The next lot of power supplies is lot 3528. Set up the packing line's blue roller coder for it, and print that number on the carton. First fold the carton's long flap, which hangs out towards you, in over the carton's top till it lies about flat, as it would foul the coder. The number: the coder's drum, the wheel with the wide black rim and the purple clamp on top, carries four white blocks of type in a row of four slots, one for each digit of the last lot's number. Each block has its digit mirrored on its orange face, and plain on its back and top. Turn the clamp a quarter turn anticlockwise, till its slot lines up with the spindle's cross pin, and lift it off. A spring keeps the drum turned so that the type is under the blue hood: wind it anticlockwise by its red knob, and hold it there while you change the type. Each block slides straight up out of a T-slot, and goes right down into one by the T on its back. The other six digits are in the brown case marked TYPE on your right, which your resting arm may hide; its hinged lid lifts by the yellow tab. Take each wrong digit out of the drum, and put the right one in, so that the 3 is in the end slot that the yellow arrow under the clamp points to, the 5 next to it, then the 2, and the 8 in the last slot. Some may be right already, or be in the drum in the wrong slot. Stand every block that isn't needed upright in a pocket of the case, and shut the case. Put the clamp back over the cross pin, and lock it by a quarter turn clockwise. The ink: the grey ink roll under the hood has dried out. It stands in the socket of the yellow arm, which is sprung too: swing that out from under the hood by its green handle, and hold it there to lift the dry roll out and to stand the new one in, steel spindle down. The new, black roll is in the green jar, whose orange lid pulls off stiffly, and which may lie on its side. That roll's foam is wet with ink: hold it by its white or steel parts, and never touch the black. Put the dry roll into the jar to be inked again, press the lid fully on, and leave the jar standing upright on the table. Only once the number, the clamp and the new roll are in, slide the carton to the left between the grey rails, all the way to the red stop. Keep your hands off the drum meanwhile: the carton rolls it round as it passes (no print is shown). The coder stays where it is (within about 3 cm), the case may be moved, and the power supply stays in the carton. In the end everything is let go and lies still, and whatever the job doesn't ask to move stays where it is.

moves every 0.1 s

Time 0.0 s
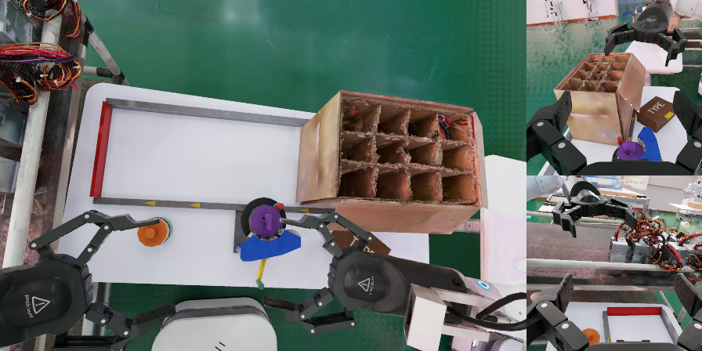C577 R516588236402508519518487598101e623589165 L492585236597512523522512403100e389589165

R525514495498508500486
R551529491497516500486
R563539488495520499477
R562536488494520499484
R564537487494521499477e503480429
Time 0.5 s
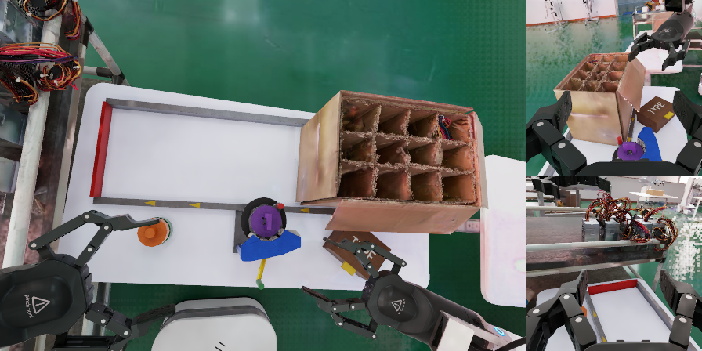C577 R540601232410510543543490590073e630584136 L492585236597512523522512403100e389589165

R569541486494522499484e493493431
R574544485494523500477e484504433
R574543485494523500485e478509441
R566539486495521500478
R561535487496520500484
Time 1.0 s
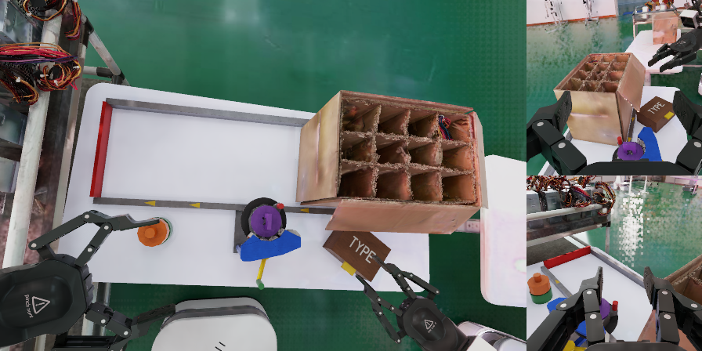C577 R574621226433515572573496568040e622586109 L492585236597512523522512403100e389589165

R562536487496520500477
R562536487496520500484
R561538487496520501479
R560540488496521500486
R548546494497522500489
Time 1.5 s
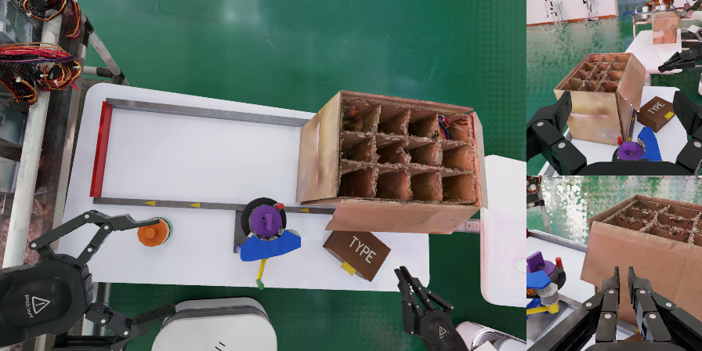C577 R605641221463521591593499538008e610594097 L492585236597512523522512403100e389589165

R537550498498522501500
R520554503500521502494
R511553507501520501500
R503555514501519501500
R502555520502519501500
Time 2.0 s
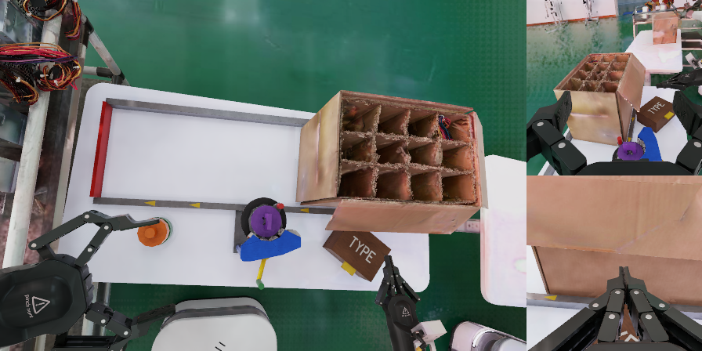C577 R614668225498520598600499502000e587612095 L492585236597512523522512403100e389589165

R500541530501514502500
R500527538500508502500
R504510544501503500500
R502507545
R502496532500497500500
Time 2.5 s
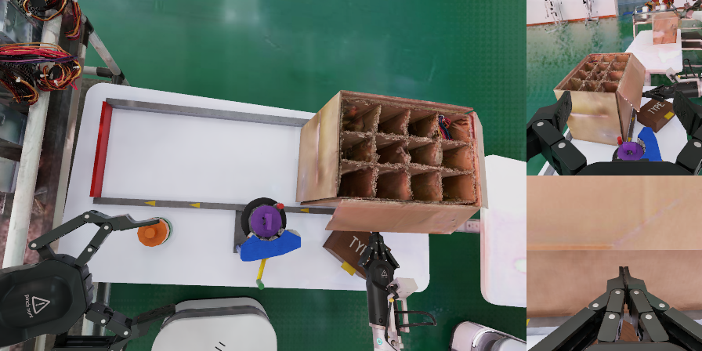C577 R614678245507519598600501492000e580624108 L492585236597512523522512403100e389589165

R500488519500493500500
R501482495499490499500e540480491
R498476478499488499500e542470481
R499471468497486499500
R497465470496484499500
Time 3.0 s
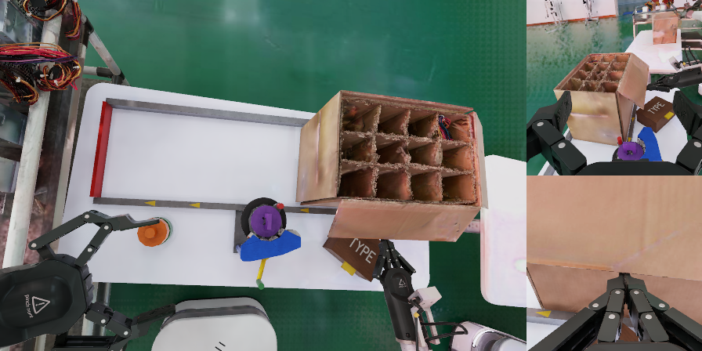C577 R614667238488523597599501512000e600611105 L492585236597512523522512403100e389589165

R498457478495482498500
R498451484494481498500
R498445498493481496500
R499444507492482495500
R498445520491484494500
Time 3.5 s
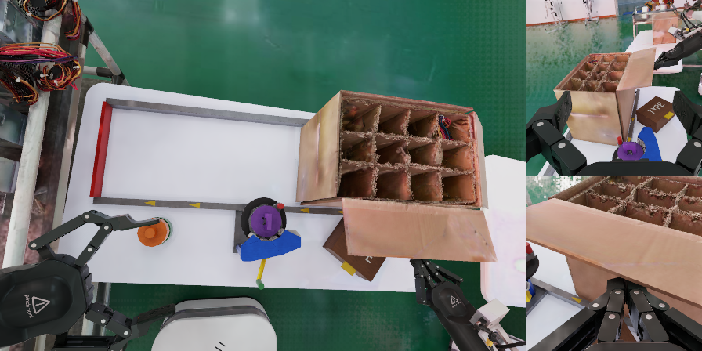C577 R614642234461536585591501541000e625581110 L492585236597512523522512403100e389589165

R498449529490487494500
R497453537490491494500
R498459540491494494500
R499473547490498493500
R501483554489502492500
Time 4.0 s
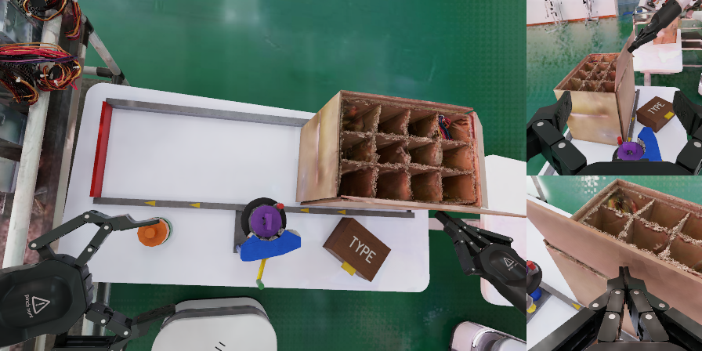C577 R615622255459555572588503548000e634560134 L492585236597512523522512403100e389589165

R502498555488505491500
R502508554488508491500
R501519545487509491500
R500524538487509492500
R500530525488509494500
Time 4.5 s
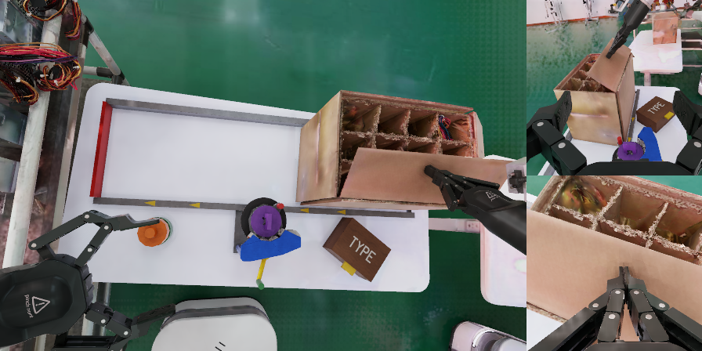C577 R615630278478575562595502531000e631551161 L492585236597512523522512403100e389589165

R501531518490510495500
R501529509492507496500
R499523505495503497500e491494519
R501512502498502499500
R500503501
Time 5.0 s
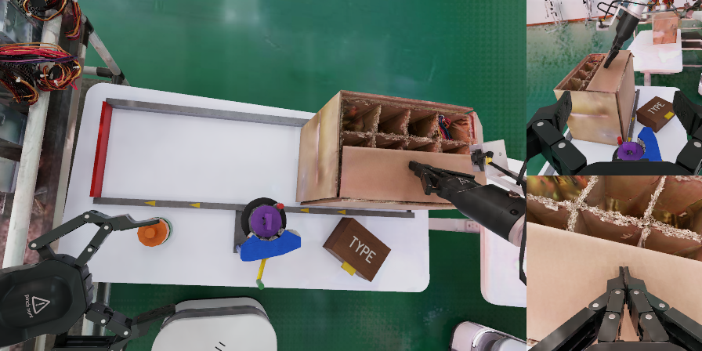C577 R616641281488582556598500522000e627547172 L492585236597512523522512403100e389589165

R499498502
hold
hold
R484481490
R470463480
R456467477495496499514
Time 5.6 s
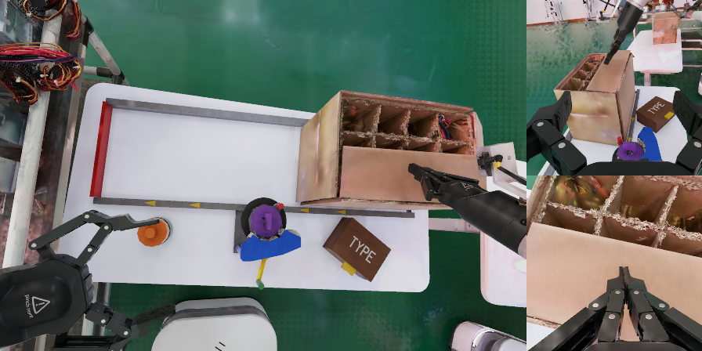C577 R607632276487583555598502521001e627543170 L492585236597512523522512403100e389589165

R449483474490495498508
R438496476486493498510
R436504478484492499505
R435508478483492499511
R434509477483492499508e451476546
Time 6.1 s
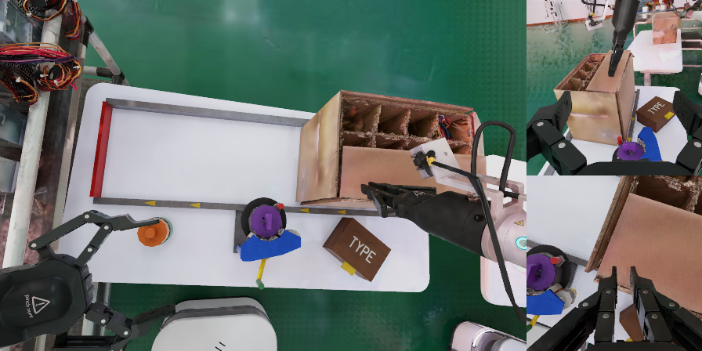C577 R576631264484594530595506531016e612532186 L492585236597512523522512403100e389589165

R433509478483493499512e444480545
R435509478483494499509
R441520478486501498508
R449530478489508496500
R460539479492513493500
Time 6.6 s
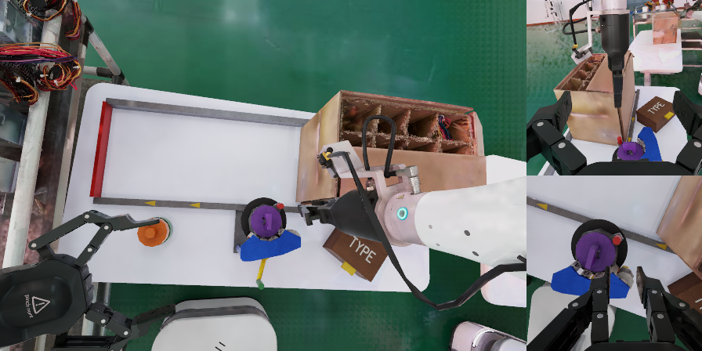C577 R547641253488599507597510523028e585528204 L492585236597512523522512403100e389589165

R465544481495517492500e457501516
R471542483496515493500e458504514
R473538485496514494500
R483526490497509496500
R489514494499503498500
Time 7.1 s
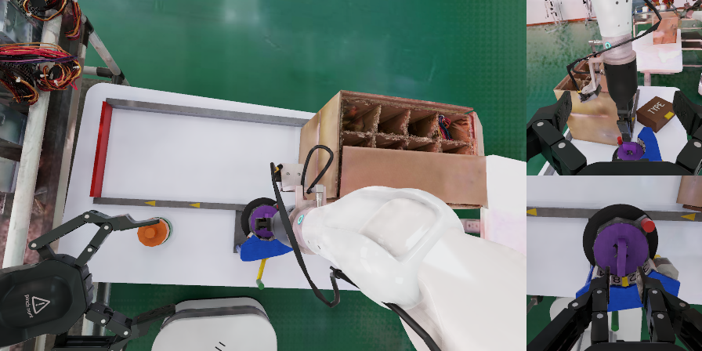C577 R535658245500600502600500499028e567531210 L492585236597512523522512403100e389589165

R497505500
R499503499
hold
hold
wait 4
R501514500
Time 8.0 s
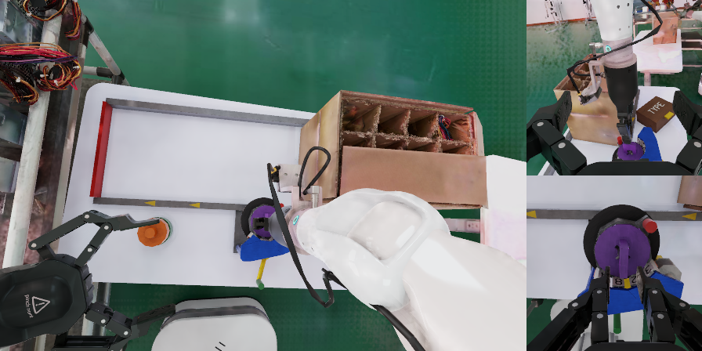C577 R534660245500600502600500498028e566532211 L492585236597512523522512403100e389589165

R502528499
R502530497499500499488
R501523499499500500488
R499512502500500500492
R500503501
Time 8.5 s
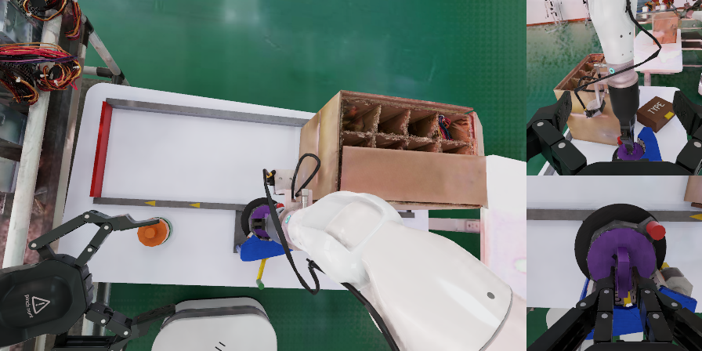C577 R535670244501600501600499498018e566539213 L492585236597512523522512403100e389589165

R499499502
hold
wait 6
R500500500500477500500
R500500500500454500500
R500501498500450500500
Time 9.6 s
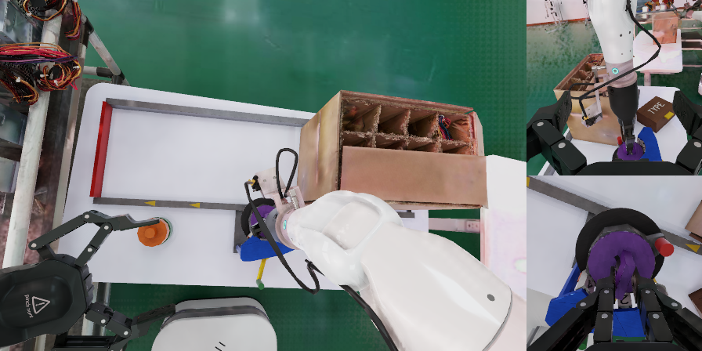C577 R535670245500600502591499542018e566540213 L492585236597512523522512403100e389589165

R500501497499450500500
R501502497499450500500
R501502498499451500500
R501502498499450500500
R501501498499450500500e502501500
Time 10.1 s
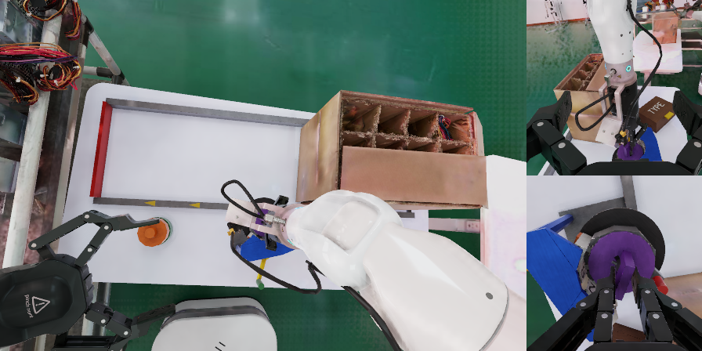C577 R534670245499600501515499599018e568543213 L492585236597512523522512403100e389589165

R501501498500473500482e501498499
R501500499500496500482
R500501499500500500491
R500501499500500500491
R500501499500500500491
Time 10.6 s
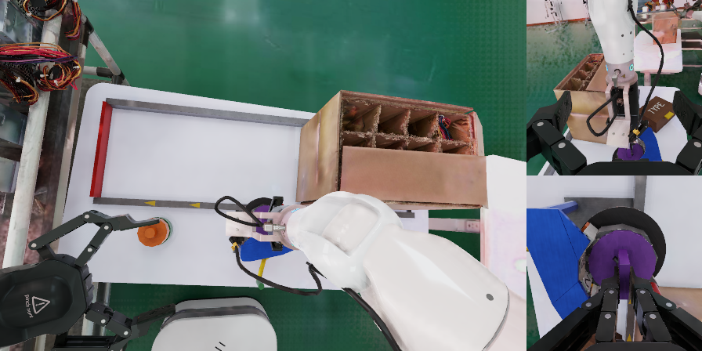C577 R534670245499600501502499600010e568542213 L492585236597512523522512403100e389589165

hold
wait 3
R500496499
R500491499
R501475500
R500462499
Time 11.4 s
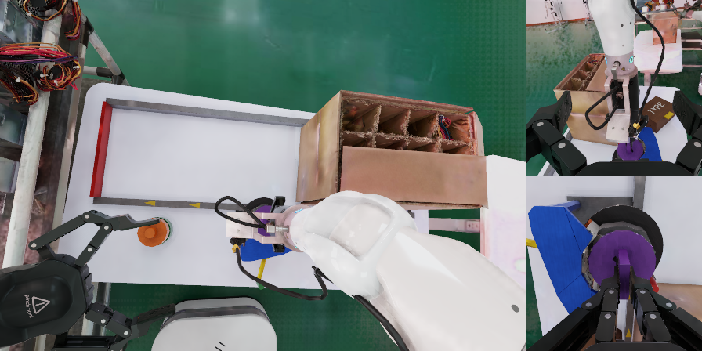C577 R535664245499600501501499600010e570539212 L492585236597512523522512403100e389589165

R517468495500488500490 Le495493497
R533479491500475500491 Le495492497
R550492486499469500491 L498500501
R552498487500466500490
R555502485500466500491 L513524506498499504489
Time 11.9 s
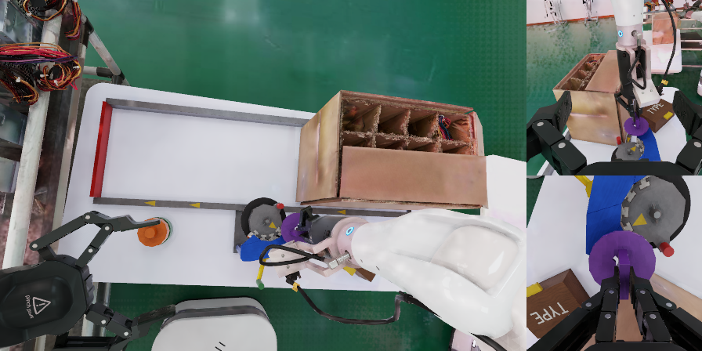C577 R555657240499600500450499587010e588535206 L493586237596513523522512403099e388588164

R553501486500465500491 L526548511496498508489
R551510487500468500491e539506478 L534561511494498509482
R547519487500470500490e534511480 L534559511495498509488
R530542492500482500490 L534559511495499508483
R514562495499494500490 L534558511494500508488
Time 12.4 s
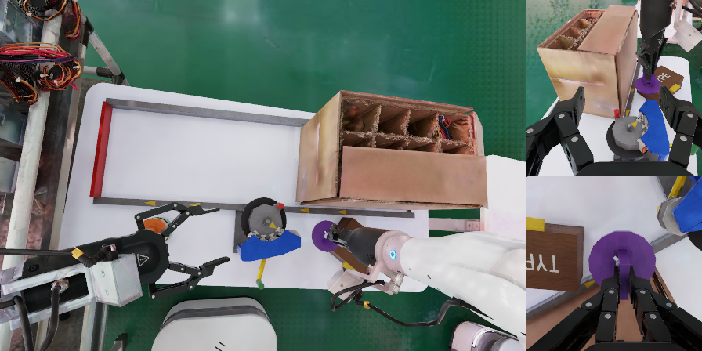C577 R575670235499600499415499553010e604543198 L508617243592530524524506403074e394594169

R504570495499497500490 L535557511494499509483e520511520
R503569499 L535555512495498509488
R500569500 L535557511496498509483
R500569499 L535557511496497509488
R500547498e487528507 L533551510496497509482
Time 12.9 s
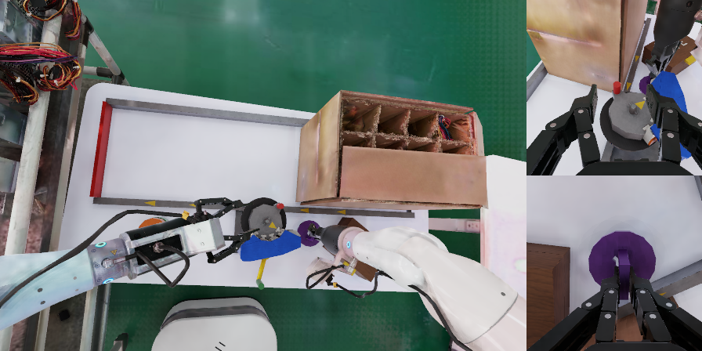C577 R576704234499600499414500551010e601563203 L524647250584548525529500404049e405600179

R500525498e491513505 L531545509497498508488
R498510503 L522529507499499505493
R499506499 L514516503
R500503499 L506505503
L502501501
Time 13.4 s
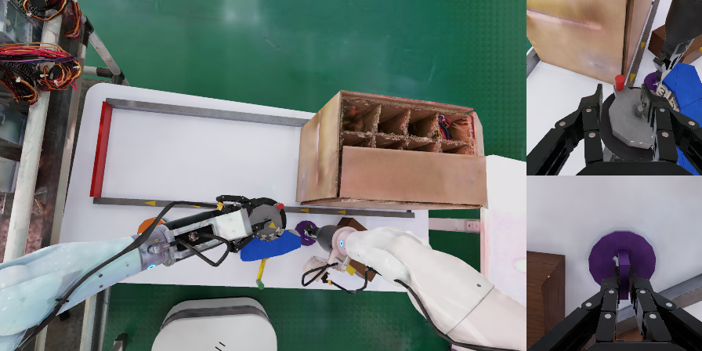C577 R576709234499600499414500551010e598566204 L531658252581554525530500405040e413603184

hold
hold
R500500500500500500520
R500500500500500500520
R500500499500500500517
R500500499500500500505
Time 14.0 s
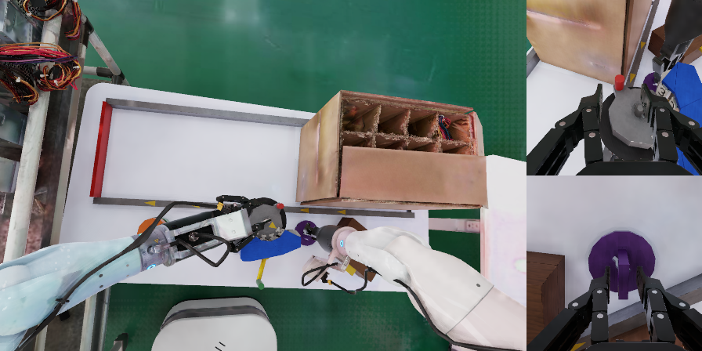C577 R576709234499600499414499551029e599566204 L531658252581554525530500405040e414603184

hold
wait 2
R501478500 L509510502500500501500
R501456500500501500500 L518521504
R511455497498514504508 L523525503
R520465487496526507508 L523524504
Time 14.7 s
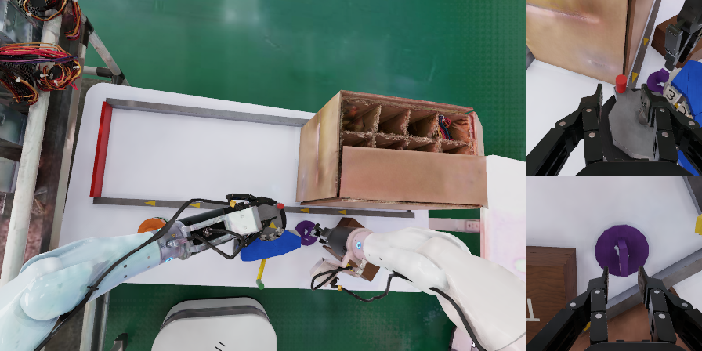C577 R578695233495600497421498562034e605558199 L537667254580555525530500405040e420606185

R530477480494536509514 L520518504
R529483480495539511510 L518513503
R530488478497540513515 L515510503
R529489477500539514510 L514510503
R528493477506539516515 L509506502499500500460
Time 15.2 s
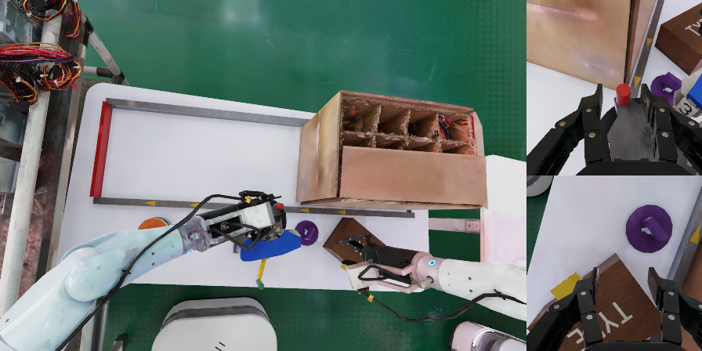C577 R593687223472596504480490597054e625557175 L545674256580555525530500405034e428609187

R526496475510538517510 L504501500499499500460
R526498473514536517514 L501498500500500500472e495495503
R525498477518536517509 L500498500501500500486e495495503
R528500475517537517513 L500498500500500500485
R532499476519542519509e495514438 L500498500500500499485
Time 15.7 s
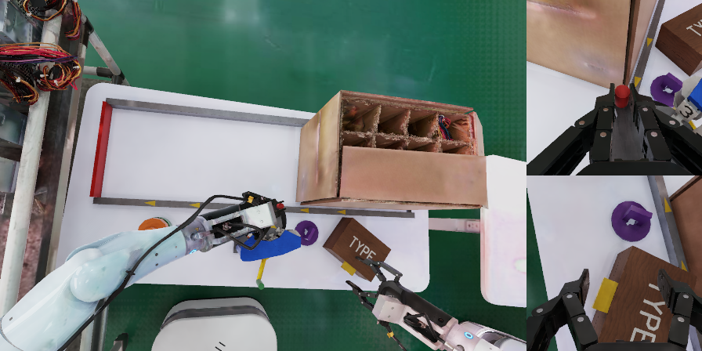C577 R599686211456580540531471591074e635558138 L545674256580555526531500405015e427608188

R538502482515536513506e495516449 L500498500
R537504490512529508500e495516461 L500498500
R525505497508520505500e496514477 L500498500
R513503501503511502500e498507490 L500498500
R503497505501503501500 L500498500
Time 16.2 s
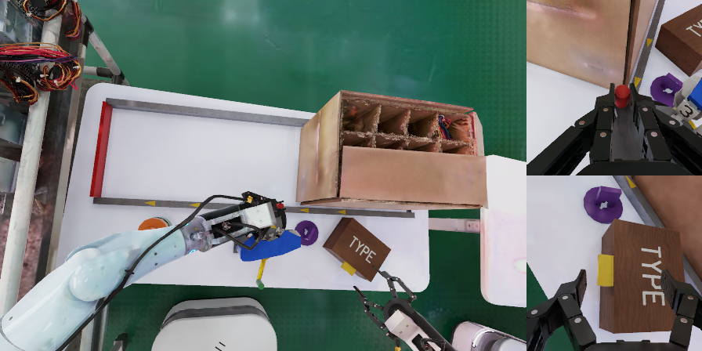C577 R608687208464571560557466574077e634562127 L545674256580554526531500405015e427609188

R500498502 L500498500
L501498500
L501498500
R500499502
hold
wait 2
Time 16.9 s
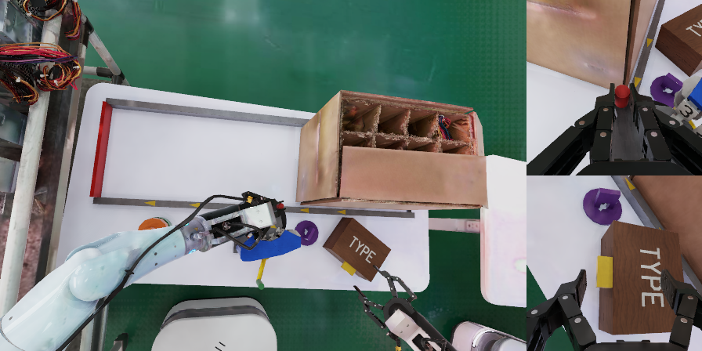C577 R608687208464571560558466574077e633564126 L545674256580554526531500405015e427608188

R500515503507500496500 L494498504
R499531505515499492500 L489498508
R495536506512500494500 L484498509
R491529513508501497500 L483498508
R494518520505500498500 L482498505500501500490
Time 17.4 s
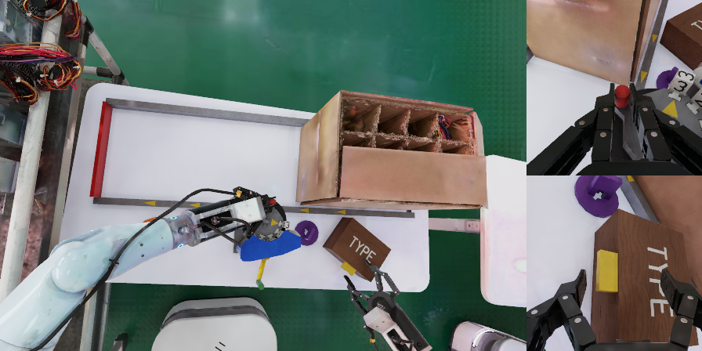C577 R607699212469563571553449568077e627584116 L539674259580554525530500405015e426607188

R492518517 L482498503
R499506514 L483498500
R504498509 L483498497
R507484507499500502500 L484498494e485494497
R507471509499499504500 L484498493e485494496
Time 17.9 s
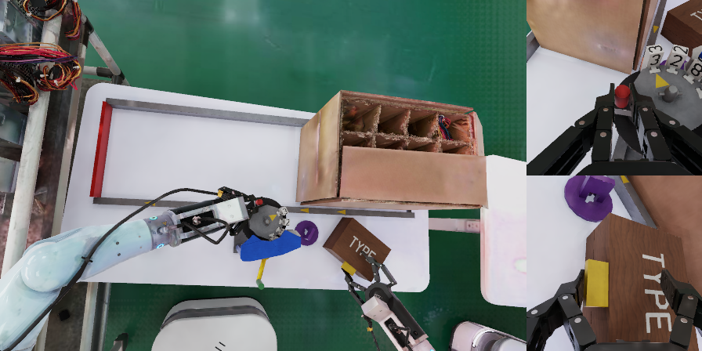C577 R607698217468562571554451568077e627585120 L530674258580554525530500405015e420606186

R508466512499498504500 L485498490500501500490
R510466514499498504500 L487498489
R513468517498499502500 L489498487500503500490
R516472518496500501500 L490498486500505500490
R518475520495501500500 L493498484500505500490
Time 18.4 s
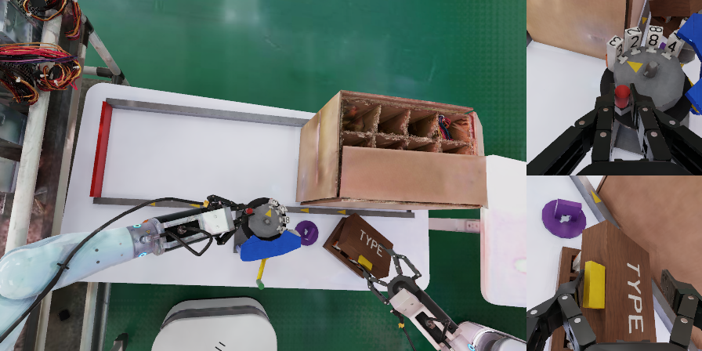C577 R613683225463564567556458571078e633569131 L524674252581555521526500403015e415605183

R519476521494501500500 L495498483500505500490
R521480521491502497494 L497498482500506500490
R523482523490503494494 L499498482500506500490
R523487524488504493493 L502498482500506500490
R523490524487504493500e488458557 L503498482500506499490
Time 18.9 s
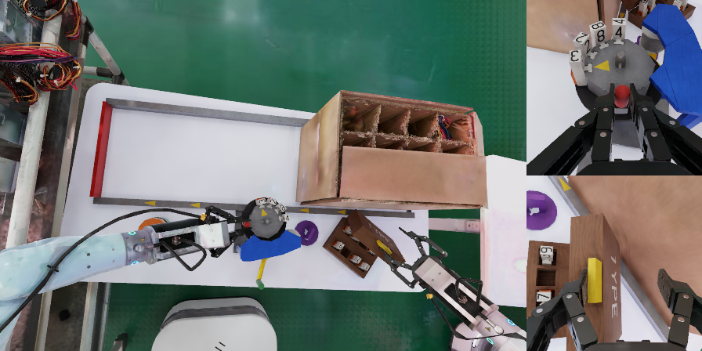C577 R624674236472578557560468574071e633549150 L523674243583555513516500401015e414604183

R523494526487502492494e481466565 L503498490500503499490
R523497527487503492500 L501498498
R517480511490501495495 L500498500
R510462496494500498500 L500498501
R482468490488502501486 L500498501
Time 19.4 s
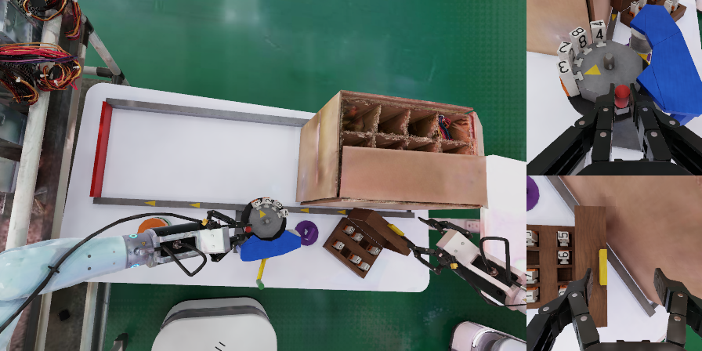C577 R632665242482589541562478575063e622534173 L524674241583554512514500401015e414605182

R451480492481505503487 L500498502
R438486495480503504479 L500498502
R446492493481503503486 L500498502
R465496494488501502492 L500498502
R480498497494499501500e486501513 L500498502
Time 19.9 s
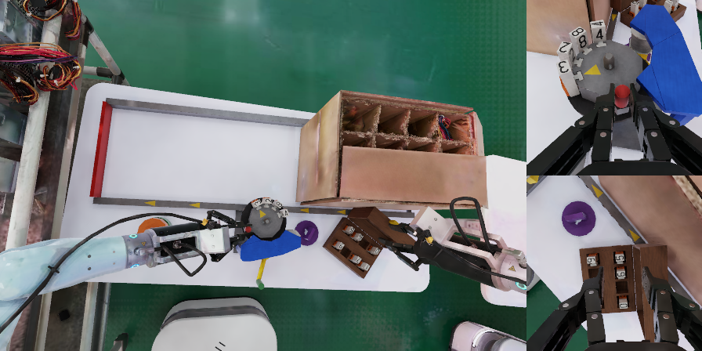C577 R608659239479596516568502573041e602525192 L524674241583554512514500401015e414605182

R494500498497501500500 L500498502
R497501500 L500498501
L500498501
hold
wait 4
R498500500e499500501
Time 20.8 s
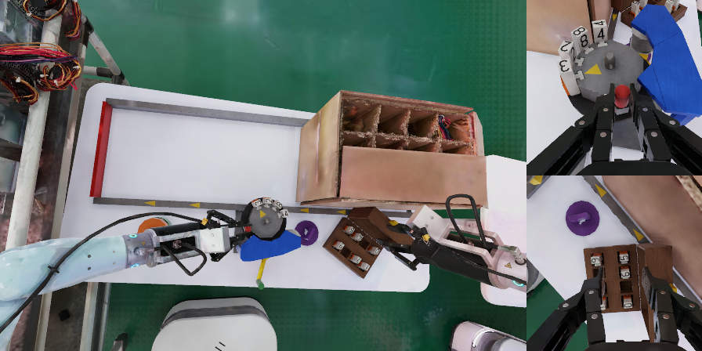C577 R607659238479597515568504573041e601525193 L524674241583554512514500401015e414605182

R495500499499500500500e498500501
R489501497497500501500e498501502
R483502497496500502500e497502504
R479503496495500502500e495502505
R476503494495501501500e493501506
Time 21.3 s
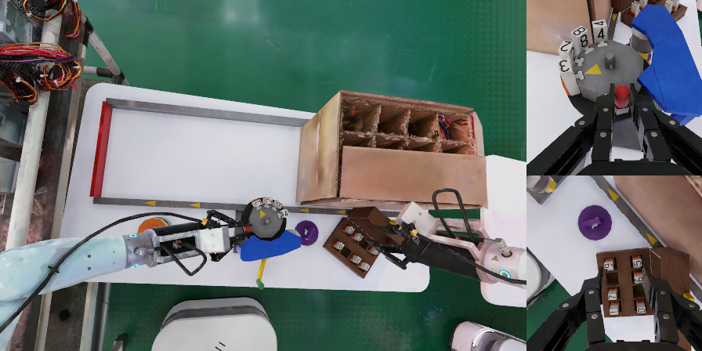C577 R600660237478597509570509571041e599526195 L524674241583554512514500401015e414605182

R473503493494501501500e492500506
R471503493493501501500e492502507
R472503493493501500500e491503508
R472503492492501499500e489503509
R471503492492501498500e489504509
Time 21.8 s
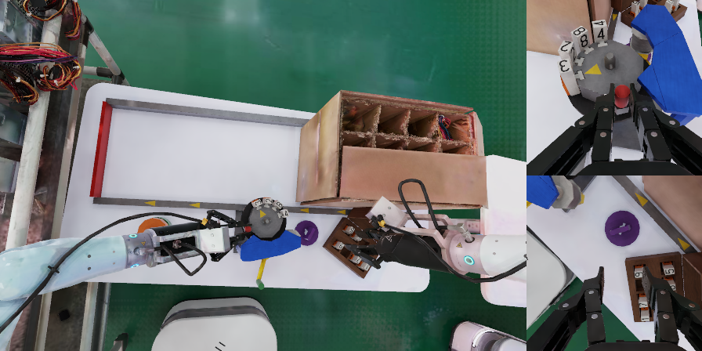C577 R586661234478598498573518566041e594527199 L524674241583554512514500401015e414605182

R473503493493501497500e488503509
R475503495494501496500e488503509
R475503495494502496500e487505509
R476502498495502495500e487505509
R478502502497502494500e487505509
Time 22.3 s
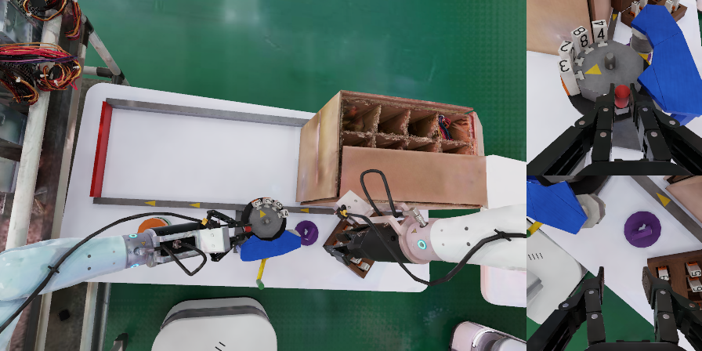C577 R573663233486598489579518559041e588529204 L524674241583554512514500401015e414605182

R479501506498503494500e487505508
R479501507499503495500e487506508
R480501510500504495500e487506508
R480500512501505494500e487506507
R480499514502504495500e488505506
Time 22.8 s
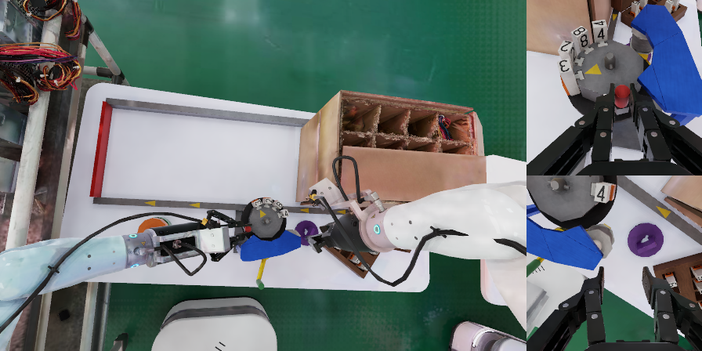C577 R562663238495599490586510550041e581532207 L524674241583554512514500401015e414605182

R480498515503504496500e489505505
R481498515504505496500e490504505
R481498515504505497500e491504504
R482498514504504498500e491505504
R485498513503504498500e492505504
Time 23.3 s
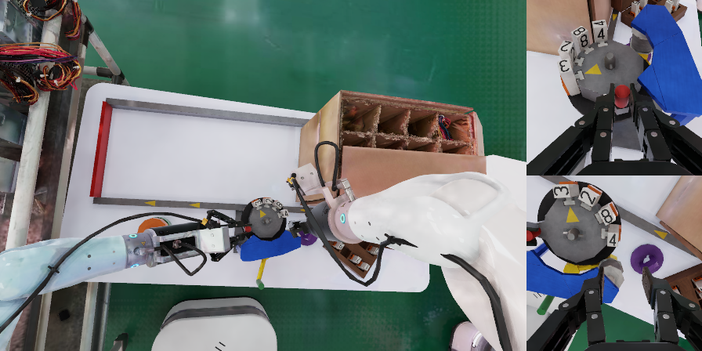C577 R552662246499600498591502541041e576535210 L524674241583554512514500401015e414605182

R486498511503504499500e493504503
R488498509503503499500e495502502
R492498506502502500500e497502501
R495499502e498501501
Re499501501
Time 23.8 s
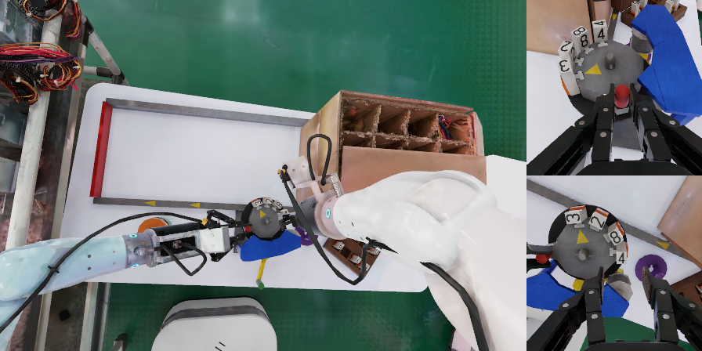C577 R547661250499600502593500537041e574536211 L524674241583554512514500401015e414605182

hold
hold
hold
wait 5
R500512501500500500485
R500524501500501500485
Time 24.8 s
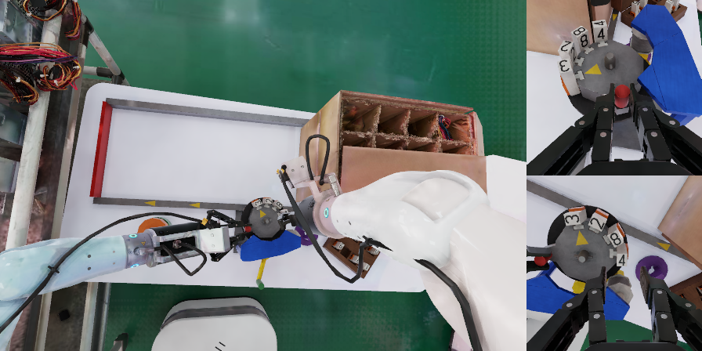C577 R547664250499600502593500537032e574538211 L524674241583554512514500401015e414604182

R500529500500501499490
R501527501
R499523500
R501519500
R500510501500500500473
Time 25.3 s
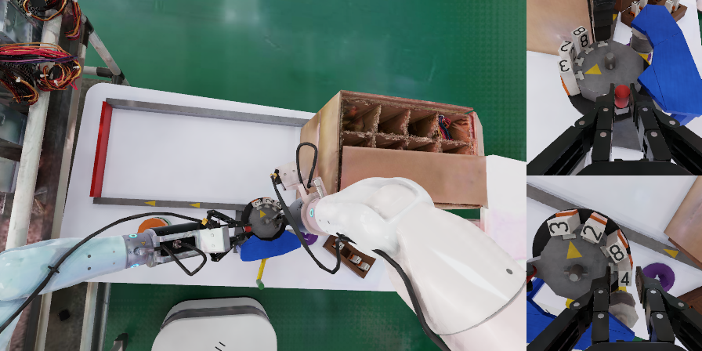C577 R547675250500600501593499536021e573545213 L524674241583554512514500401015e414604182

R501503501500500500473
R500500501500500500485
R500500500500501500488
R500500500500501500488
R500500500500500500488
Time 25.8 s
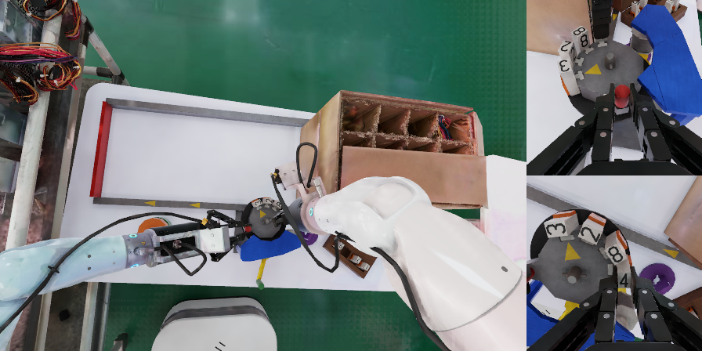C577 R547676250500600501593499536013e573545213 L524674241583554512514500401015e414604182

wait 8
R500481501
R500462501
R505456498501493501490
R511461494501485501490
R524477486500472500490
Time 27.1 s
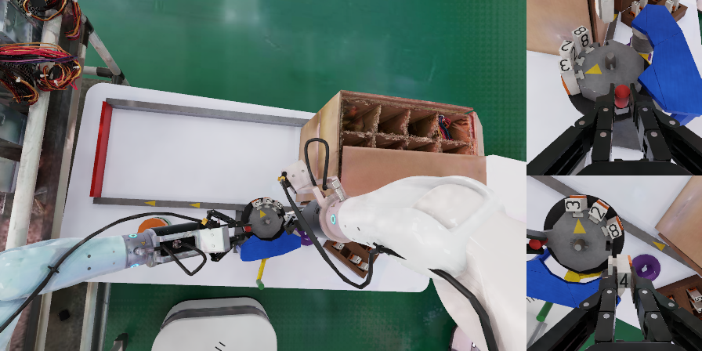C577 R550660248499600502585500553013e578536209 L524674241583554512514500401015e414604182

R531489483500461500490
R538498479500458500490
R539500482501458500490
R547508483501459500490
R552515484500459500490
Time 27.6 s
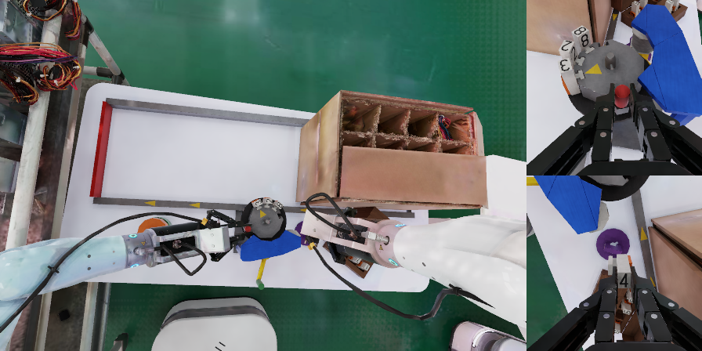C577 R571661239499600501519499598013e598536200 L524674241583554512514500401015e414604182

R558523484500463500490
R560528484500467500490
R562530485500468500490
R561530485500468500490
R561529486500468500490
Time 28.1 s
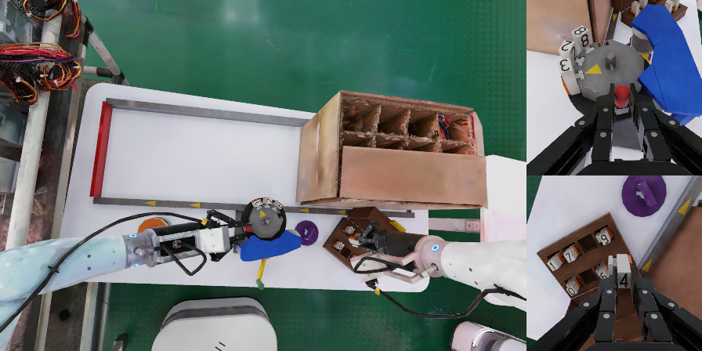C577 R602675232498600500452499588013e616548188 L524674241583554512514500401015e414604182

R561529486500467500490
R555532487500472500490
R550536487500475500490
R527537492500488500490
R507537498
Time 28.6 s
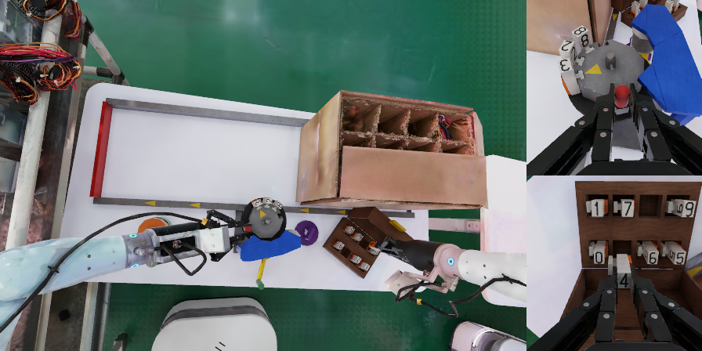C577 R624692227499600499421500561013e621559183 L524674241583554512514500401015e414604182

R496525502
R499514501
R500505502
R499501501
R499500502
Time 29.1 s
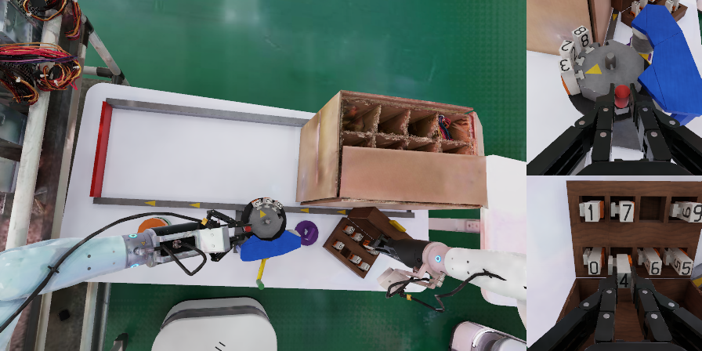C577 R624698227499600499421500561013e620563184 L524674241583554512514500401015e414604182

hold
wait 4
R499501500
R498502500
R499504501
R499506501
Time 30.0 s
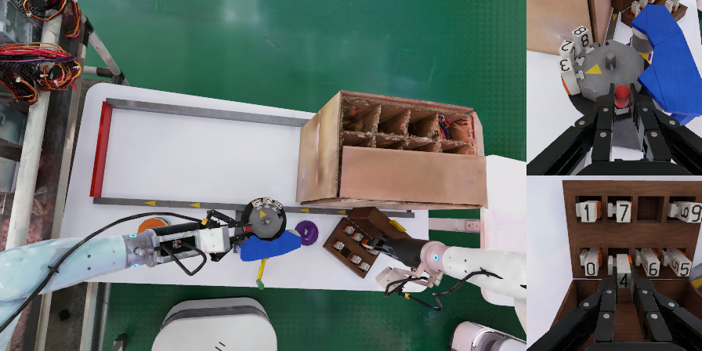C577 R623699227499600499421500561013e620564185 L524674241583554512514500401015e414604182

R500506500
R500506500
R500506501
R499505501
R499506501
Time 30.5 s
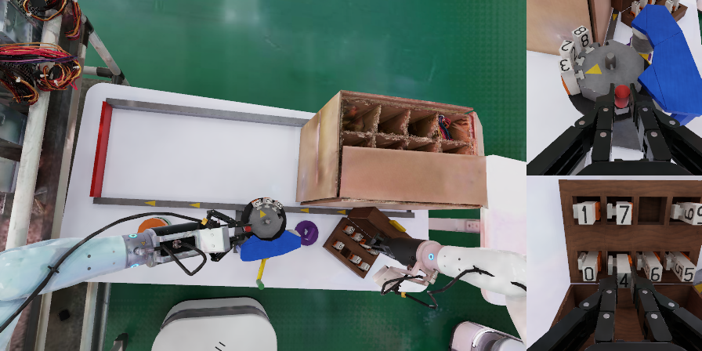C577 R623702227499600499421500561013e619566185 L524674241583554512514500401015e414604182

R500507500
R500506500
R500505501
R500506501
R500506500
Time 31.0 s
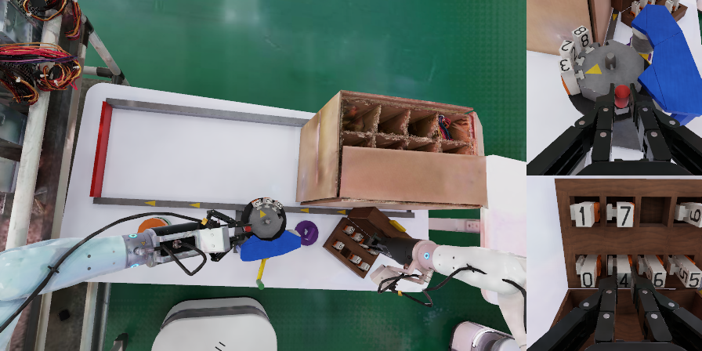C577 R623705227499600499421500561013e618568186 L524674241583554512514500401015e414604182

R500503500
hold
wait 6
R500500501500500500514
R500500501500500500513
R500500501500500500511
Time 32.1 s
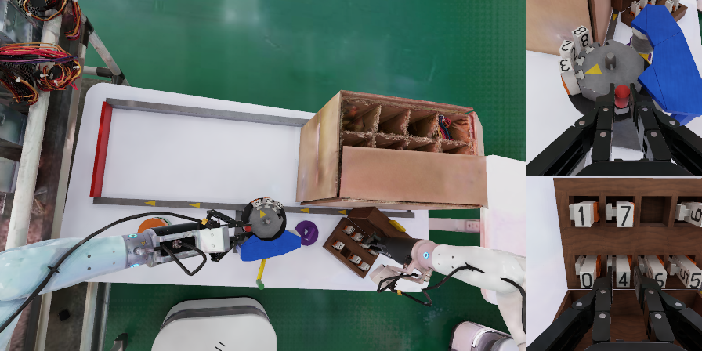C577 R623705228499600499421500561024e618568186 L524674241583554512514500401015e414604182

hold
hold
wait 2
R500484499
R500467500
R488470501
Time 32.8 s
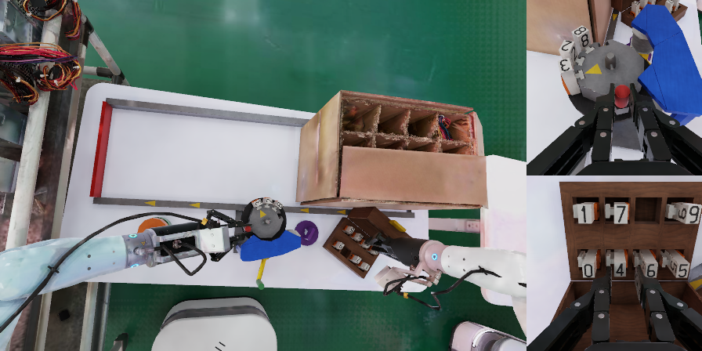C577 R622698228498600499421499562025e619563185 L524674241583554512514500401015e414604182

R474482498
R464492497
R464495500
R464498500
R467498501
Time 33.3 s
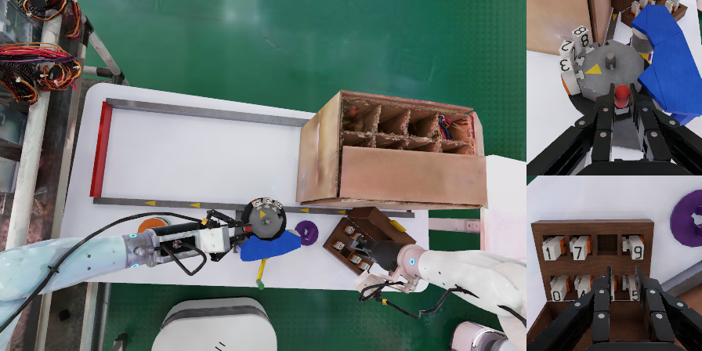C577 R604694226498600499422500562025e619558186 L524674241583554512514500401015e414604182

R479498501
R489498501
R497499501
hold
R501499502
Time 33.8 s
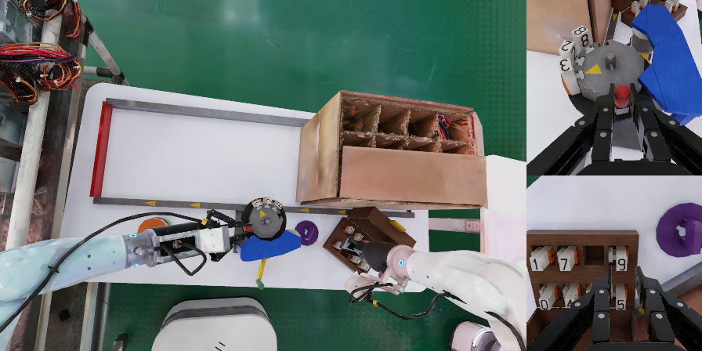C577 R599694226499600499421500561025e617558188 L524674241583554512514500401015e414604182

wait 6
R501514500
R501528500
R501530497
R500524499
R499513500500500500474
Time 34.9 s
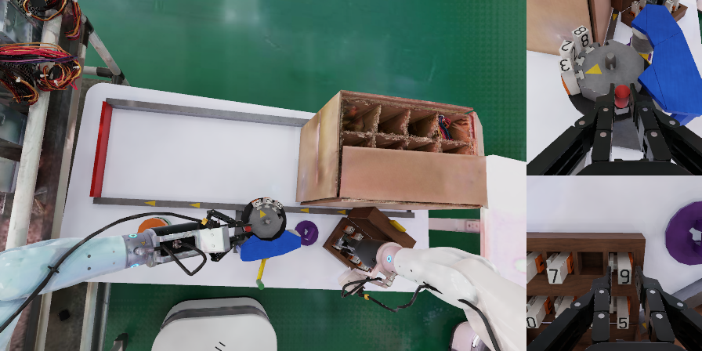C577 R600705226499600499421500561020e615563190 L524674241583554512514500401015e414604182

R498504499500500501474
R499501500500500501485
R500501499500501500487
R500501499500501500487
R499500499500500500487
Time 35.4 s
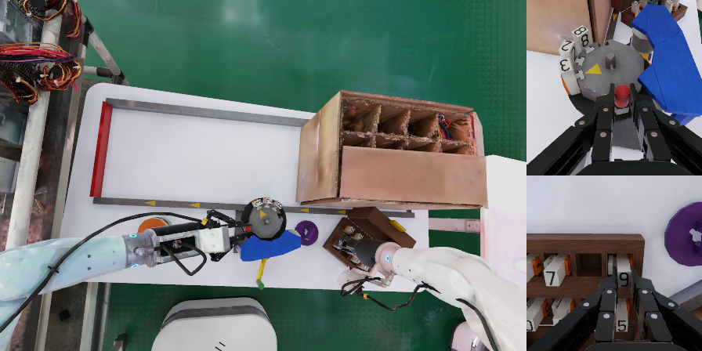C577 R600705226499600499421499561013e615563190 L524674241583554512514500401015e414604182

hold
hold
hold
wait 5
R500483500
R501465500
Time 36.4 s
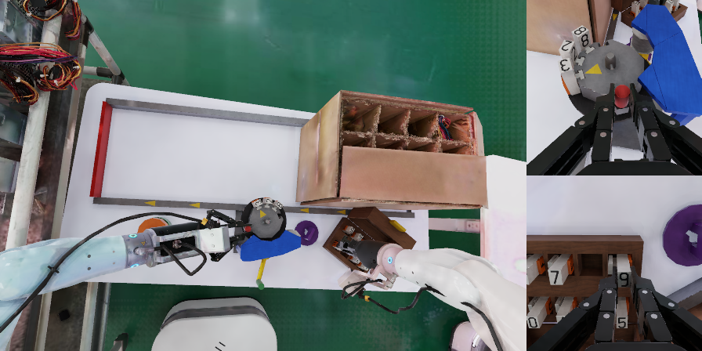C577 R599700226499600499421499561013e616561189 L524674241583554512514500401015e414604182

R502457501
R502458498
R514478487
R527498478
R522519480
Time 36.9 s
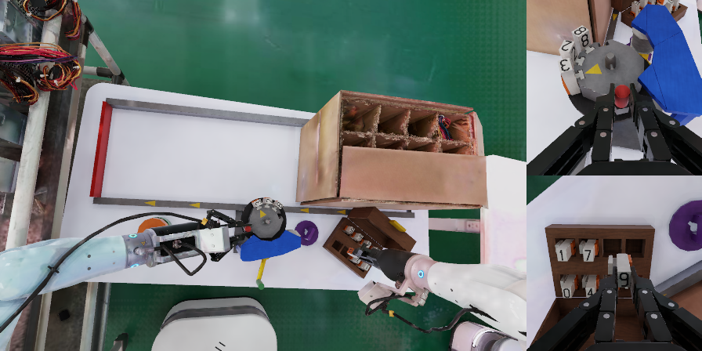C577 R606690221499600499421499561013e622554182 L524674241583554512514500401015e414604182

R507529494
R499523500
R500513500
R501506500
R501503500
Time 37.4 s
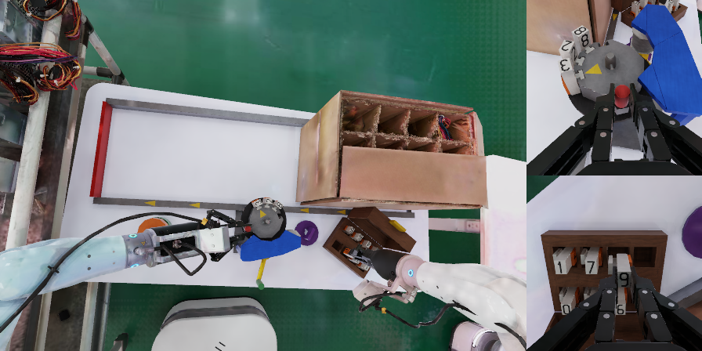C577 R607697220498600499421499561013e621558183 L524674241583554512514500401015e414604182

hold
hold
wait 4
R499503500
R499506500
R500506500
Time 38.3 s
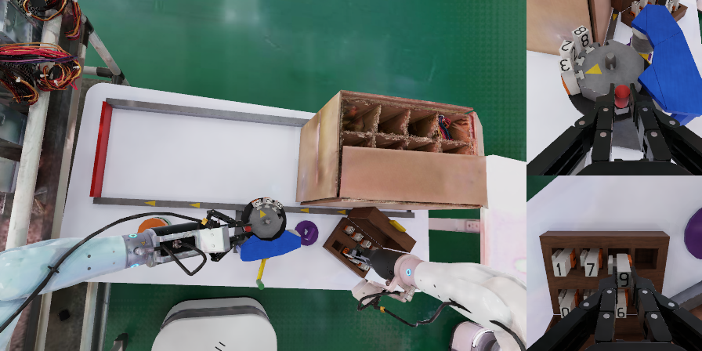C577 R607699220499600499421499561013e621559183 L524674241583554512514500401015e414604182

R500506500
R500506501
R500505500
R500506500
R499507500
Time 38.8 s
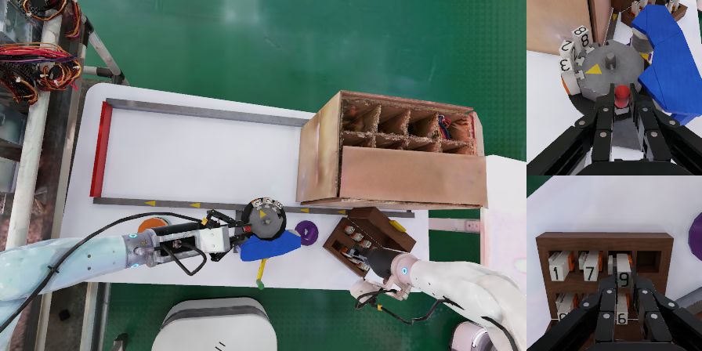C577 R607702220499600499421499561013e620561184 L524674241583554512514500401015e414604182

R499506500
R499506501
R500507501
R500506500
R499502500
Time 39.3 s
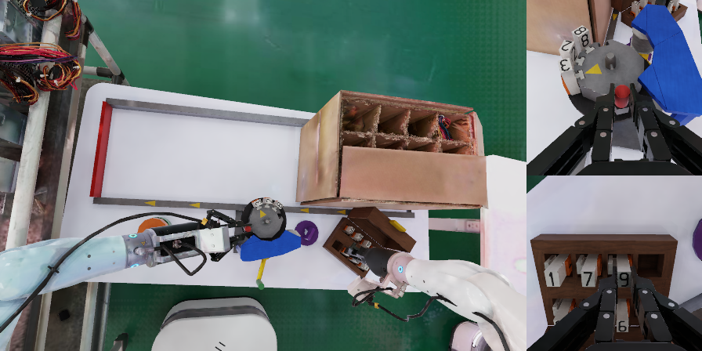C577 R607705221499600499421499561013e620563185 L524674241583554512514500401015e414604183

hold
hold
R500500500
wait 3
R500500500500500500514 L499499508500498500490
R500500500500500500513 L498499516500496500490
R499480500500501500511 L499498520500494500490
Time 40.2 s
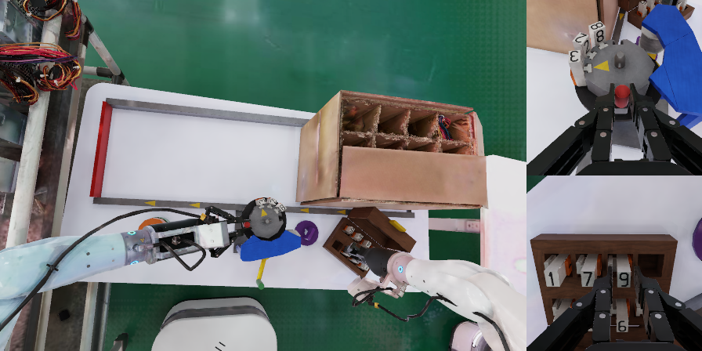C577 R607704220499600499421499561024e619561185 L523674245582555515518499402015e414604183

R498460501 L501498520500494500490
R483453511500516500500 L502499512500497500490
R467456517500531500500 L501499506
R453458523500535500500 L501498502
R452459523499537500500 L501498502
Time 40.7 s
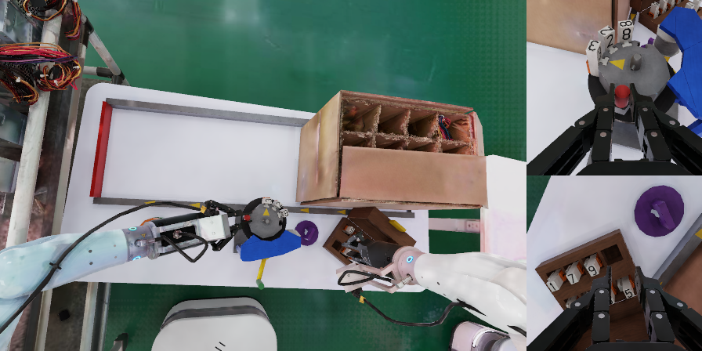C577 R592682227498600499459500591025e615549190 L523674248582555518522499402015e414604183

R450460523500537500500 L501499502
R451460524501538499500 L501499502
R452463524500537499500 L501498502
R454466524500538500500 L501498502
R459478521500538500500 L501499502
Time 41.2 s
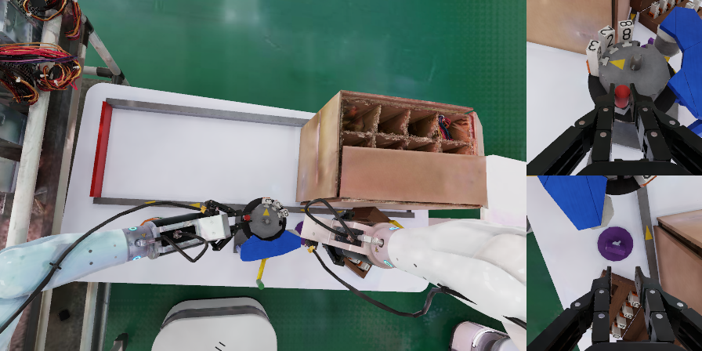C577 R567664239498600501532499595025e596538202 L523674248582555518522499402015e414604183

R464489519500537500500 L501499502
R467498517500538499500 L501498501
R469503516499539499500 L501498501
R468506517499539500500 L501499502
R469507517500539500500 L501499502
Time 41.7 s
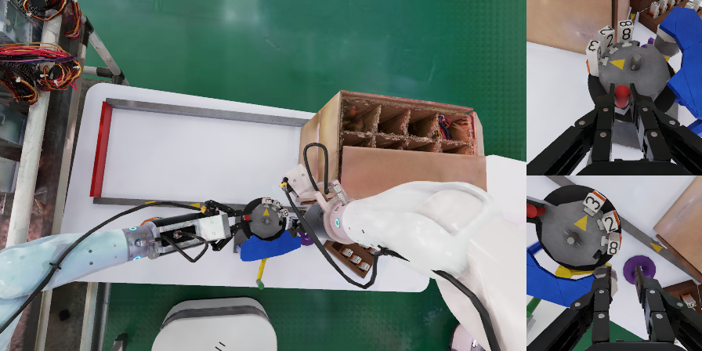C577 R550664249499600502588500547025e579537210 L523674248582555518522499402015e414604183

R482505508500522499500 L501498502
R494502501500504499500 L501499502
R502500499 L501499501
R502500499 L501498501
R502500500 L501498501
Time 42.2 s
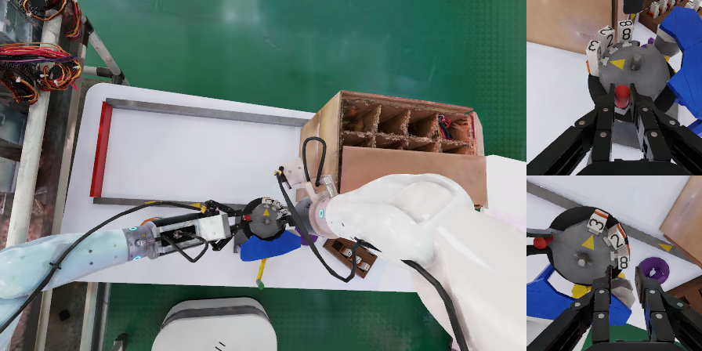C577 R546665250500600502593499537025e573538211 L523674248582555517521499402015e414604183

R502500500 L501499502
R502500500 L501499502
R502500499 L501498502
R502500499 L501498502
R502500499 L501499502
R502500499 L501499502
R502500499 L501498502
L501498501
L501499501
L501499502
L501498502
R501512502500498500500 L501498502
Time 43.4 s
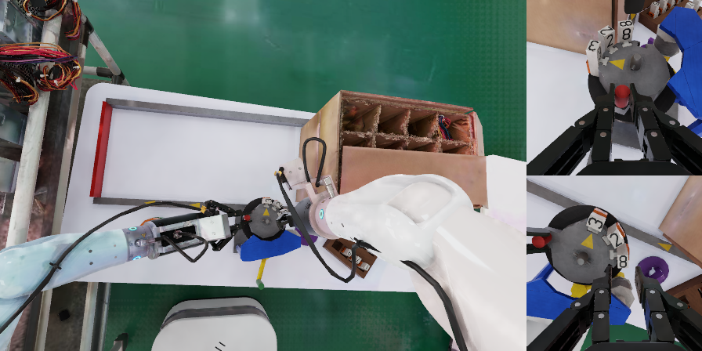C577 R547665250500600502593499537025e573539212 L523674248582555518522499402015e414604183

R501526503500496500500 L501499502
R501529501 L501499502
R499524500 L501498502
R499513501500500500474 L501498501
R500505499500500500474 L501499501
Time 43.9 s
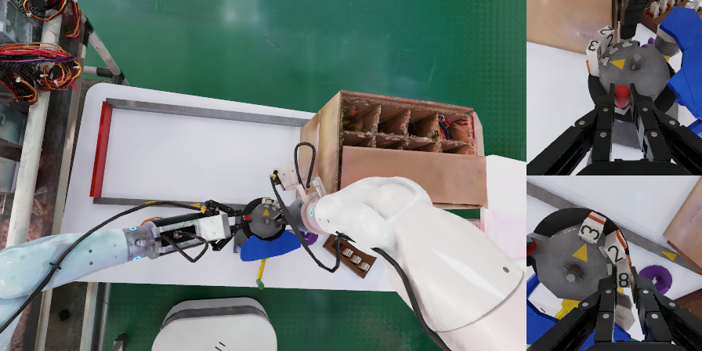C577 R547676250500600502592499540014e573545213 L523674248582555518521499402015e414604183

R500500501500500500485 L501499502
R500500501500500500487 L501498502
R500500501500500500487 L501498502
R500500500500500500487 L501499502
L501499502
L501498502
L501498502
L501499502
L501499502
L501498501
L501498501
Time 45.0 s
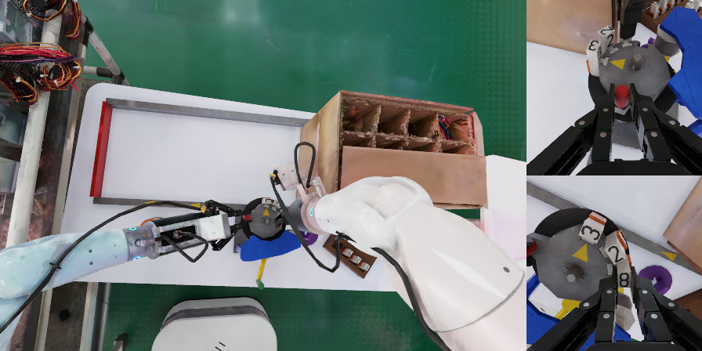C577 R547676250500600502592499540013e573545213 L523674248582555518522499402015e414604183

L501499502
L501499502
R500491501 L501498502
R500481501 L501499501
R500475501 L501499501
R500475501 L501498502
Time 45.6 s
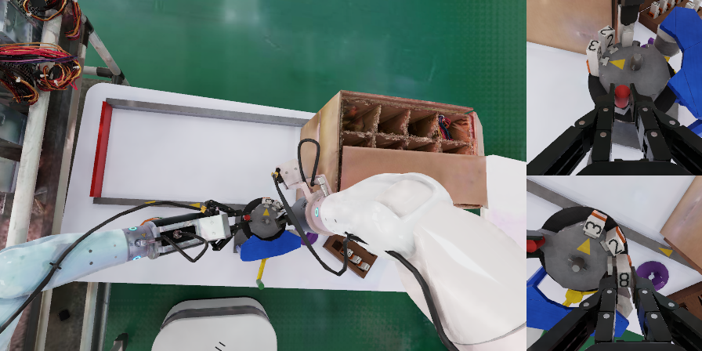C577 R547668251501600502592499540013e573542212 L523674248582555518522499402015e414604183

R500485501 L500498494501502499490
R498495500 L500499486501504499490
R499500498 L502499482500505499490
R499500498 L503499482500506500490
L503499489500504500490
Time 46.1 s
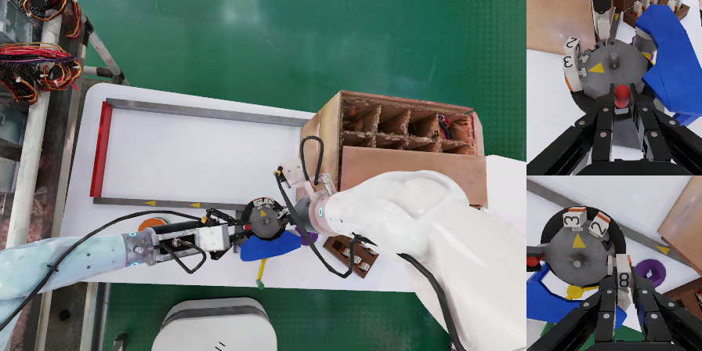C577 R547666251500600502592499540013e573540212 L524674242583555512515500401015e414604183

L501499496
hold
L501499499
hold
L501499498
L501499498
L501499498
L501499498
L501499499
R501501499500503500490 L501499499
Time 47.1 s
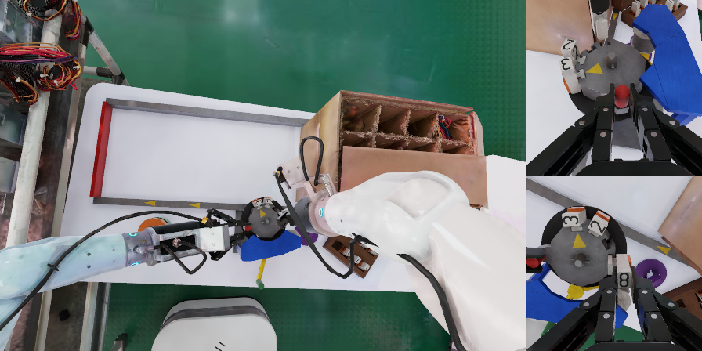C577 R547666250500600502592499539013e573540212 L524674241583555512514500401015e414604183

R501502497500507500490 L501499499
R501503497500505500490 L501499498
R500504499 L501499498
R500506500 L501499498
R501508499 L501499498
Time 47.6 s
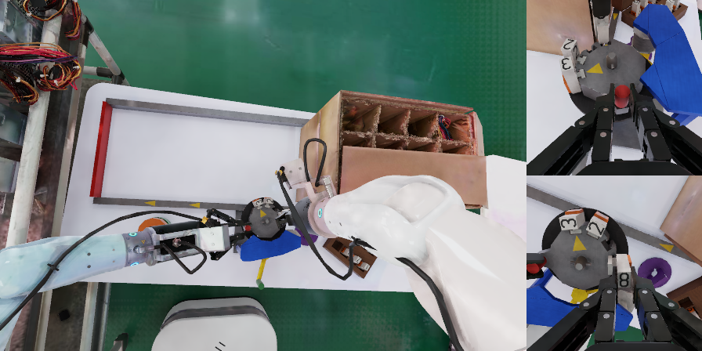C577 R547668250500600502594499534013e574540212 L524674241583555512514500401015e414604183

R502506499 L501499498
R501506499 L501499499
R501508500
R501507500
R501507500
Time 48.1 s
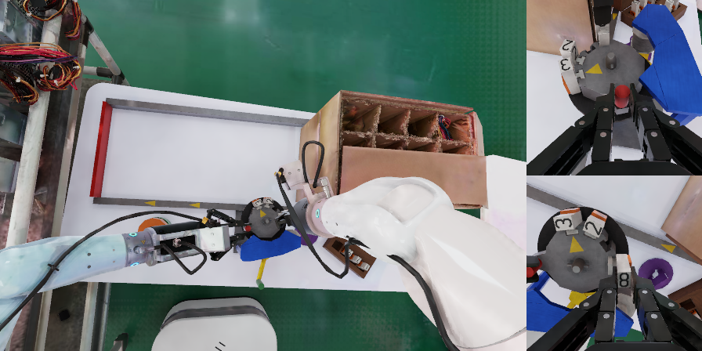C577 R547670250500600502594499534013e574542212 L524674241583555511514500401015e414604183

R501507500
R501506500
R500506500
R501508500
R501507500
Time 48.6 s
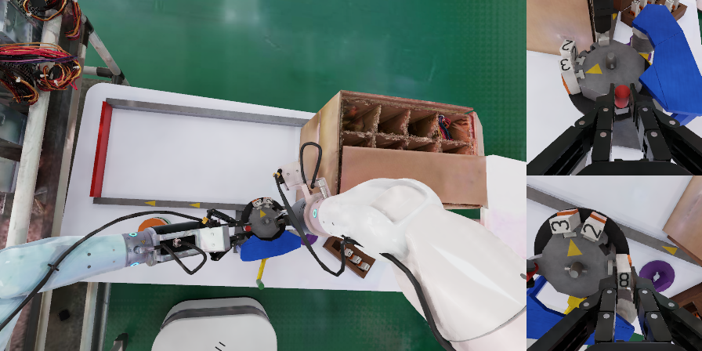C577 R547673250500600502594500534013e574543213 L524674241583555511514500401015e414604183

R501506500
R501507500
R501507500
R501504500
hold
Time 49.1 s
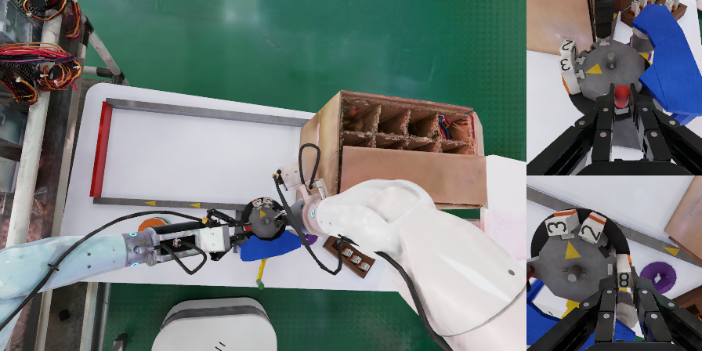C577 R547675250500600502594499534013e573545213 L524674241583555511514500401015e414604183

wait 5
R500500500500500500514
R500500500500500500513
R500500500500500500511
hold
hold
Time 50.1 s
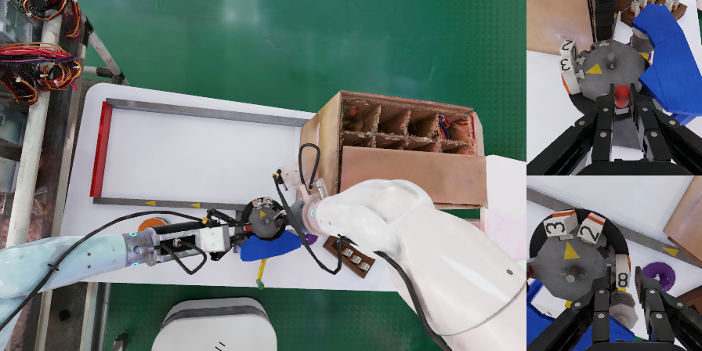C577 R547676250500600502594499534025e573544213 L524674241583555511514500401015e414604183

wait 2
R500478500
R500457500
R498466503 L499499509500497500490
R499489500 L497499520500493500490
R500500497 L501499526500492500490
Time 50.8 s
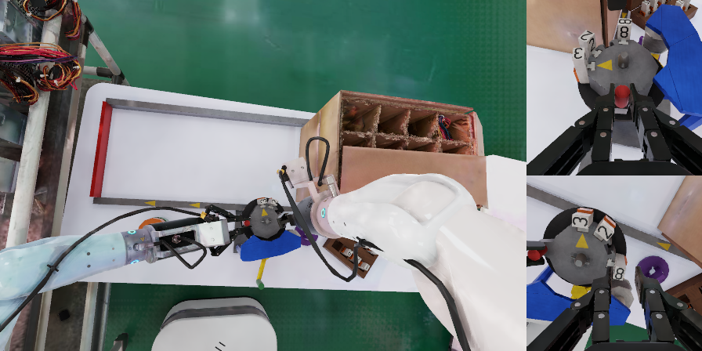C577 R547665250500600502594499534025e574538211 L523674246582555516519499402015e414604183

L505499525500492499490
L510499525501493499490
L514499523501493500490
L511499514500496500490
L505499505
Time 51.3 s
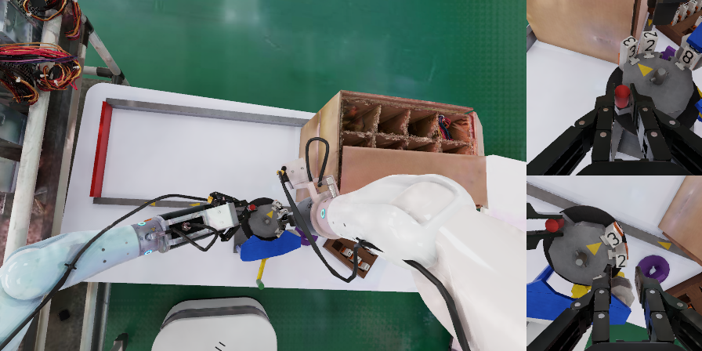C577 R547665250500600502594499534025e574538211 L526674255580555524529499404015e416605184

L502499501
L502499501
L502499501
L502499501
L502499501
L502499501
R500513502500498500500
R499526503500496500500
R500529501500497500500
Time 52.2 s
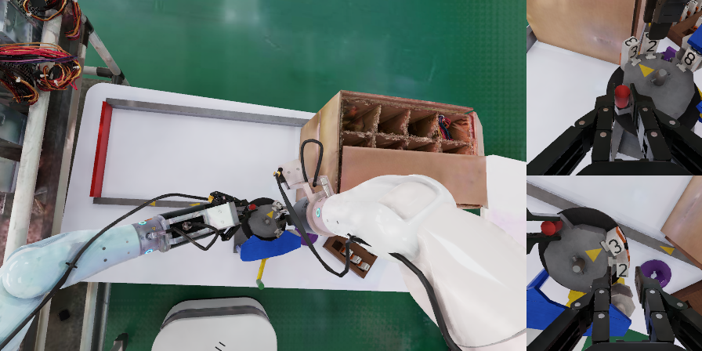C577 R547671250500600502593500537025e573542212 L526674255580555524529499404015e417605184

R500524501
R500513501500499500474
R501505500500500499474
R500501502500500499485
R500501501500499500487
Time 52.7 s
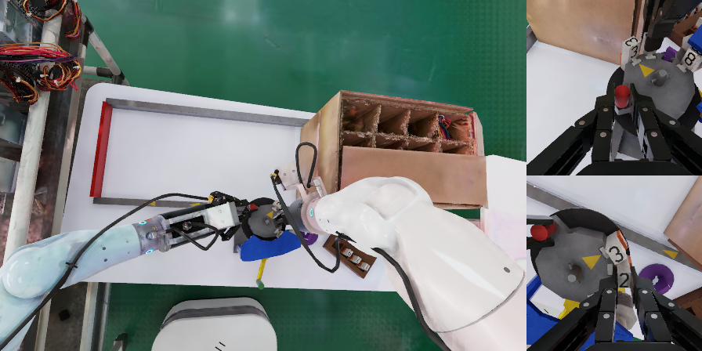C577 R547676250500600501593499538013e573545213 L527674255580555524529499404015e417605184

R500501501500500500487
R500500501500500500487
hold
hold
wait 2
R500491501
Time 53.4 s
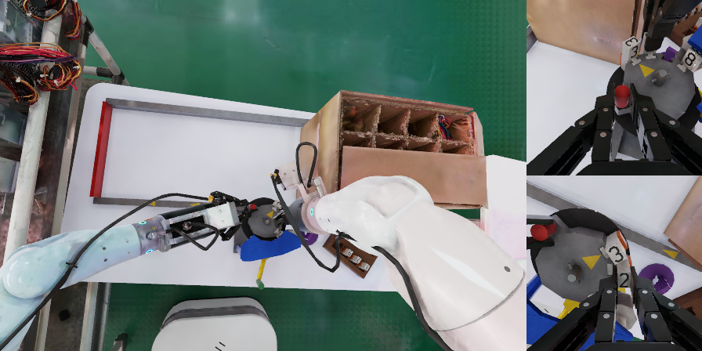C577 R547675250500600501593499538013e573545213 L527674255580555524529499404015e417605184

R500482501
R500475501
R500476501
R500485501 L496499494500502500490
R499495500 L491499487500503500490
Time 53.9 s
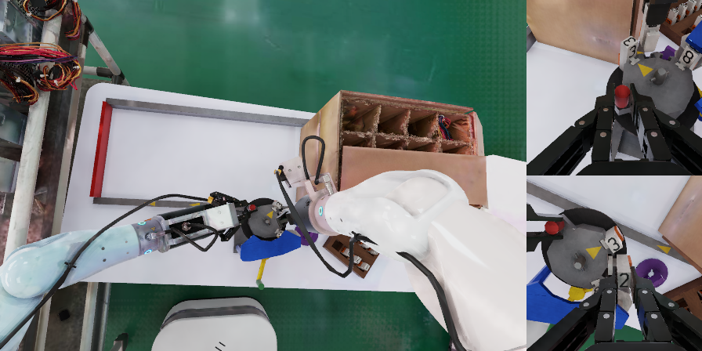C577 R547666251500600502593499538013e573540212 L526674254580555523528500404015e416605184

R500500499 L490500482500505500490
L492500481500506500490
L496500488499503499490
L498500494
L499500497
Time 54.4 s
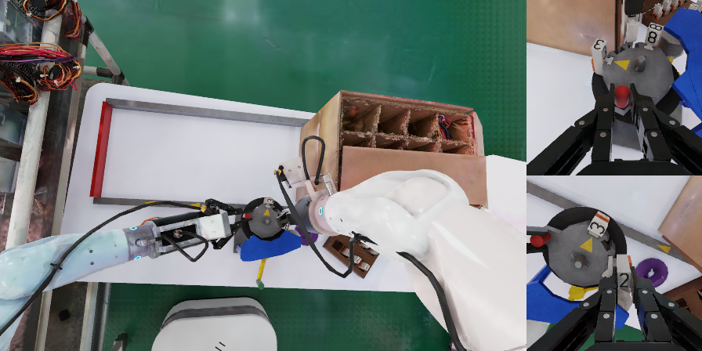C577 R547666251500600501593499538013e573540212 L523674249582555519522500403015e414605183

L499500497
L499500497
L499500498
L499500498
L499500498
R500501498500502500490 L499500498
R501501496500504500490 L499500498
R501502498
R501503501
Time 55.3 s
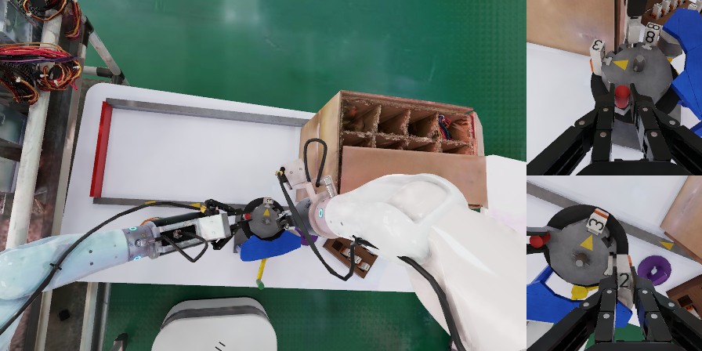C577 R547667249500600501594500534013e574540212 L523674249582554519522500403015e414605183

R501506501
R502508500
R502506500
R501506500
R501507500
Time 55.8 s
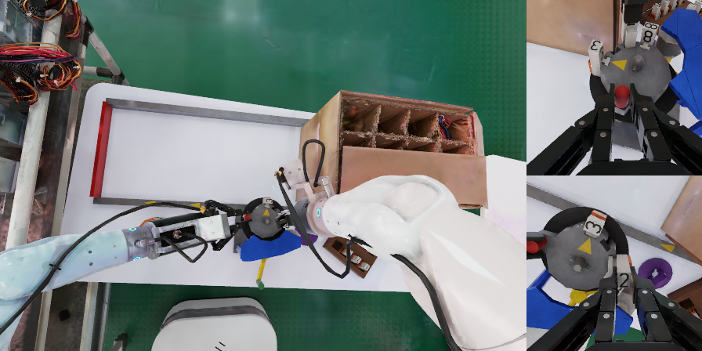C577 R547669250500600502594500534013e574541212 L523674249582554518522500403015e414605183

R501506499
R501506499
R501508499
R501507499
R501506499
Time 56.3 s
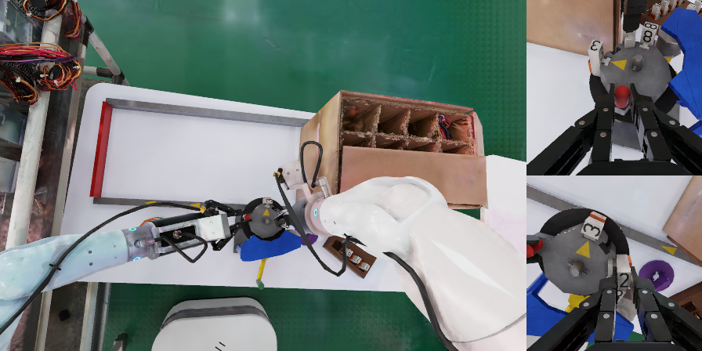C577 R547672250500600502594500534013e573543212 L523674249582554518522500403015e414605183

R501507499
R501507499
R501507499
R501507499
R501506499
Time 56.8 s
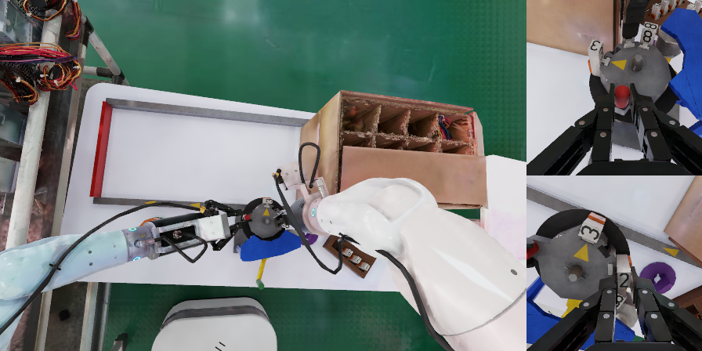C577 R547675250500600502594500534013e573545213 L523674249582554518522500403015e414605183

R501503499
R501502499
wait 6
R501500499500500500514
R501500499500500500513
R501500500500500500511
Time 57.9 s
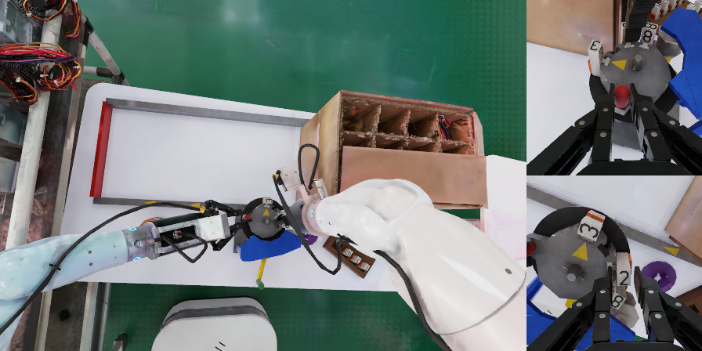C577 R547676249500600501594499534024e573545213 L523674249582554518522500403015e414605183

hold
hold
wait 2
R501481500500497500500
R503463499500495500500
R513465494501479501500
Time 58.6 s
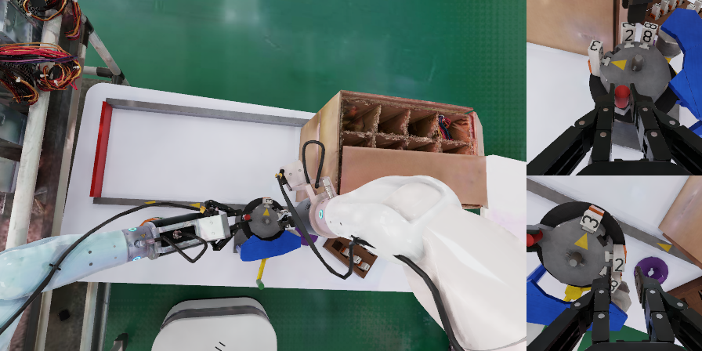C577 R549667249500600501590499544025e576540211 L523674249582554518522500403015e414605183

R526478484500462501500
R536489481500458500500
R535492484501457500500
R538500486501456500500
R542506488500457501500
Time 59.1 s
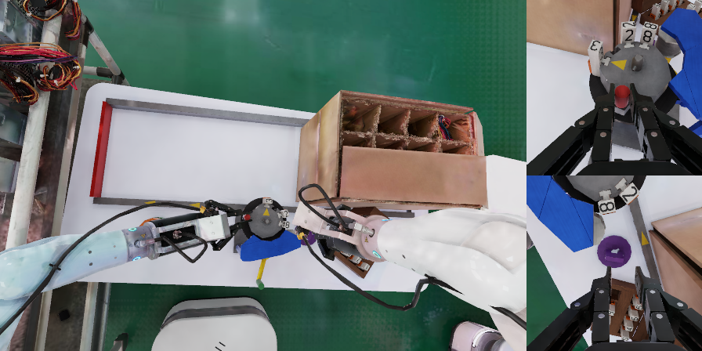C577 R567664241499600501528499596025e594538203 L523674249582554518522500403015e414605183

R549517492500457500500
R554527493500458500500
R556531495500458500500
R557532498500458500500
R558533498500457501500
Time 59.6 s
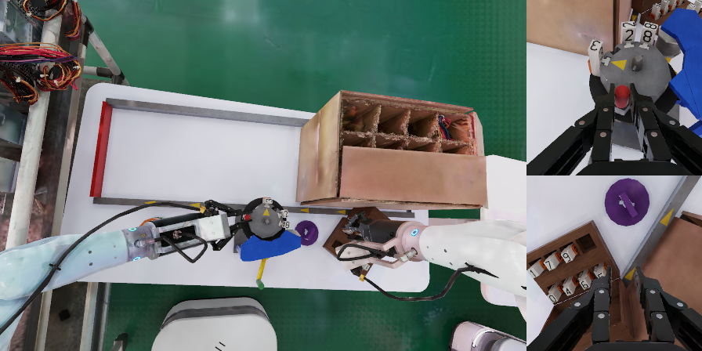C577 R594677239499600499450500586025e609549196 L523674249582554518522500403015e414605183

R557532498500458501500
R542523498501471500500e511520491
R525528498501484500500e505520496
R511534501500493500500
R503526501500496501500
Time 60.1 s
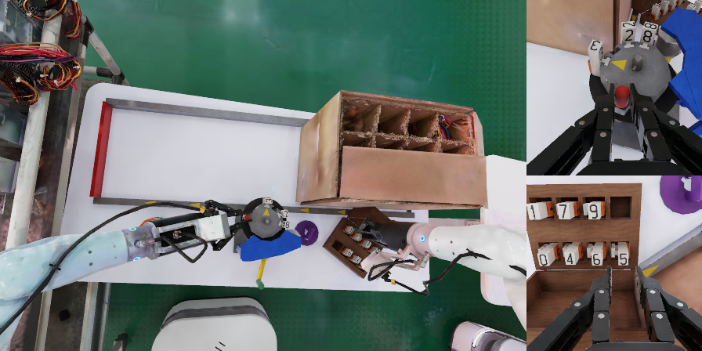C577 R609691237499600499421500562025e613560193 L523674249582554518522500403015e414605183

R499514502
R499505503
R499501502
R497499503
R498500502
R498500502
R498500502
R498499502
R498499502
R498499502
R498499502
R498499502
R498500502
R498500502
hold
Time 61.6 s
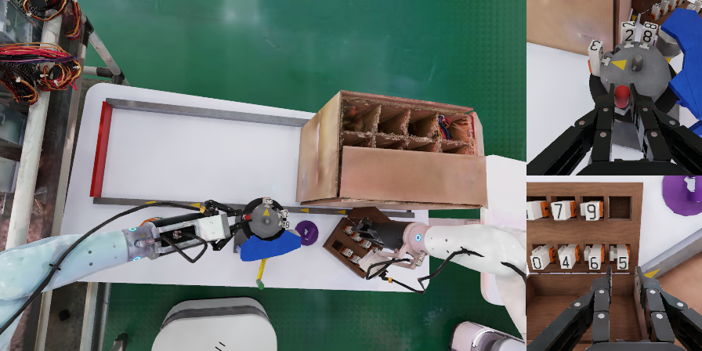C577 R609694238498600499421499561025e612563194 L523674249582554518522500403015e414605183

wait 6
R500513500
R500527500
R500530497
R500525499
R500513500500500500474
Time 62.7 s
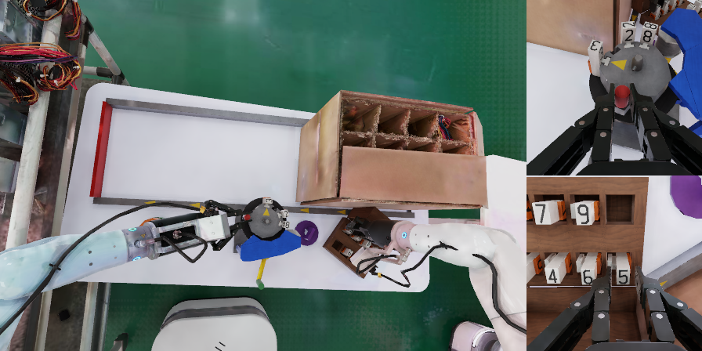C577 R609705238498600499421499561020e609569195 L523674249582554518522500403015e414605183

R499504499500500500474
R500500500500500500485
R500500500500499500487
R500500499500500500487
R500500499500500500487
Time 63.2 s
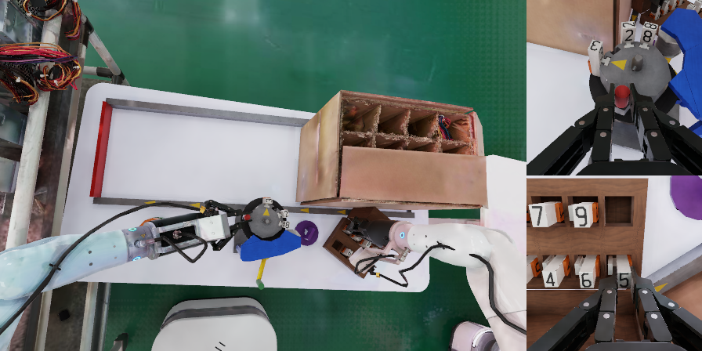C577 R609705238498600500421499562013e609569195 L523674249582554518522500403015e414605183

hold
hold
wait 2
R501479499 L503500507500498500490
R501458499 L506500514500495500490
R498447502500503499490 L509500518500495500490
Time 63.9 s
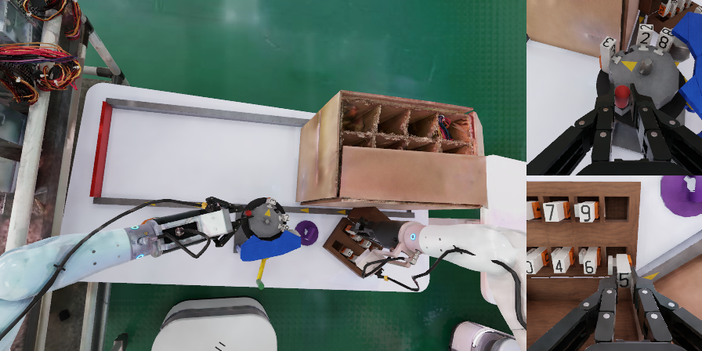C577 R608694238498600500422499562013e611562194 L524674252581554522526499404015e415605183

R494448500499507499490 L511500516501496500490
R475457501500520500490 L508500510
R477476501500520500490 L504500504
R465477500500524500490 L502500501
R454469500499538499490 L502500501
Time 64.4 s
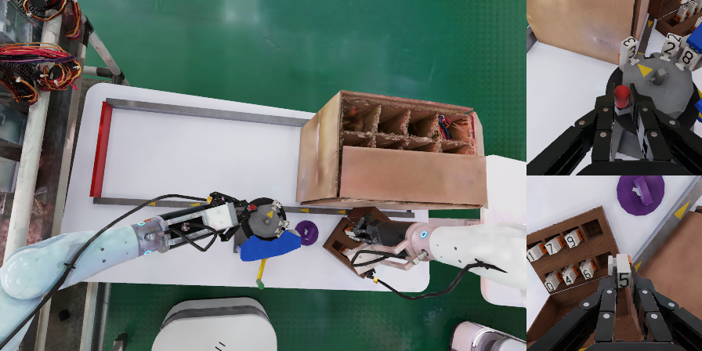C577 R596677238498600500453499588013e610549195 L526674255580554524529499404015e416605184

R441461504500542500490 L502500501
R440460503500544500490 L502500501
R440461502500546500490e467467516 L502500501
R443469506500547499490e461472518
R447476509499547499490e458478519
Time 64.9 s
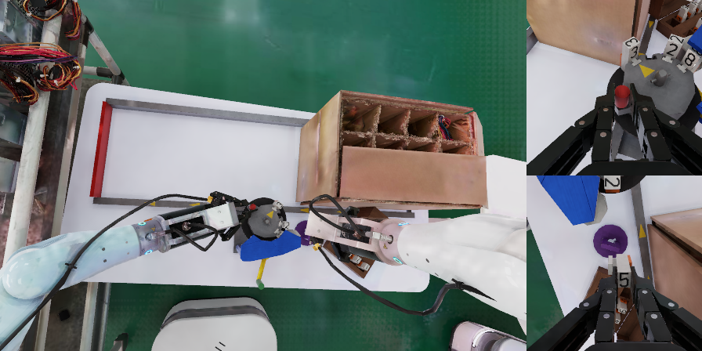C577 R568660241499600501533499594013e596536202 L527674255580554524529500404015e416605184

R454487514499546500490
R460494518500542500490
R466500518500542499490
R464503517500542500490
R477519510500526500490
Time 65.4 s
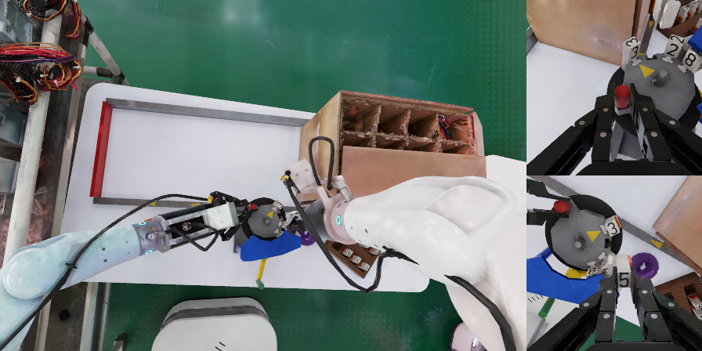C577 R548659249499600502590499543013e577534209 L527674255580554524529500404015e417605184

R489533504499511500490
R499524499499504499490
R500507501
hold
hold
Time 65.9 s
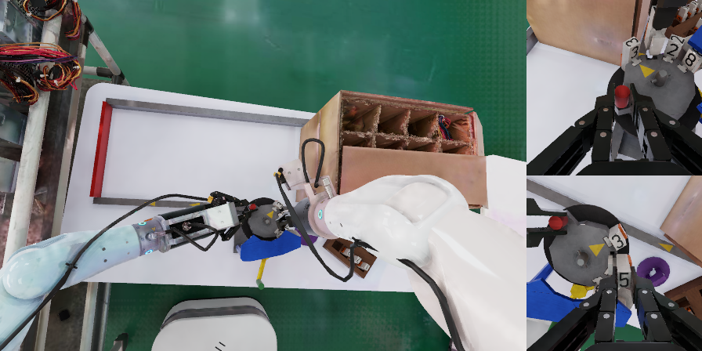C577 R547666250500600502593499537013e573539212 L527674255580554524529500404015e417605184

hold
R501501501
R502502501
R502505501
R501508500
R501507499
R501507500
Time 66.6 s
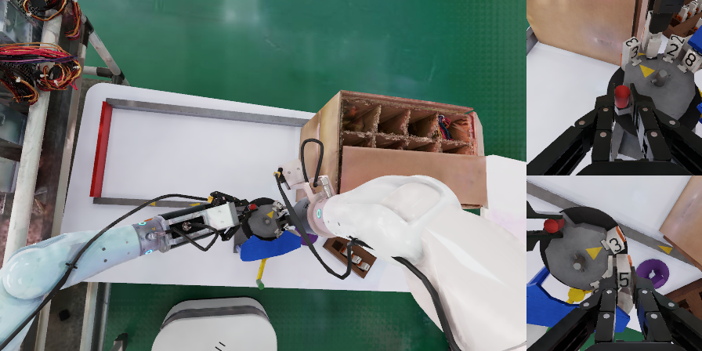C577 R547668250500600502593499537013e573540212 L527674255580554524529500404015e417605184

R501508499
R501507499
R500507500
R501508500
R501507500
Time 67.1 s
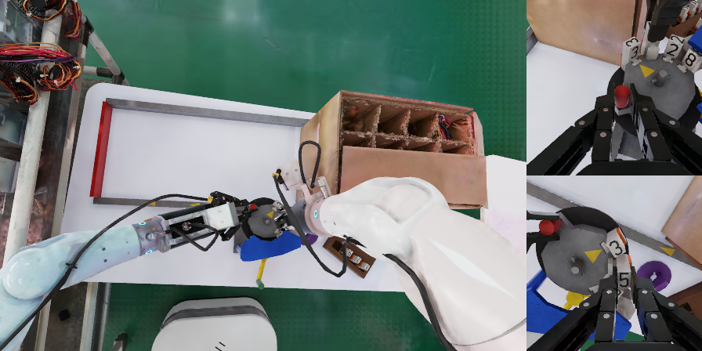C577 R547671250500600502593499538013e573542212 L527674255580554524529500404015e417605184

R501507500
R501508500
R501507500
R501507500
R501507500
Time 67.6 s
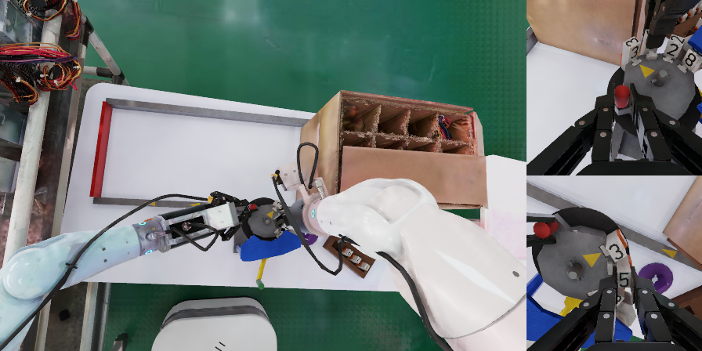C577 R547675250500600502593499538013e573544213 L527674255580554524529500404015e417605184

R501507500
R501504500
hold
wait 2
R501501500500500500514
R501501500500500500513
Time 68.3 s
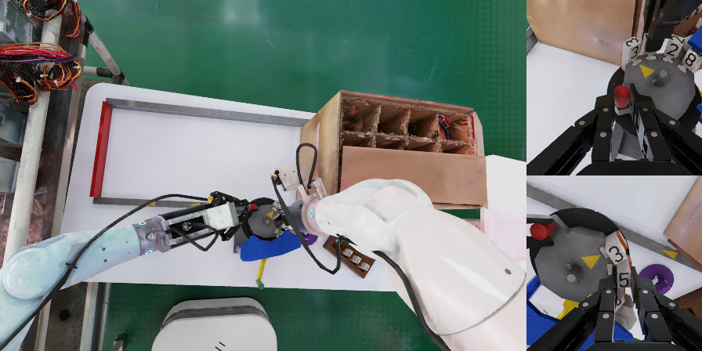C577 R547676250500600502593499538019e573545213 L527674255580554524529500404015e417605184

R500501500500500500511
hold
hold
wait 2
R501483499500498500500
R503466498500496500500
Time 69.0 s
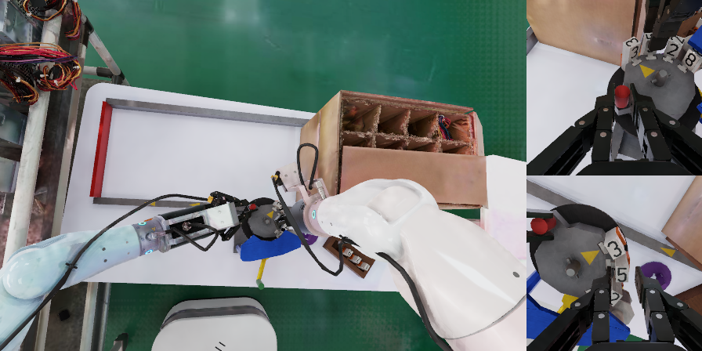C577 R548672250501600502592499539025e574543212 L527674255580554524529500404015e417605184

R511467494500480501500 L508500506
R521480487499465501500 L517500511
R530490482499458500500 L523500510
R530493484500455500500 L525500506
R531495482500454500500 L525500501500499500490
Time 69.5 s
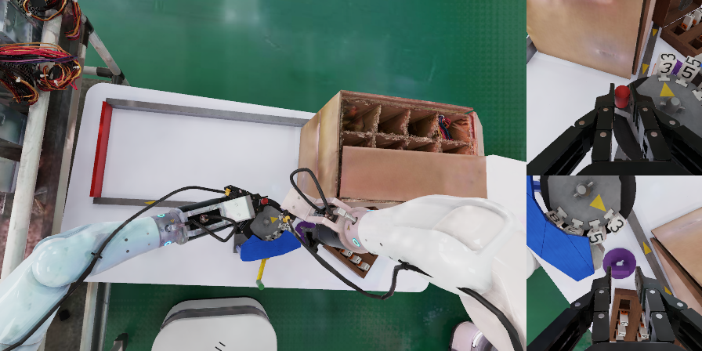C577 R560664243499600501542500591025e588538206 L536674259580554525529500404015e423605188

R531495483500454500500 L525500498
R530498483500454500500 L523500492
R529501484500455501500 L522500489
R525516486500455501500 L512500494500499500525
R520530488500455500500 L503500500500499500525
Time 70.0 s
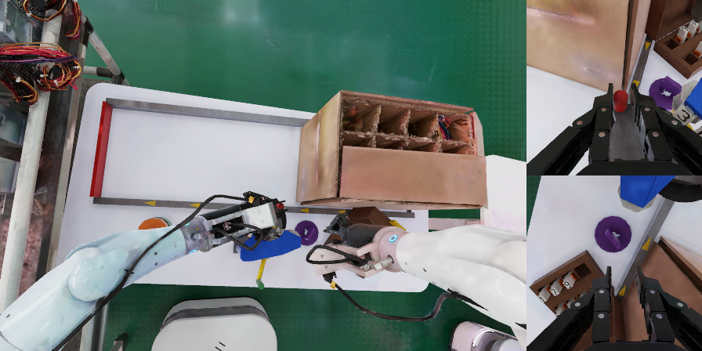C577 R575668236499600500456500590025e602541199 L547672256581553525530500405026e426607189

R510546491500462500500 L497504501500499501521e497496503
R502555498500469501500 L492510501499499502506e496495502
R499554498500473500500 L490511503
R499549500500477500500 L489511504
R498532501500485500500 L490511501
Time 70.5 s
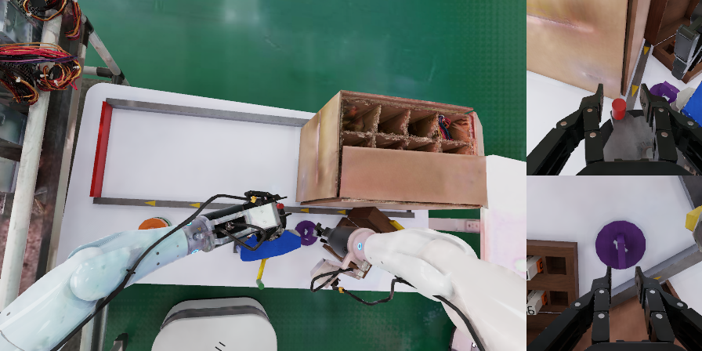C577 R576693234499600499417500556025e603557201 L548671256581553525530500404039e426605190

R499518500500493500500 L491511501
R499506501500496500500 L490511501
L490511501
L490511502
L490512502
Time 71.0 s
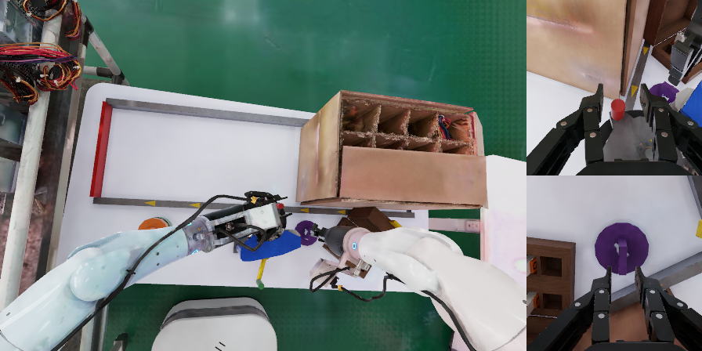C577 R576696234499600499414500551025e602559202 L548671256581553525530500404039e426605190

L490511502
L491511501
L491511501
L491511501
L491511501
L491511501
L492509501
L495506501
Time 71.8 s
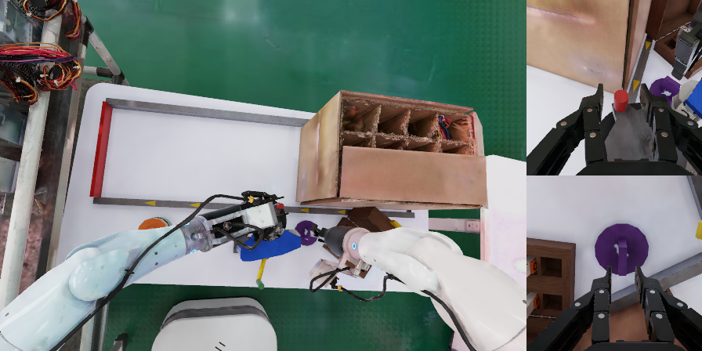C577 R576696234499600499414500551025e602560202 L546673256580554525530500405039e426605190

L497503501
L498502500
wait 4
R500516501
R500533502
R500536498
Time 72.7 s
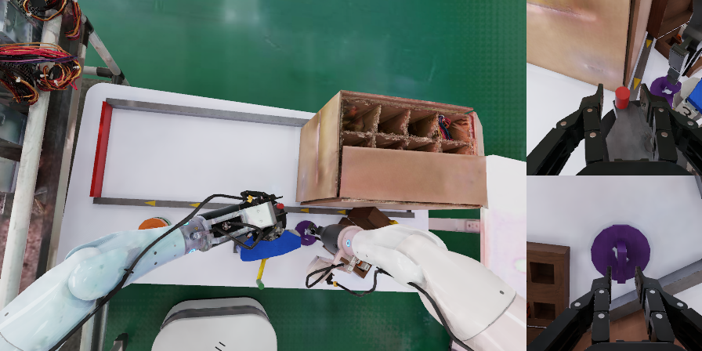C577 R576704235499600499414500551025e600564203 L545673257580554525530500405039e426605190

R500529498
R500516500501499500474
R501506499500499500474
R501501499500500500485
R501501499500501500491
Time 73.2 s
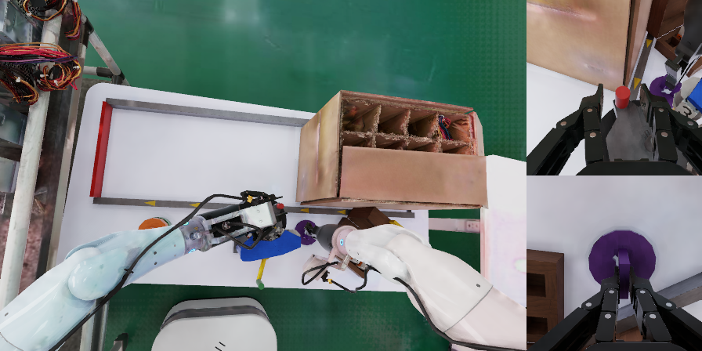C577 R576709235499600499414500551010e599568203 L545673257580554525530500405039e425605190

R500501498500500500491
R501501499500500500491
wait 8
R501471499 L487485496
R501442499 L473470492
R500426505 L463464495
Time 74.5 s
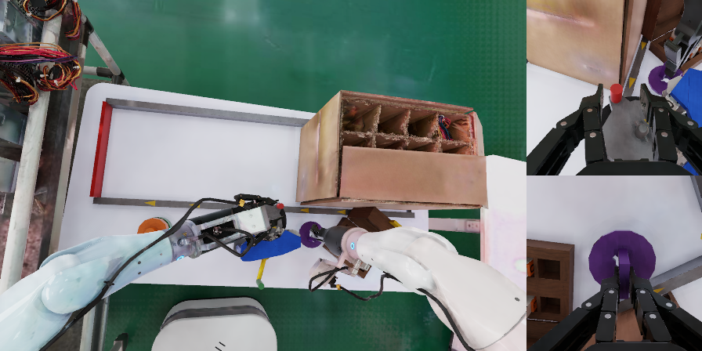C577 R576694234499600499414500551010e602558202 L539666253580554525530499405039e418601188

R499427502 L460466495
R499427501 L451470497499498501500
R499427501 L442473500498497501500
R486437504500510500490 L435477503497495502500
R472448508500520500490 L434479503497495502500
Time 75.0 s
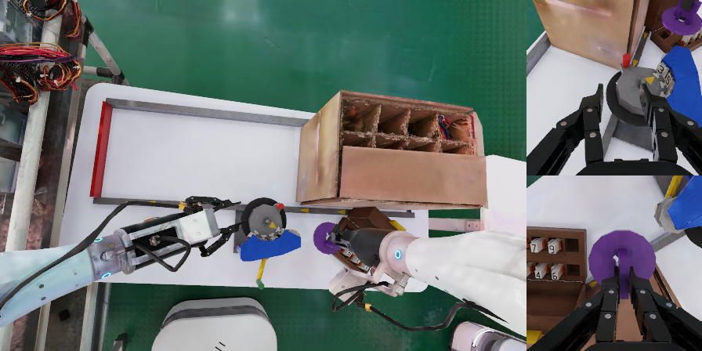C577 R573660235499600499421500561010e602539199 L513652251578556526534497406039e399590180

R454470513500529501491 L433481503498494503500
R445488515501537500491 L432481504498493503500
R440498515500538500491 L433480503499492504500
R440500516500537500491 L433480504499492504500
R444505514500536500491 L433480503499491504500
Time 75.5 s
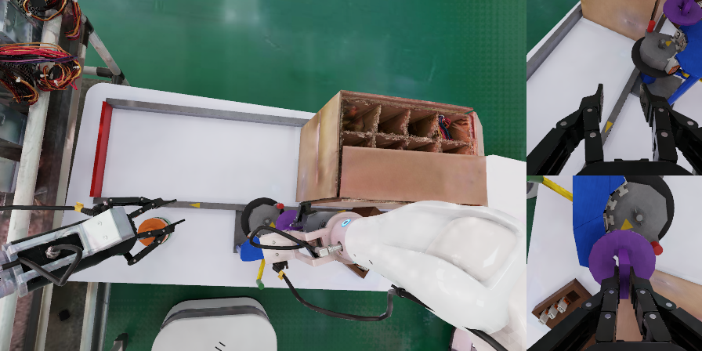C577 R545655243498600501480499598010e581533208 L479643252571562533545496411039e386578167

R447509512500533500491 L433480504500490505500
R470519506500518499491 L433480502500490505500
R489526501500504500491 L434479502500490504500
R502518499 L438481502500492503500
R501505500 L444482502499493503500
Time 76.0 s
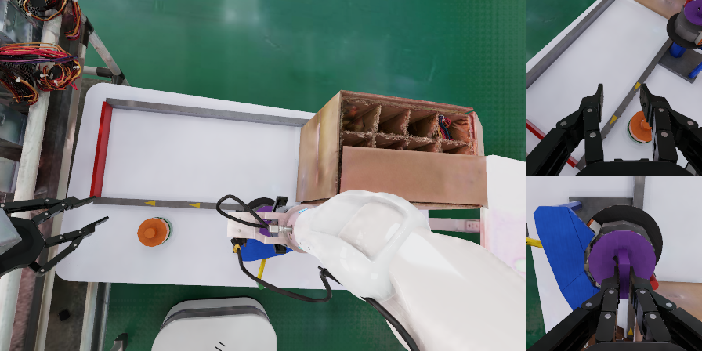C577 R535664245498600501503499600010e569538212 L447634252560567543558499419039e380568155

L465488501499495502500
L482492502
L493497500
L498497502
L502498501
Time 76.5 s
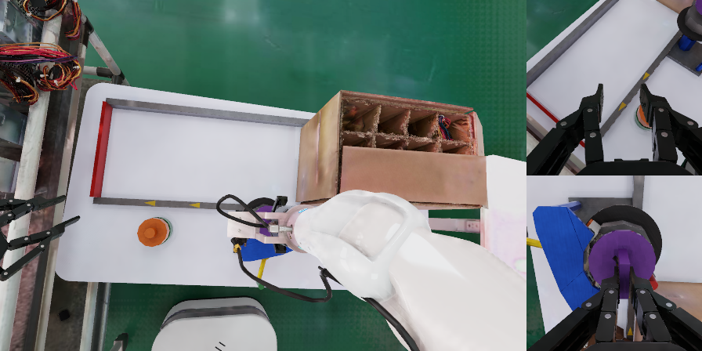C577 R535664245498600501503499600010e569538212 L439632252558568544561500421039e379566154

L502498501
L502498501
L502498501
L502498501
L502498501
L502498501
L502498501
L501498501
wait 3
R500501500
R501502500
R501505500
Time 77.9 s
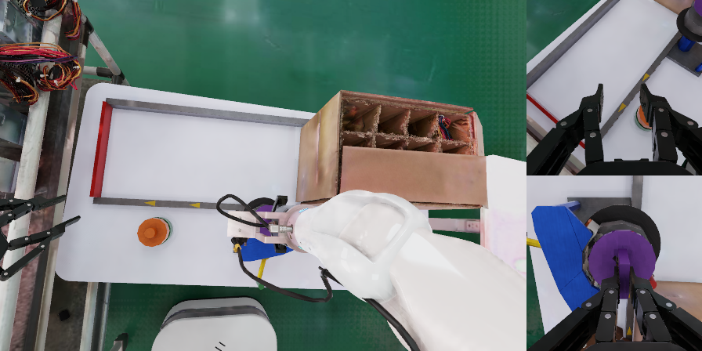C577 R535664245498600501503499600010e569538212 L439631252558568544561500421039e379566154

R501508499
R501507498
R501506499
R500507500
R500507499
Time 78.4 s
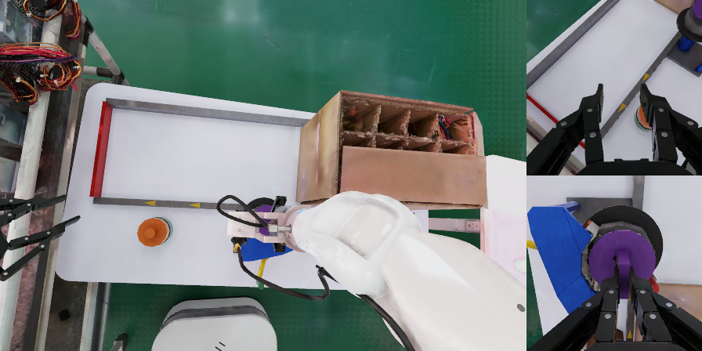C577 R535666245498600501503499600010e569539212 L439631252558568544561500421039e379566154

R500507500
R500508500
R501506499
R501506500
R500508500
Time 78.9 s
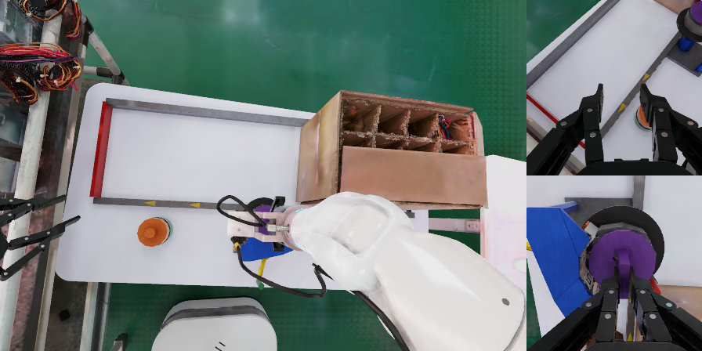C577 R535669245498600501503499600010e569541213 L439631252558568544561500421039e379566154

R500507499
R500503500
hold
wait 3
R500501499499500499514
R500501499499500499505
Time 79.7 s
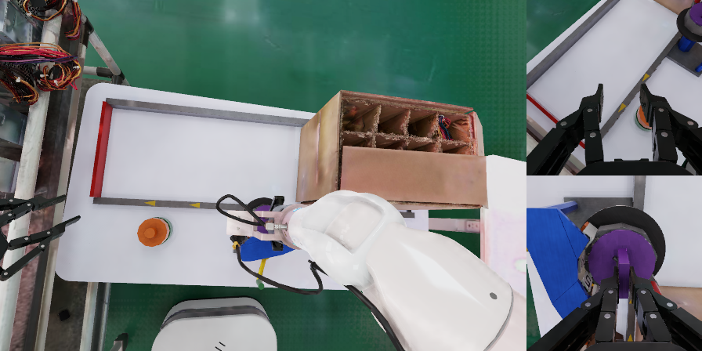C577 R535670245499600501503499600014e568542213 L439631252558568544561500421039e379566154

hold
hold
hold
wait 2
R500500500500520501500
R500500500499540501500
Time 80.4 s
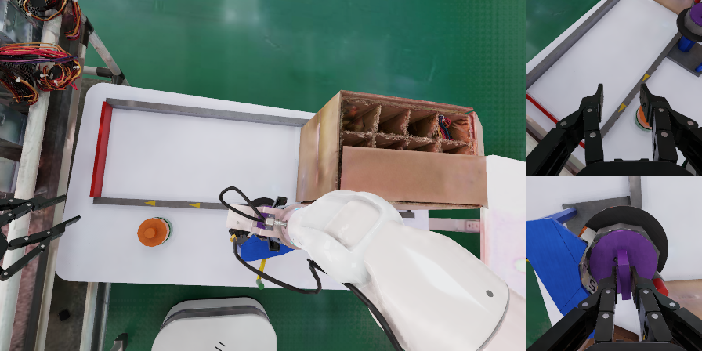C577 R535670245498600500524500597015e568542213 L439631252558568544561500421039e379566154

R500498501499545501500
R500498501499546501500
R500499501499545502500
R499499501499545502500
R500499501498546502500
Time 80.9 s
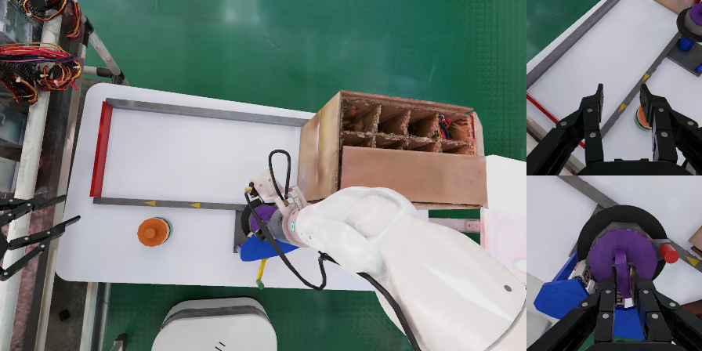C577 R535670244496600500590504543015e569539212 L439631252558568544561500421039e379566154

R499498501499545502500
R500498502499545501500
R500498502499545501500
R500499502500525501500
R501499501500504500500
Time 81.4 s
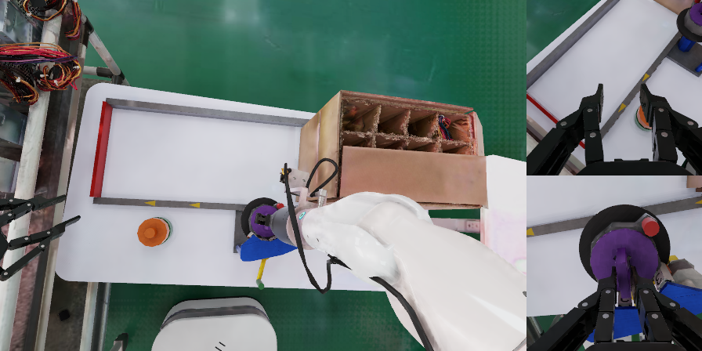C577 R535670245494600501598506479015e569536211 L439631252558568544561500421039e379566154

hold
hold
hold
hold
R500500501500500500515
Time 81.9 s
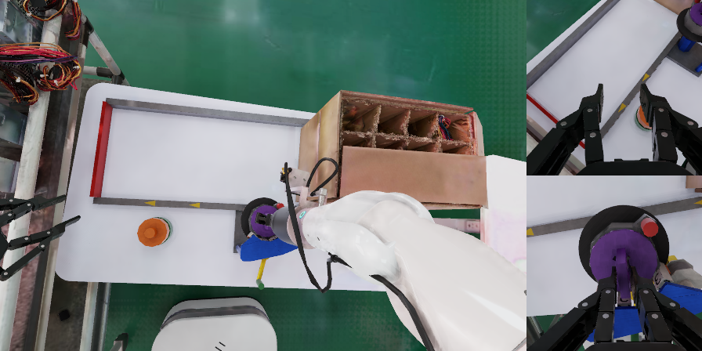C577 R535670245494600501598506479017e569536212 L439631252558568544561500421039e379566154

R500500501500500500515
R499500500500500500510
hold
hold
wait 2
R497478500501499501500
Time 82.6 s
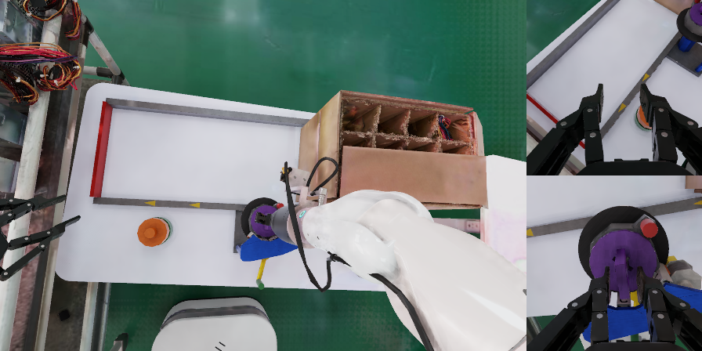C577 R535669244495600501598505480029e569535211 L439631252558568544561500421039e379566154

R496456500501498501500
R475462501507483504500
R455482497511469507500
R444496492512463509506
R444499497512462509506
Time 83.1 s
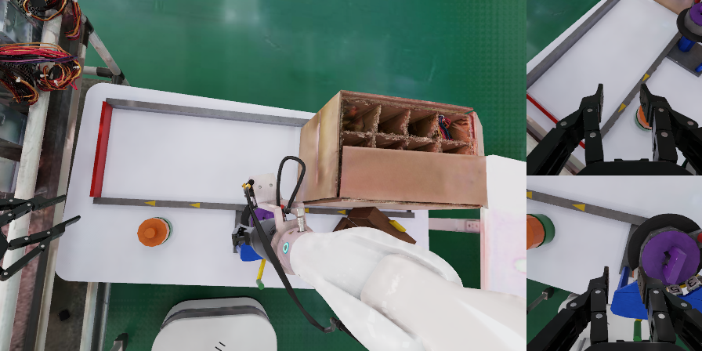C577 R516658242482598510595515526032e572528208 L439631252558568544561500421039e379566154

R443501496511461509507
R443503495510461510500
R444503493511462510505
R445503495512464510500
R443502494515464511505
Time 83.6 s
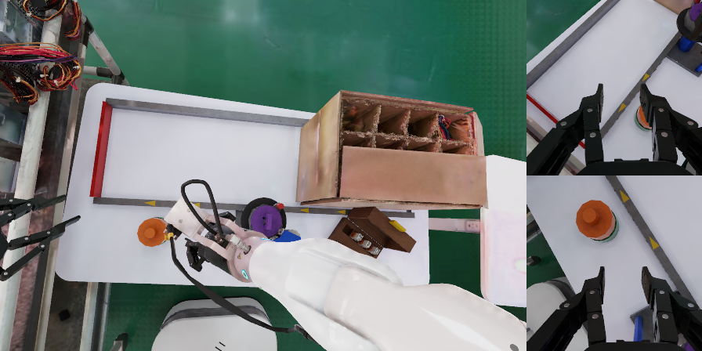C577 R487659239458590508549515586040e573540212 L439631252558568544561500421039e379566154

R444503495516465511500
R444511494514466510505
R443519495512469508500
R457534494505483504500
R469543495500496502500
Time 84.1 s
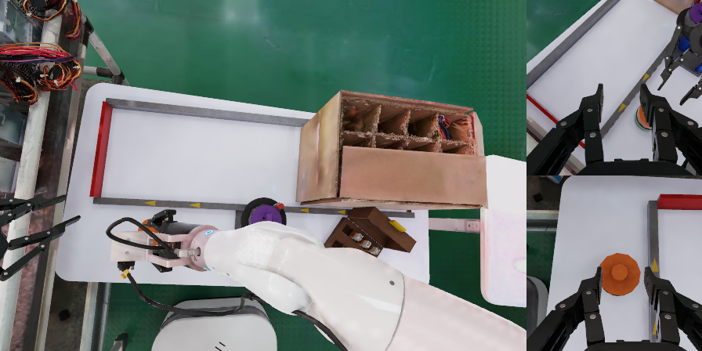C577 R461669236443582501501500600045e566561215 L439631252558568544561500421039e379566154

R483533498
R491518499
R496505503
R500502501
R501501502
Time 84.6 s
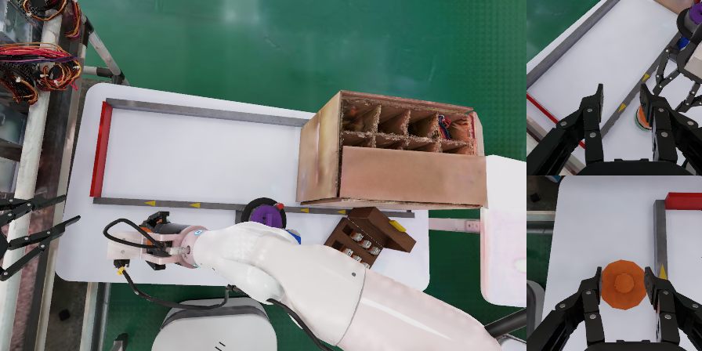C577 R458676235443582500501500600045e561568215 L439631252558568544561500421039e379566154

R501501502
hold
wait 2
R507515501
R515530502
R512534501
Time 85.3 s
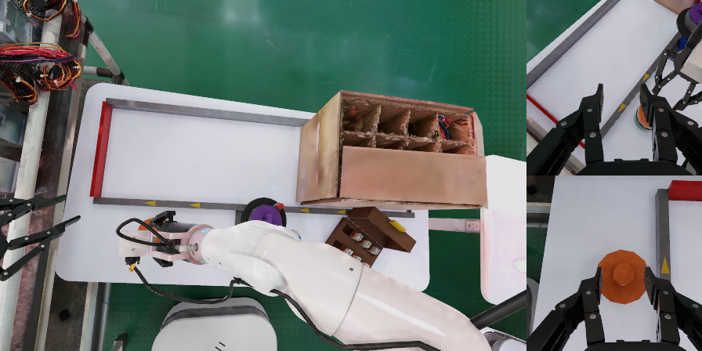C577 R461684235443582500500500600045e562573214 L439631252558568544561500421039e379566154

R503528502
R492520501
R488517500
R490508500500500501460
R496502498500500501460
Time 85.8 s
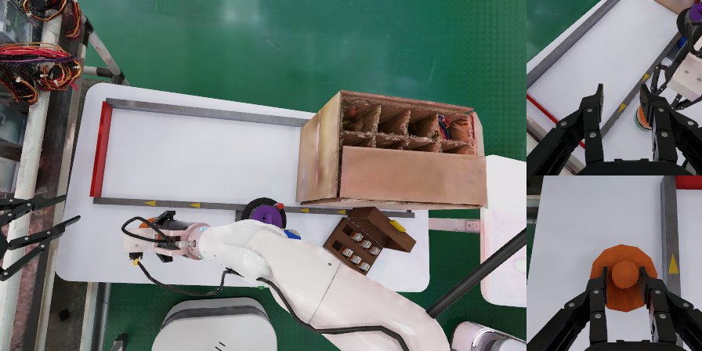C577 R459693236443582500501500600030e558580212 L439631252558568544561500421039e379566154

R499499501500500500467
R500500500500500500475
R499499500500500500474
R500499500500500500474
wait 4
R500486500
R499472501
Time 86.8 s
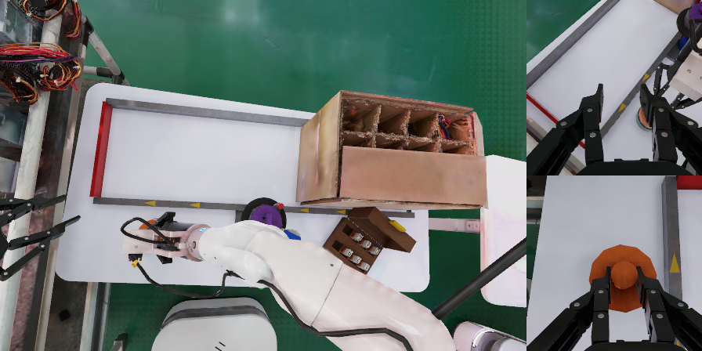C577 R459690235443582500501501600026e560578213 L439631252558568544561500421039e379566154

R500465505
R502465506
R518475515500505500490
R530483527500509501490
R540493535501511501490 L520519498499500500518
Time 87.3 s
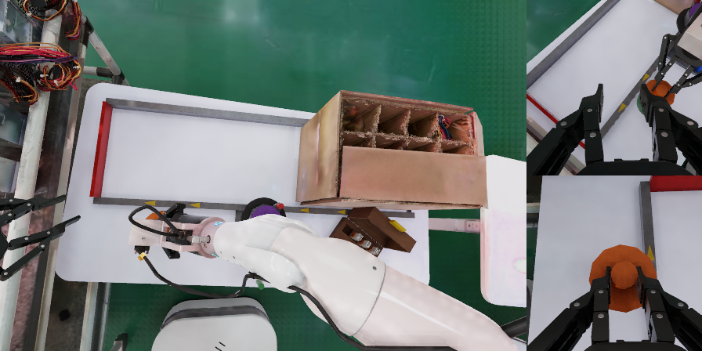C577 R468678242444582504509500600026e568568214 L440632252558568545561500421042e379567155

R540496535501512501490 L539538496498501501518
R540497535501512500490 L547550490496504500529
R541497536501512500490 L548548493496505498520
R541497537501512501490 L549549495496505497527
R542497537500512501490 L550548495496504497518
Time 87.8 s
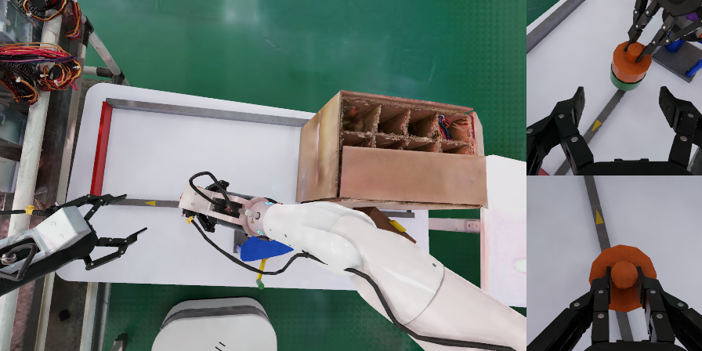C577 R489678260446582516529500596026e581568211 L463655251562569537557494418082e383577160

R541498535500512501490 L546548499498501497519
R540498534500512501490 L543547502500499496511
R532510527500510501490 L538546505501497496509
R523521522500508501490 L535545509502495497500
R510531508500504501490 L533544513504492498500
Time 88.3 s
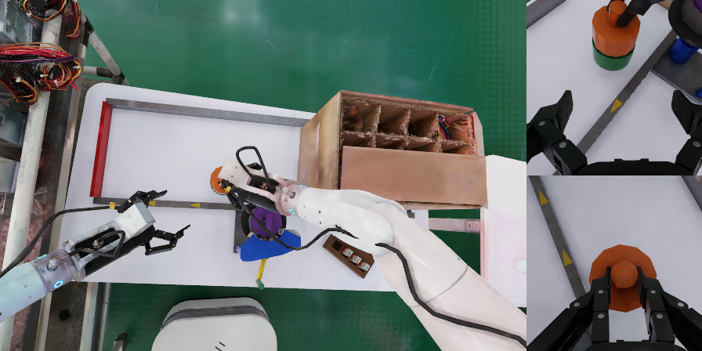C577 R506684273449582525544499590026e586572209 L481679255563565543562492422099e391592164

R501533503 L534544513505491497500
R495522501 L532540511505491499500
R496510502 L529537510504490500500
R496501505 L523520507505496501500e522530492
R497501503 L515513502504499502500e518526488
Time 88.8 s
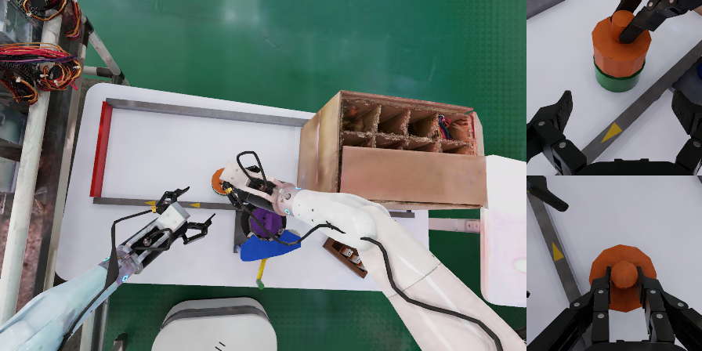C577 R506693273449582525544500590026e584580208 L493695261556561556573496431099e401607163

R498500502 L505506501
R498499501 L503503498
R498499501 L501501499
L501501498
L500501498
L500501498
L500501498
L500501498
L500501498
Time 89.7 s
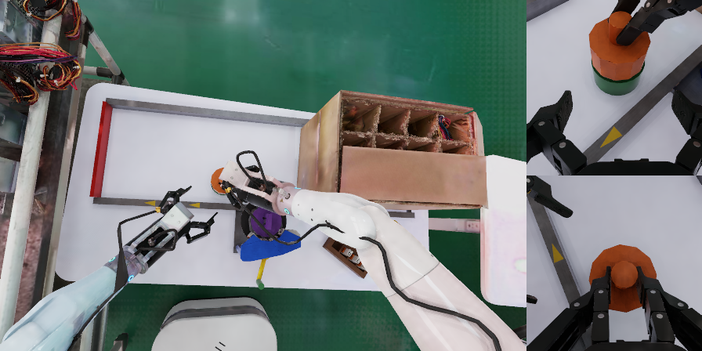C577 R506693274449582526544500590026e584580208 L494696262555560557573498432099e403610162

L500502498
L500502498
L500502498
L500501498
L500501499
hold
L500502499
L500502498
L500500499
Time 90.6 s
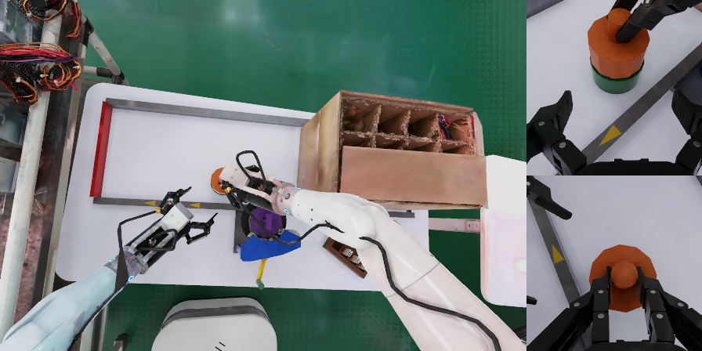C577 R506693274449582526544500590026e584580208 L494696261555561557573498432099e404610162

hold
hold
hold
L505507506501500499500
L511513512502499498500
L515514516503498497500
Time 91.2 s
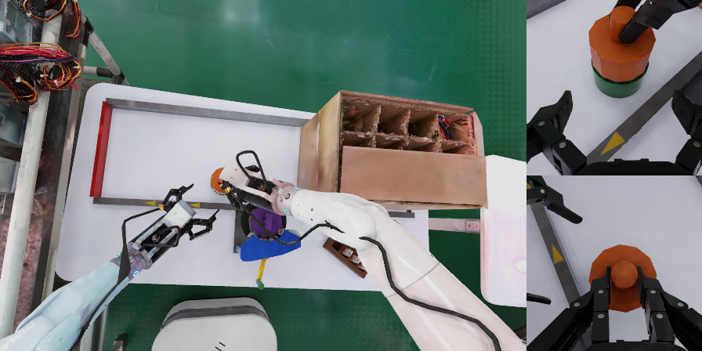C577 R506693274449582526544500590026e584580208 L496700264555559559574498432099e406610166

L518513516504499497500
L517513516503500496500
L517512516504501496500e527490541
L519511517507503498500e534502528
L524511514506503499500
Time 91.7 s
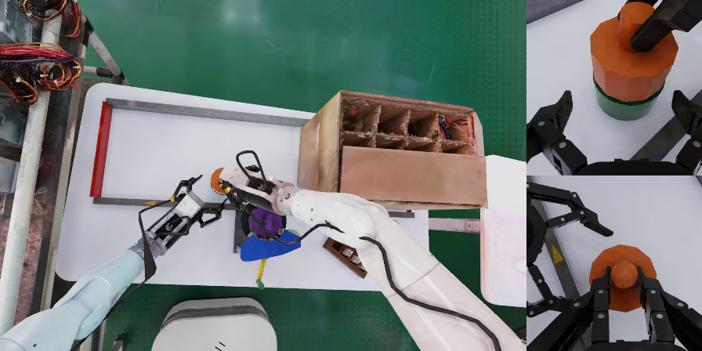C577 R506693274449582526544500590026e584580208 L502708273557553564575498434099e418609180

L524512514504501498495
L521513514504500498495
L517508505503501499460
L511501499501502499460
L503499499500501499460
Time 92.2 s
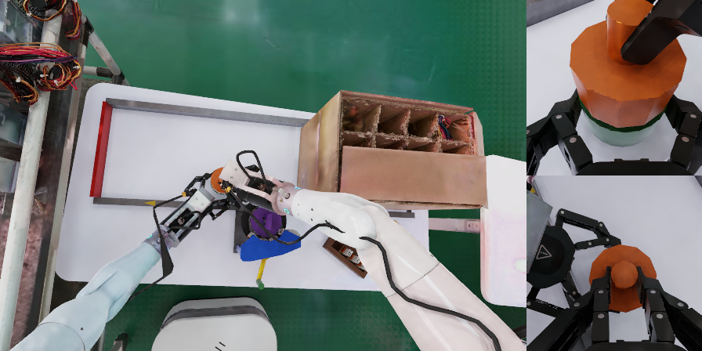C577 R505693274448582526545500590026e584580208 L508712277558548565575499434081e432615182

L500500500501500500460
L501500500500500500460
L501500500500500500460
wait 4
R500497500
R500494500
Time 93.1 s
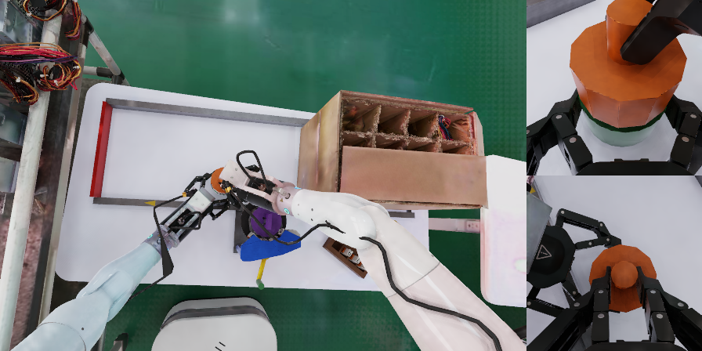C577 R506692274449582526545500589026e584579208 L509711277558548566575499434081e432615182

R500491500
R499489500
R500476500
R501464499
R516471517500510499490
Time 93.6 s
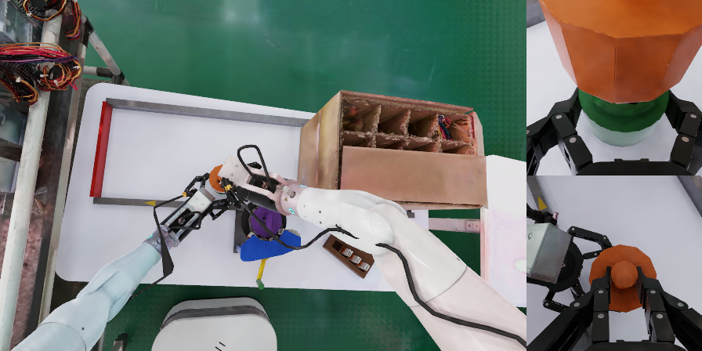C577 R505681275449582527548501588026e587571209 L508712277558548566575499434081e432615182

R531488530500520499490
R540500537501524498490
R540503539501525498490
R526522528502516498490
R513541516502508499490
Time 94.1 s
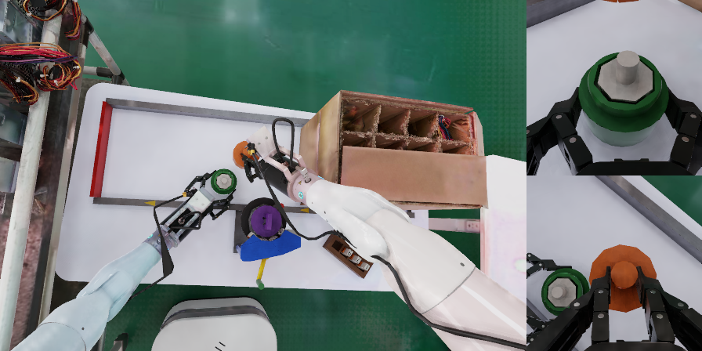C577 R521684292463582545577500564026e586567210 L508712277558548566575499434081e432615182

R506556501499503500490
R503557498
R499539498
R499524496
R499507501
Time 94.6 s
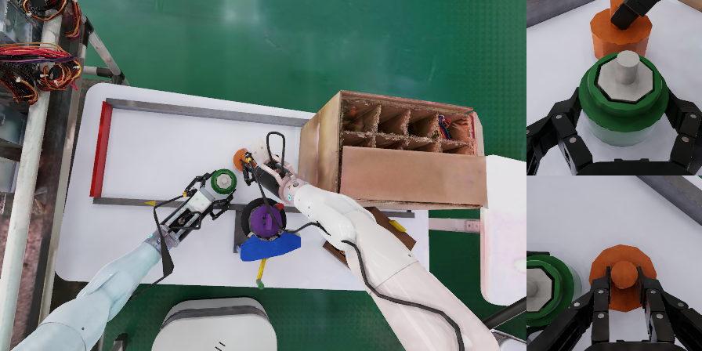C577 R522704292464582545578500563026e580585207 L508712277558548566575499434081e432615182

R500503500
R500502499
R500502499
R500502498
R500502498
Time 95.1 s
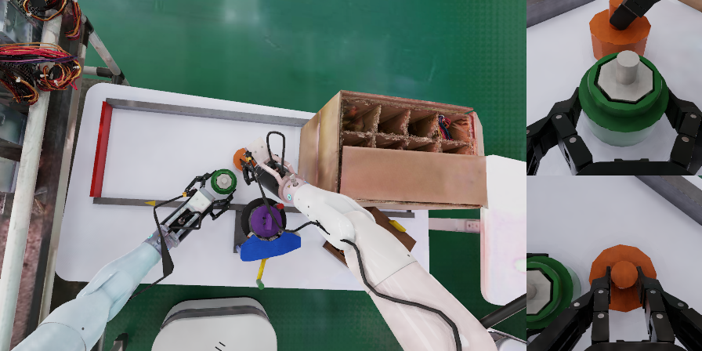C577 R522704292464582545578500563026e580585207 L508712277558548566575499434081e432615182

R500501498
R501501499
hold
R502501501
R502501501
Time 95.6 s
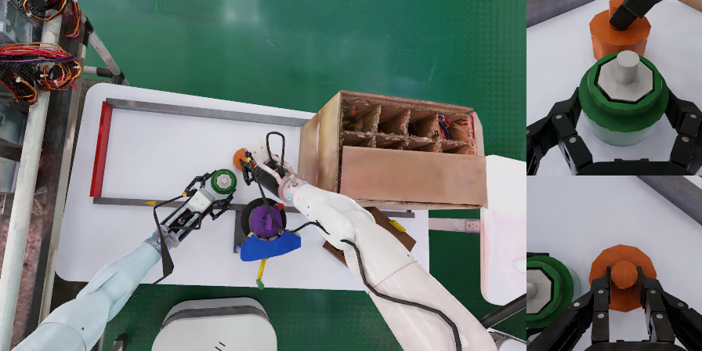C577 R522704292464582545578500563026e580585207 L508712277558548566575499434081e432615182

hold
R500502497
R500502498
hold
hold
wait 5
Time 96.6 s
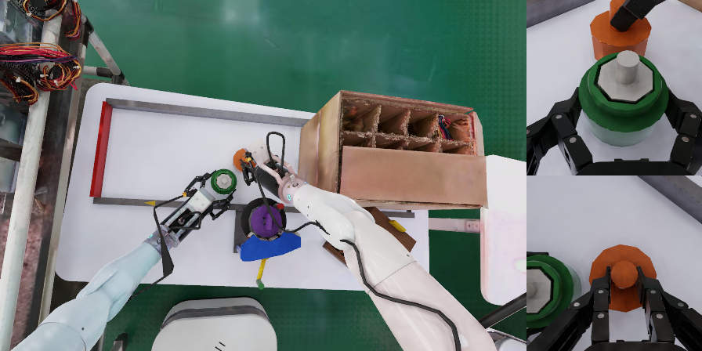C577 R522704292464582545578500563026e580585207 L508712277558548566575499434081e432615182

R500500500500500499519 L500500500500500500520
R500500500500500500519 L500500500500500500520
R500499500500500500517 L500500500500500500517
R501500499500501500505 L499501500500500500506
hold
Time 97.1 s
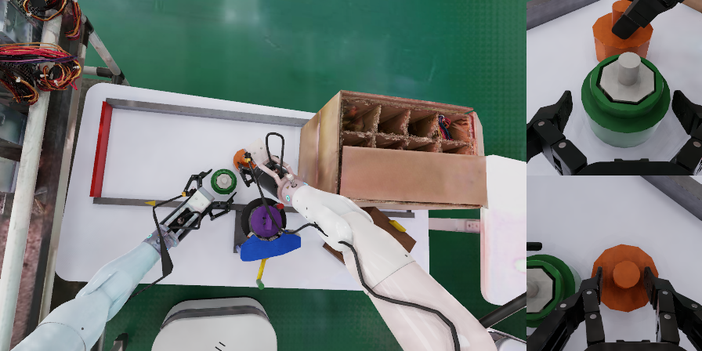C577 R522704291464582545578500562044e580584207 L508711278558548566575500434099e431615182

R501499501
R502499502 L503501498
R503479497 L493487488496500503500
R504459492 L483473479493501506500
R508447491501496498500 L470460478491500506500e427479471
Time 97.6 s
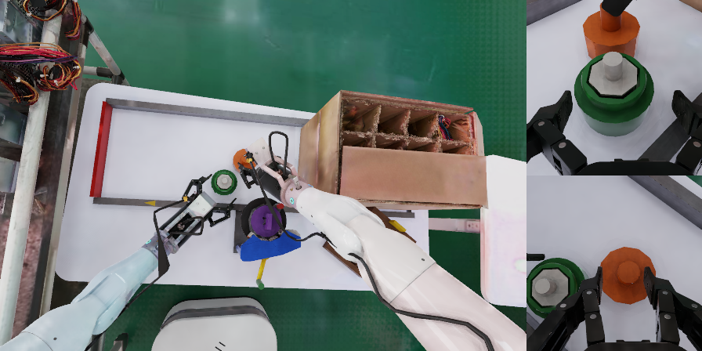C577 R522694289464582544578501562044e585574209 L507707272557553563574500433099e420610180

R511448485500493498500 L466457478491500506500e450509438
R514449472498488497500 L467455464495511508488e445479466
R517448465497484496500 L462448458498519507488e442456486
R517447462496483496500 L466454458497521504476
R517448461496483497500 L484460440495527501482e469466494
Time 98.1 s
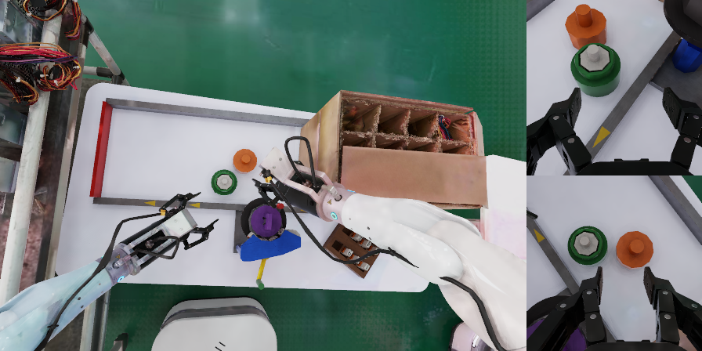C577 R529667274460586531558498582044e599554203 L497689253565564542554501416079e398600169

R519453456496481497500 L491448436497530500473e475466497
R521459452496479496500 L491447437497529501481
R523473450497477497500 L502463440499525500478
R525484449498476498500 L514477442500523498487
R528498447498476498493 L531494445499519495491
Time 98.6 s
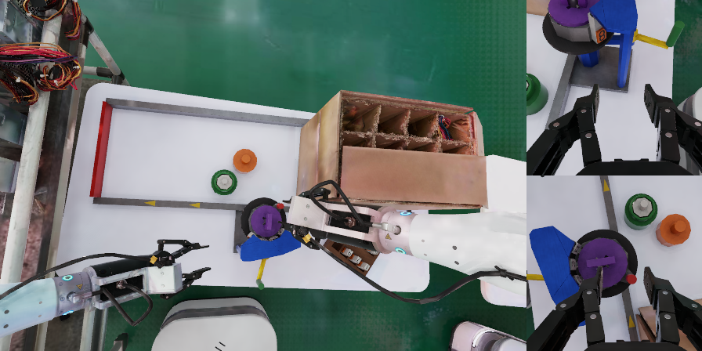C577 R541653249457590509517498599043e609547196 L500671222577563508510500401047e393591170

R527503449499476499493 L544502455500514492500
R527507448498476499492 L551510454499512491500
R528508447498476499500 L552512457499512490500
R524507453499479500494 L533506475499507494500
R523507456499480499500 L514500489499502498500
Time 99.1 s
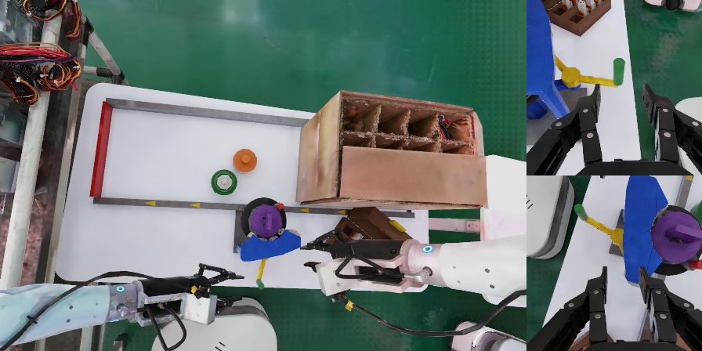C577 R555656224459591489472499596033e615549190 L520675204584553493492500400045e401601172

R515505470499487499500 L502498500
R508503483499493499500
R504502493
R502501496
R501501498
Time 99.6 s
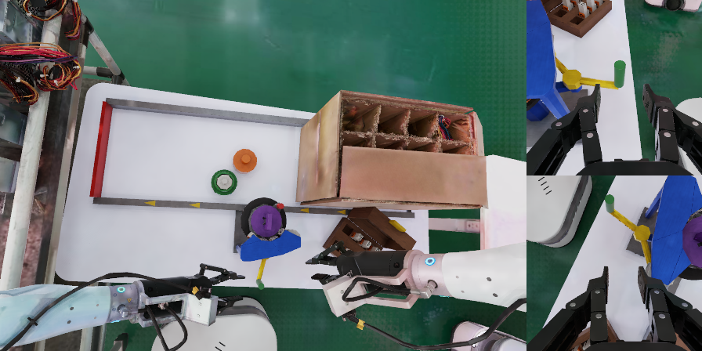C577 R558657218461591485463500593032e616550189 L520674204584553494492500400045e402602172

R501501498
R501501498
R501501498
R501501498
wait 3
L519512498
L538524496
L542522493
L534516495
L518508499500500499460
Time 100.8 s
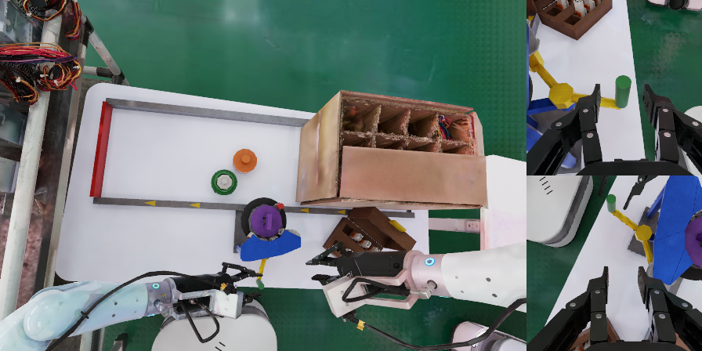C577 R558657218461591485463500593032e616550189 L534683203584553494493500400039e409608174

L508502498499500499460
L502500500500500500467
L502499500501501500485
L502499500500501499485
L502499500500501499484
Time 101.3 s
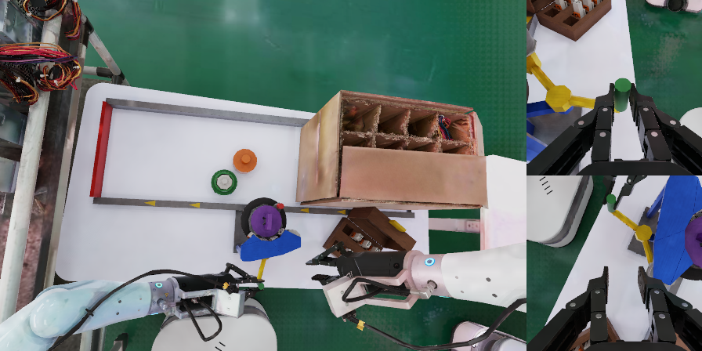C577 R558657218461591485463500593032e616550189 L534684203585553493492499400016e411609175

L502499500
L502499500
L502499500
L502499500
L502499500
L502499500
L502499500
L502499500
L494499503500499500490
L486499507500498500490
L481499511500497500490
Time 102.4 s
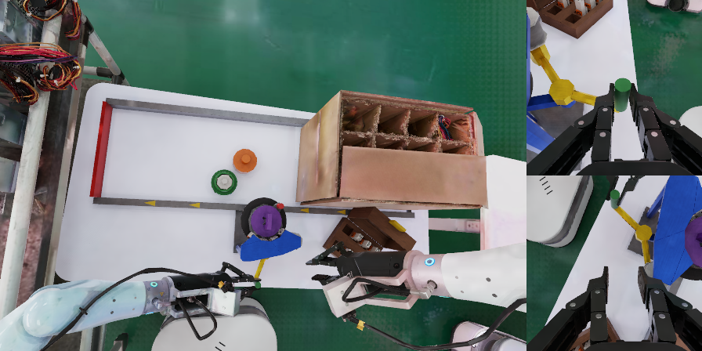C577 R558657218461591485463500593031e616550189 L531684205585553494494499400016e409608174

L481499513
L483499516500497500490
L484499518500497500490
L486499520501497500490
L487499522501496500490
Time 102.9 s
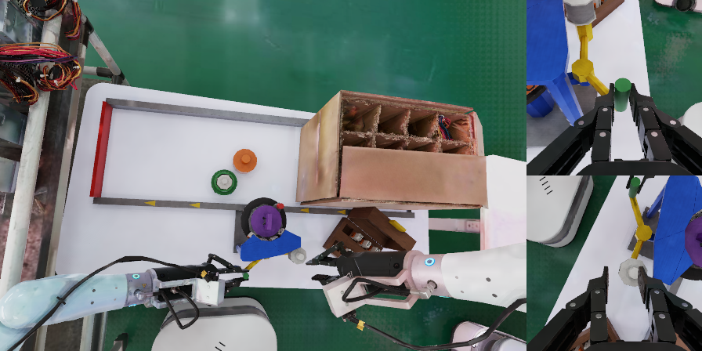C577 R558657218461591485463500593031e616550189 L524684211585553497498499400016e408607173

L492499516
L497499510
L499499505
L499499505
L500499505
L500499505
L499499505
L499499505
L500499505
L500499505
L499499505
L499499505
L500499505
L500499505
L499499505
L499499505
L500499505
L500499505
L499499505
L499499505
L500499505
L500499505
L499499505
L499499505
L500499505
R497515502 L500499505
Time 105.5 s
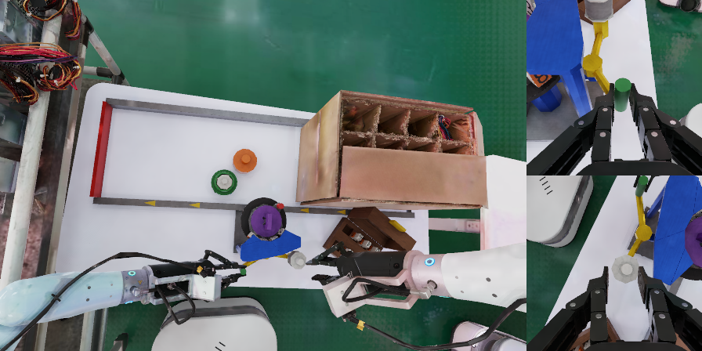C577 R558658218461591485463500593031e616550189 L522684213585553499499499400016e407607173

R494531504 L499499505
R495534504 L499499505
R496530504 L500499505
R498524503 L500499505
R499521501 L499499505
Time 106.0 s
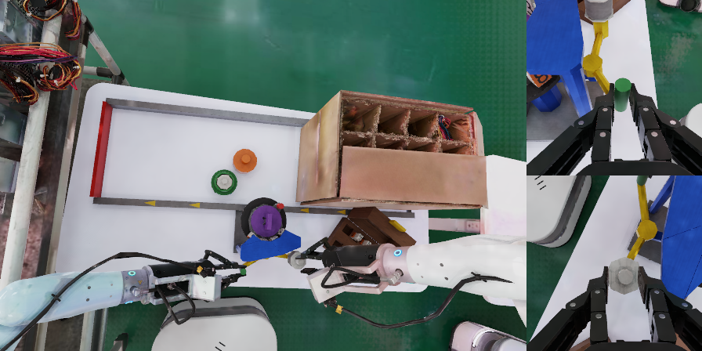C577 R556673218461591484463500593031e614557191 L522684213585553499499499400016e407607173

R500511502500501500468 L499499505
R500503502500501500468 L500499505
R499500503501500501481 L500499505
R499500502501500501484 L499499505
R499500502500501500484 L499499505
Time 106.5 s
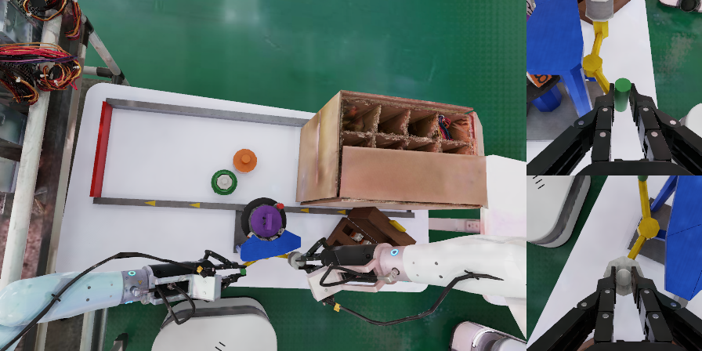C577 R557675218461591484463500593016e614559191 L522684213585553499499499400016e407607173

R499500502500500500484 L500499505
R499499502 L500499505
R499499502 L499499505
R499500502 L499499505
R499500502 L500499505
R499500502 L500499505
R499500502 L499499505
R499500502 L499499505
L500499505
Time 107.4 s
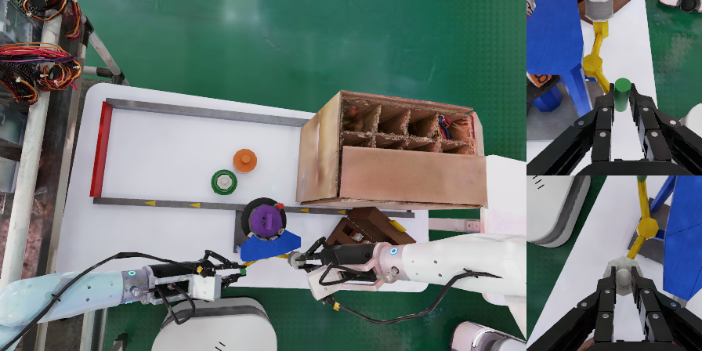C577 R556675219461591484463500593016e614558191 L522684213585553499499499400016e407607173

L500499505
L499499505
L499499505
L500499505
L500499505
L499499505
L499499505
L500499505
L500499505
L499499505
L499499505
L500499505
L500499505
L499499505
L499499505
L500499505
L500499505
R500483500 L499499505
R500467500 L499499505
R515470500500510500490 L500499505
R530483499500520500490 L500499505
R545497498500527500490 L499499505
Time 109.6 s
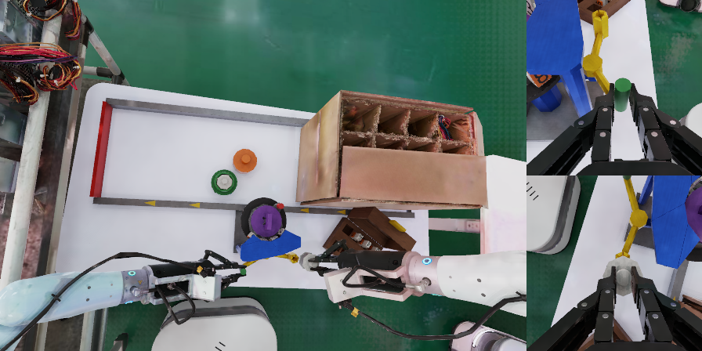C577 R564665220458591492482500598016e621554182 L522684213585553499499499400016e407607173

R548504500501529500490 L499499505
R550509500500531500490 L500499505
R548511501500531500490 L500499505
R545518505500530500490 L499499505
R542525507499530500490 L499499505
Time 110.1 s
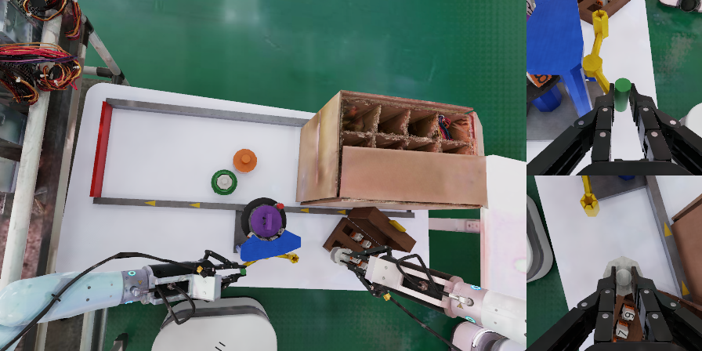C577 R587671223461591516537500593016e632556160 L522684213585553499499499400016e407607173

R536529508499528500490 L500499505
R532530508500525499490 L500499505
R520521504499516499490 L499499505
R511512501499508500490 L499499505
R504504501500503500490 L500499505
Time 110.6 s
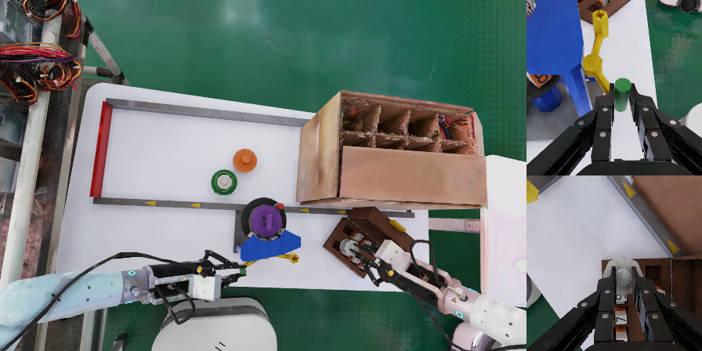C577 R599681227468591527564500577016e633558155 L522684213585553499499499400016e407607173

R501502498 L500499505
R499500498 L499499505
L499499505
R499500498 L500499505
R499500498 L500499505
R499500498 L499499505
R499500498 L499499505
R499500498 L500499505
L500499505
L499499505
L499499505
L500499505
L500499505
L499499505
L499499505
L500499505
L500499505
L499499505
L499499505
L500499505
L500499505
L499499505
L499499505
L500499505
R501517500 L500499505
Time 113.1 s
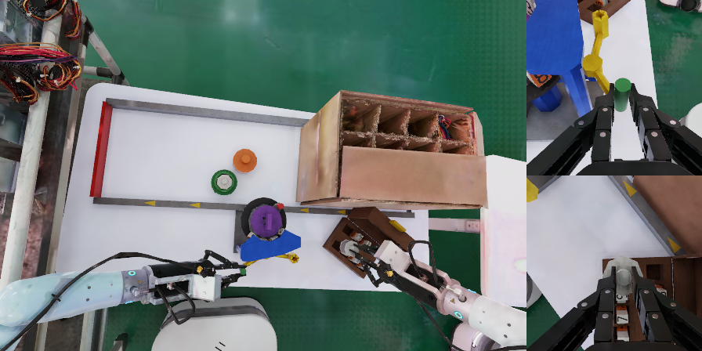C577 R599683227468591527564500577016e633559155 L522684213585553499499499400016e407607173

R501533500 L499499505
R500536498 L499499505
R499528500 L500499505
R500521501 L500499505
R500518501 L499499505
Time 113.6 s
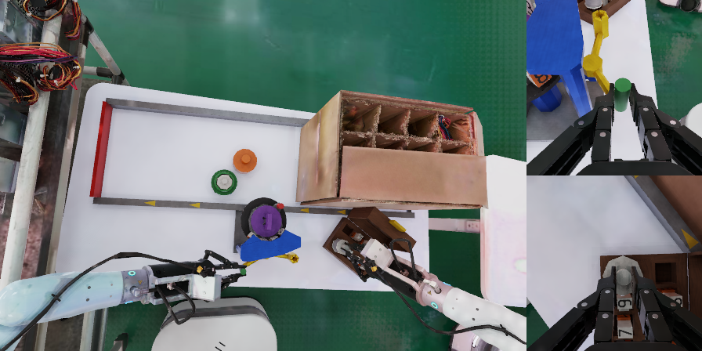C577 R599697226468591526564500577016e632563160 L522684213585553499499499400016e407607173

R499510502 L499499505
R499503501 L500499505
R500500502 L500499505
L499499505
L499499505
L500499505
L500499505
L499499505
L499499505
L500499505
L500499505
L500499505
L499499505
L499499505
R500500500499500500519 L500499504
R500500500499500500519 L500499504
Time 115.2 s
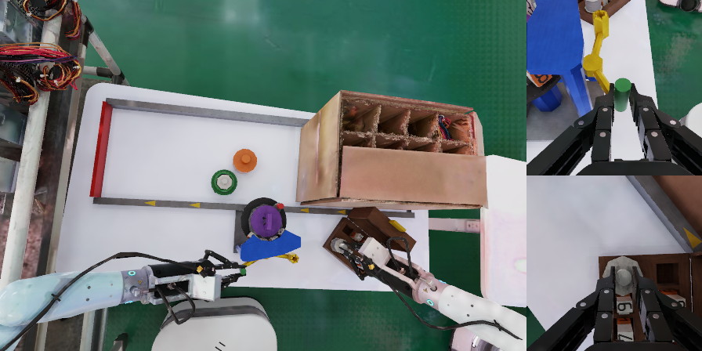C577 R599699226468591526564500576024e631564162 L522684213585553499499499400016e407607173

R500499500500500500515 L500499504
L500499504
L500499504
L499499505
L499499505
R500478500 L500499504
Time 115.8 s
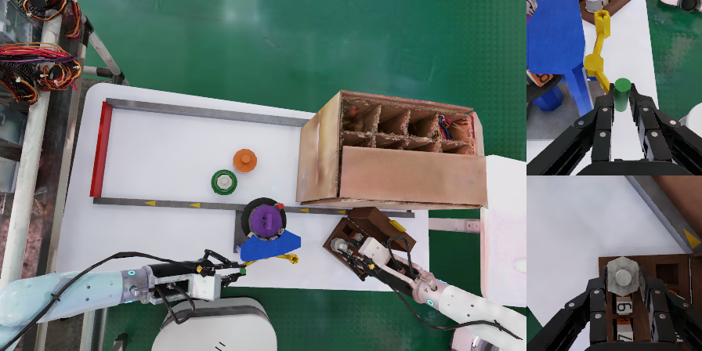C577 R599697226468591526565501576033e631563162 L522684213585553499499499400016e407607173

R500456500 L500499503
R491445506501495499500 L500499503
R482446507500490499500 L500499503
R465446515501483500500 L500499503
R454447521501478501500 L500499503
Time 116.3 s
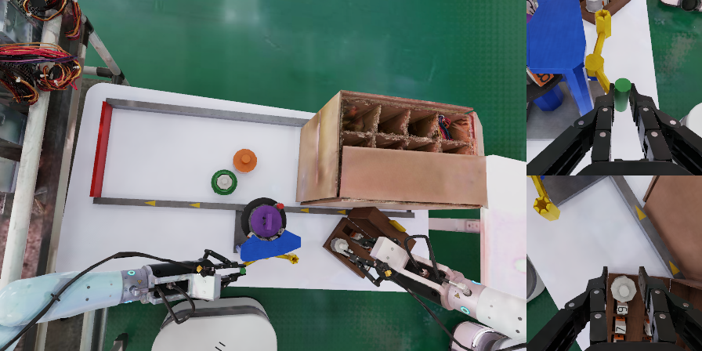C577 R589670230464591521551500586033e631555162 L522684213585553499499499400016e407607173

R446451524501478501500 L500499502
R442455526500481500500 L500499502
R437468528500487500500 L501499502
R434478533501493500500
R433492534500499500500
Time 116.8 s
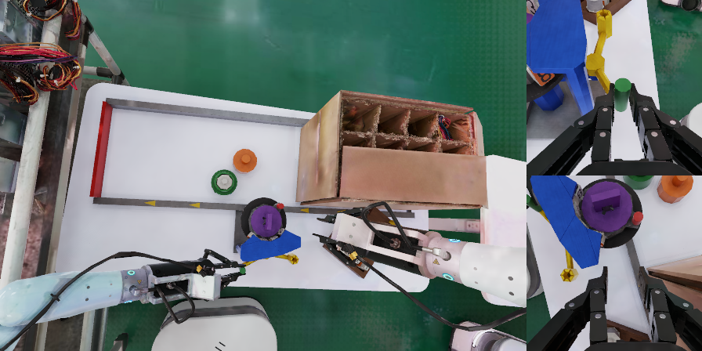C577 R558654245460591513531500595033e618547186 L522684213585553499500499400016e407607173

R431498537501503500500
R432505535500505500500
R434509534500505500500
R439521533500507500500
R444531530500508499500
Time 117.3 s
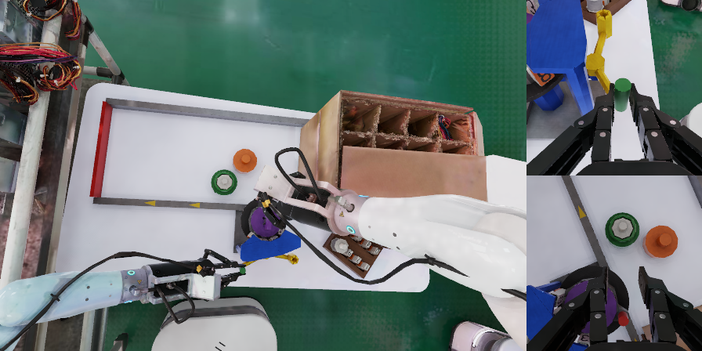C577 R524659263462591518544500590033e595547205 L522684213585553499500499400016e407607173

R455544524500510499500
R461549522501511500500
R471550518500510499500
R473545517500510499500
R481530511500506500500
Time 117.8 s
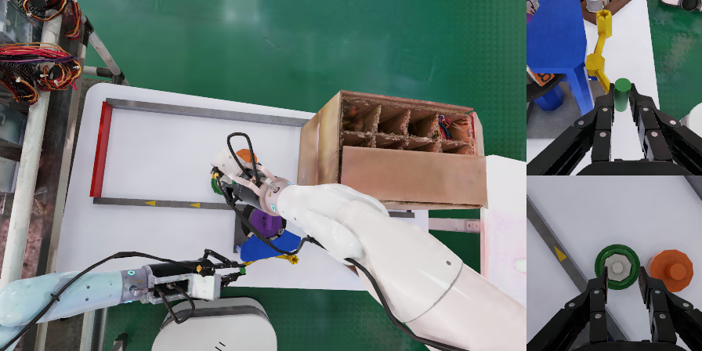C577 R508681273467591525561500579033e575558214 L522684213585553499500499400016e407607173

R489518504500502500500
R496506503
R497502500
hold
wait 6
R501520499
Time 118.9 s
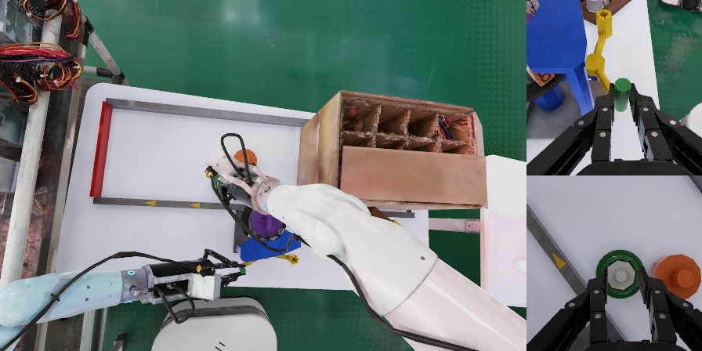C577 R506685274467591526562500578033e571562214 L522684213585553499500499400016e407607173

R503541498
R503542495
R500530499
R497512503501501500467
R498503499500501500467
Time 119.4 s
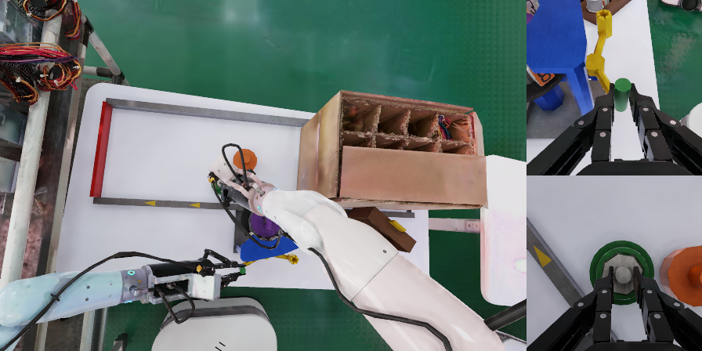C577 R507700273468591526563500578018e569573213 L522684213585553499500499400016e407607173

R498498501500499500479
R500498502500499500485
R499499501500500501485
R499500499500500501485
hold
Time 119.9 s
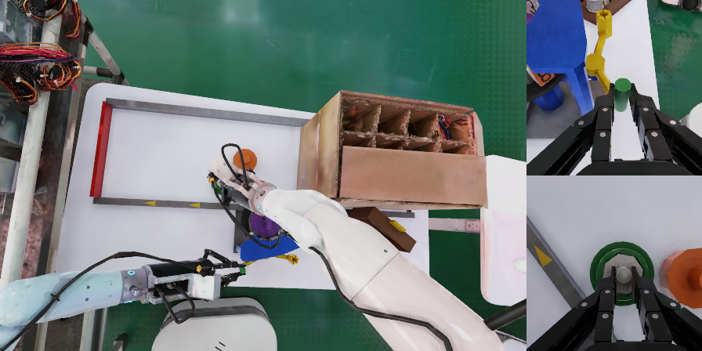C577 R506700273467591526562500579016e569572213 L522684213585553499500499400016e407607173

hold
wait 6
R500484500
R500469500
R501451504
R503443501
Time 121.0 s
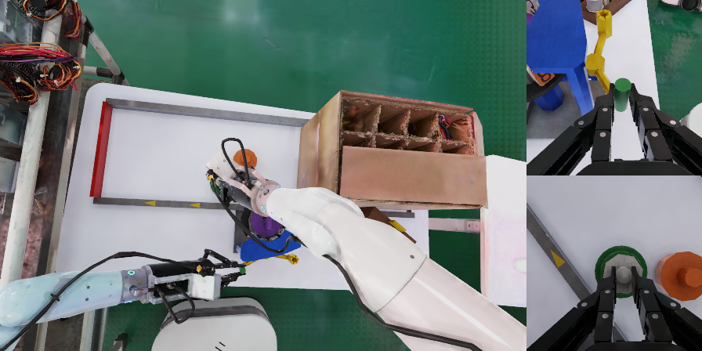C577 R506685273467591526562501578016e573562214 L522684213585553499500499400016e407607173

R509437497501497499490
R516437492500494499490
R525439485500490500490
R529440481500488500490
R536448473499485500490
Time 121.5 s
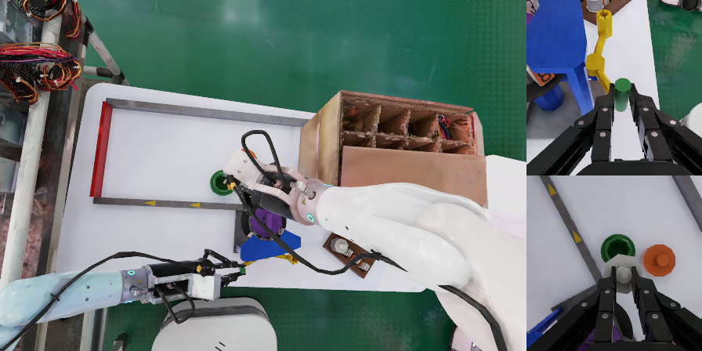C577 R516654266463591520546499589016e587543208 L522684213585553499500499400016e407607173

R537452467499482500490
R543469457499479500490
R544480452499477500490
R545495446498476500490
R542499446499475500490
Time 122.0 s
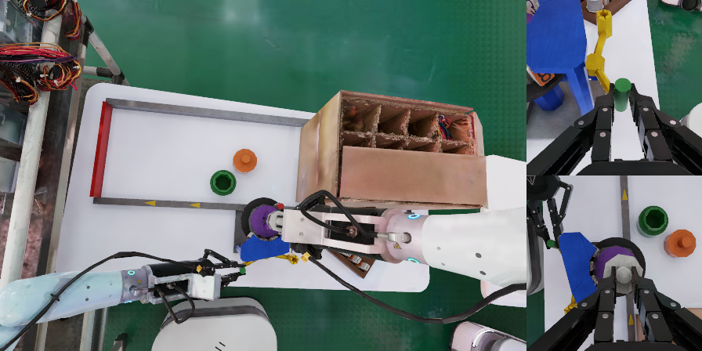C577 R538642243459591503504499600016e604540197 L522684213585553499500499400016e407607173

R543503446499476500490
R542504444499475500490
R537513450498478499490
R533522455498481499490
R518534473499489499490e508509493
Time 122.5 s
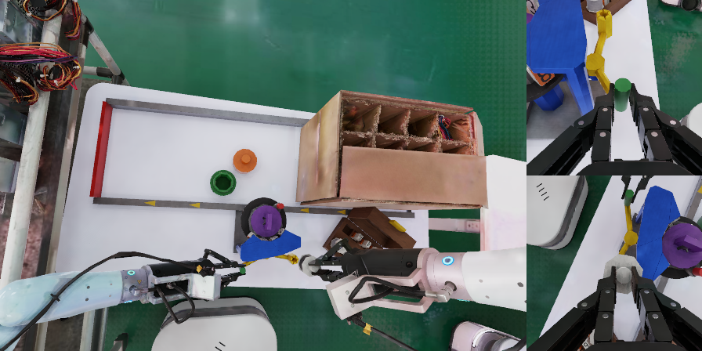C577 R557649220462591486464500593016e614545190 L522684214585553499500499400016e407607173

R506543489e503512499
R498541498
R499538498
R500526499
R501515499
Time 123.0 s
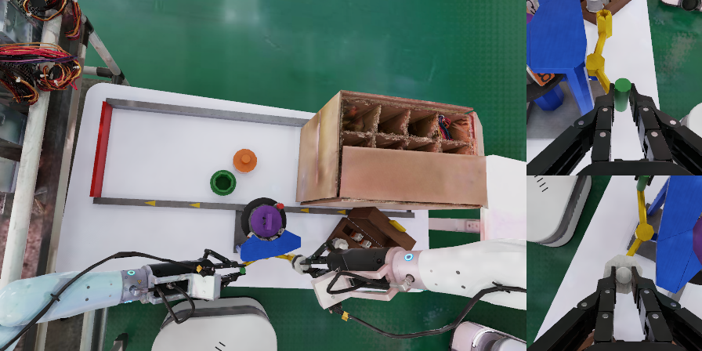C577 R556666218462591485463500593016e615551191 L522684214585553499500499400016e407607173

R501506500
R501503499
hold
R501501499
R501501499
R501501499
R501501499
R501501499
R501501499
R501501499
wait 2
R501503499
R501506499
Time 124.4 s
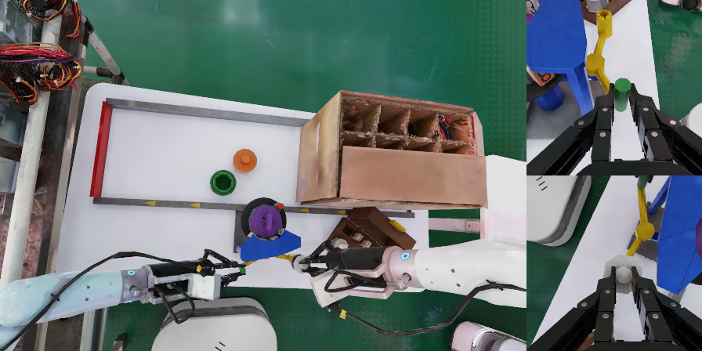C577 R557667218462591485463500593016e614552191 L522684214585553499500499400016e407607173

R500506500
R500506501
R500506501500500501490
R500505501
R499504501
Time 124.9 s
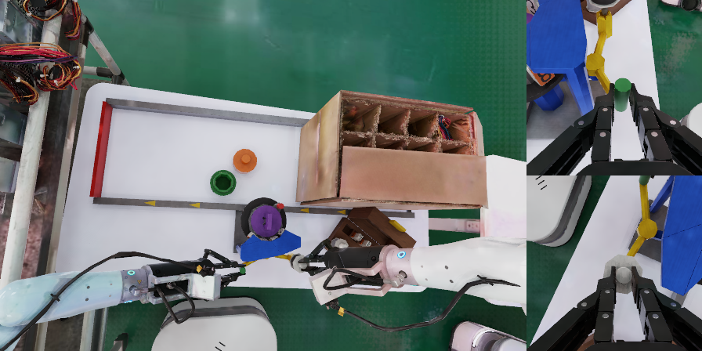C577 R557670218462591484463500593016e614554191 L522684214585553499500499400016e407607173

R499506501
R499505500
R500505500
R500507500501500501490
R500506500
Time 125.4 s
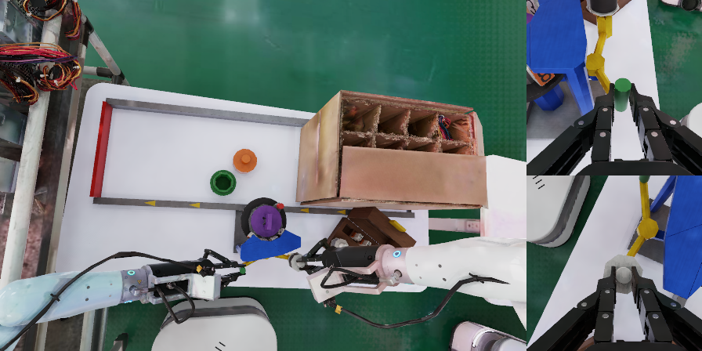C577 R557673218461591485463500593016e614556191 L522684214585553499500499400016e407607173

R500505500
R500506500
R500505500
hold
hold
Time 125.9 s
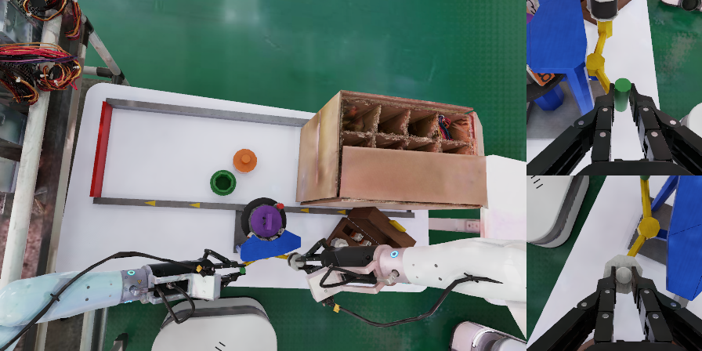C577 R557675218461591485463499593016e615557191 L522684214585553499500499400016e407607173

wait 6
R500500500500500500518
R500500500500500500518
R500500501500500500515
R500499501500500500505
hold
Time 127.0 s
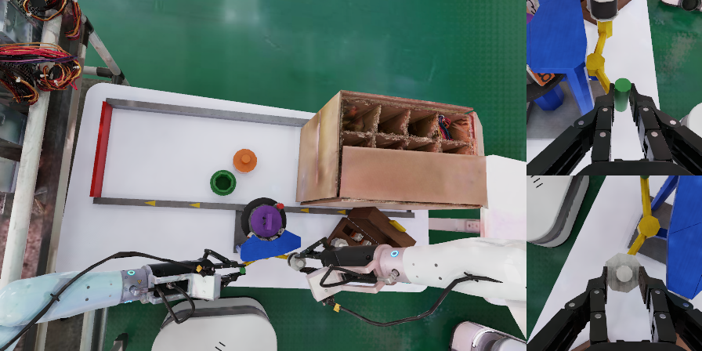C577 R557675218461591485463499593033e615557190 L522684214585553499500499400016e407607173

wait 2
R503482500
R508465501500502500500
R521476505500513501500
R533496506500523501500
R541512505500529500500 L505499494500501500490
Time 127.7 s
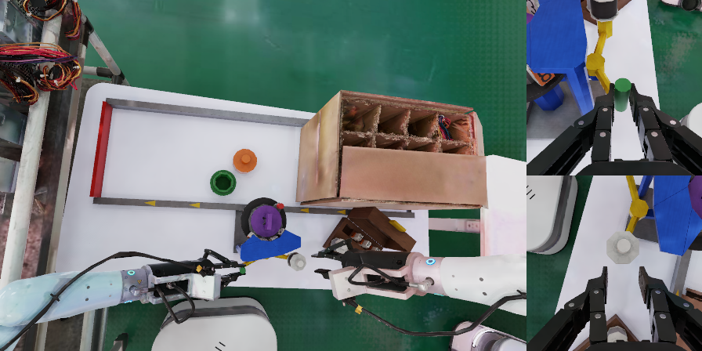C577 R567668220458591494485500599033e622554181 L522684213585553499499499400016e407607173

R540516507500529500500 L509499487500502500490
R540519506500529500500 L513499484500503500490
R540519505500530499500 L515499485
R540519505500529499500 L517499486500502499490
R540519506500529500500 L518499488500503499490
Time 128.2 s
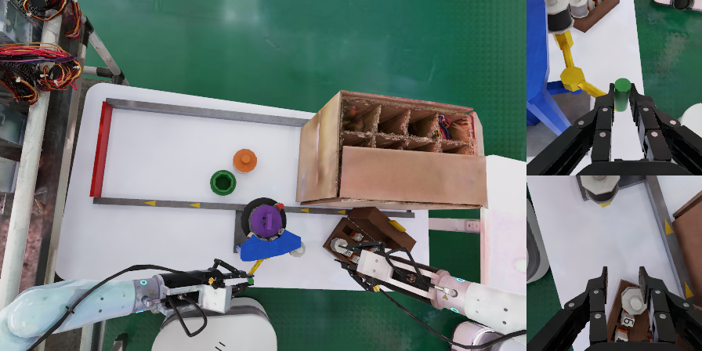C577 R587677224461591516539500592033e631557163 L528684206585553496495500400016e408607173

R540520505500529500500 L520499489
R540520505500529500500 L521499491500503500490
R523511502500517500500 L513499495500502500529
R507503500501504500500 L506499499500501500529
L501500499500500500524
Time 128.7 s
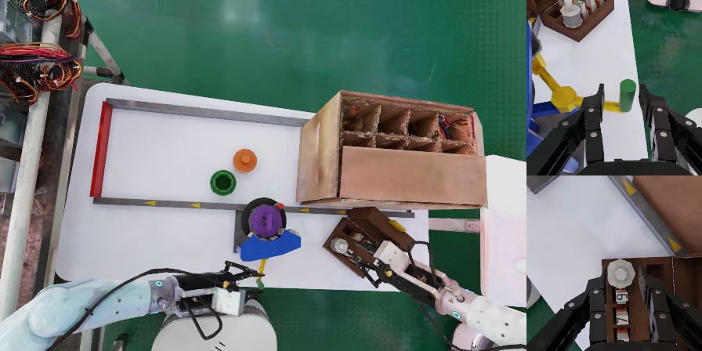C577 R599683226468591527565500576033e633558154 L534683205585553494493500400040e411608175

L500501495499501500508
L500502494
L500502494
L501500494
L500501494
L500501494
L500501494
L500501494
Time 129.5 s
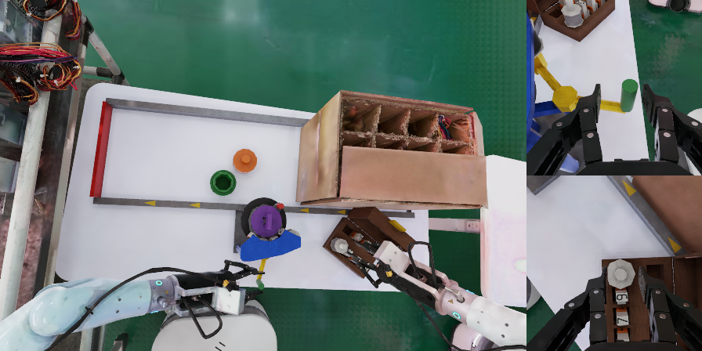C577 R599683226468591528565500576033e634558154 L534684205585553494493500400044e411609175

L500501494
L500501496
L500501497
L500500498
L501500498
L500500498
L500500498
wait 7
R500521499
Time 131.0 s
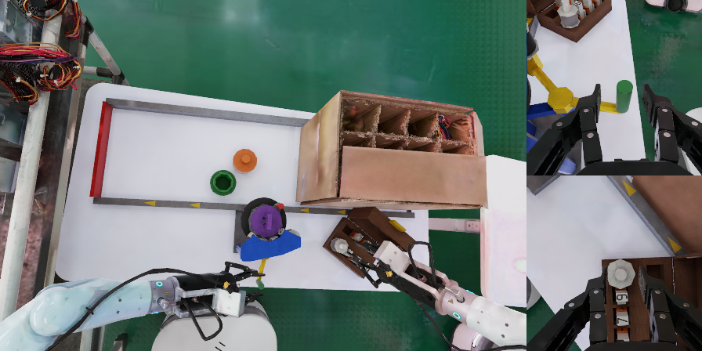C577 R599684227468590528565499576033e633559155 L535683204585553493492500400044e411609175

R501541499
R502542496
R500531498
R499515501499501500466
R500505501499501500466
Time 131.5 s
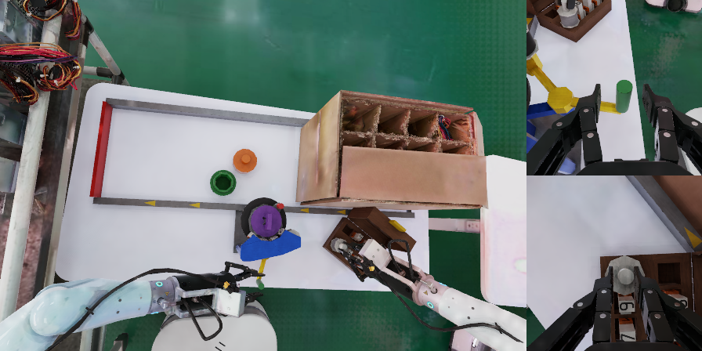C577 R599699226468591527565500576019e632564161 L535683204585553493492499400044e411609175

R501500502500500499479
R501500500500500499485
R501500500500499500485
R501500500500500500485
hold
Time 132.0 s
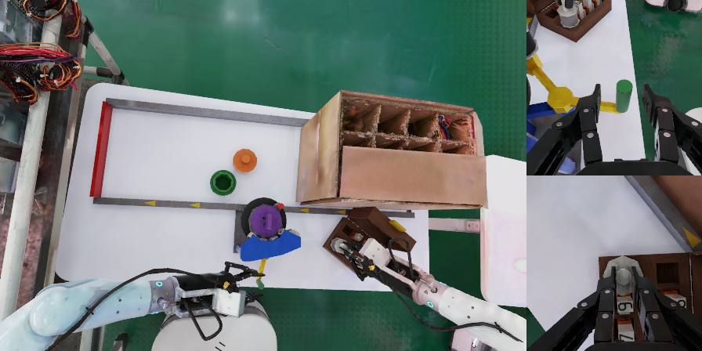C577 R599699226468591527565500576016e632563161 L534684204585553493492499400044e410608175

hold
hold
hold
R501480500 L482489502
R500459500 L464477504
R499449504501498500490 L453473513501498501500
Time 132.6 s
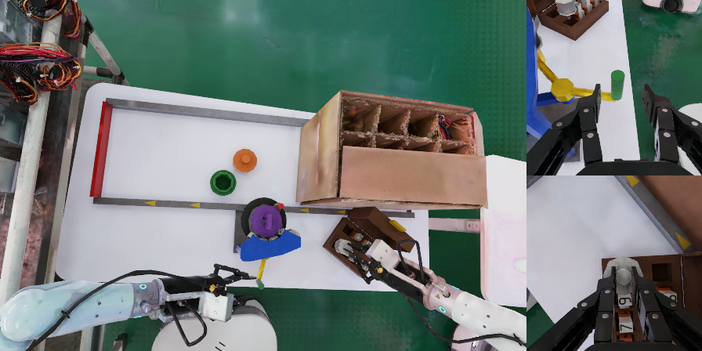C577 R598688226468591527565500576016e633559158 L526678204585553492492498400044e405604173

R499450502 L452473515501497502500
R485446507501492500490 L452476518501495504500
R471441514501485500490 L453477522501494505500
R459439519501481500490 L453477523501494506500
R456440520500480499490 L453477523500493506500
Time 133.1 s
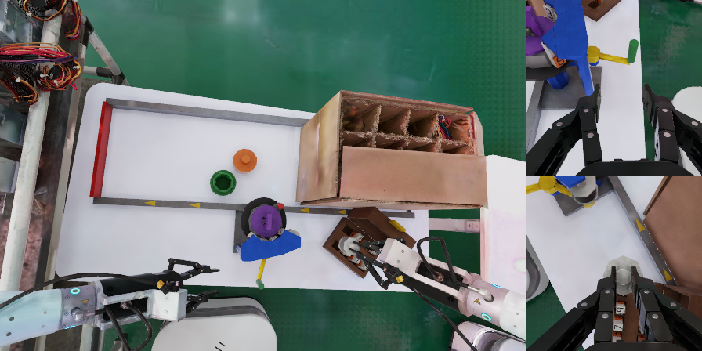C577 R586659231463591520548500588016e631551162 L502666212581559499501498400044e392590169

R451444522500481500490 L454477523501493505500
R447447525500483500490 L454477522501493506500
R441463528500489500490 L454477522501493506500
R435475532501494500490 L454477523501494506500
R433490534500500500490 L454477522500493506500
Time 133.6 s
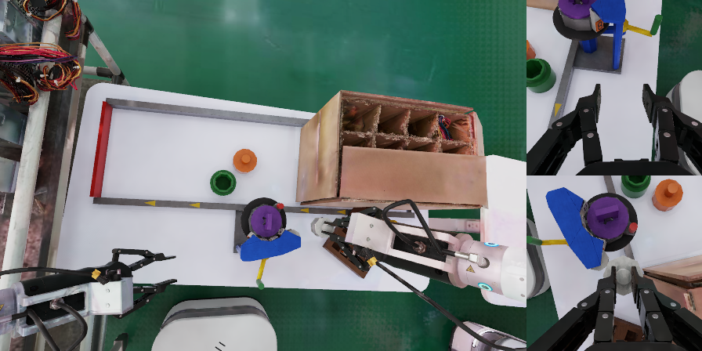C577 R557640245460591513531500595016e616540185 L479655221573567508513498401044e385577165

R431498537500504500490 L455476523501493506500
R431506536500504500490 L454477522501494506500
R431510535501504500490 L454477522501494505500
R438523533500504500490 L474485514501496503500
R445534531500504500490 L492494505
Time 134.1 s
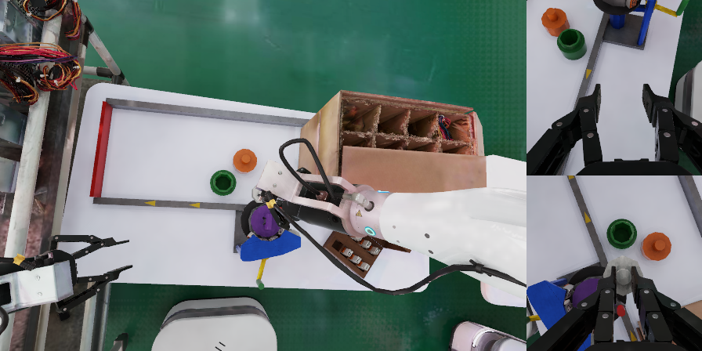C577 R524646263461591517540500592016e593540204 L460646230567573515522500402044e383570164

R456548525499504500490
R462554522499502501490
R470559518499503500490
R472558515499503500490
R482550508
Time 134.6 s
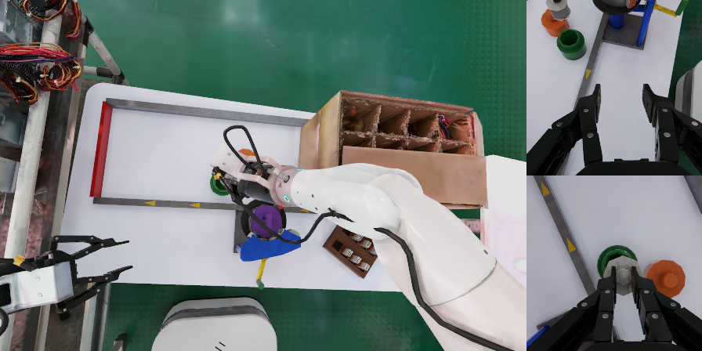C577 R508673273462591518545501589016e574558214 L460646230567573515522500402044e382570164

R492542502
R497526501
R498514500 Le499493501
R498504501 Le499493501
R498501500
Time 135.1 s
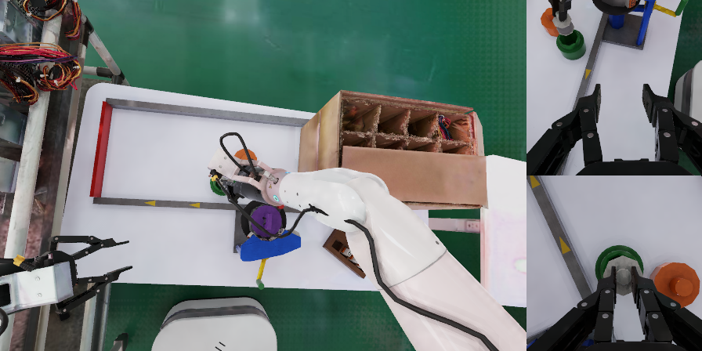C577 R507683273462591518545501589016e570566214 L460646229567573515522500402044e382568164

hold
hold
hold
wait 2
R498508500
R498515499
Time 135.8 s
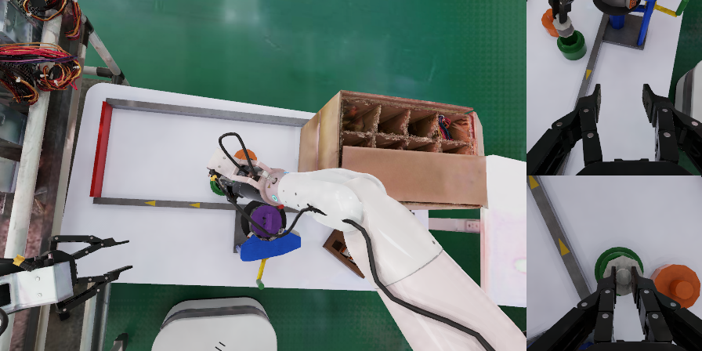C577 R506685273462591518545501589016e570567214 L460646230567573515522500402044e382568164

R498520498500500501490
R498519499
R499511500
R498502500
R499499501
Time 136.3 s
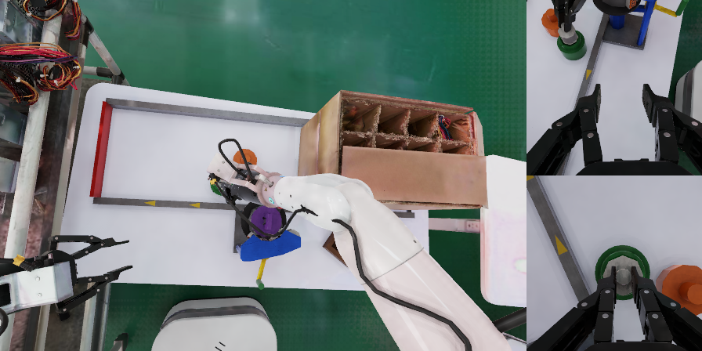C577 R505691273461590518545501589016e569572213 L460646230567573515522500402044e382568164

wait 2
R500502501
R500505501
R500505499
R499506498
R499507500
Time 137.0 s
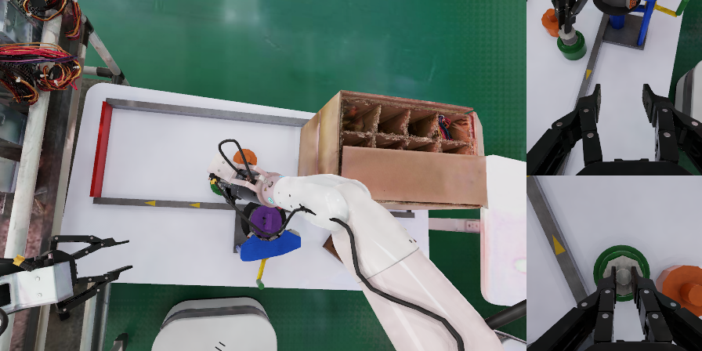C577 R506693273461590518545501589016e568574213 L460646230567573515522500402044e382568164

R499506500
R499505500
R500506500
R500506499
R500505499
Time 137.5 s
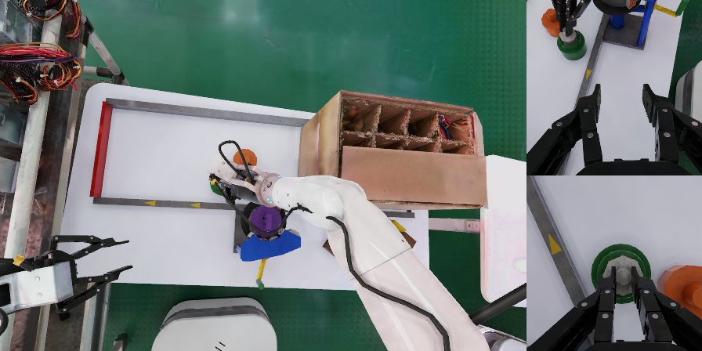C577 R506696273461590518545501589016e566576213 L460646230567573515522500402044e382568164

R499506499
R499506499
R499506498
R499506499
R500505500
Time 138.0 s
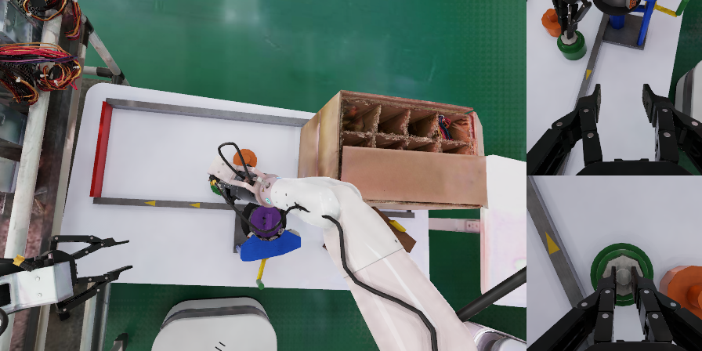C577 R505699273461590518545501589016e565578212 L460646230567573515522500402044e382568164

R500502499
hold
hold
hold
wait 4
R500501500500500500519
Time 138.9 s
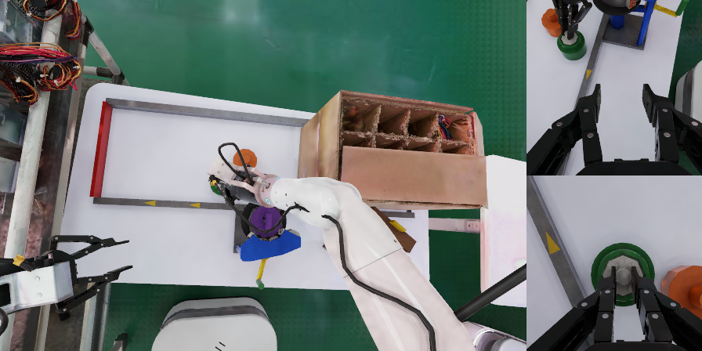C577 R505699273461590518545502589017e565579212 L460646230567573515522500402044e382568164

R500500500500500500519
R500500500500500500515
hold
hold
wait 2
R500484501
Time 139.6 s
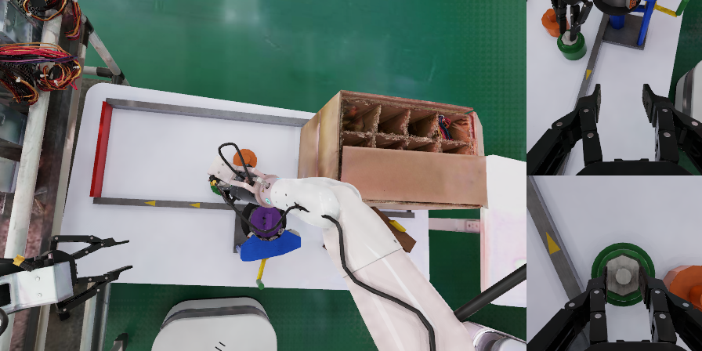C577 R505698272461590518545502589033e566578212 L460646230567573515522500402044e382568164

R500469501
R511469515502507501505
R522480523503514502505
R531492529505517502508
R531497533505519503506
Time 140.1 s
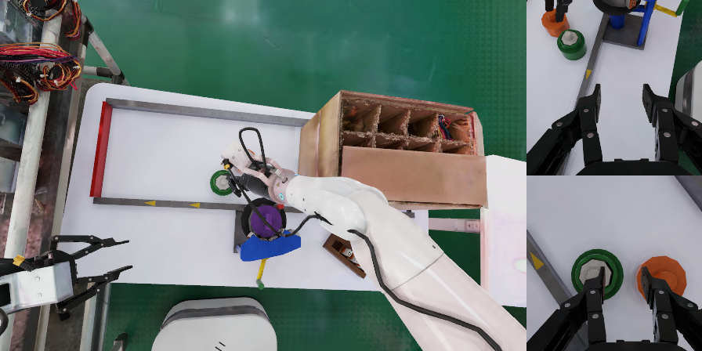C577 R513688282462588530564501577040e576569213 L460646230567573515522500402044e382568164

R530501530504518503509
R526501528504516502506
R517501517503510501500
R509500510502505500500
R504499505
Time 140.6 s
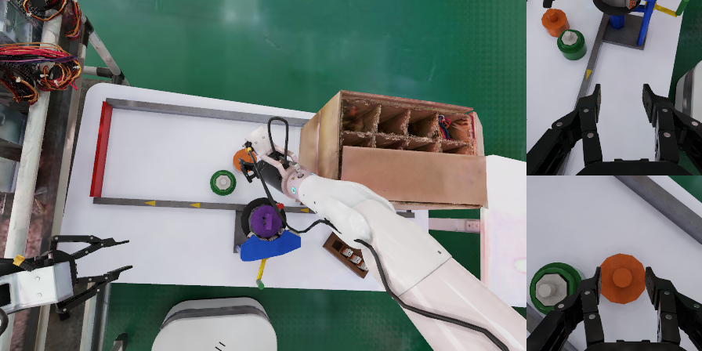C577 R522689292467585541578500562047e580569212 L460646230567573515522500402044e382568164

R501499502
R499498501
hold
R499514500
R499529500
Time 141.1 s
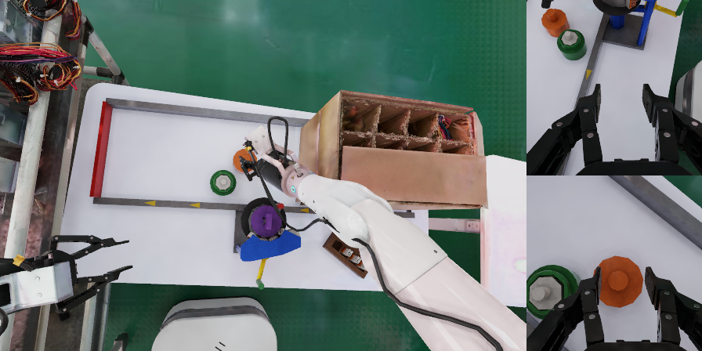C577 R522692293467585542578499562047e579571211 L460646230567573515522500402044e382568164

R498532496
R498525498
R498519501
R499519499
R498512498500500501460
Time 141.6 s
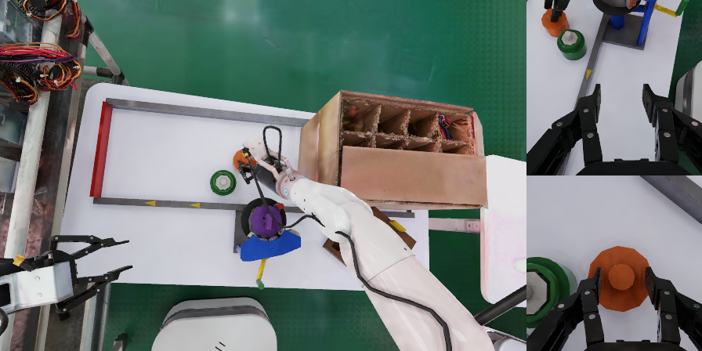C577 R522704292467585541578500563041e575582210 L460646230567573515522500402044e382568164

R498504499500500501460
R500500501500500500465
R500500500500500500475
R499500500500500500474
R499500500500500500474
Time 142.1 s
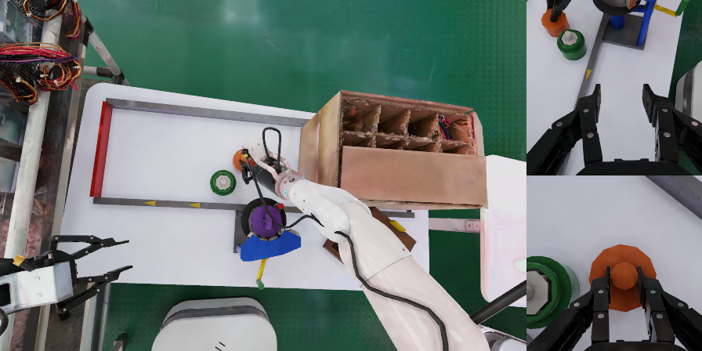C577 R522704292467585541578500563026e575581210 L460646230567573515522500402044e382568164

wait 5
R501479501
R500458500
R501445506
R502447504
R490462487500495499490
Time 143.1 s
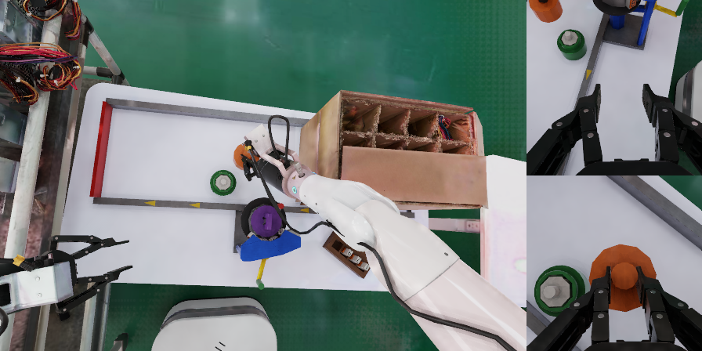C577 R521684291467585541578500563026e581565212 L460646230567573515522500402044e382568164

R479473475500490500490
R470489465500487500490
R469496466501488500490
R472505470500489500490
R477510477500491500490
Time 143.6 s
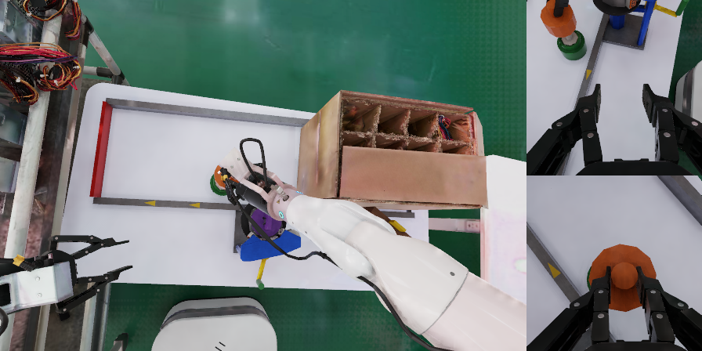C577 R507681276459585534564500577026e582557212 L460646230567573515522500402044e382568164

R488508488500496500490
R495503494
hold
hold
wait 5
R500504500
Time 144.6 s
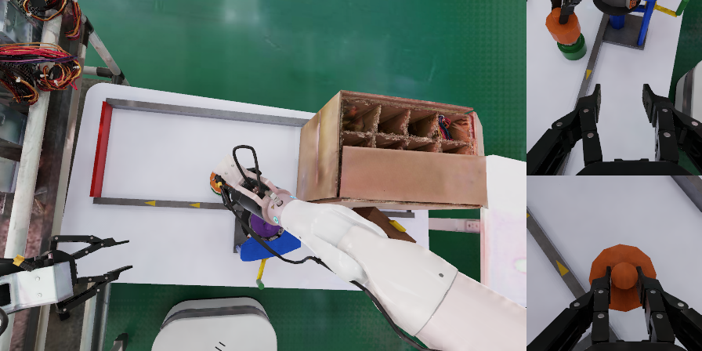C577 R505682273459585533562500578026e581559212 L460646230567573515522500402044e382568164

R500508500
R500512499
R499512499
R499511500
R499510500
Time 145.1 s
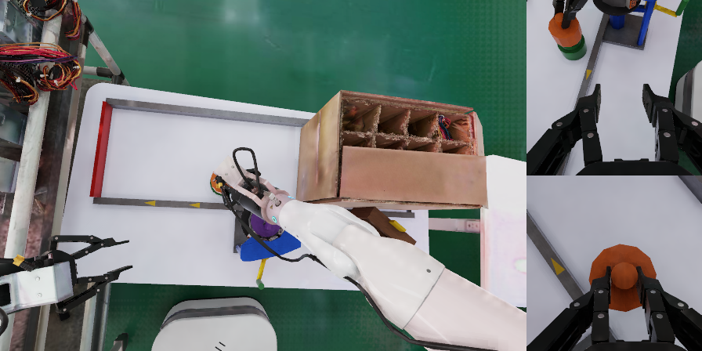C577 R506687273459585533562500578026e580562212 L460646230567573515522500402044e382568164

R498510499
R498510499
R499511499
R499511500
R499507499
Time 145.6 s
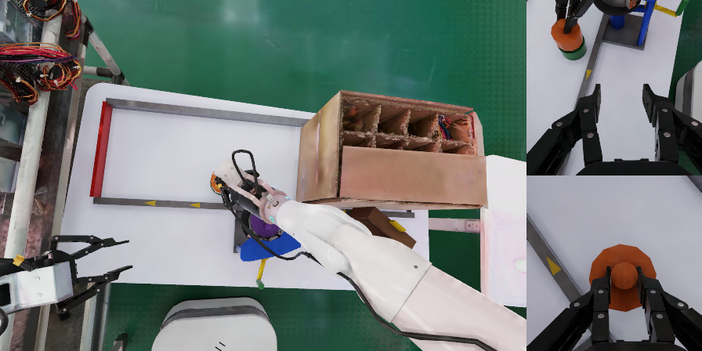C577 R505691274459585533562500578026e579566212 L460646230567573515522500402044e382568164

R499505499
R499505499
R499507498
R499507498
R499507498
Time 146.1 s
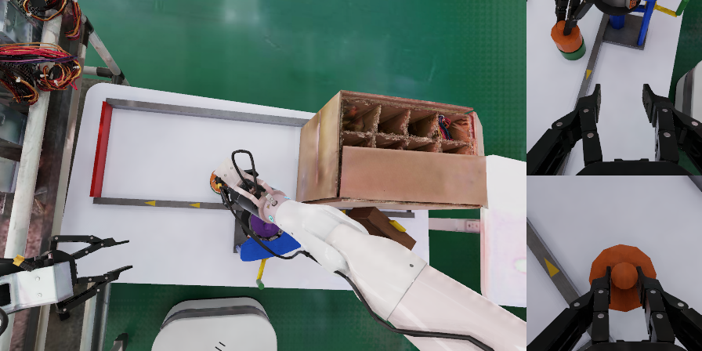C577 R505693274458584534562500578026e579568212 L460646230567573515522500402044e382568164

R500500500
R500500500500500500490
hold
hold
hold
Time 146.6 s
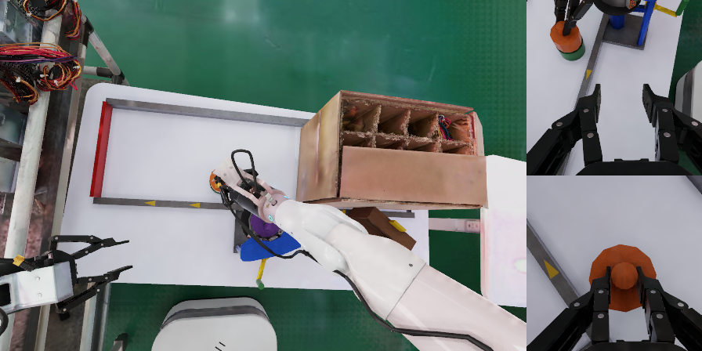C577 R505693275458584534562499578026e579567212 L460646230567573515522500402044e382568164

hold
R500486499
R500472499
R498463501501498500490
R497465497501497500490
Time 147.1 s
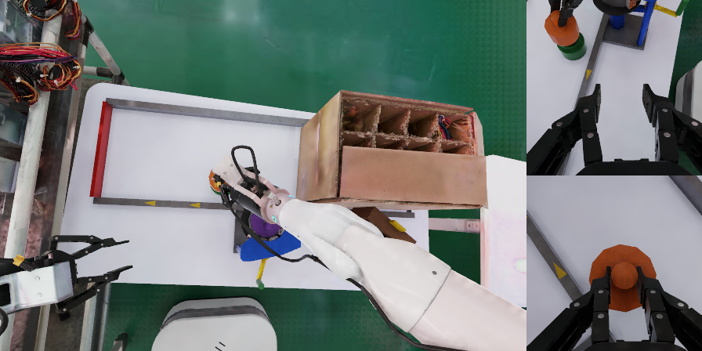C577 R504682274458584533561499579026e581560212 L460646230567573515522500402044e382568164

R489478476500489500490
R480488461500481500490
R477497452498479500490
R476500451498479501490
R476500451498479501490
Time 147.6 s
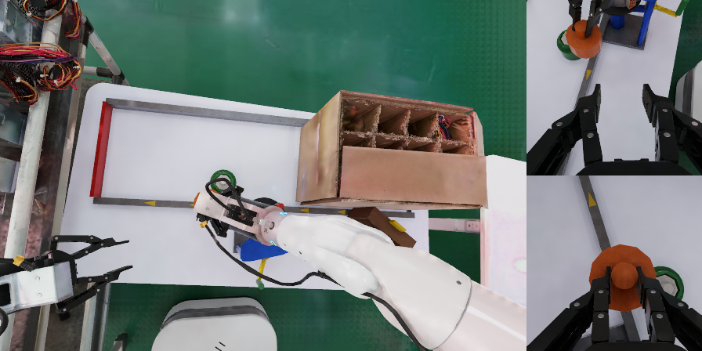C577 R495677253449584517529498596026e585560211 L460646230567573515522500402044e382568164

R476500451499479500490
R478509458499482500490
R480520463499484501490
R490532479498492500490
R496537493
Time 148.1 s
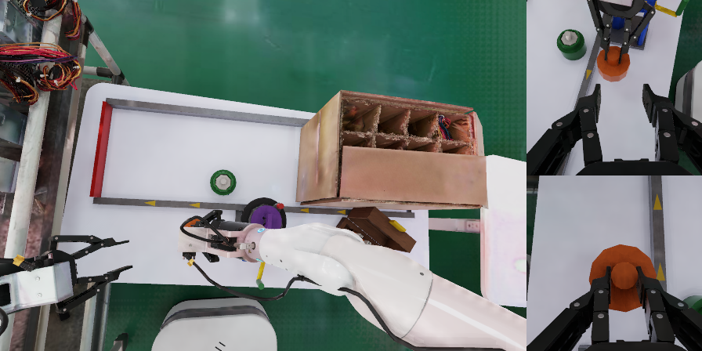C577 R487687237447585503504499600026e582568211 L460646230567573515522500402044e382568164

R498527499
R498516498
R497506501
R498502500
R498500499
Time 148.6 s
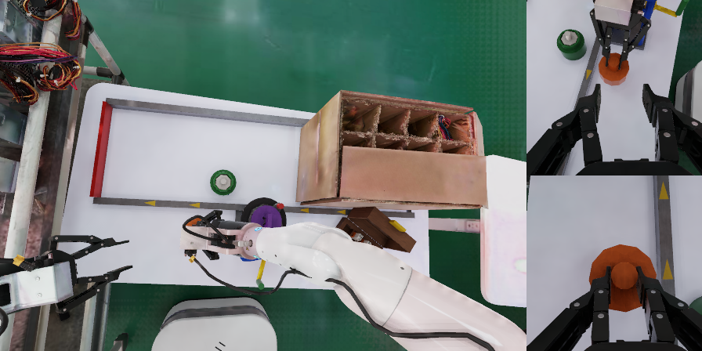C577 R487693237447585502504500600026e580573211 L460646230567573515522500402044e382568164

R498499500
R498499499
R498500499
R498500499
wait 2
R501480505
R503460510
R510459528501506501490
R518472536500511500490
R527489543500515499490
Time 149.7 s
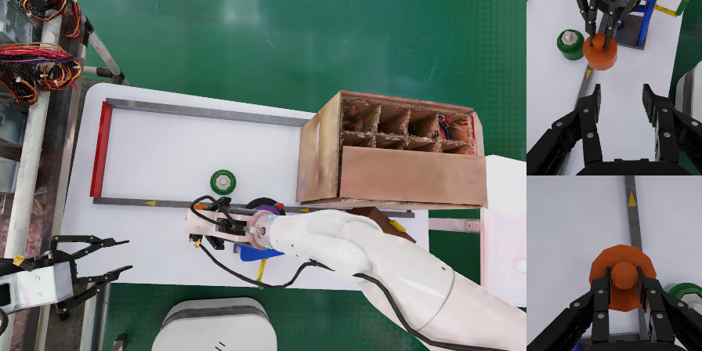C577 R492679248447585508514500599026e583565211 L460646230567573515522500402044e382568164

R526496550500517500490
R528501549500518500490
R528501548500519500490
R521508537500514500490
R515515528500510500490
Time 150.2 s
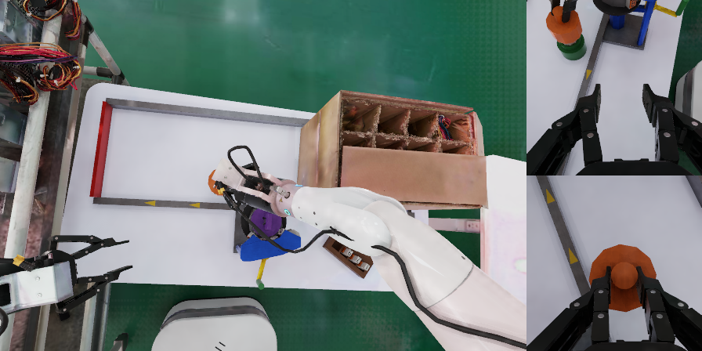C577 R505681272452585523542499591026e584566211 L460646230567573515522500402044e382568164

R505512510499505500490
R500503503
R499499501
hold
hold
R500503501
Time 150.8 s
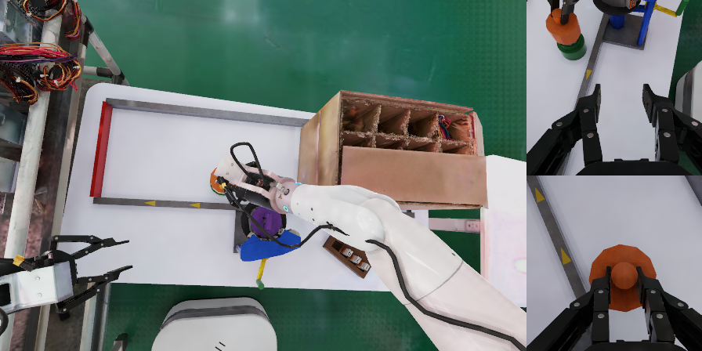C577 R505683274453585524545500589026e582568211 L460646230567573515522500402044e382568164

R500507501
R499510499
R498509498
R499509500
R499509500
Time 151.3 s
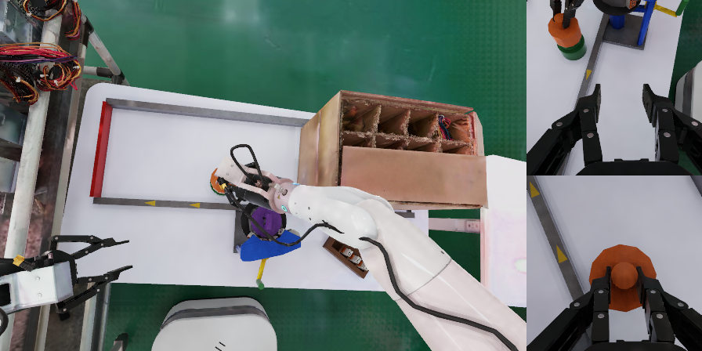C577 R506687274453585524545499589026e581571211 L460646230567573515522500402044e382568164

R499510499
R498510499
R499506500
R499506500
R499508500
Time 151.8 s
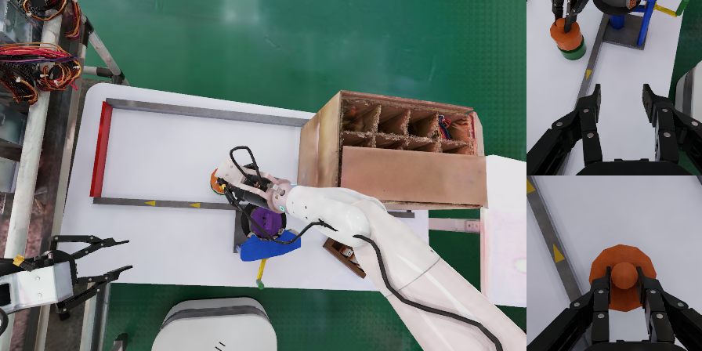C577 R505691274453585524545499589026e580574210 L460646230567573515522500402044e382568164

R500507499
R500503498
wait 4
R500502499
R500502499
R500502499
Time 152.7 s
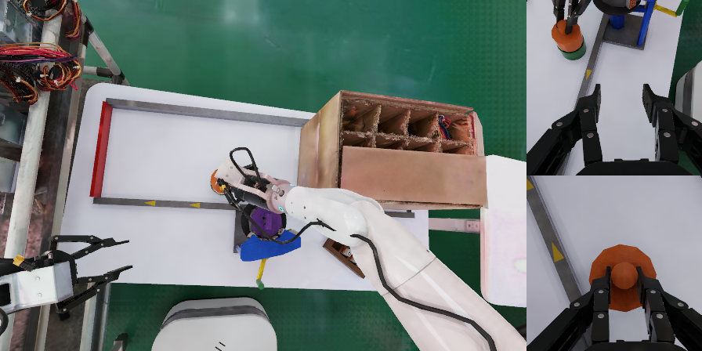C577 R505692273453585524545500589026e580576210 L460646230567573515522500402044e382568164

hold
R501506498
R501508497
R502510496
R503511494
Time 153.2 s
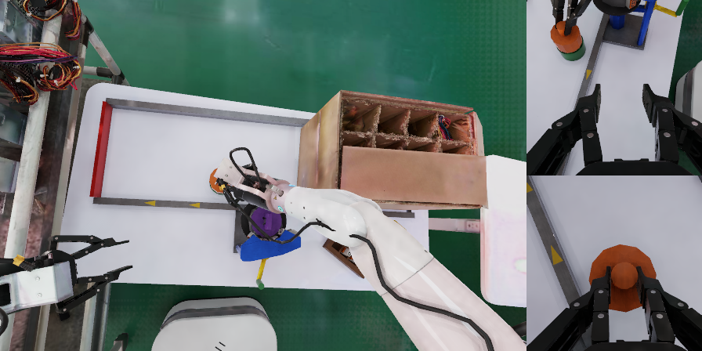C577 R504693274452584525545499589026e580577210 L460646230567573515522500402044e382568164

R504512493
R505512492
R505512492
R506512491
R506512491
R506513491
R506513491
R506512491
R506512491
R506512491
R500500500500500500490
hold
R501500499
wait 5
R501496500
R501492500
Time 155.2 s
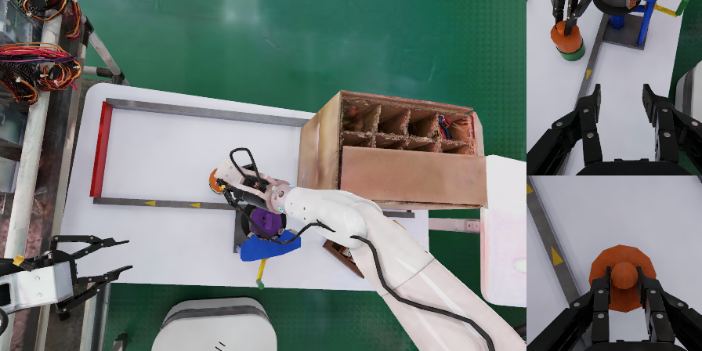C577 R505692274452584525545499589026e580576210 L460646230567573515522500402044e382568164

R500485501
R498478503
R498475505
R499476504
R500485503
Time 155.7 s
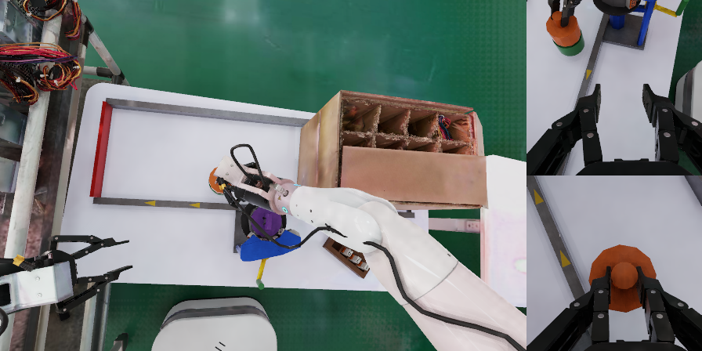C577 R504683274452584525545500589026e583569211 L460646230567573515522500402044e382568164

R499494503
R499498503
R498498503
R498497503
R497497502
R497497503
R498497503
R498497503
R497497503
R498497503
R498497504
R498497504
R498497503
R497497503
R497497503
R498497503
R498497503
R498497503
R498497504
R498497504
R498497504
R497497503
R497497503
R497497503
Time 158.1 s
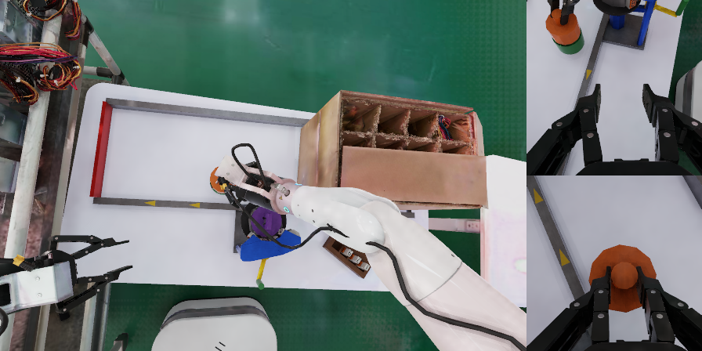C577 R505683274452584525545499589026e583568211 L460646230567573515522500402044e382568164

R492487494501499501490
R487477485500498501490
R481481474501492500490
R479490468502487500490
R477498460500485500490
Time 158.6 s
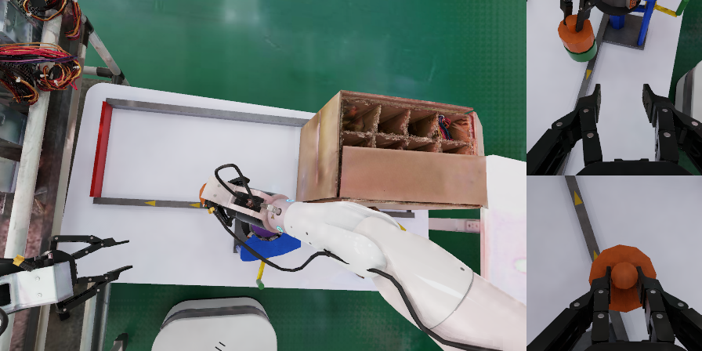C577 R498678260449584518533499595026e585563211 L460646230567573515522500402044e382568164

R477497462500485500490
R474496463501485501490
R473496462500485501490
R477506467500487500490
R479515471500489500490
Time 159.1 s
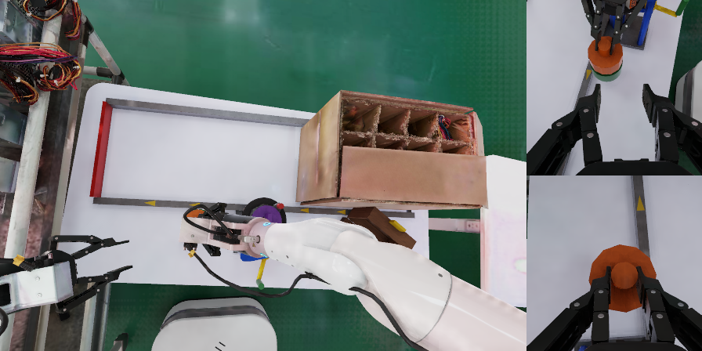C577 R488680240447585504507499600026e582564211 L460646230567573515522500402044e382568164

R488527483500494501490
R494533496
R498525504
R495512503
R494502505
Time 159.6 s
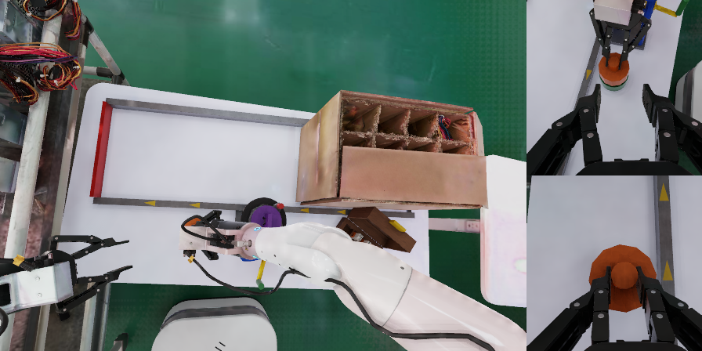C577 R487692237447585502504500600026e580573211 L460646230567573515522500402044e382568164

R495499504
R496498502
R496497501
R496498501
R496498502
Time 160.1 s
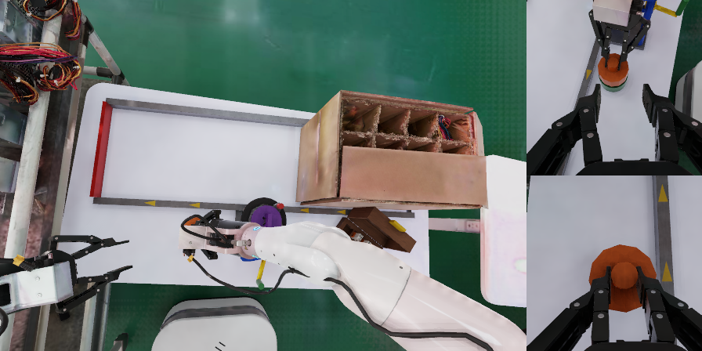C577 R486692237447585502504500600026e579574211 L460646230567573515522500402044e382568164

R497498502
R497498502
R497498502
R497498502
R497498502
R497498502
R497498502
R498498501
R498499501
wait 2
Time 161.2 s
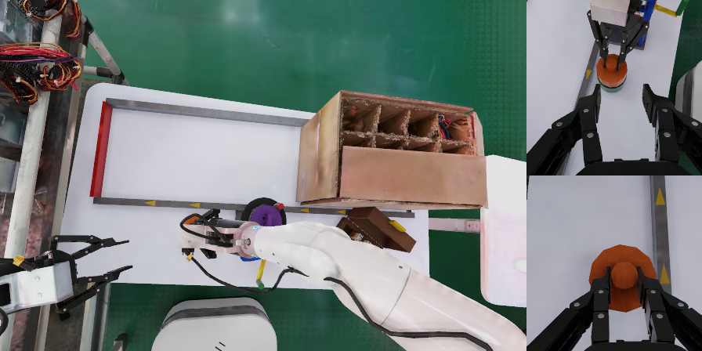C577 R486692238446584503504499600026e579574211 L460646230567573515522500402044e382568164

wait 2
R500501499
R500502499
R500502500500500500522
R500501501500500500522
R500500501500500500519
R502502499500500499506
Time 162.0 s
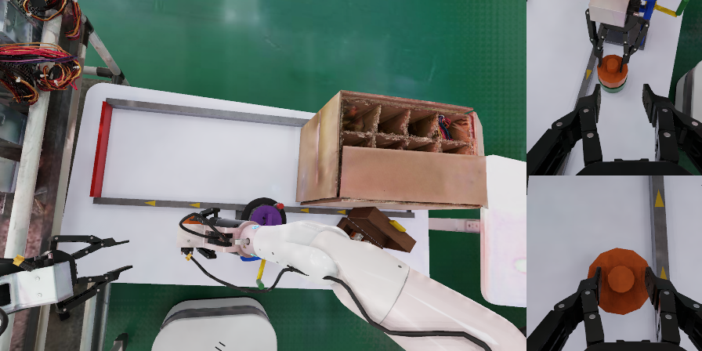C577 R485692238446584503505499600047e579574211 L460646230567573515522500402044e382568164

R502502498
R502502498
R503502499
R510482499
R517462499
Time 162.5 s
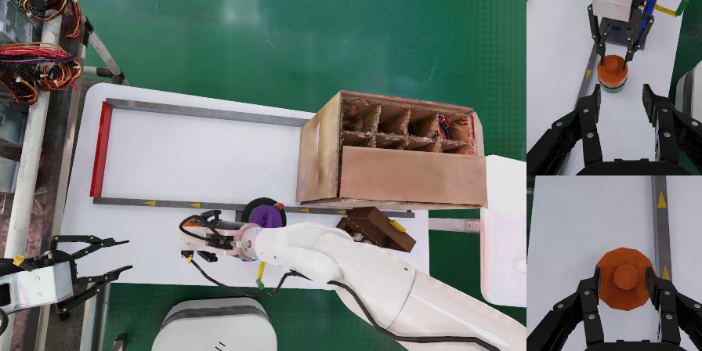C577 R487687237446584503504500600047e581570211 L460646230567573515522500402044e382568164

R526453503
R532456500500500498500
R546461498500501495500
R555464497500501493500
R563468496499500492500
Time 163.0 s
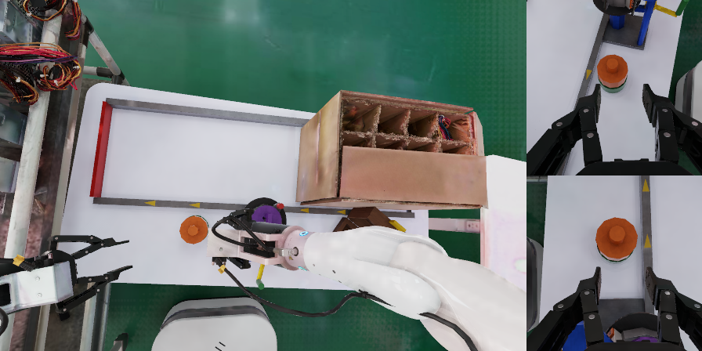C577 R507665238452588503504499600047e595551206 L460646230567573515522500402044e382568164

R563468496499500493500
R563468496500502493500
R562469496500502493500
R565476495500503494500
R569481497501506494500
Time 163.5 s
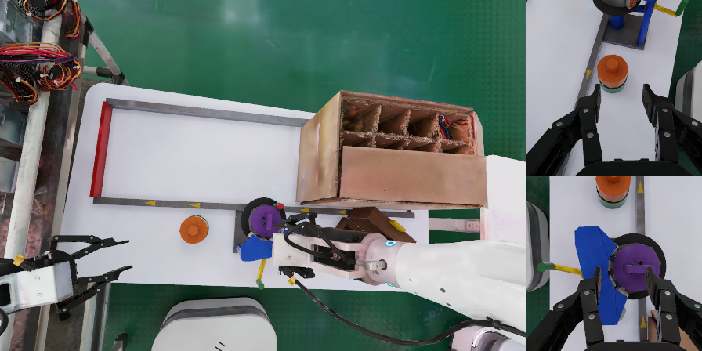C577 R538650237462592505507497600047e609540193 L460646230567573515522500402044e382568164

R573492497501509495500
R573500498501510496500
R575509498502512497494
R573512500503514497494
R573515498504515497492
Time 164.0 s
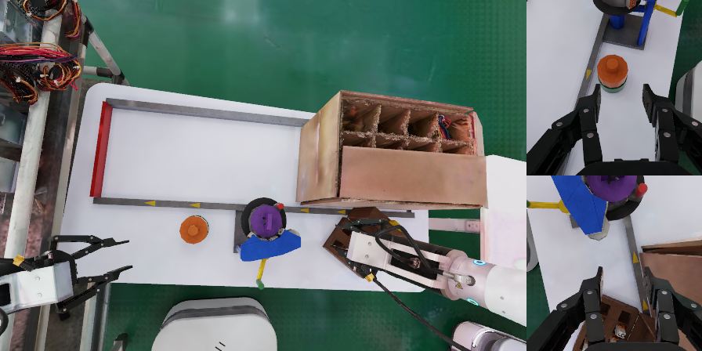C577 R574651238469594517527492596042e624542175 L460646230567573515522500402044e382568164

R572514499504514497495
R573514499504514497495
R572513499504514497500
R573514499504515497495
R573514499503515497500
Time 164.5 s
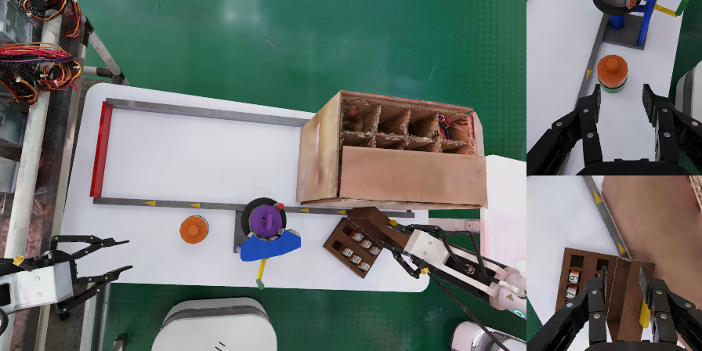C577 R610657240480593531548482586035e632549158 L460646230567573515522500402044e382568164

R567513497502513498494
R560513496502512498500
R539510496501508499500
R522507496500504499500
R508504497
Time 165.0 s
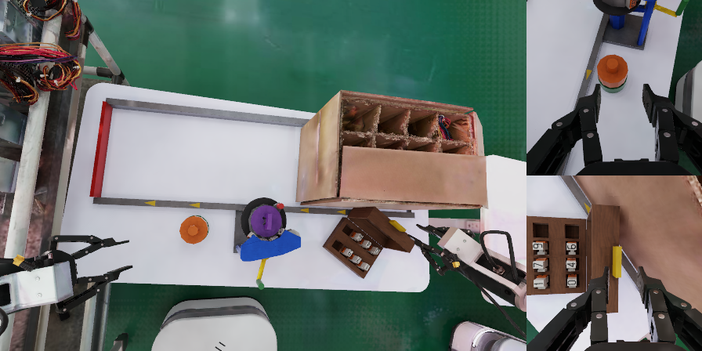C577 R631661240486592536559478578030e633552154 L460646230567573515522500402044e382568164

R503503497
R502503496
R502503496
R502503496
R501503496
R501503496
R501502497
R501502497
R501502497
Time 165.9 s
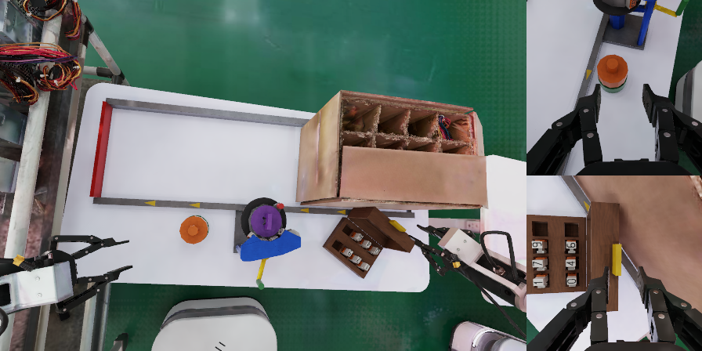C577 R632661240487592536559478577030e633553154 L460646230567573515522500402044e382568164

R501501498
R501501498
R500501499
R500501499
R501501498
R501501498
R500501499
hold
R500501498
R501501498
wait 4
R499511502
R498520505
R497523507
R497522509500501501500
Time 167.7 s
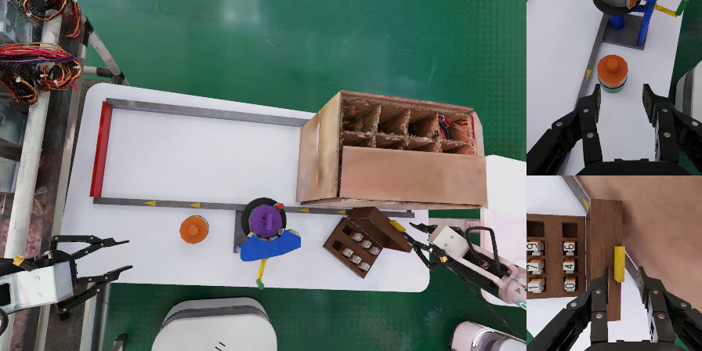C577 R631669241487592536560479577030e633553156 L460646230567573515522500402044e382568164

R497523509
R497523508
R489513495501500501500
R482502483502499503500
R481500477503499504500
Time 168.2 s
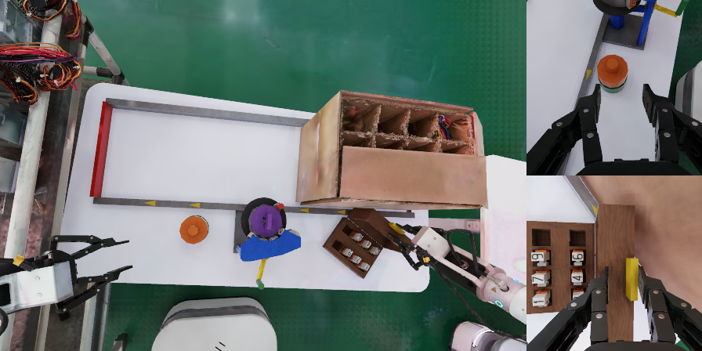C577 R626675239484591537560479577030e633556154 L460646230567573515522500402044e382568164

R482502478503499504500
R481505476503499505500
R481506477504499505500
R480512475503499507507
R479516476503499508507
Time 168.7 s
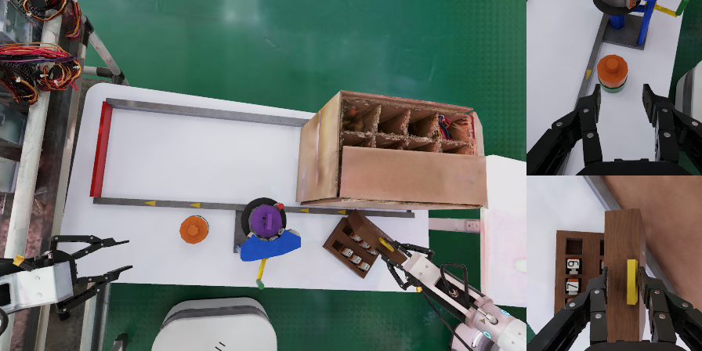C577 R617677229474586544558478578034e635558140 L460646230567573515522500402044e382568164

R500500500500500500505
R500500500500500500500
R497503497
R501503496
R501498504
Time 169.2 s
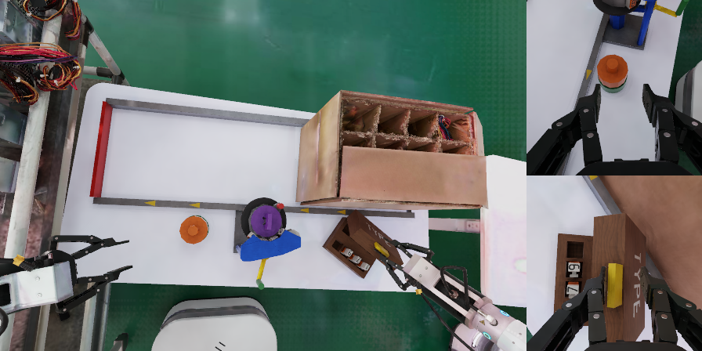C577 R617677230473586544558478579037e635558140 L460646230567573515522500402044e382568164

R498498503
R499498502
R499498502
R499499502
R499499502
R498502498500501501500
R496505493499501502500
R495508488499501503500
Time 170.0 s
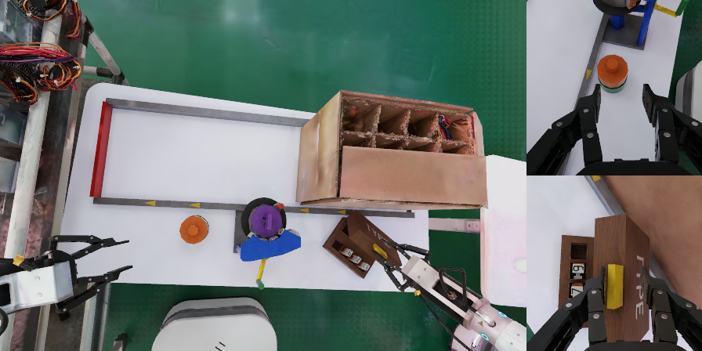C577 R615678228472585544558479579037e635558140 L460646230567573515522500402044e382568164

R496508488499502503500
R495511488499502504507
R491514489500501504507
R490518488500502504512
R489519489500501503508
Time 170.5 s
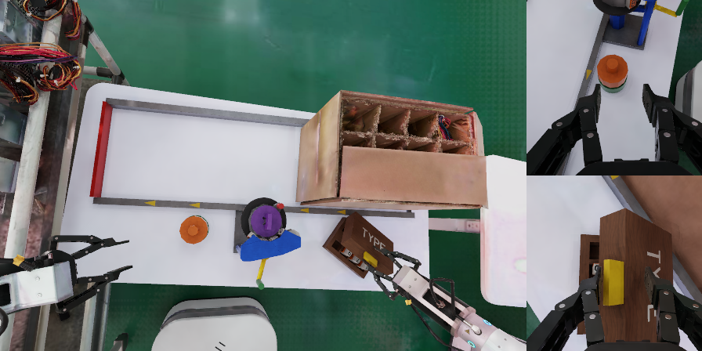C577 R612685222467584544560483578047e635558140 L460646230567573515522500402044e382568164

R491521488499501503512
R491522488499501503508
R493518486499502503505
R493513484
R497499482
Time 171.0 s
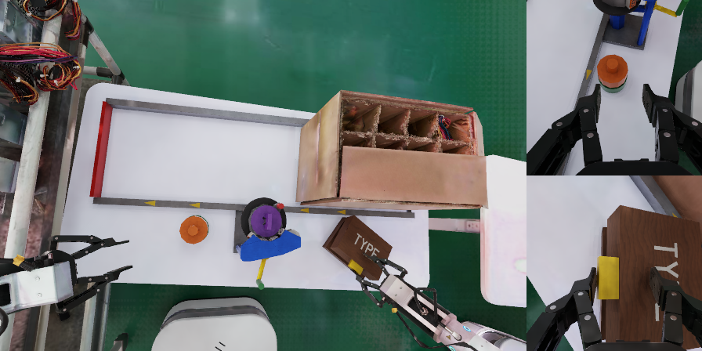C577 R608693214464583543561486578057e635558143 L460646230567573515522500402044e382568164

R499486480
R507474482
R510467482
R510476487
R506488490
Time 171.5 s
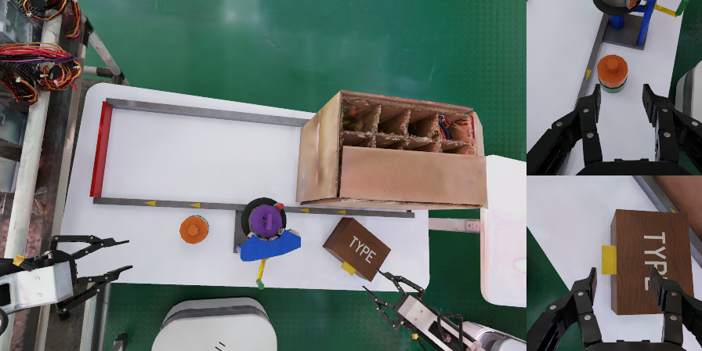C577 R611682206465583543561485578057e634556127 L460646230567573515522500402044e382568164

R500495497
R499498500
hold
hold
hold
R502477516500503503488
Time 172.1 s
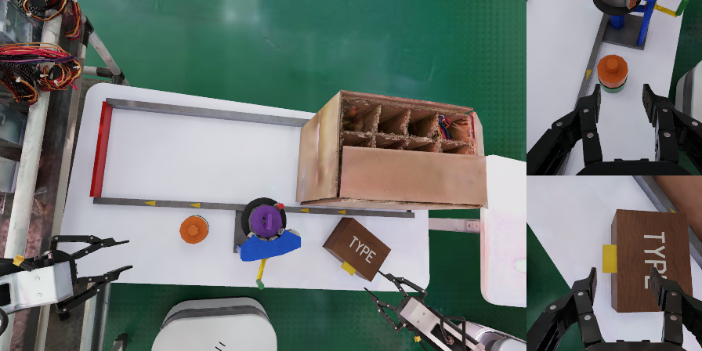C577 R611679206464583543562487577055e634555126 L460646230567573515522500402044e382568164

R505454533501507506488
R510445543502508505479
R509447538501509506485
R508446540502508506478
R507446540502508506484
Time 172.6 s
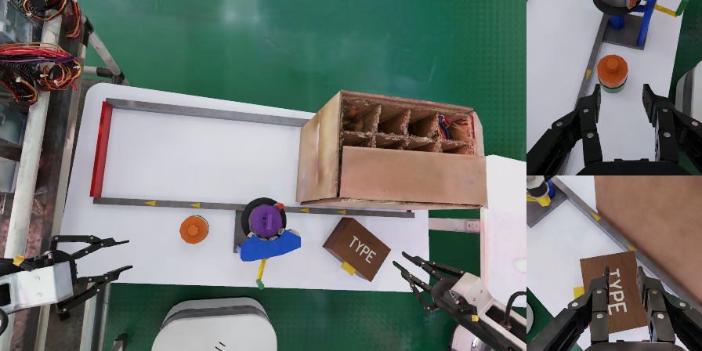C577 R615652226462577551576494565025e634555129 L460646230567573515522500402044e382568164

R508448545502509505480
R509451547502511505487
R510459554503514504490
R512467560503517502500
R513480565503520500494
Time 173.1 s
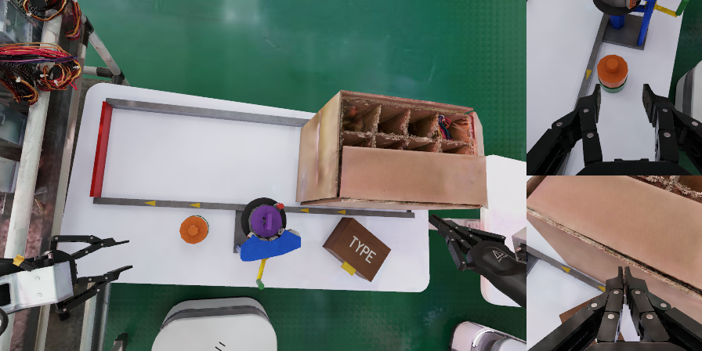C577 R621632253473573562592501539001e635558140 L460646230567573515522500402044e382568164

R514488568504522498500
R514494568503522497500
R514495569503522497500
R512498569503521496500
R511501568503519496500
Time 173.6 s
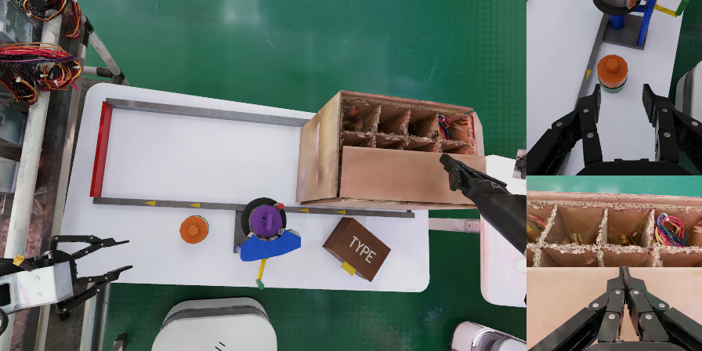C577 R629631287504571570600499495000e631559161 L460646230567573515522500402044e382568164

R505512556502511496500
R501521543501504497500
R500529531
R499527528
R498518519
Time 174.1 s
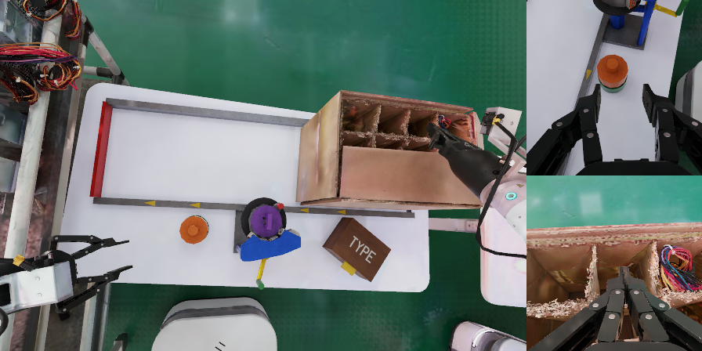C577 R630641306512570571599496488000e623563180 L460646230567573515522500402044e382568164

R497510510
R499503505
R499502502
hold
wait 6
R501514504
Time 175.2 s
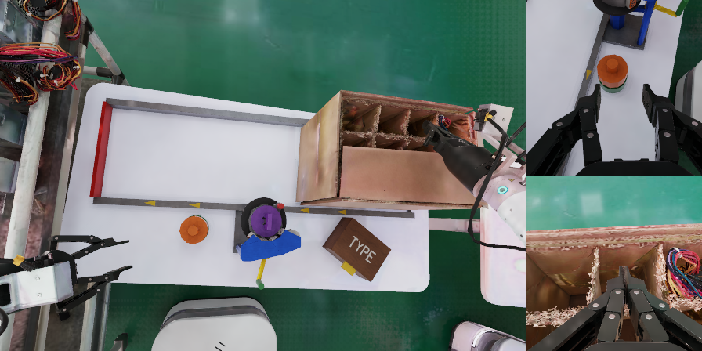C577 R630644309512569571599496488000e621565182 L460646230567573515522500402044e382568164

R500528509
R498536509
R490520506500499501500
R484506502500498502500
R482498503501497501500
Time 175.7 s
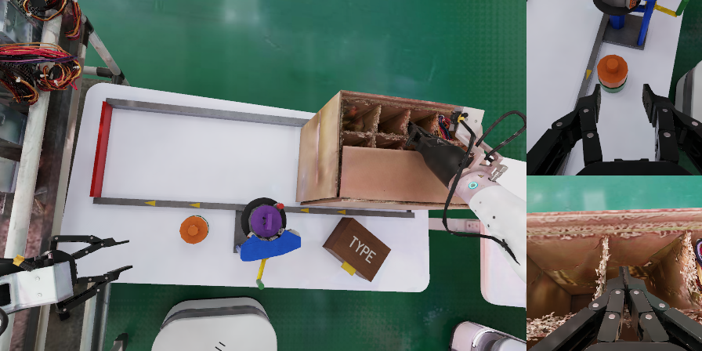C577 R626654311510570571599497489000e619569185 L460646230567573515522500402044e382568164

R483498502501497501500
R476498502500496502500
R471499503500495502500
R467499503500494503500
R464500504500494503500
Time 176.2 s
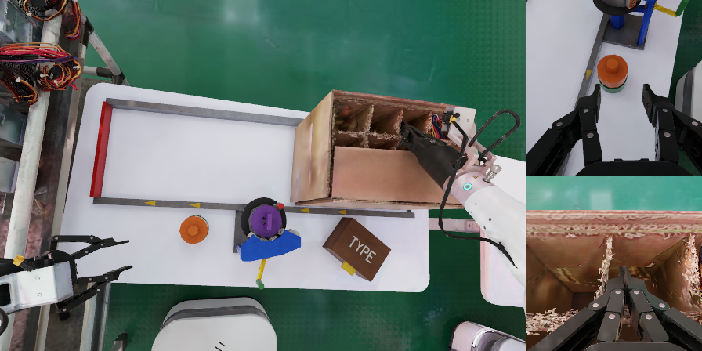C577 R620654311506570571600498494000e619569185 L460646230567573515522500402044e382568164

R464500504500494504500
R464500503500494503500
R466499503500495504500
R466500503500493503500
R466500503500494504500
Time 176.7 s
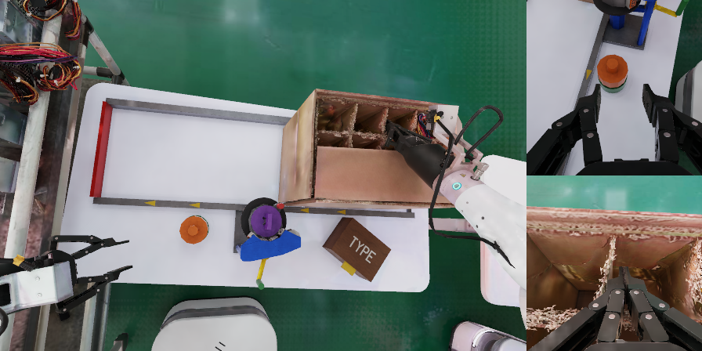C577 R608654311497571571600501503000e618570186 L460646230567573515522500402044e382568164

R466500503500495504500
R465499503500494503500
R463499503499494503500
R464499503499495504500
R464498504500495503500
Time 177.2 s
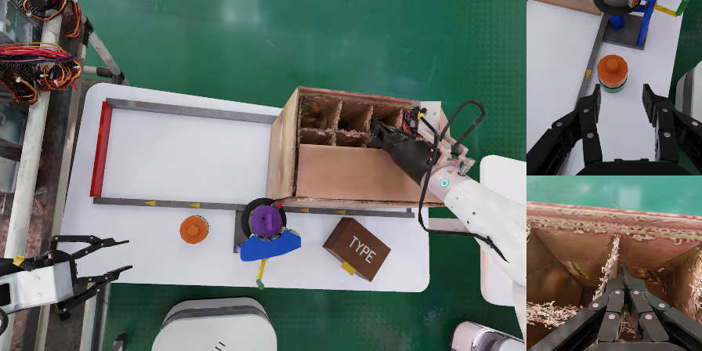C577 R598655312490571570599504510000e616570188 L460646230567573515522500402044e382568164

R464498503500495503500
R461498503500495503500
R459498502500495503500
R460498502500494503500
R457498502500494503500e494500507
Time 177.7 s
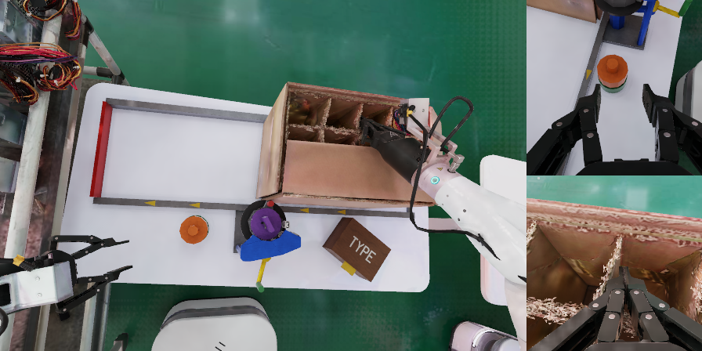C577 R589655313486571569599506513000e615570189 L460646230567573515522500402044e382568164

R457498502501494503500
R458497501501494503500
R465499500500495503500
R464499500500495502500
R463499500499495503500
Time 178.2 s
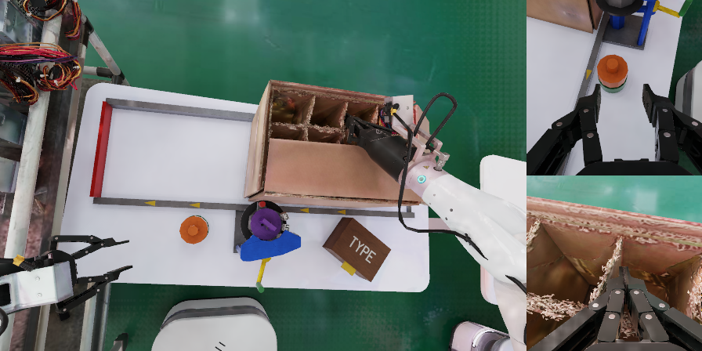C577 R580654313482571569598507519000e613570191 L460646230567573515522500402044e382568164

R447499501499494504500e489500512
R448497501500494504500
R451497500500494504500e491500509
R449498500500493503500
R444499499500493504500e488500512
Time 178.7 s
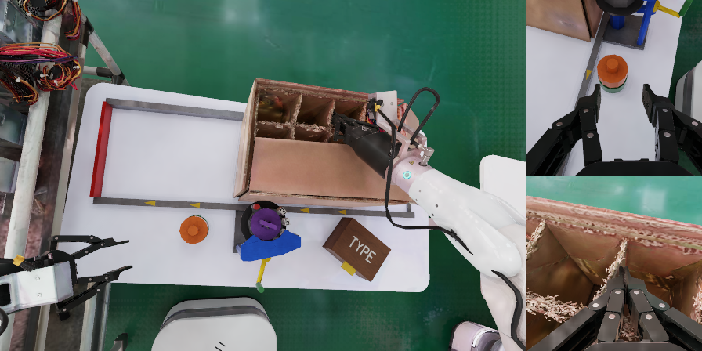C577 R568654314477570567597509523000e610571194 L460646230567573515522500402044e382568164

R445498499500493504500
R460497499500495503500
R471496500500496502500
R474496501500496502500
R478495500500497502500
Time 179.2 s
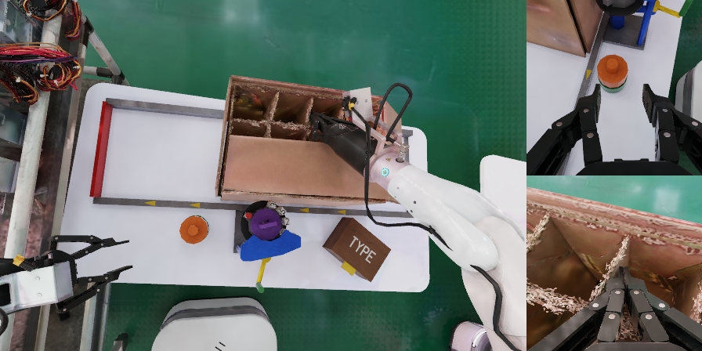C577 R557655314472570565595512528000e606571197 L460646230567573515522500402044e382568164

R478495500500498502500
R477495500500497502500
R476495500501497502500
R477495500500498503500
R479495500501497502500
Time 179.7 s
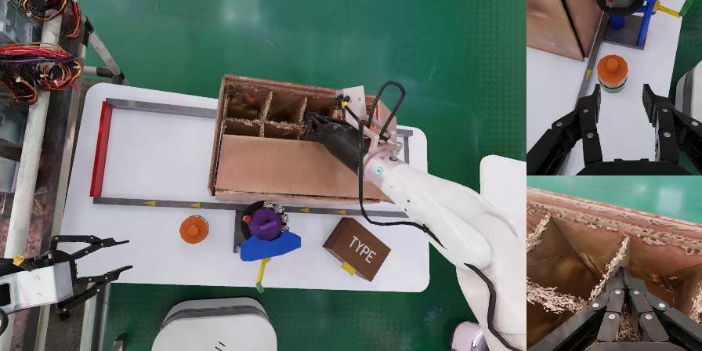C577 R553655314471571565595512529000e605571198 L460646230567573515522500402044e382568164

R480495500500497502500
R482495500501497502500
R484495500
R485495500
R485495499
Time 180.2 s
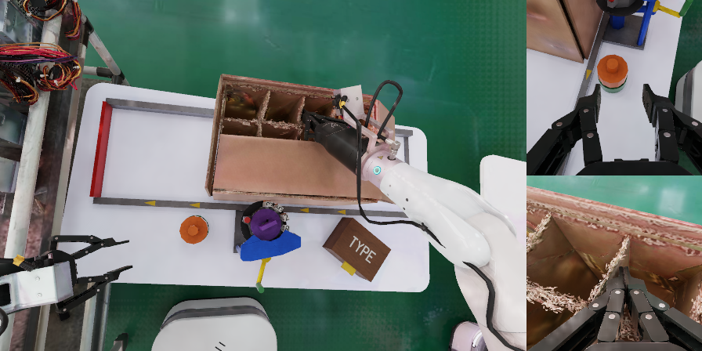C577 R552655314470570564594513530000e605571199 L460646230567573515522500402044e382568164

R500500500500500500500
hold
hold
hold
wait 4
R485498499500499502500
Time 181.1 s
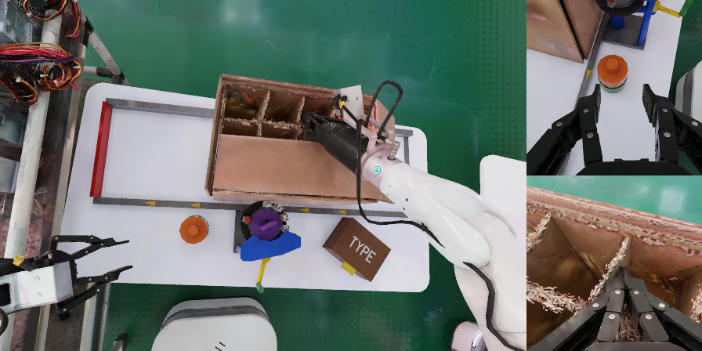C577 R552655314470570564595513530000e604571199 L460646230567573515522500402044e382568164

R471495498500497503500
R463495499501496503500
R459495499501495503500
R463495500501495502500
R467496500501497502500
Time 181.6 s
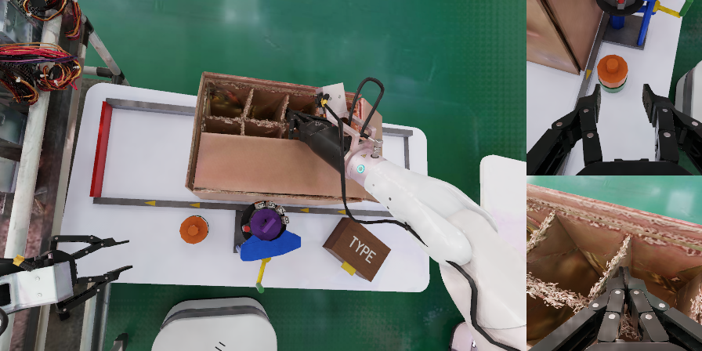C577 R541655313466570563593515533000e601572201 L460646230567573515522500402044e382568164

R467496500501497502500
R465496500501496502500
R464495501501496503500
R465495501501497503500
R466496500501497503500
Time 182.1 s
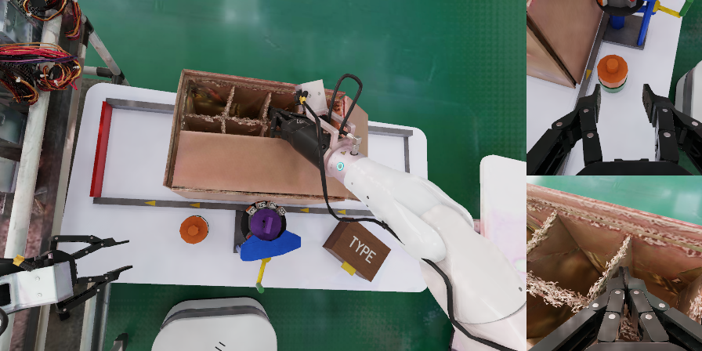C577 R530655314463569563592516536000e596572204 L460646230567573515522500402044e382568164

R465496500501496502500
R465496500501497502500
R466496500501497502500
R465495499501496502500
R465495499501497503500
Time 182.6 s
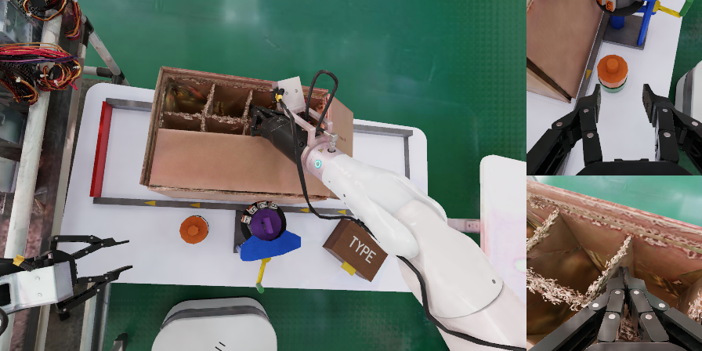C577 R518655314460568562590517539000e591573207 L460646230567573515522500402044e382568164

R466495499501497503500
R466495499501496502500
R466496498501497503500
R463495497501497503500
R463496497501496502500
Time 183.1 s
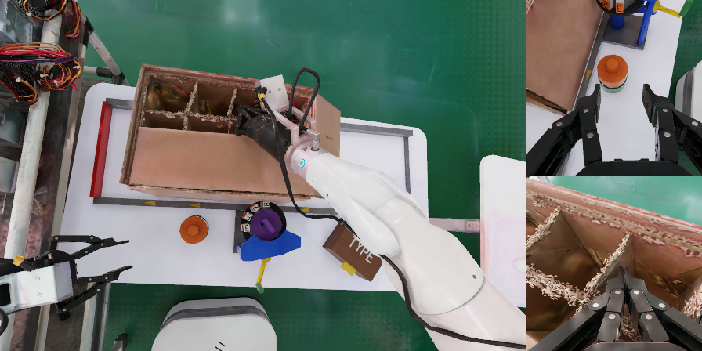C577 R510655314458567561589518541000e586574208 L460646230567573515522500402044e382568164

R451495498501496503500e478500508
R450494495501495504500
R450493497501496504500e478500507
R448494494501495504500
R430492494501494505500e468500510
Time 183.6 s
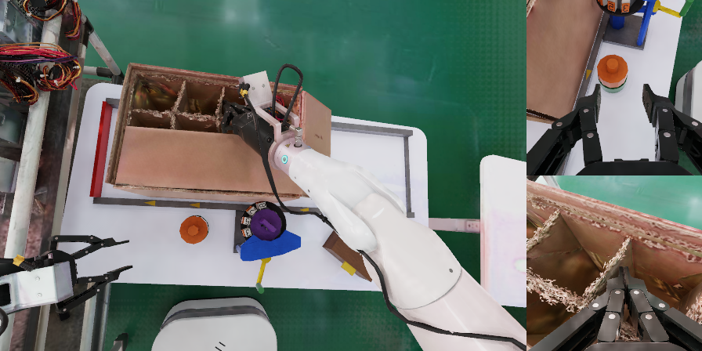C577 R502655315457567561589519543000e580575210 L460646230567573515522500402044e382568164

R435492491501494504500e471498508
R432493493501494505500e468499509
R436490491502493505500
R429491492501493506500e466503507
R432491488501492505500
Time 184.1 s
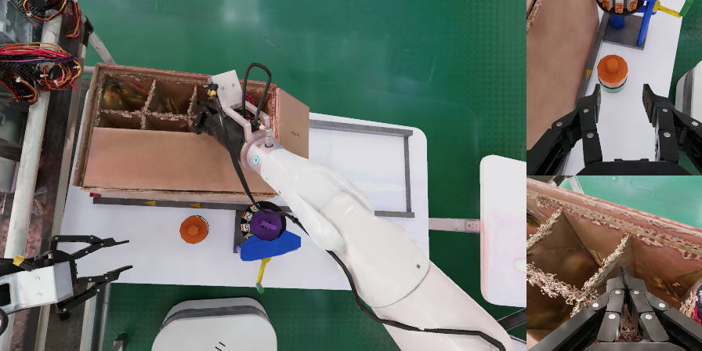C577 R488655314453565560586520546000e572575212 L460646230567573515522500402044e382568164

R444493495500495505500e469501505
R442493490499495505500
R463495494500497503500
R482497498
R484497499500498502500
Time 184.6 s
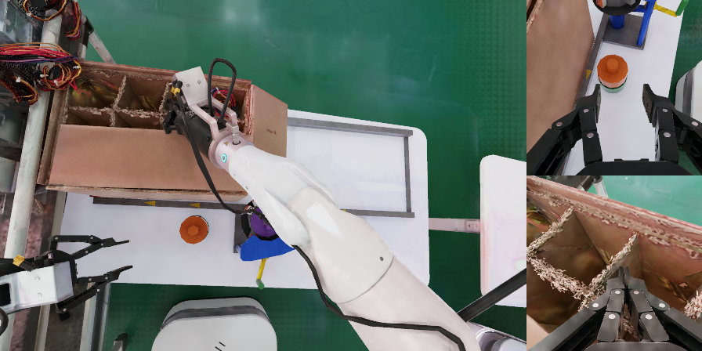C577 R472654312448564557583523551000e562576213 L460646230567573515522500402044e382568164

R482497498
R480497497
R481496496
R478494494501498502500
R475493493501497503500
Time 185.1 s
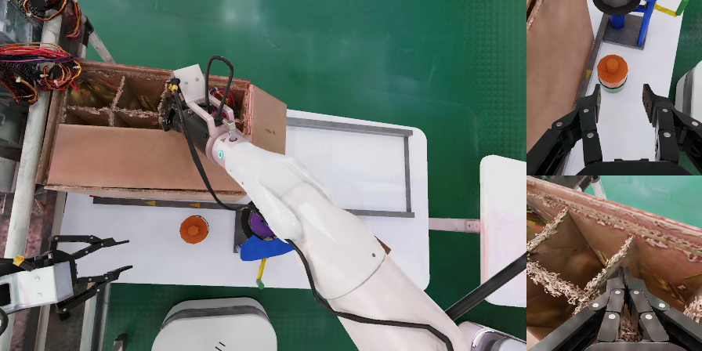C577 R472655314449564557584522550000e558576213 L460646230567573515522500402044e382568164

R473493493501496503500
R471493493500497504500
R472492493500497504500
R468491494500497505500e486502500
R471491492499498505500
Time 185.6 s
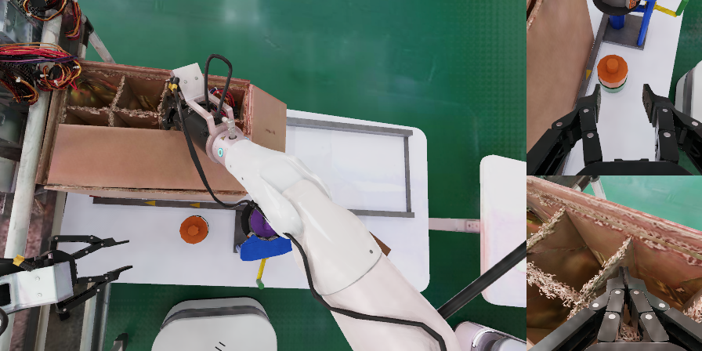C577 R472656315449564557584522550000e557576213 L460646230567573515522500402044e382568164

R473490491500497504500
R475491492500497504500
R500500500500500500500
hold
R497499499
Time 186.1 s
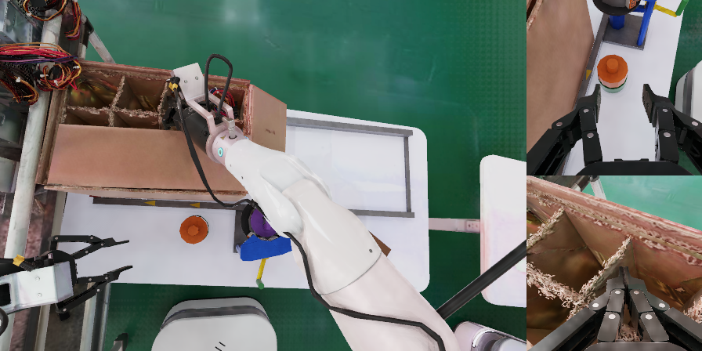C577 R472656315449564557584522550000e557576213 L460646230567573515522500402044e382568164

R497499499
R497499499
R497499499
R497499499
R498499499
R498499499
R498499499
R498499499
R498499499
R503495497500499501500
R508492494500499502500
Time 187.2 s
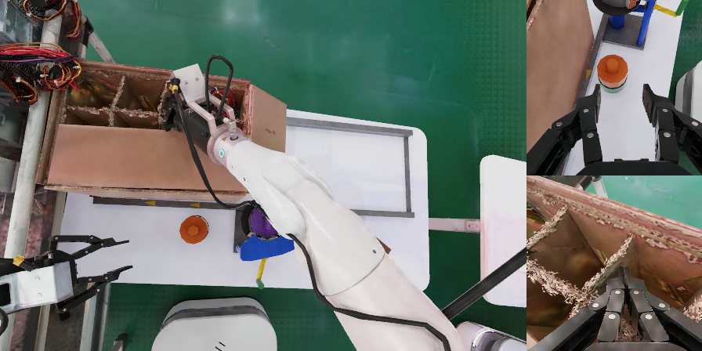C577 R472655313448564556583523551000e559576213 L460646230567573515522500402044e382568164

R511484494505496499500
R514478496510493495500
R516473498513491492514
R515472498514489491505
R517468494513487496510
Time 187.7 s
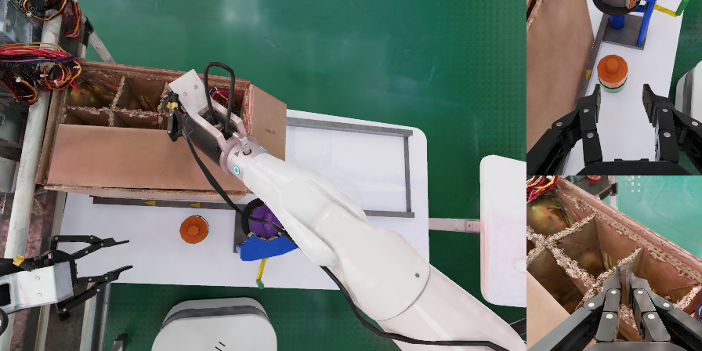C577 R474642309442557558573505568006e574572212 L460646230567573515522500402044e382568164

R522467489511487500507
R527467487507488506525
R525471484505488508521
R519481489501493508513e523516486
R520480489501493508522
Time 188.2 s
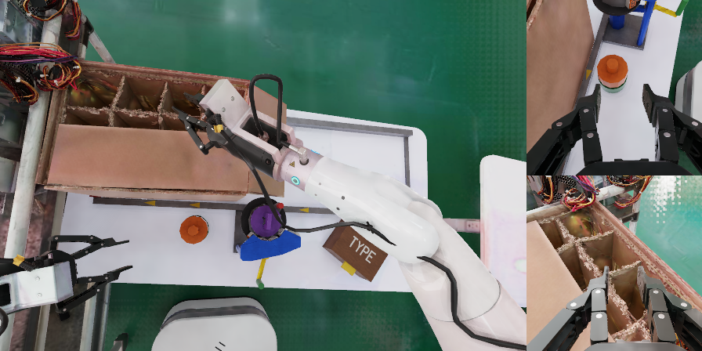C577 R483627301426545550556499583034e591576206 L460646230567573515522500402044e382568164

R519477485503489507519
R517484491501494506512
R511492495499498504500
R505499497
R506501502
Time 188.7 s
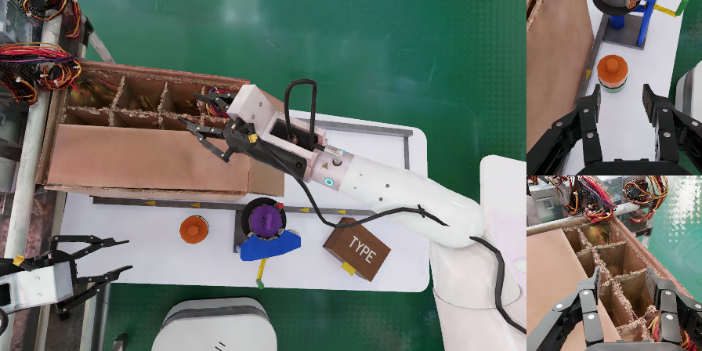C577 R487621297419539544547500588049e593580204 L460646230567573515522500402044e382568164

R504502502
R504502502
R504501502
R504501501
R504502501
R504502502
R505502502
R505502502
R504502502
R504502502
R504502502
R505502502
R505502502
R504502502
R503502502
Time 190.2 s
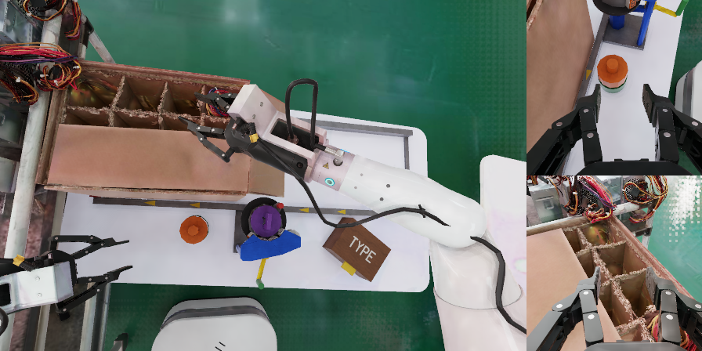C577 R487621297419539544548501588049e593580204 L460646230567573515522500402044e382568164

R503502501
R503502501
R503502501
R503502501
R503502501
R503502501
R503502501
R502501501
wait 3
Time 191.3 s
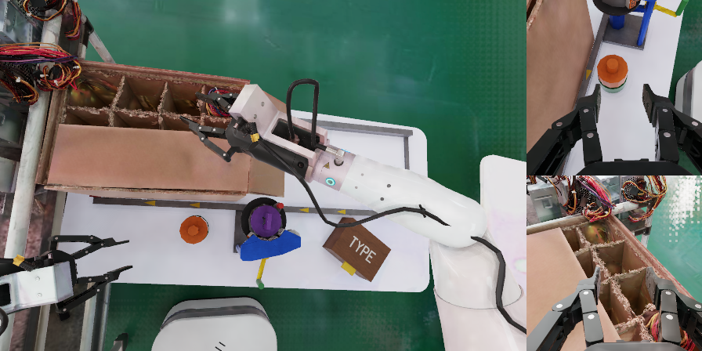C577 R488621298419539544548501588049e593580204 L460646230567573515522500402044e382568164

hold
hold
hold
hold
hold
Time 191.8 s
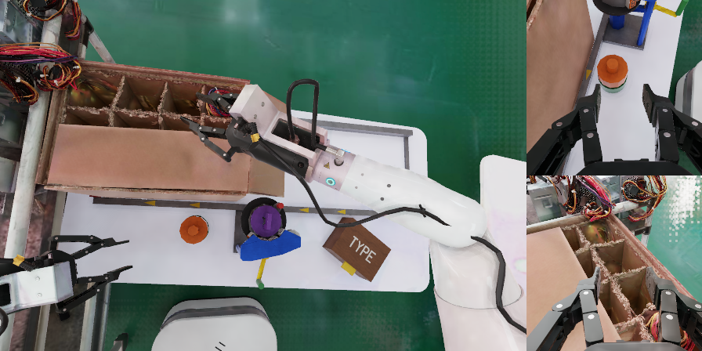C577 R488622298419539544548501588049e593580204 L460646230567573515522500402044e382568164

hold
hold
hold
hold
hold
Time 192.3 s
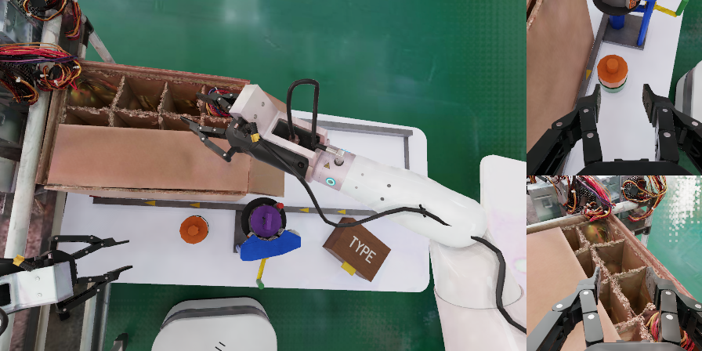C577 R488622298419539544548501588049e593580204 L460646230567573515522500402044e382568164

done
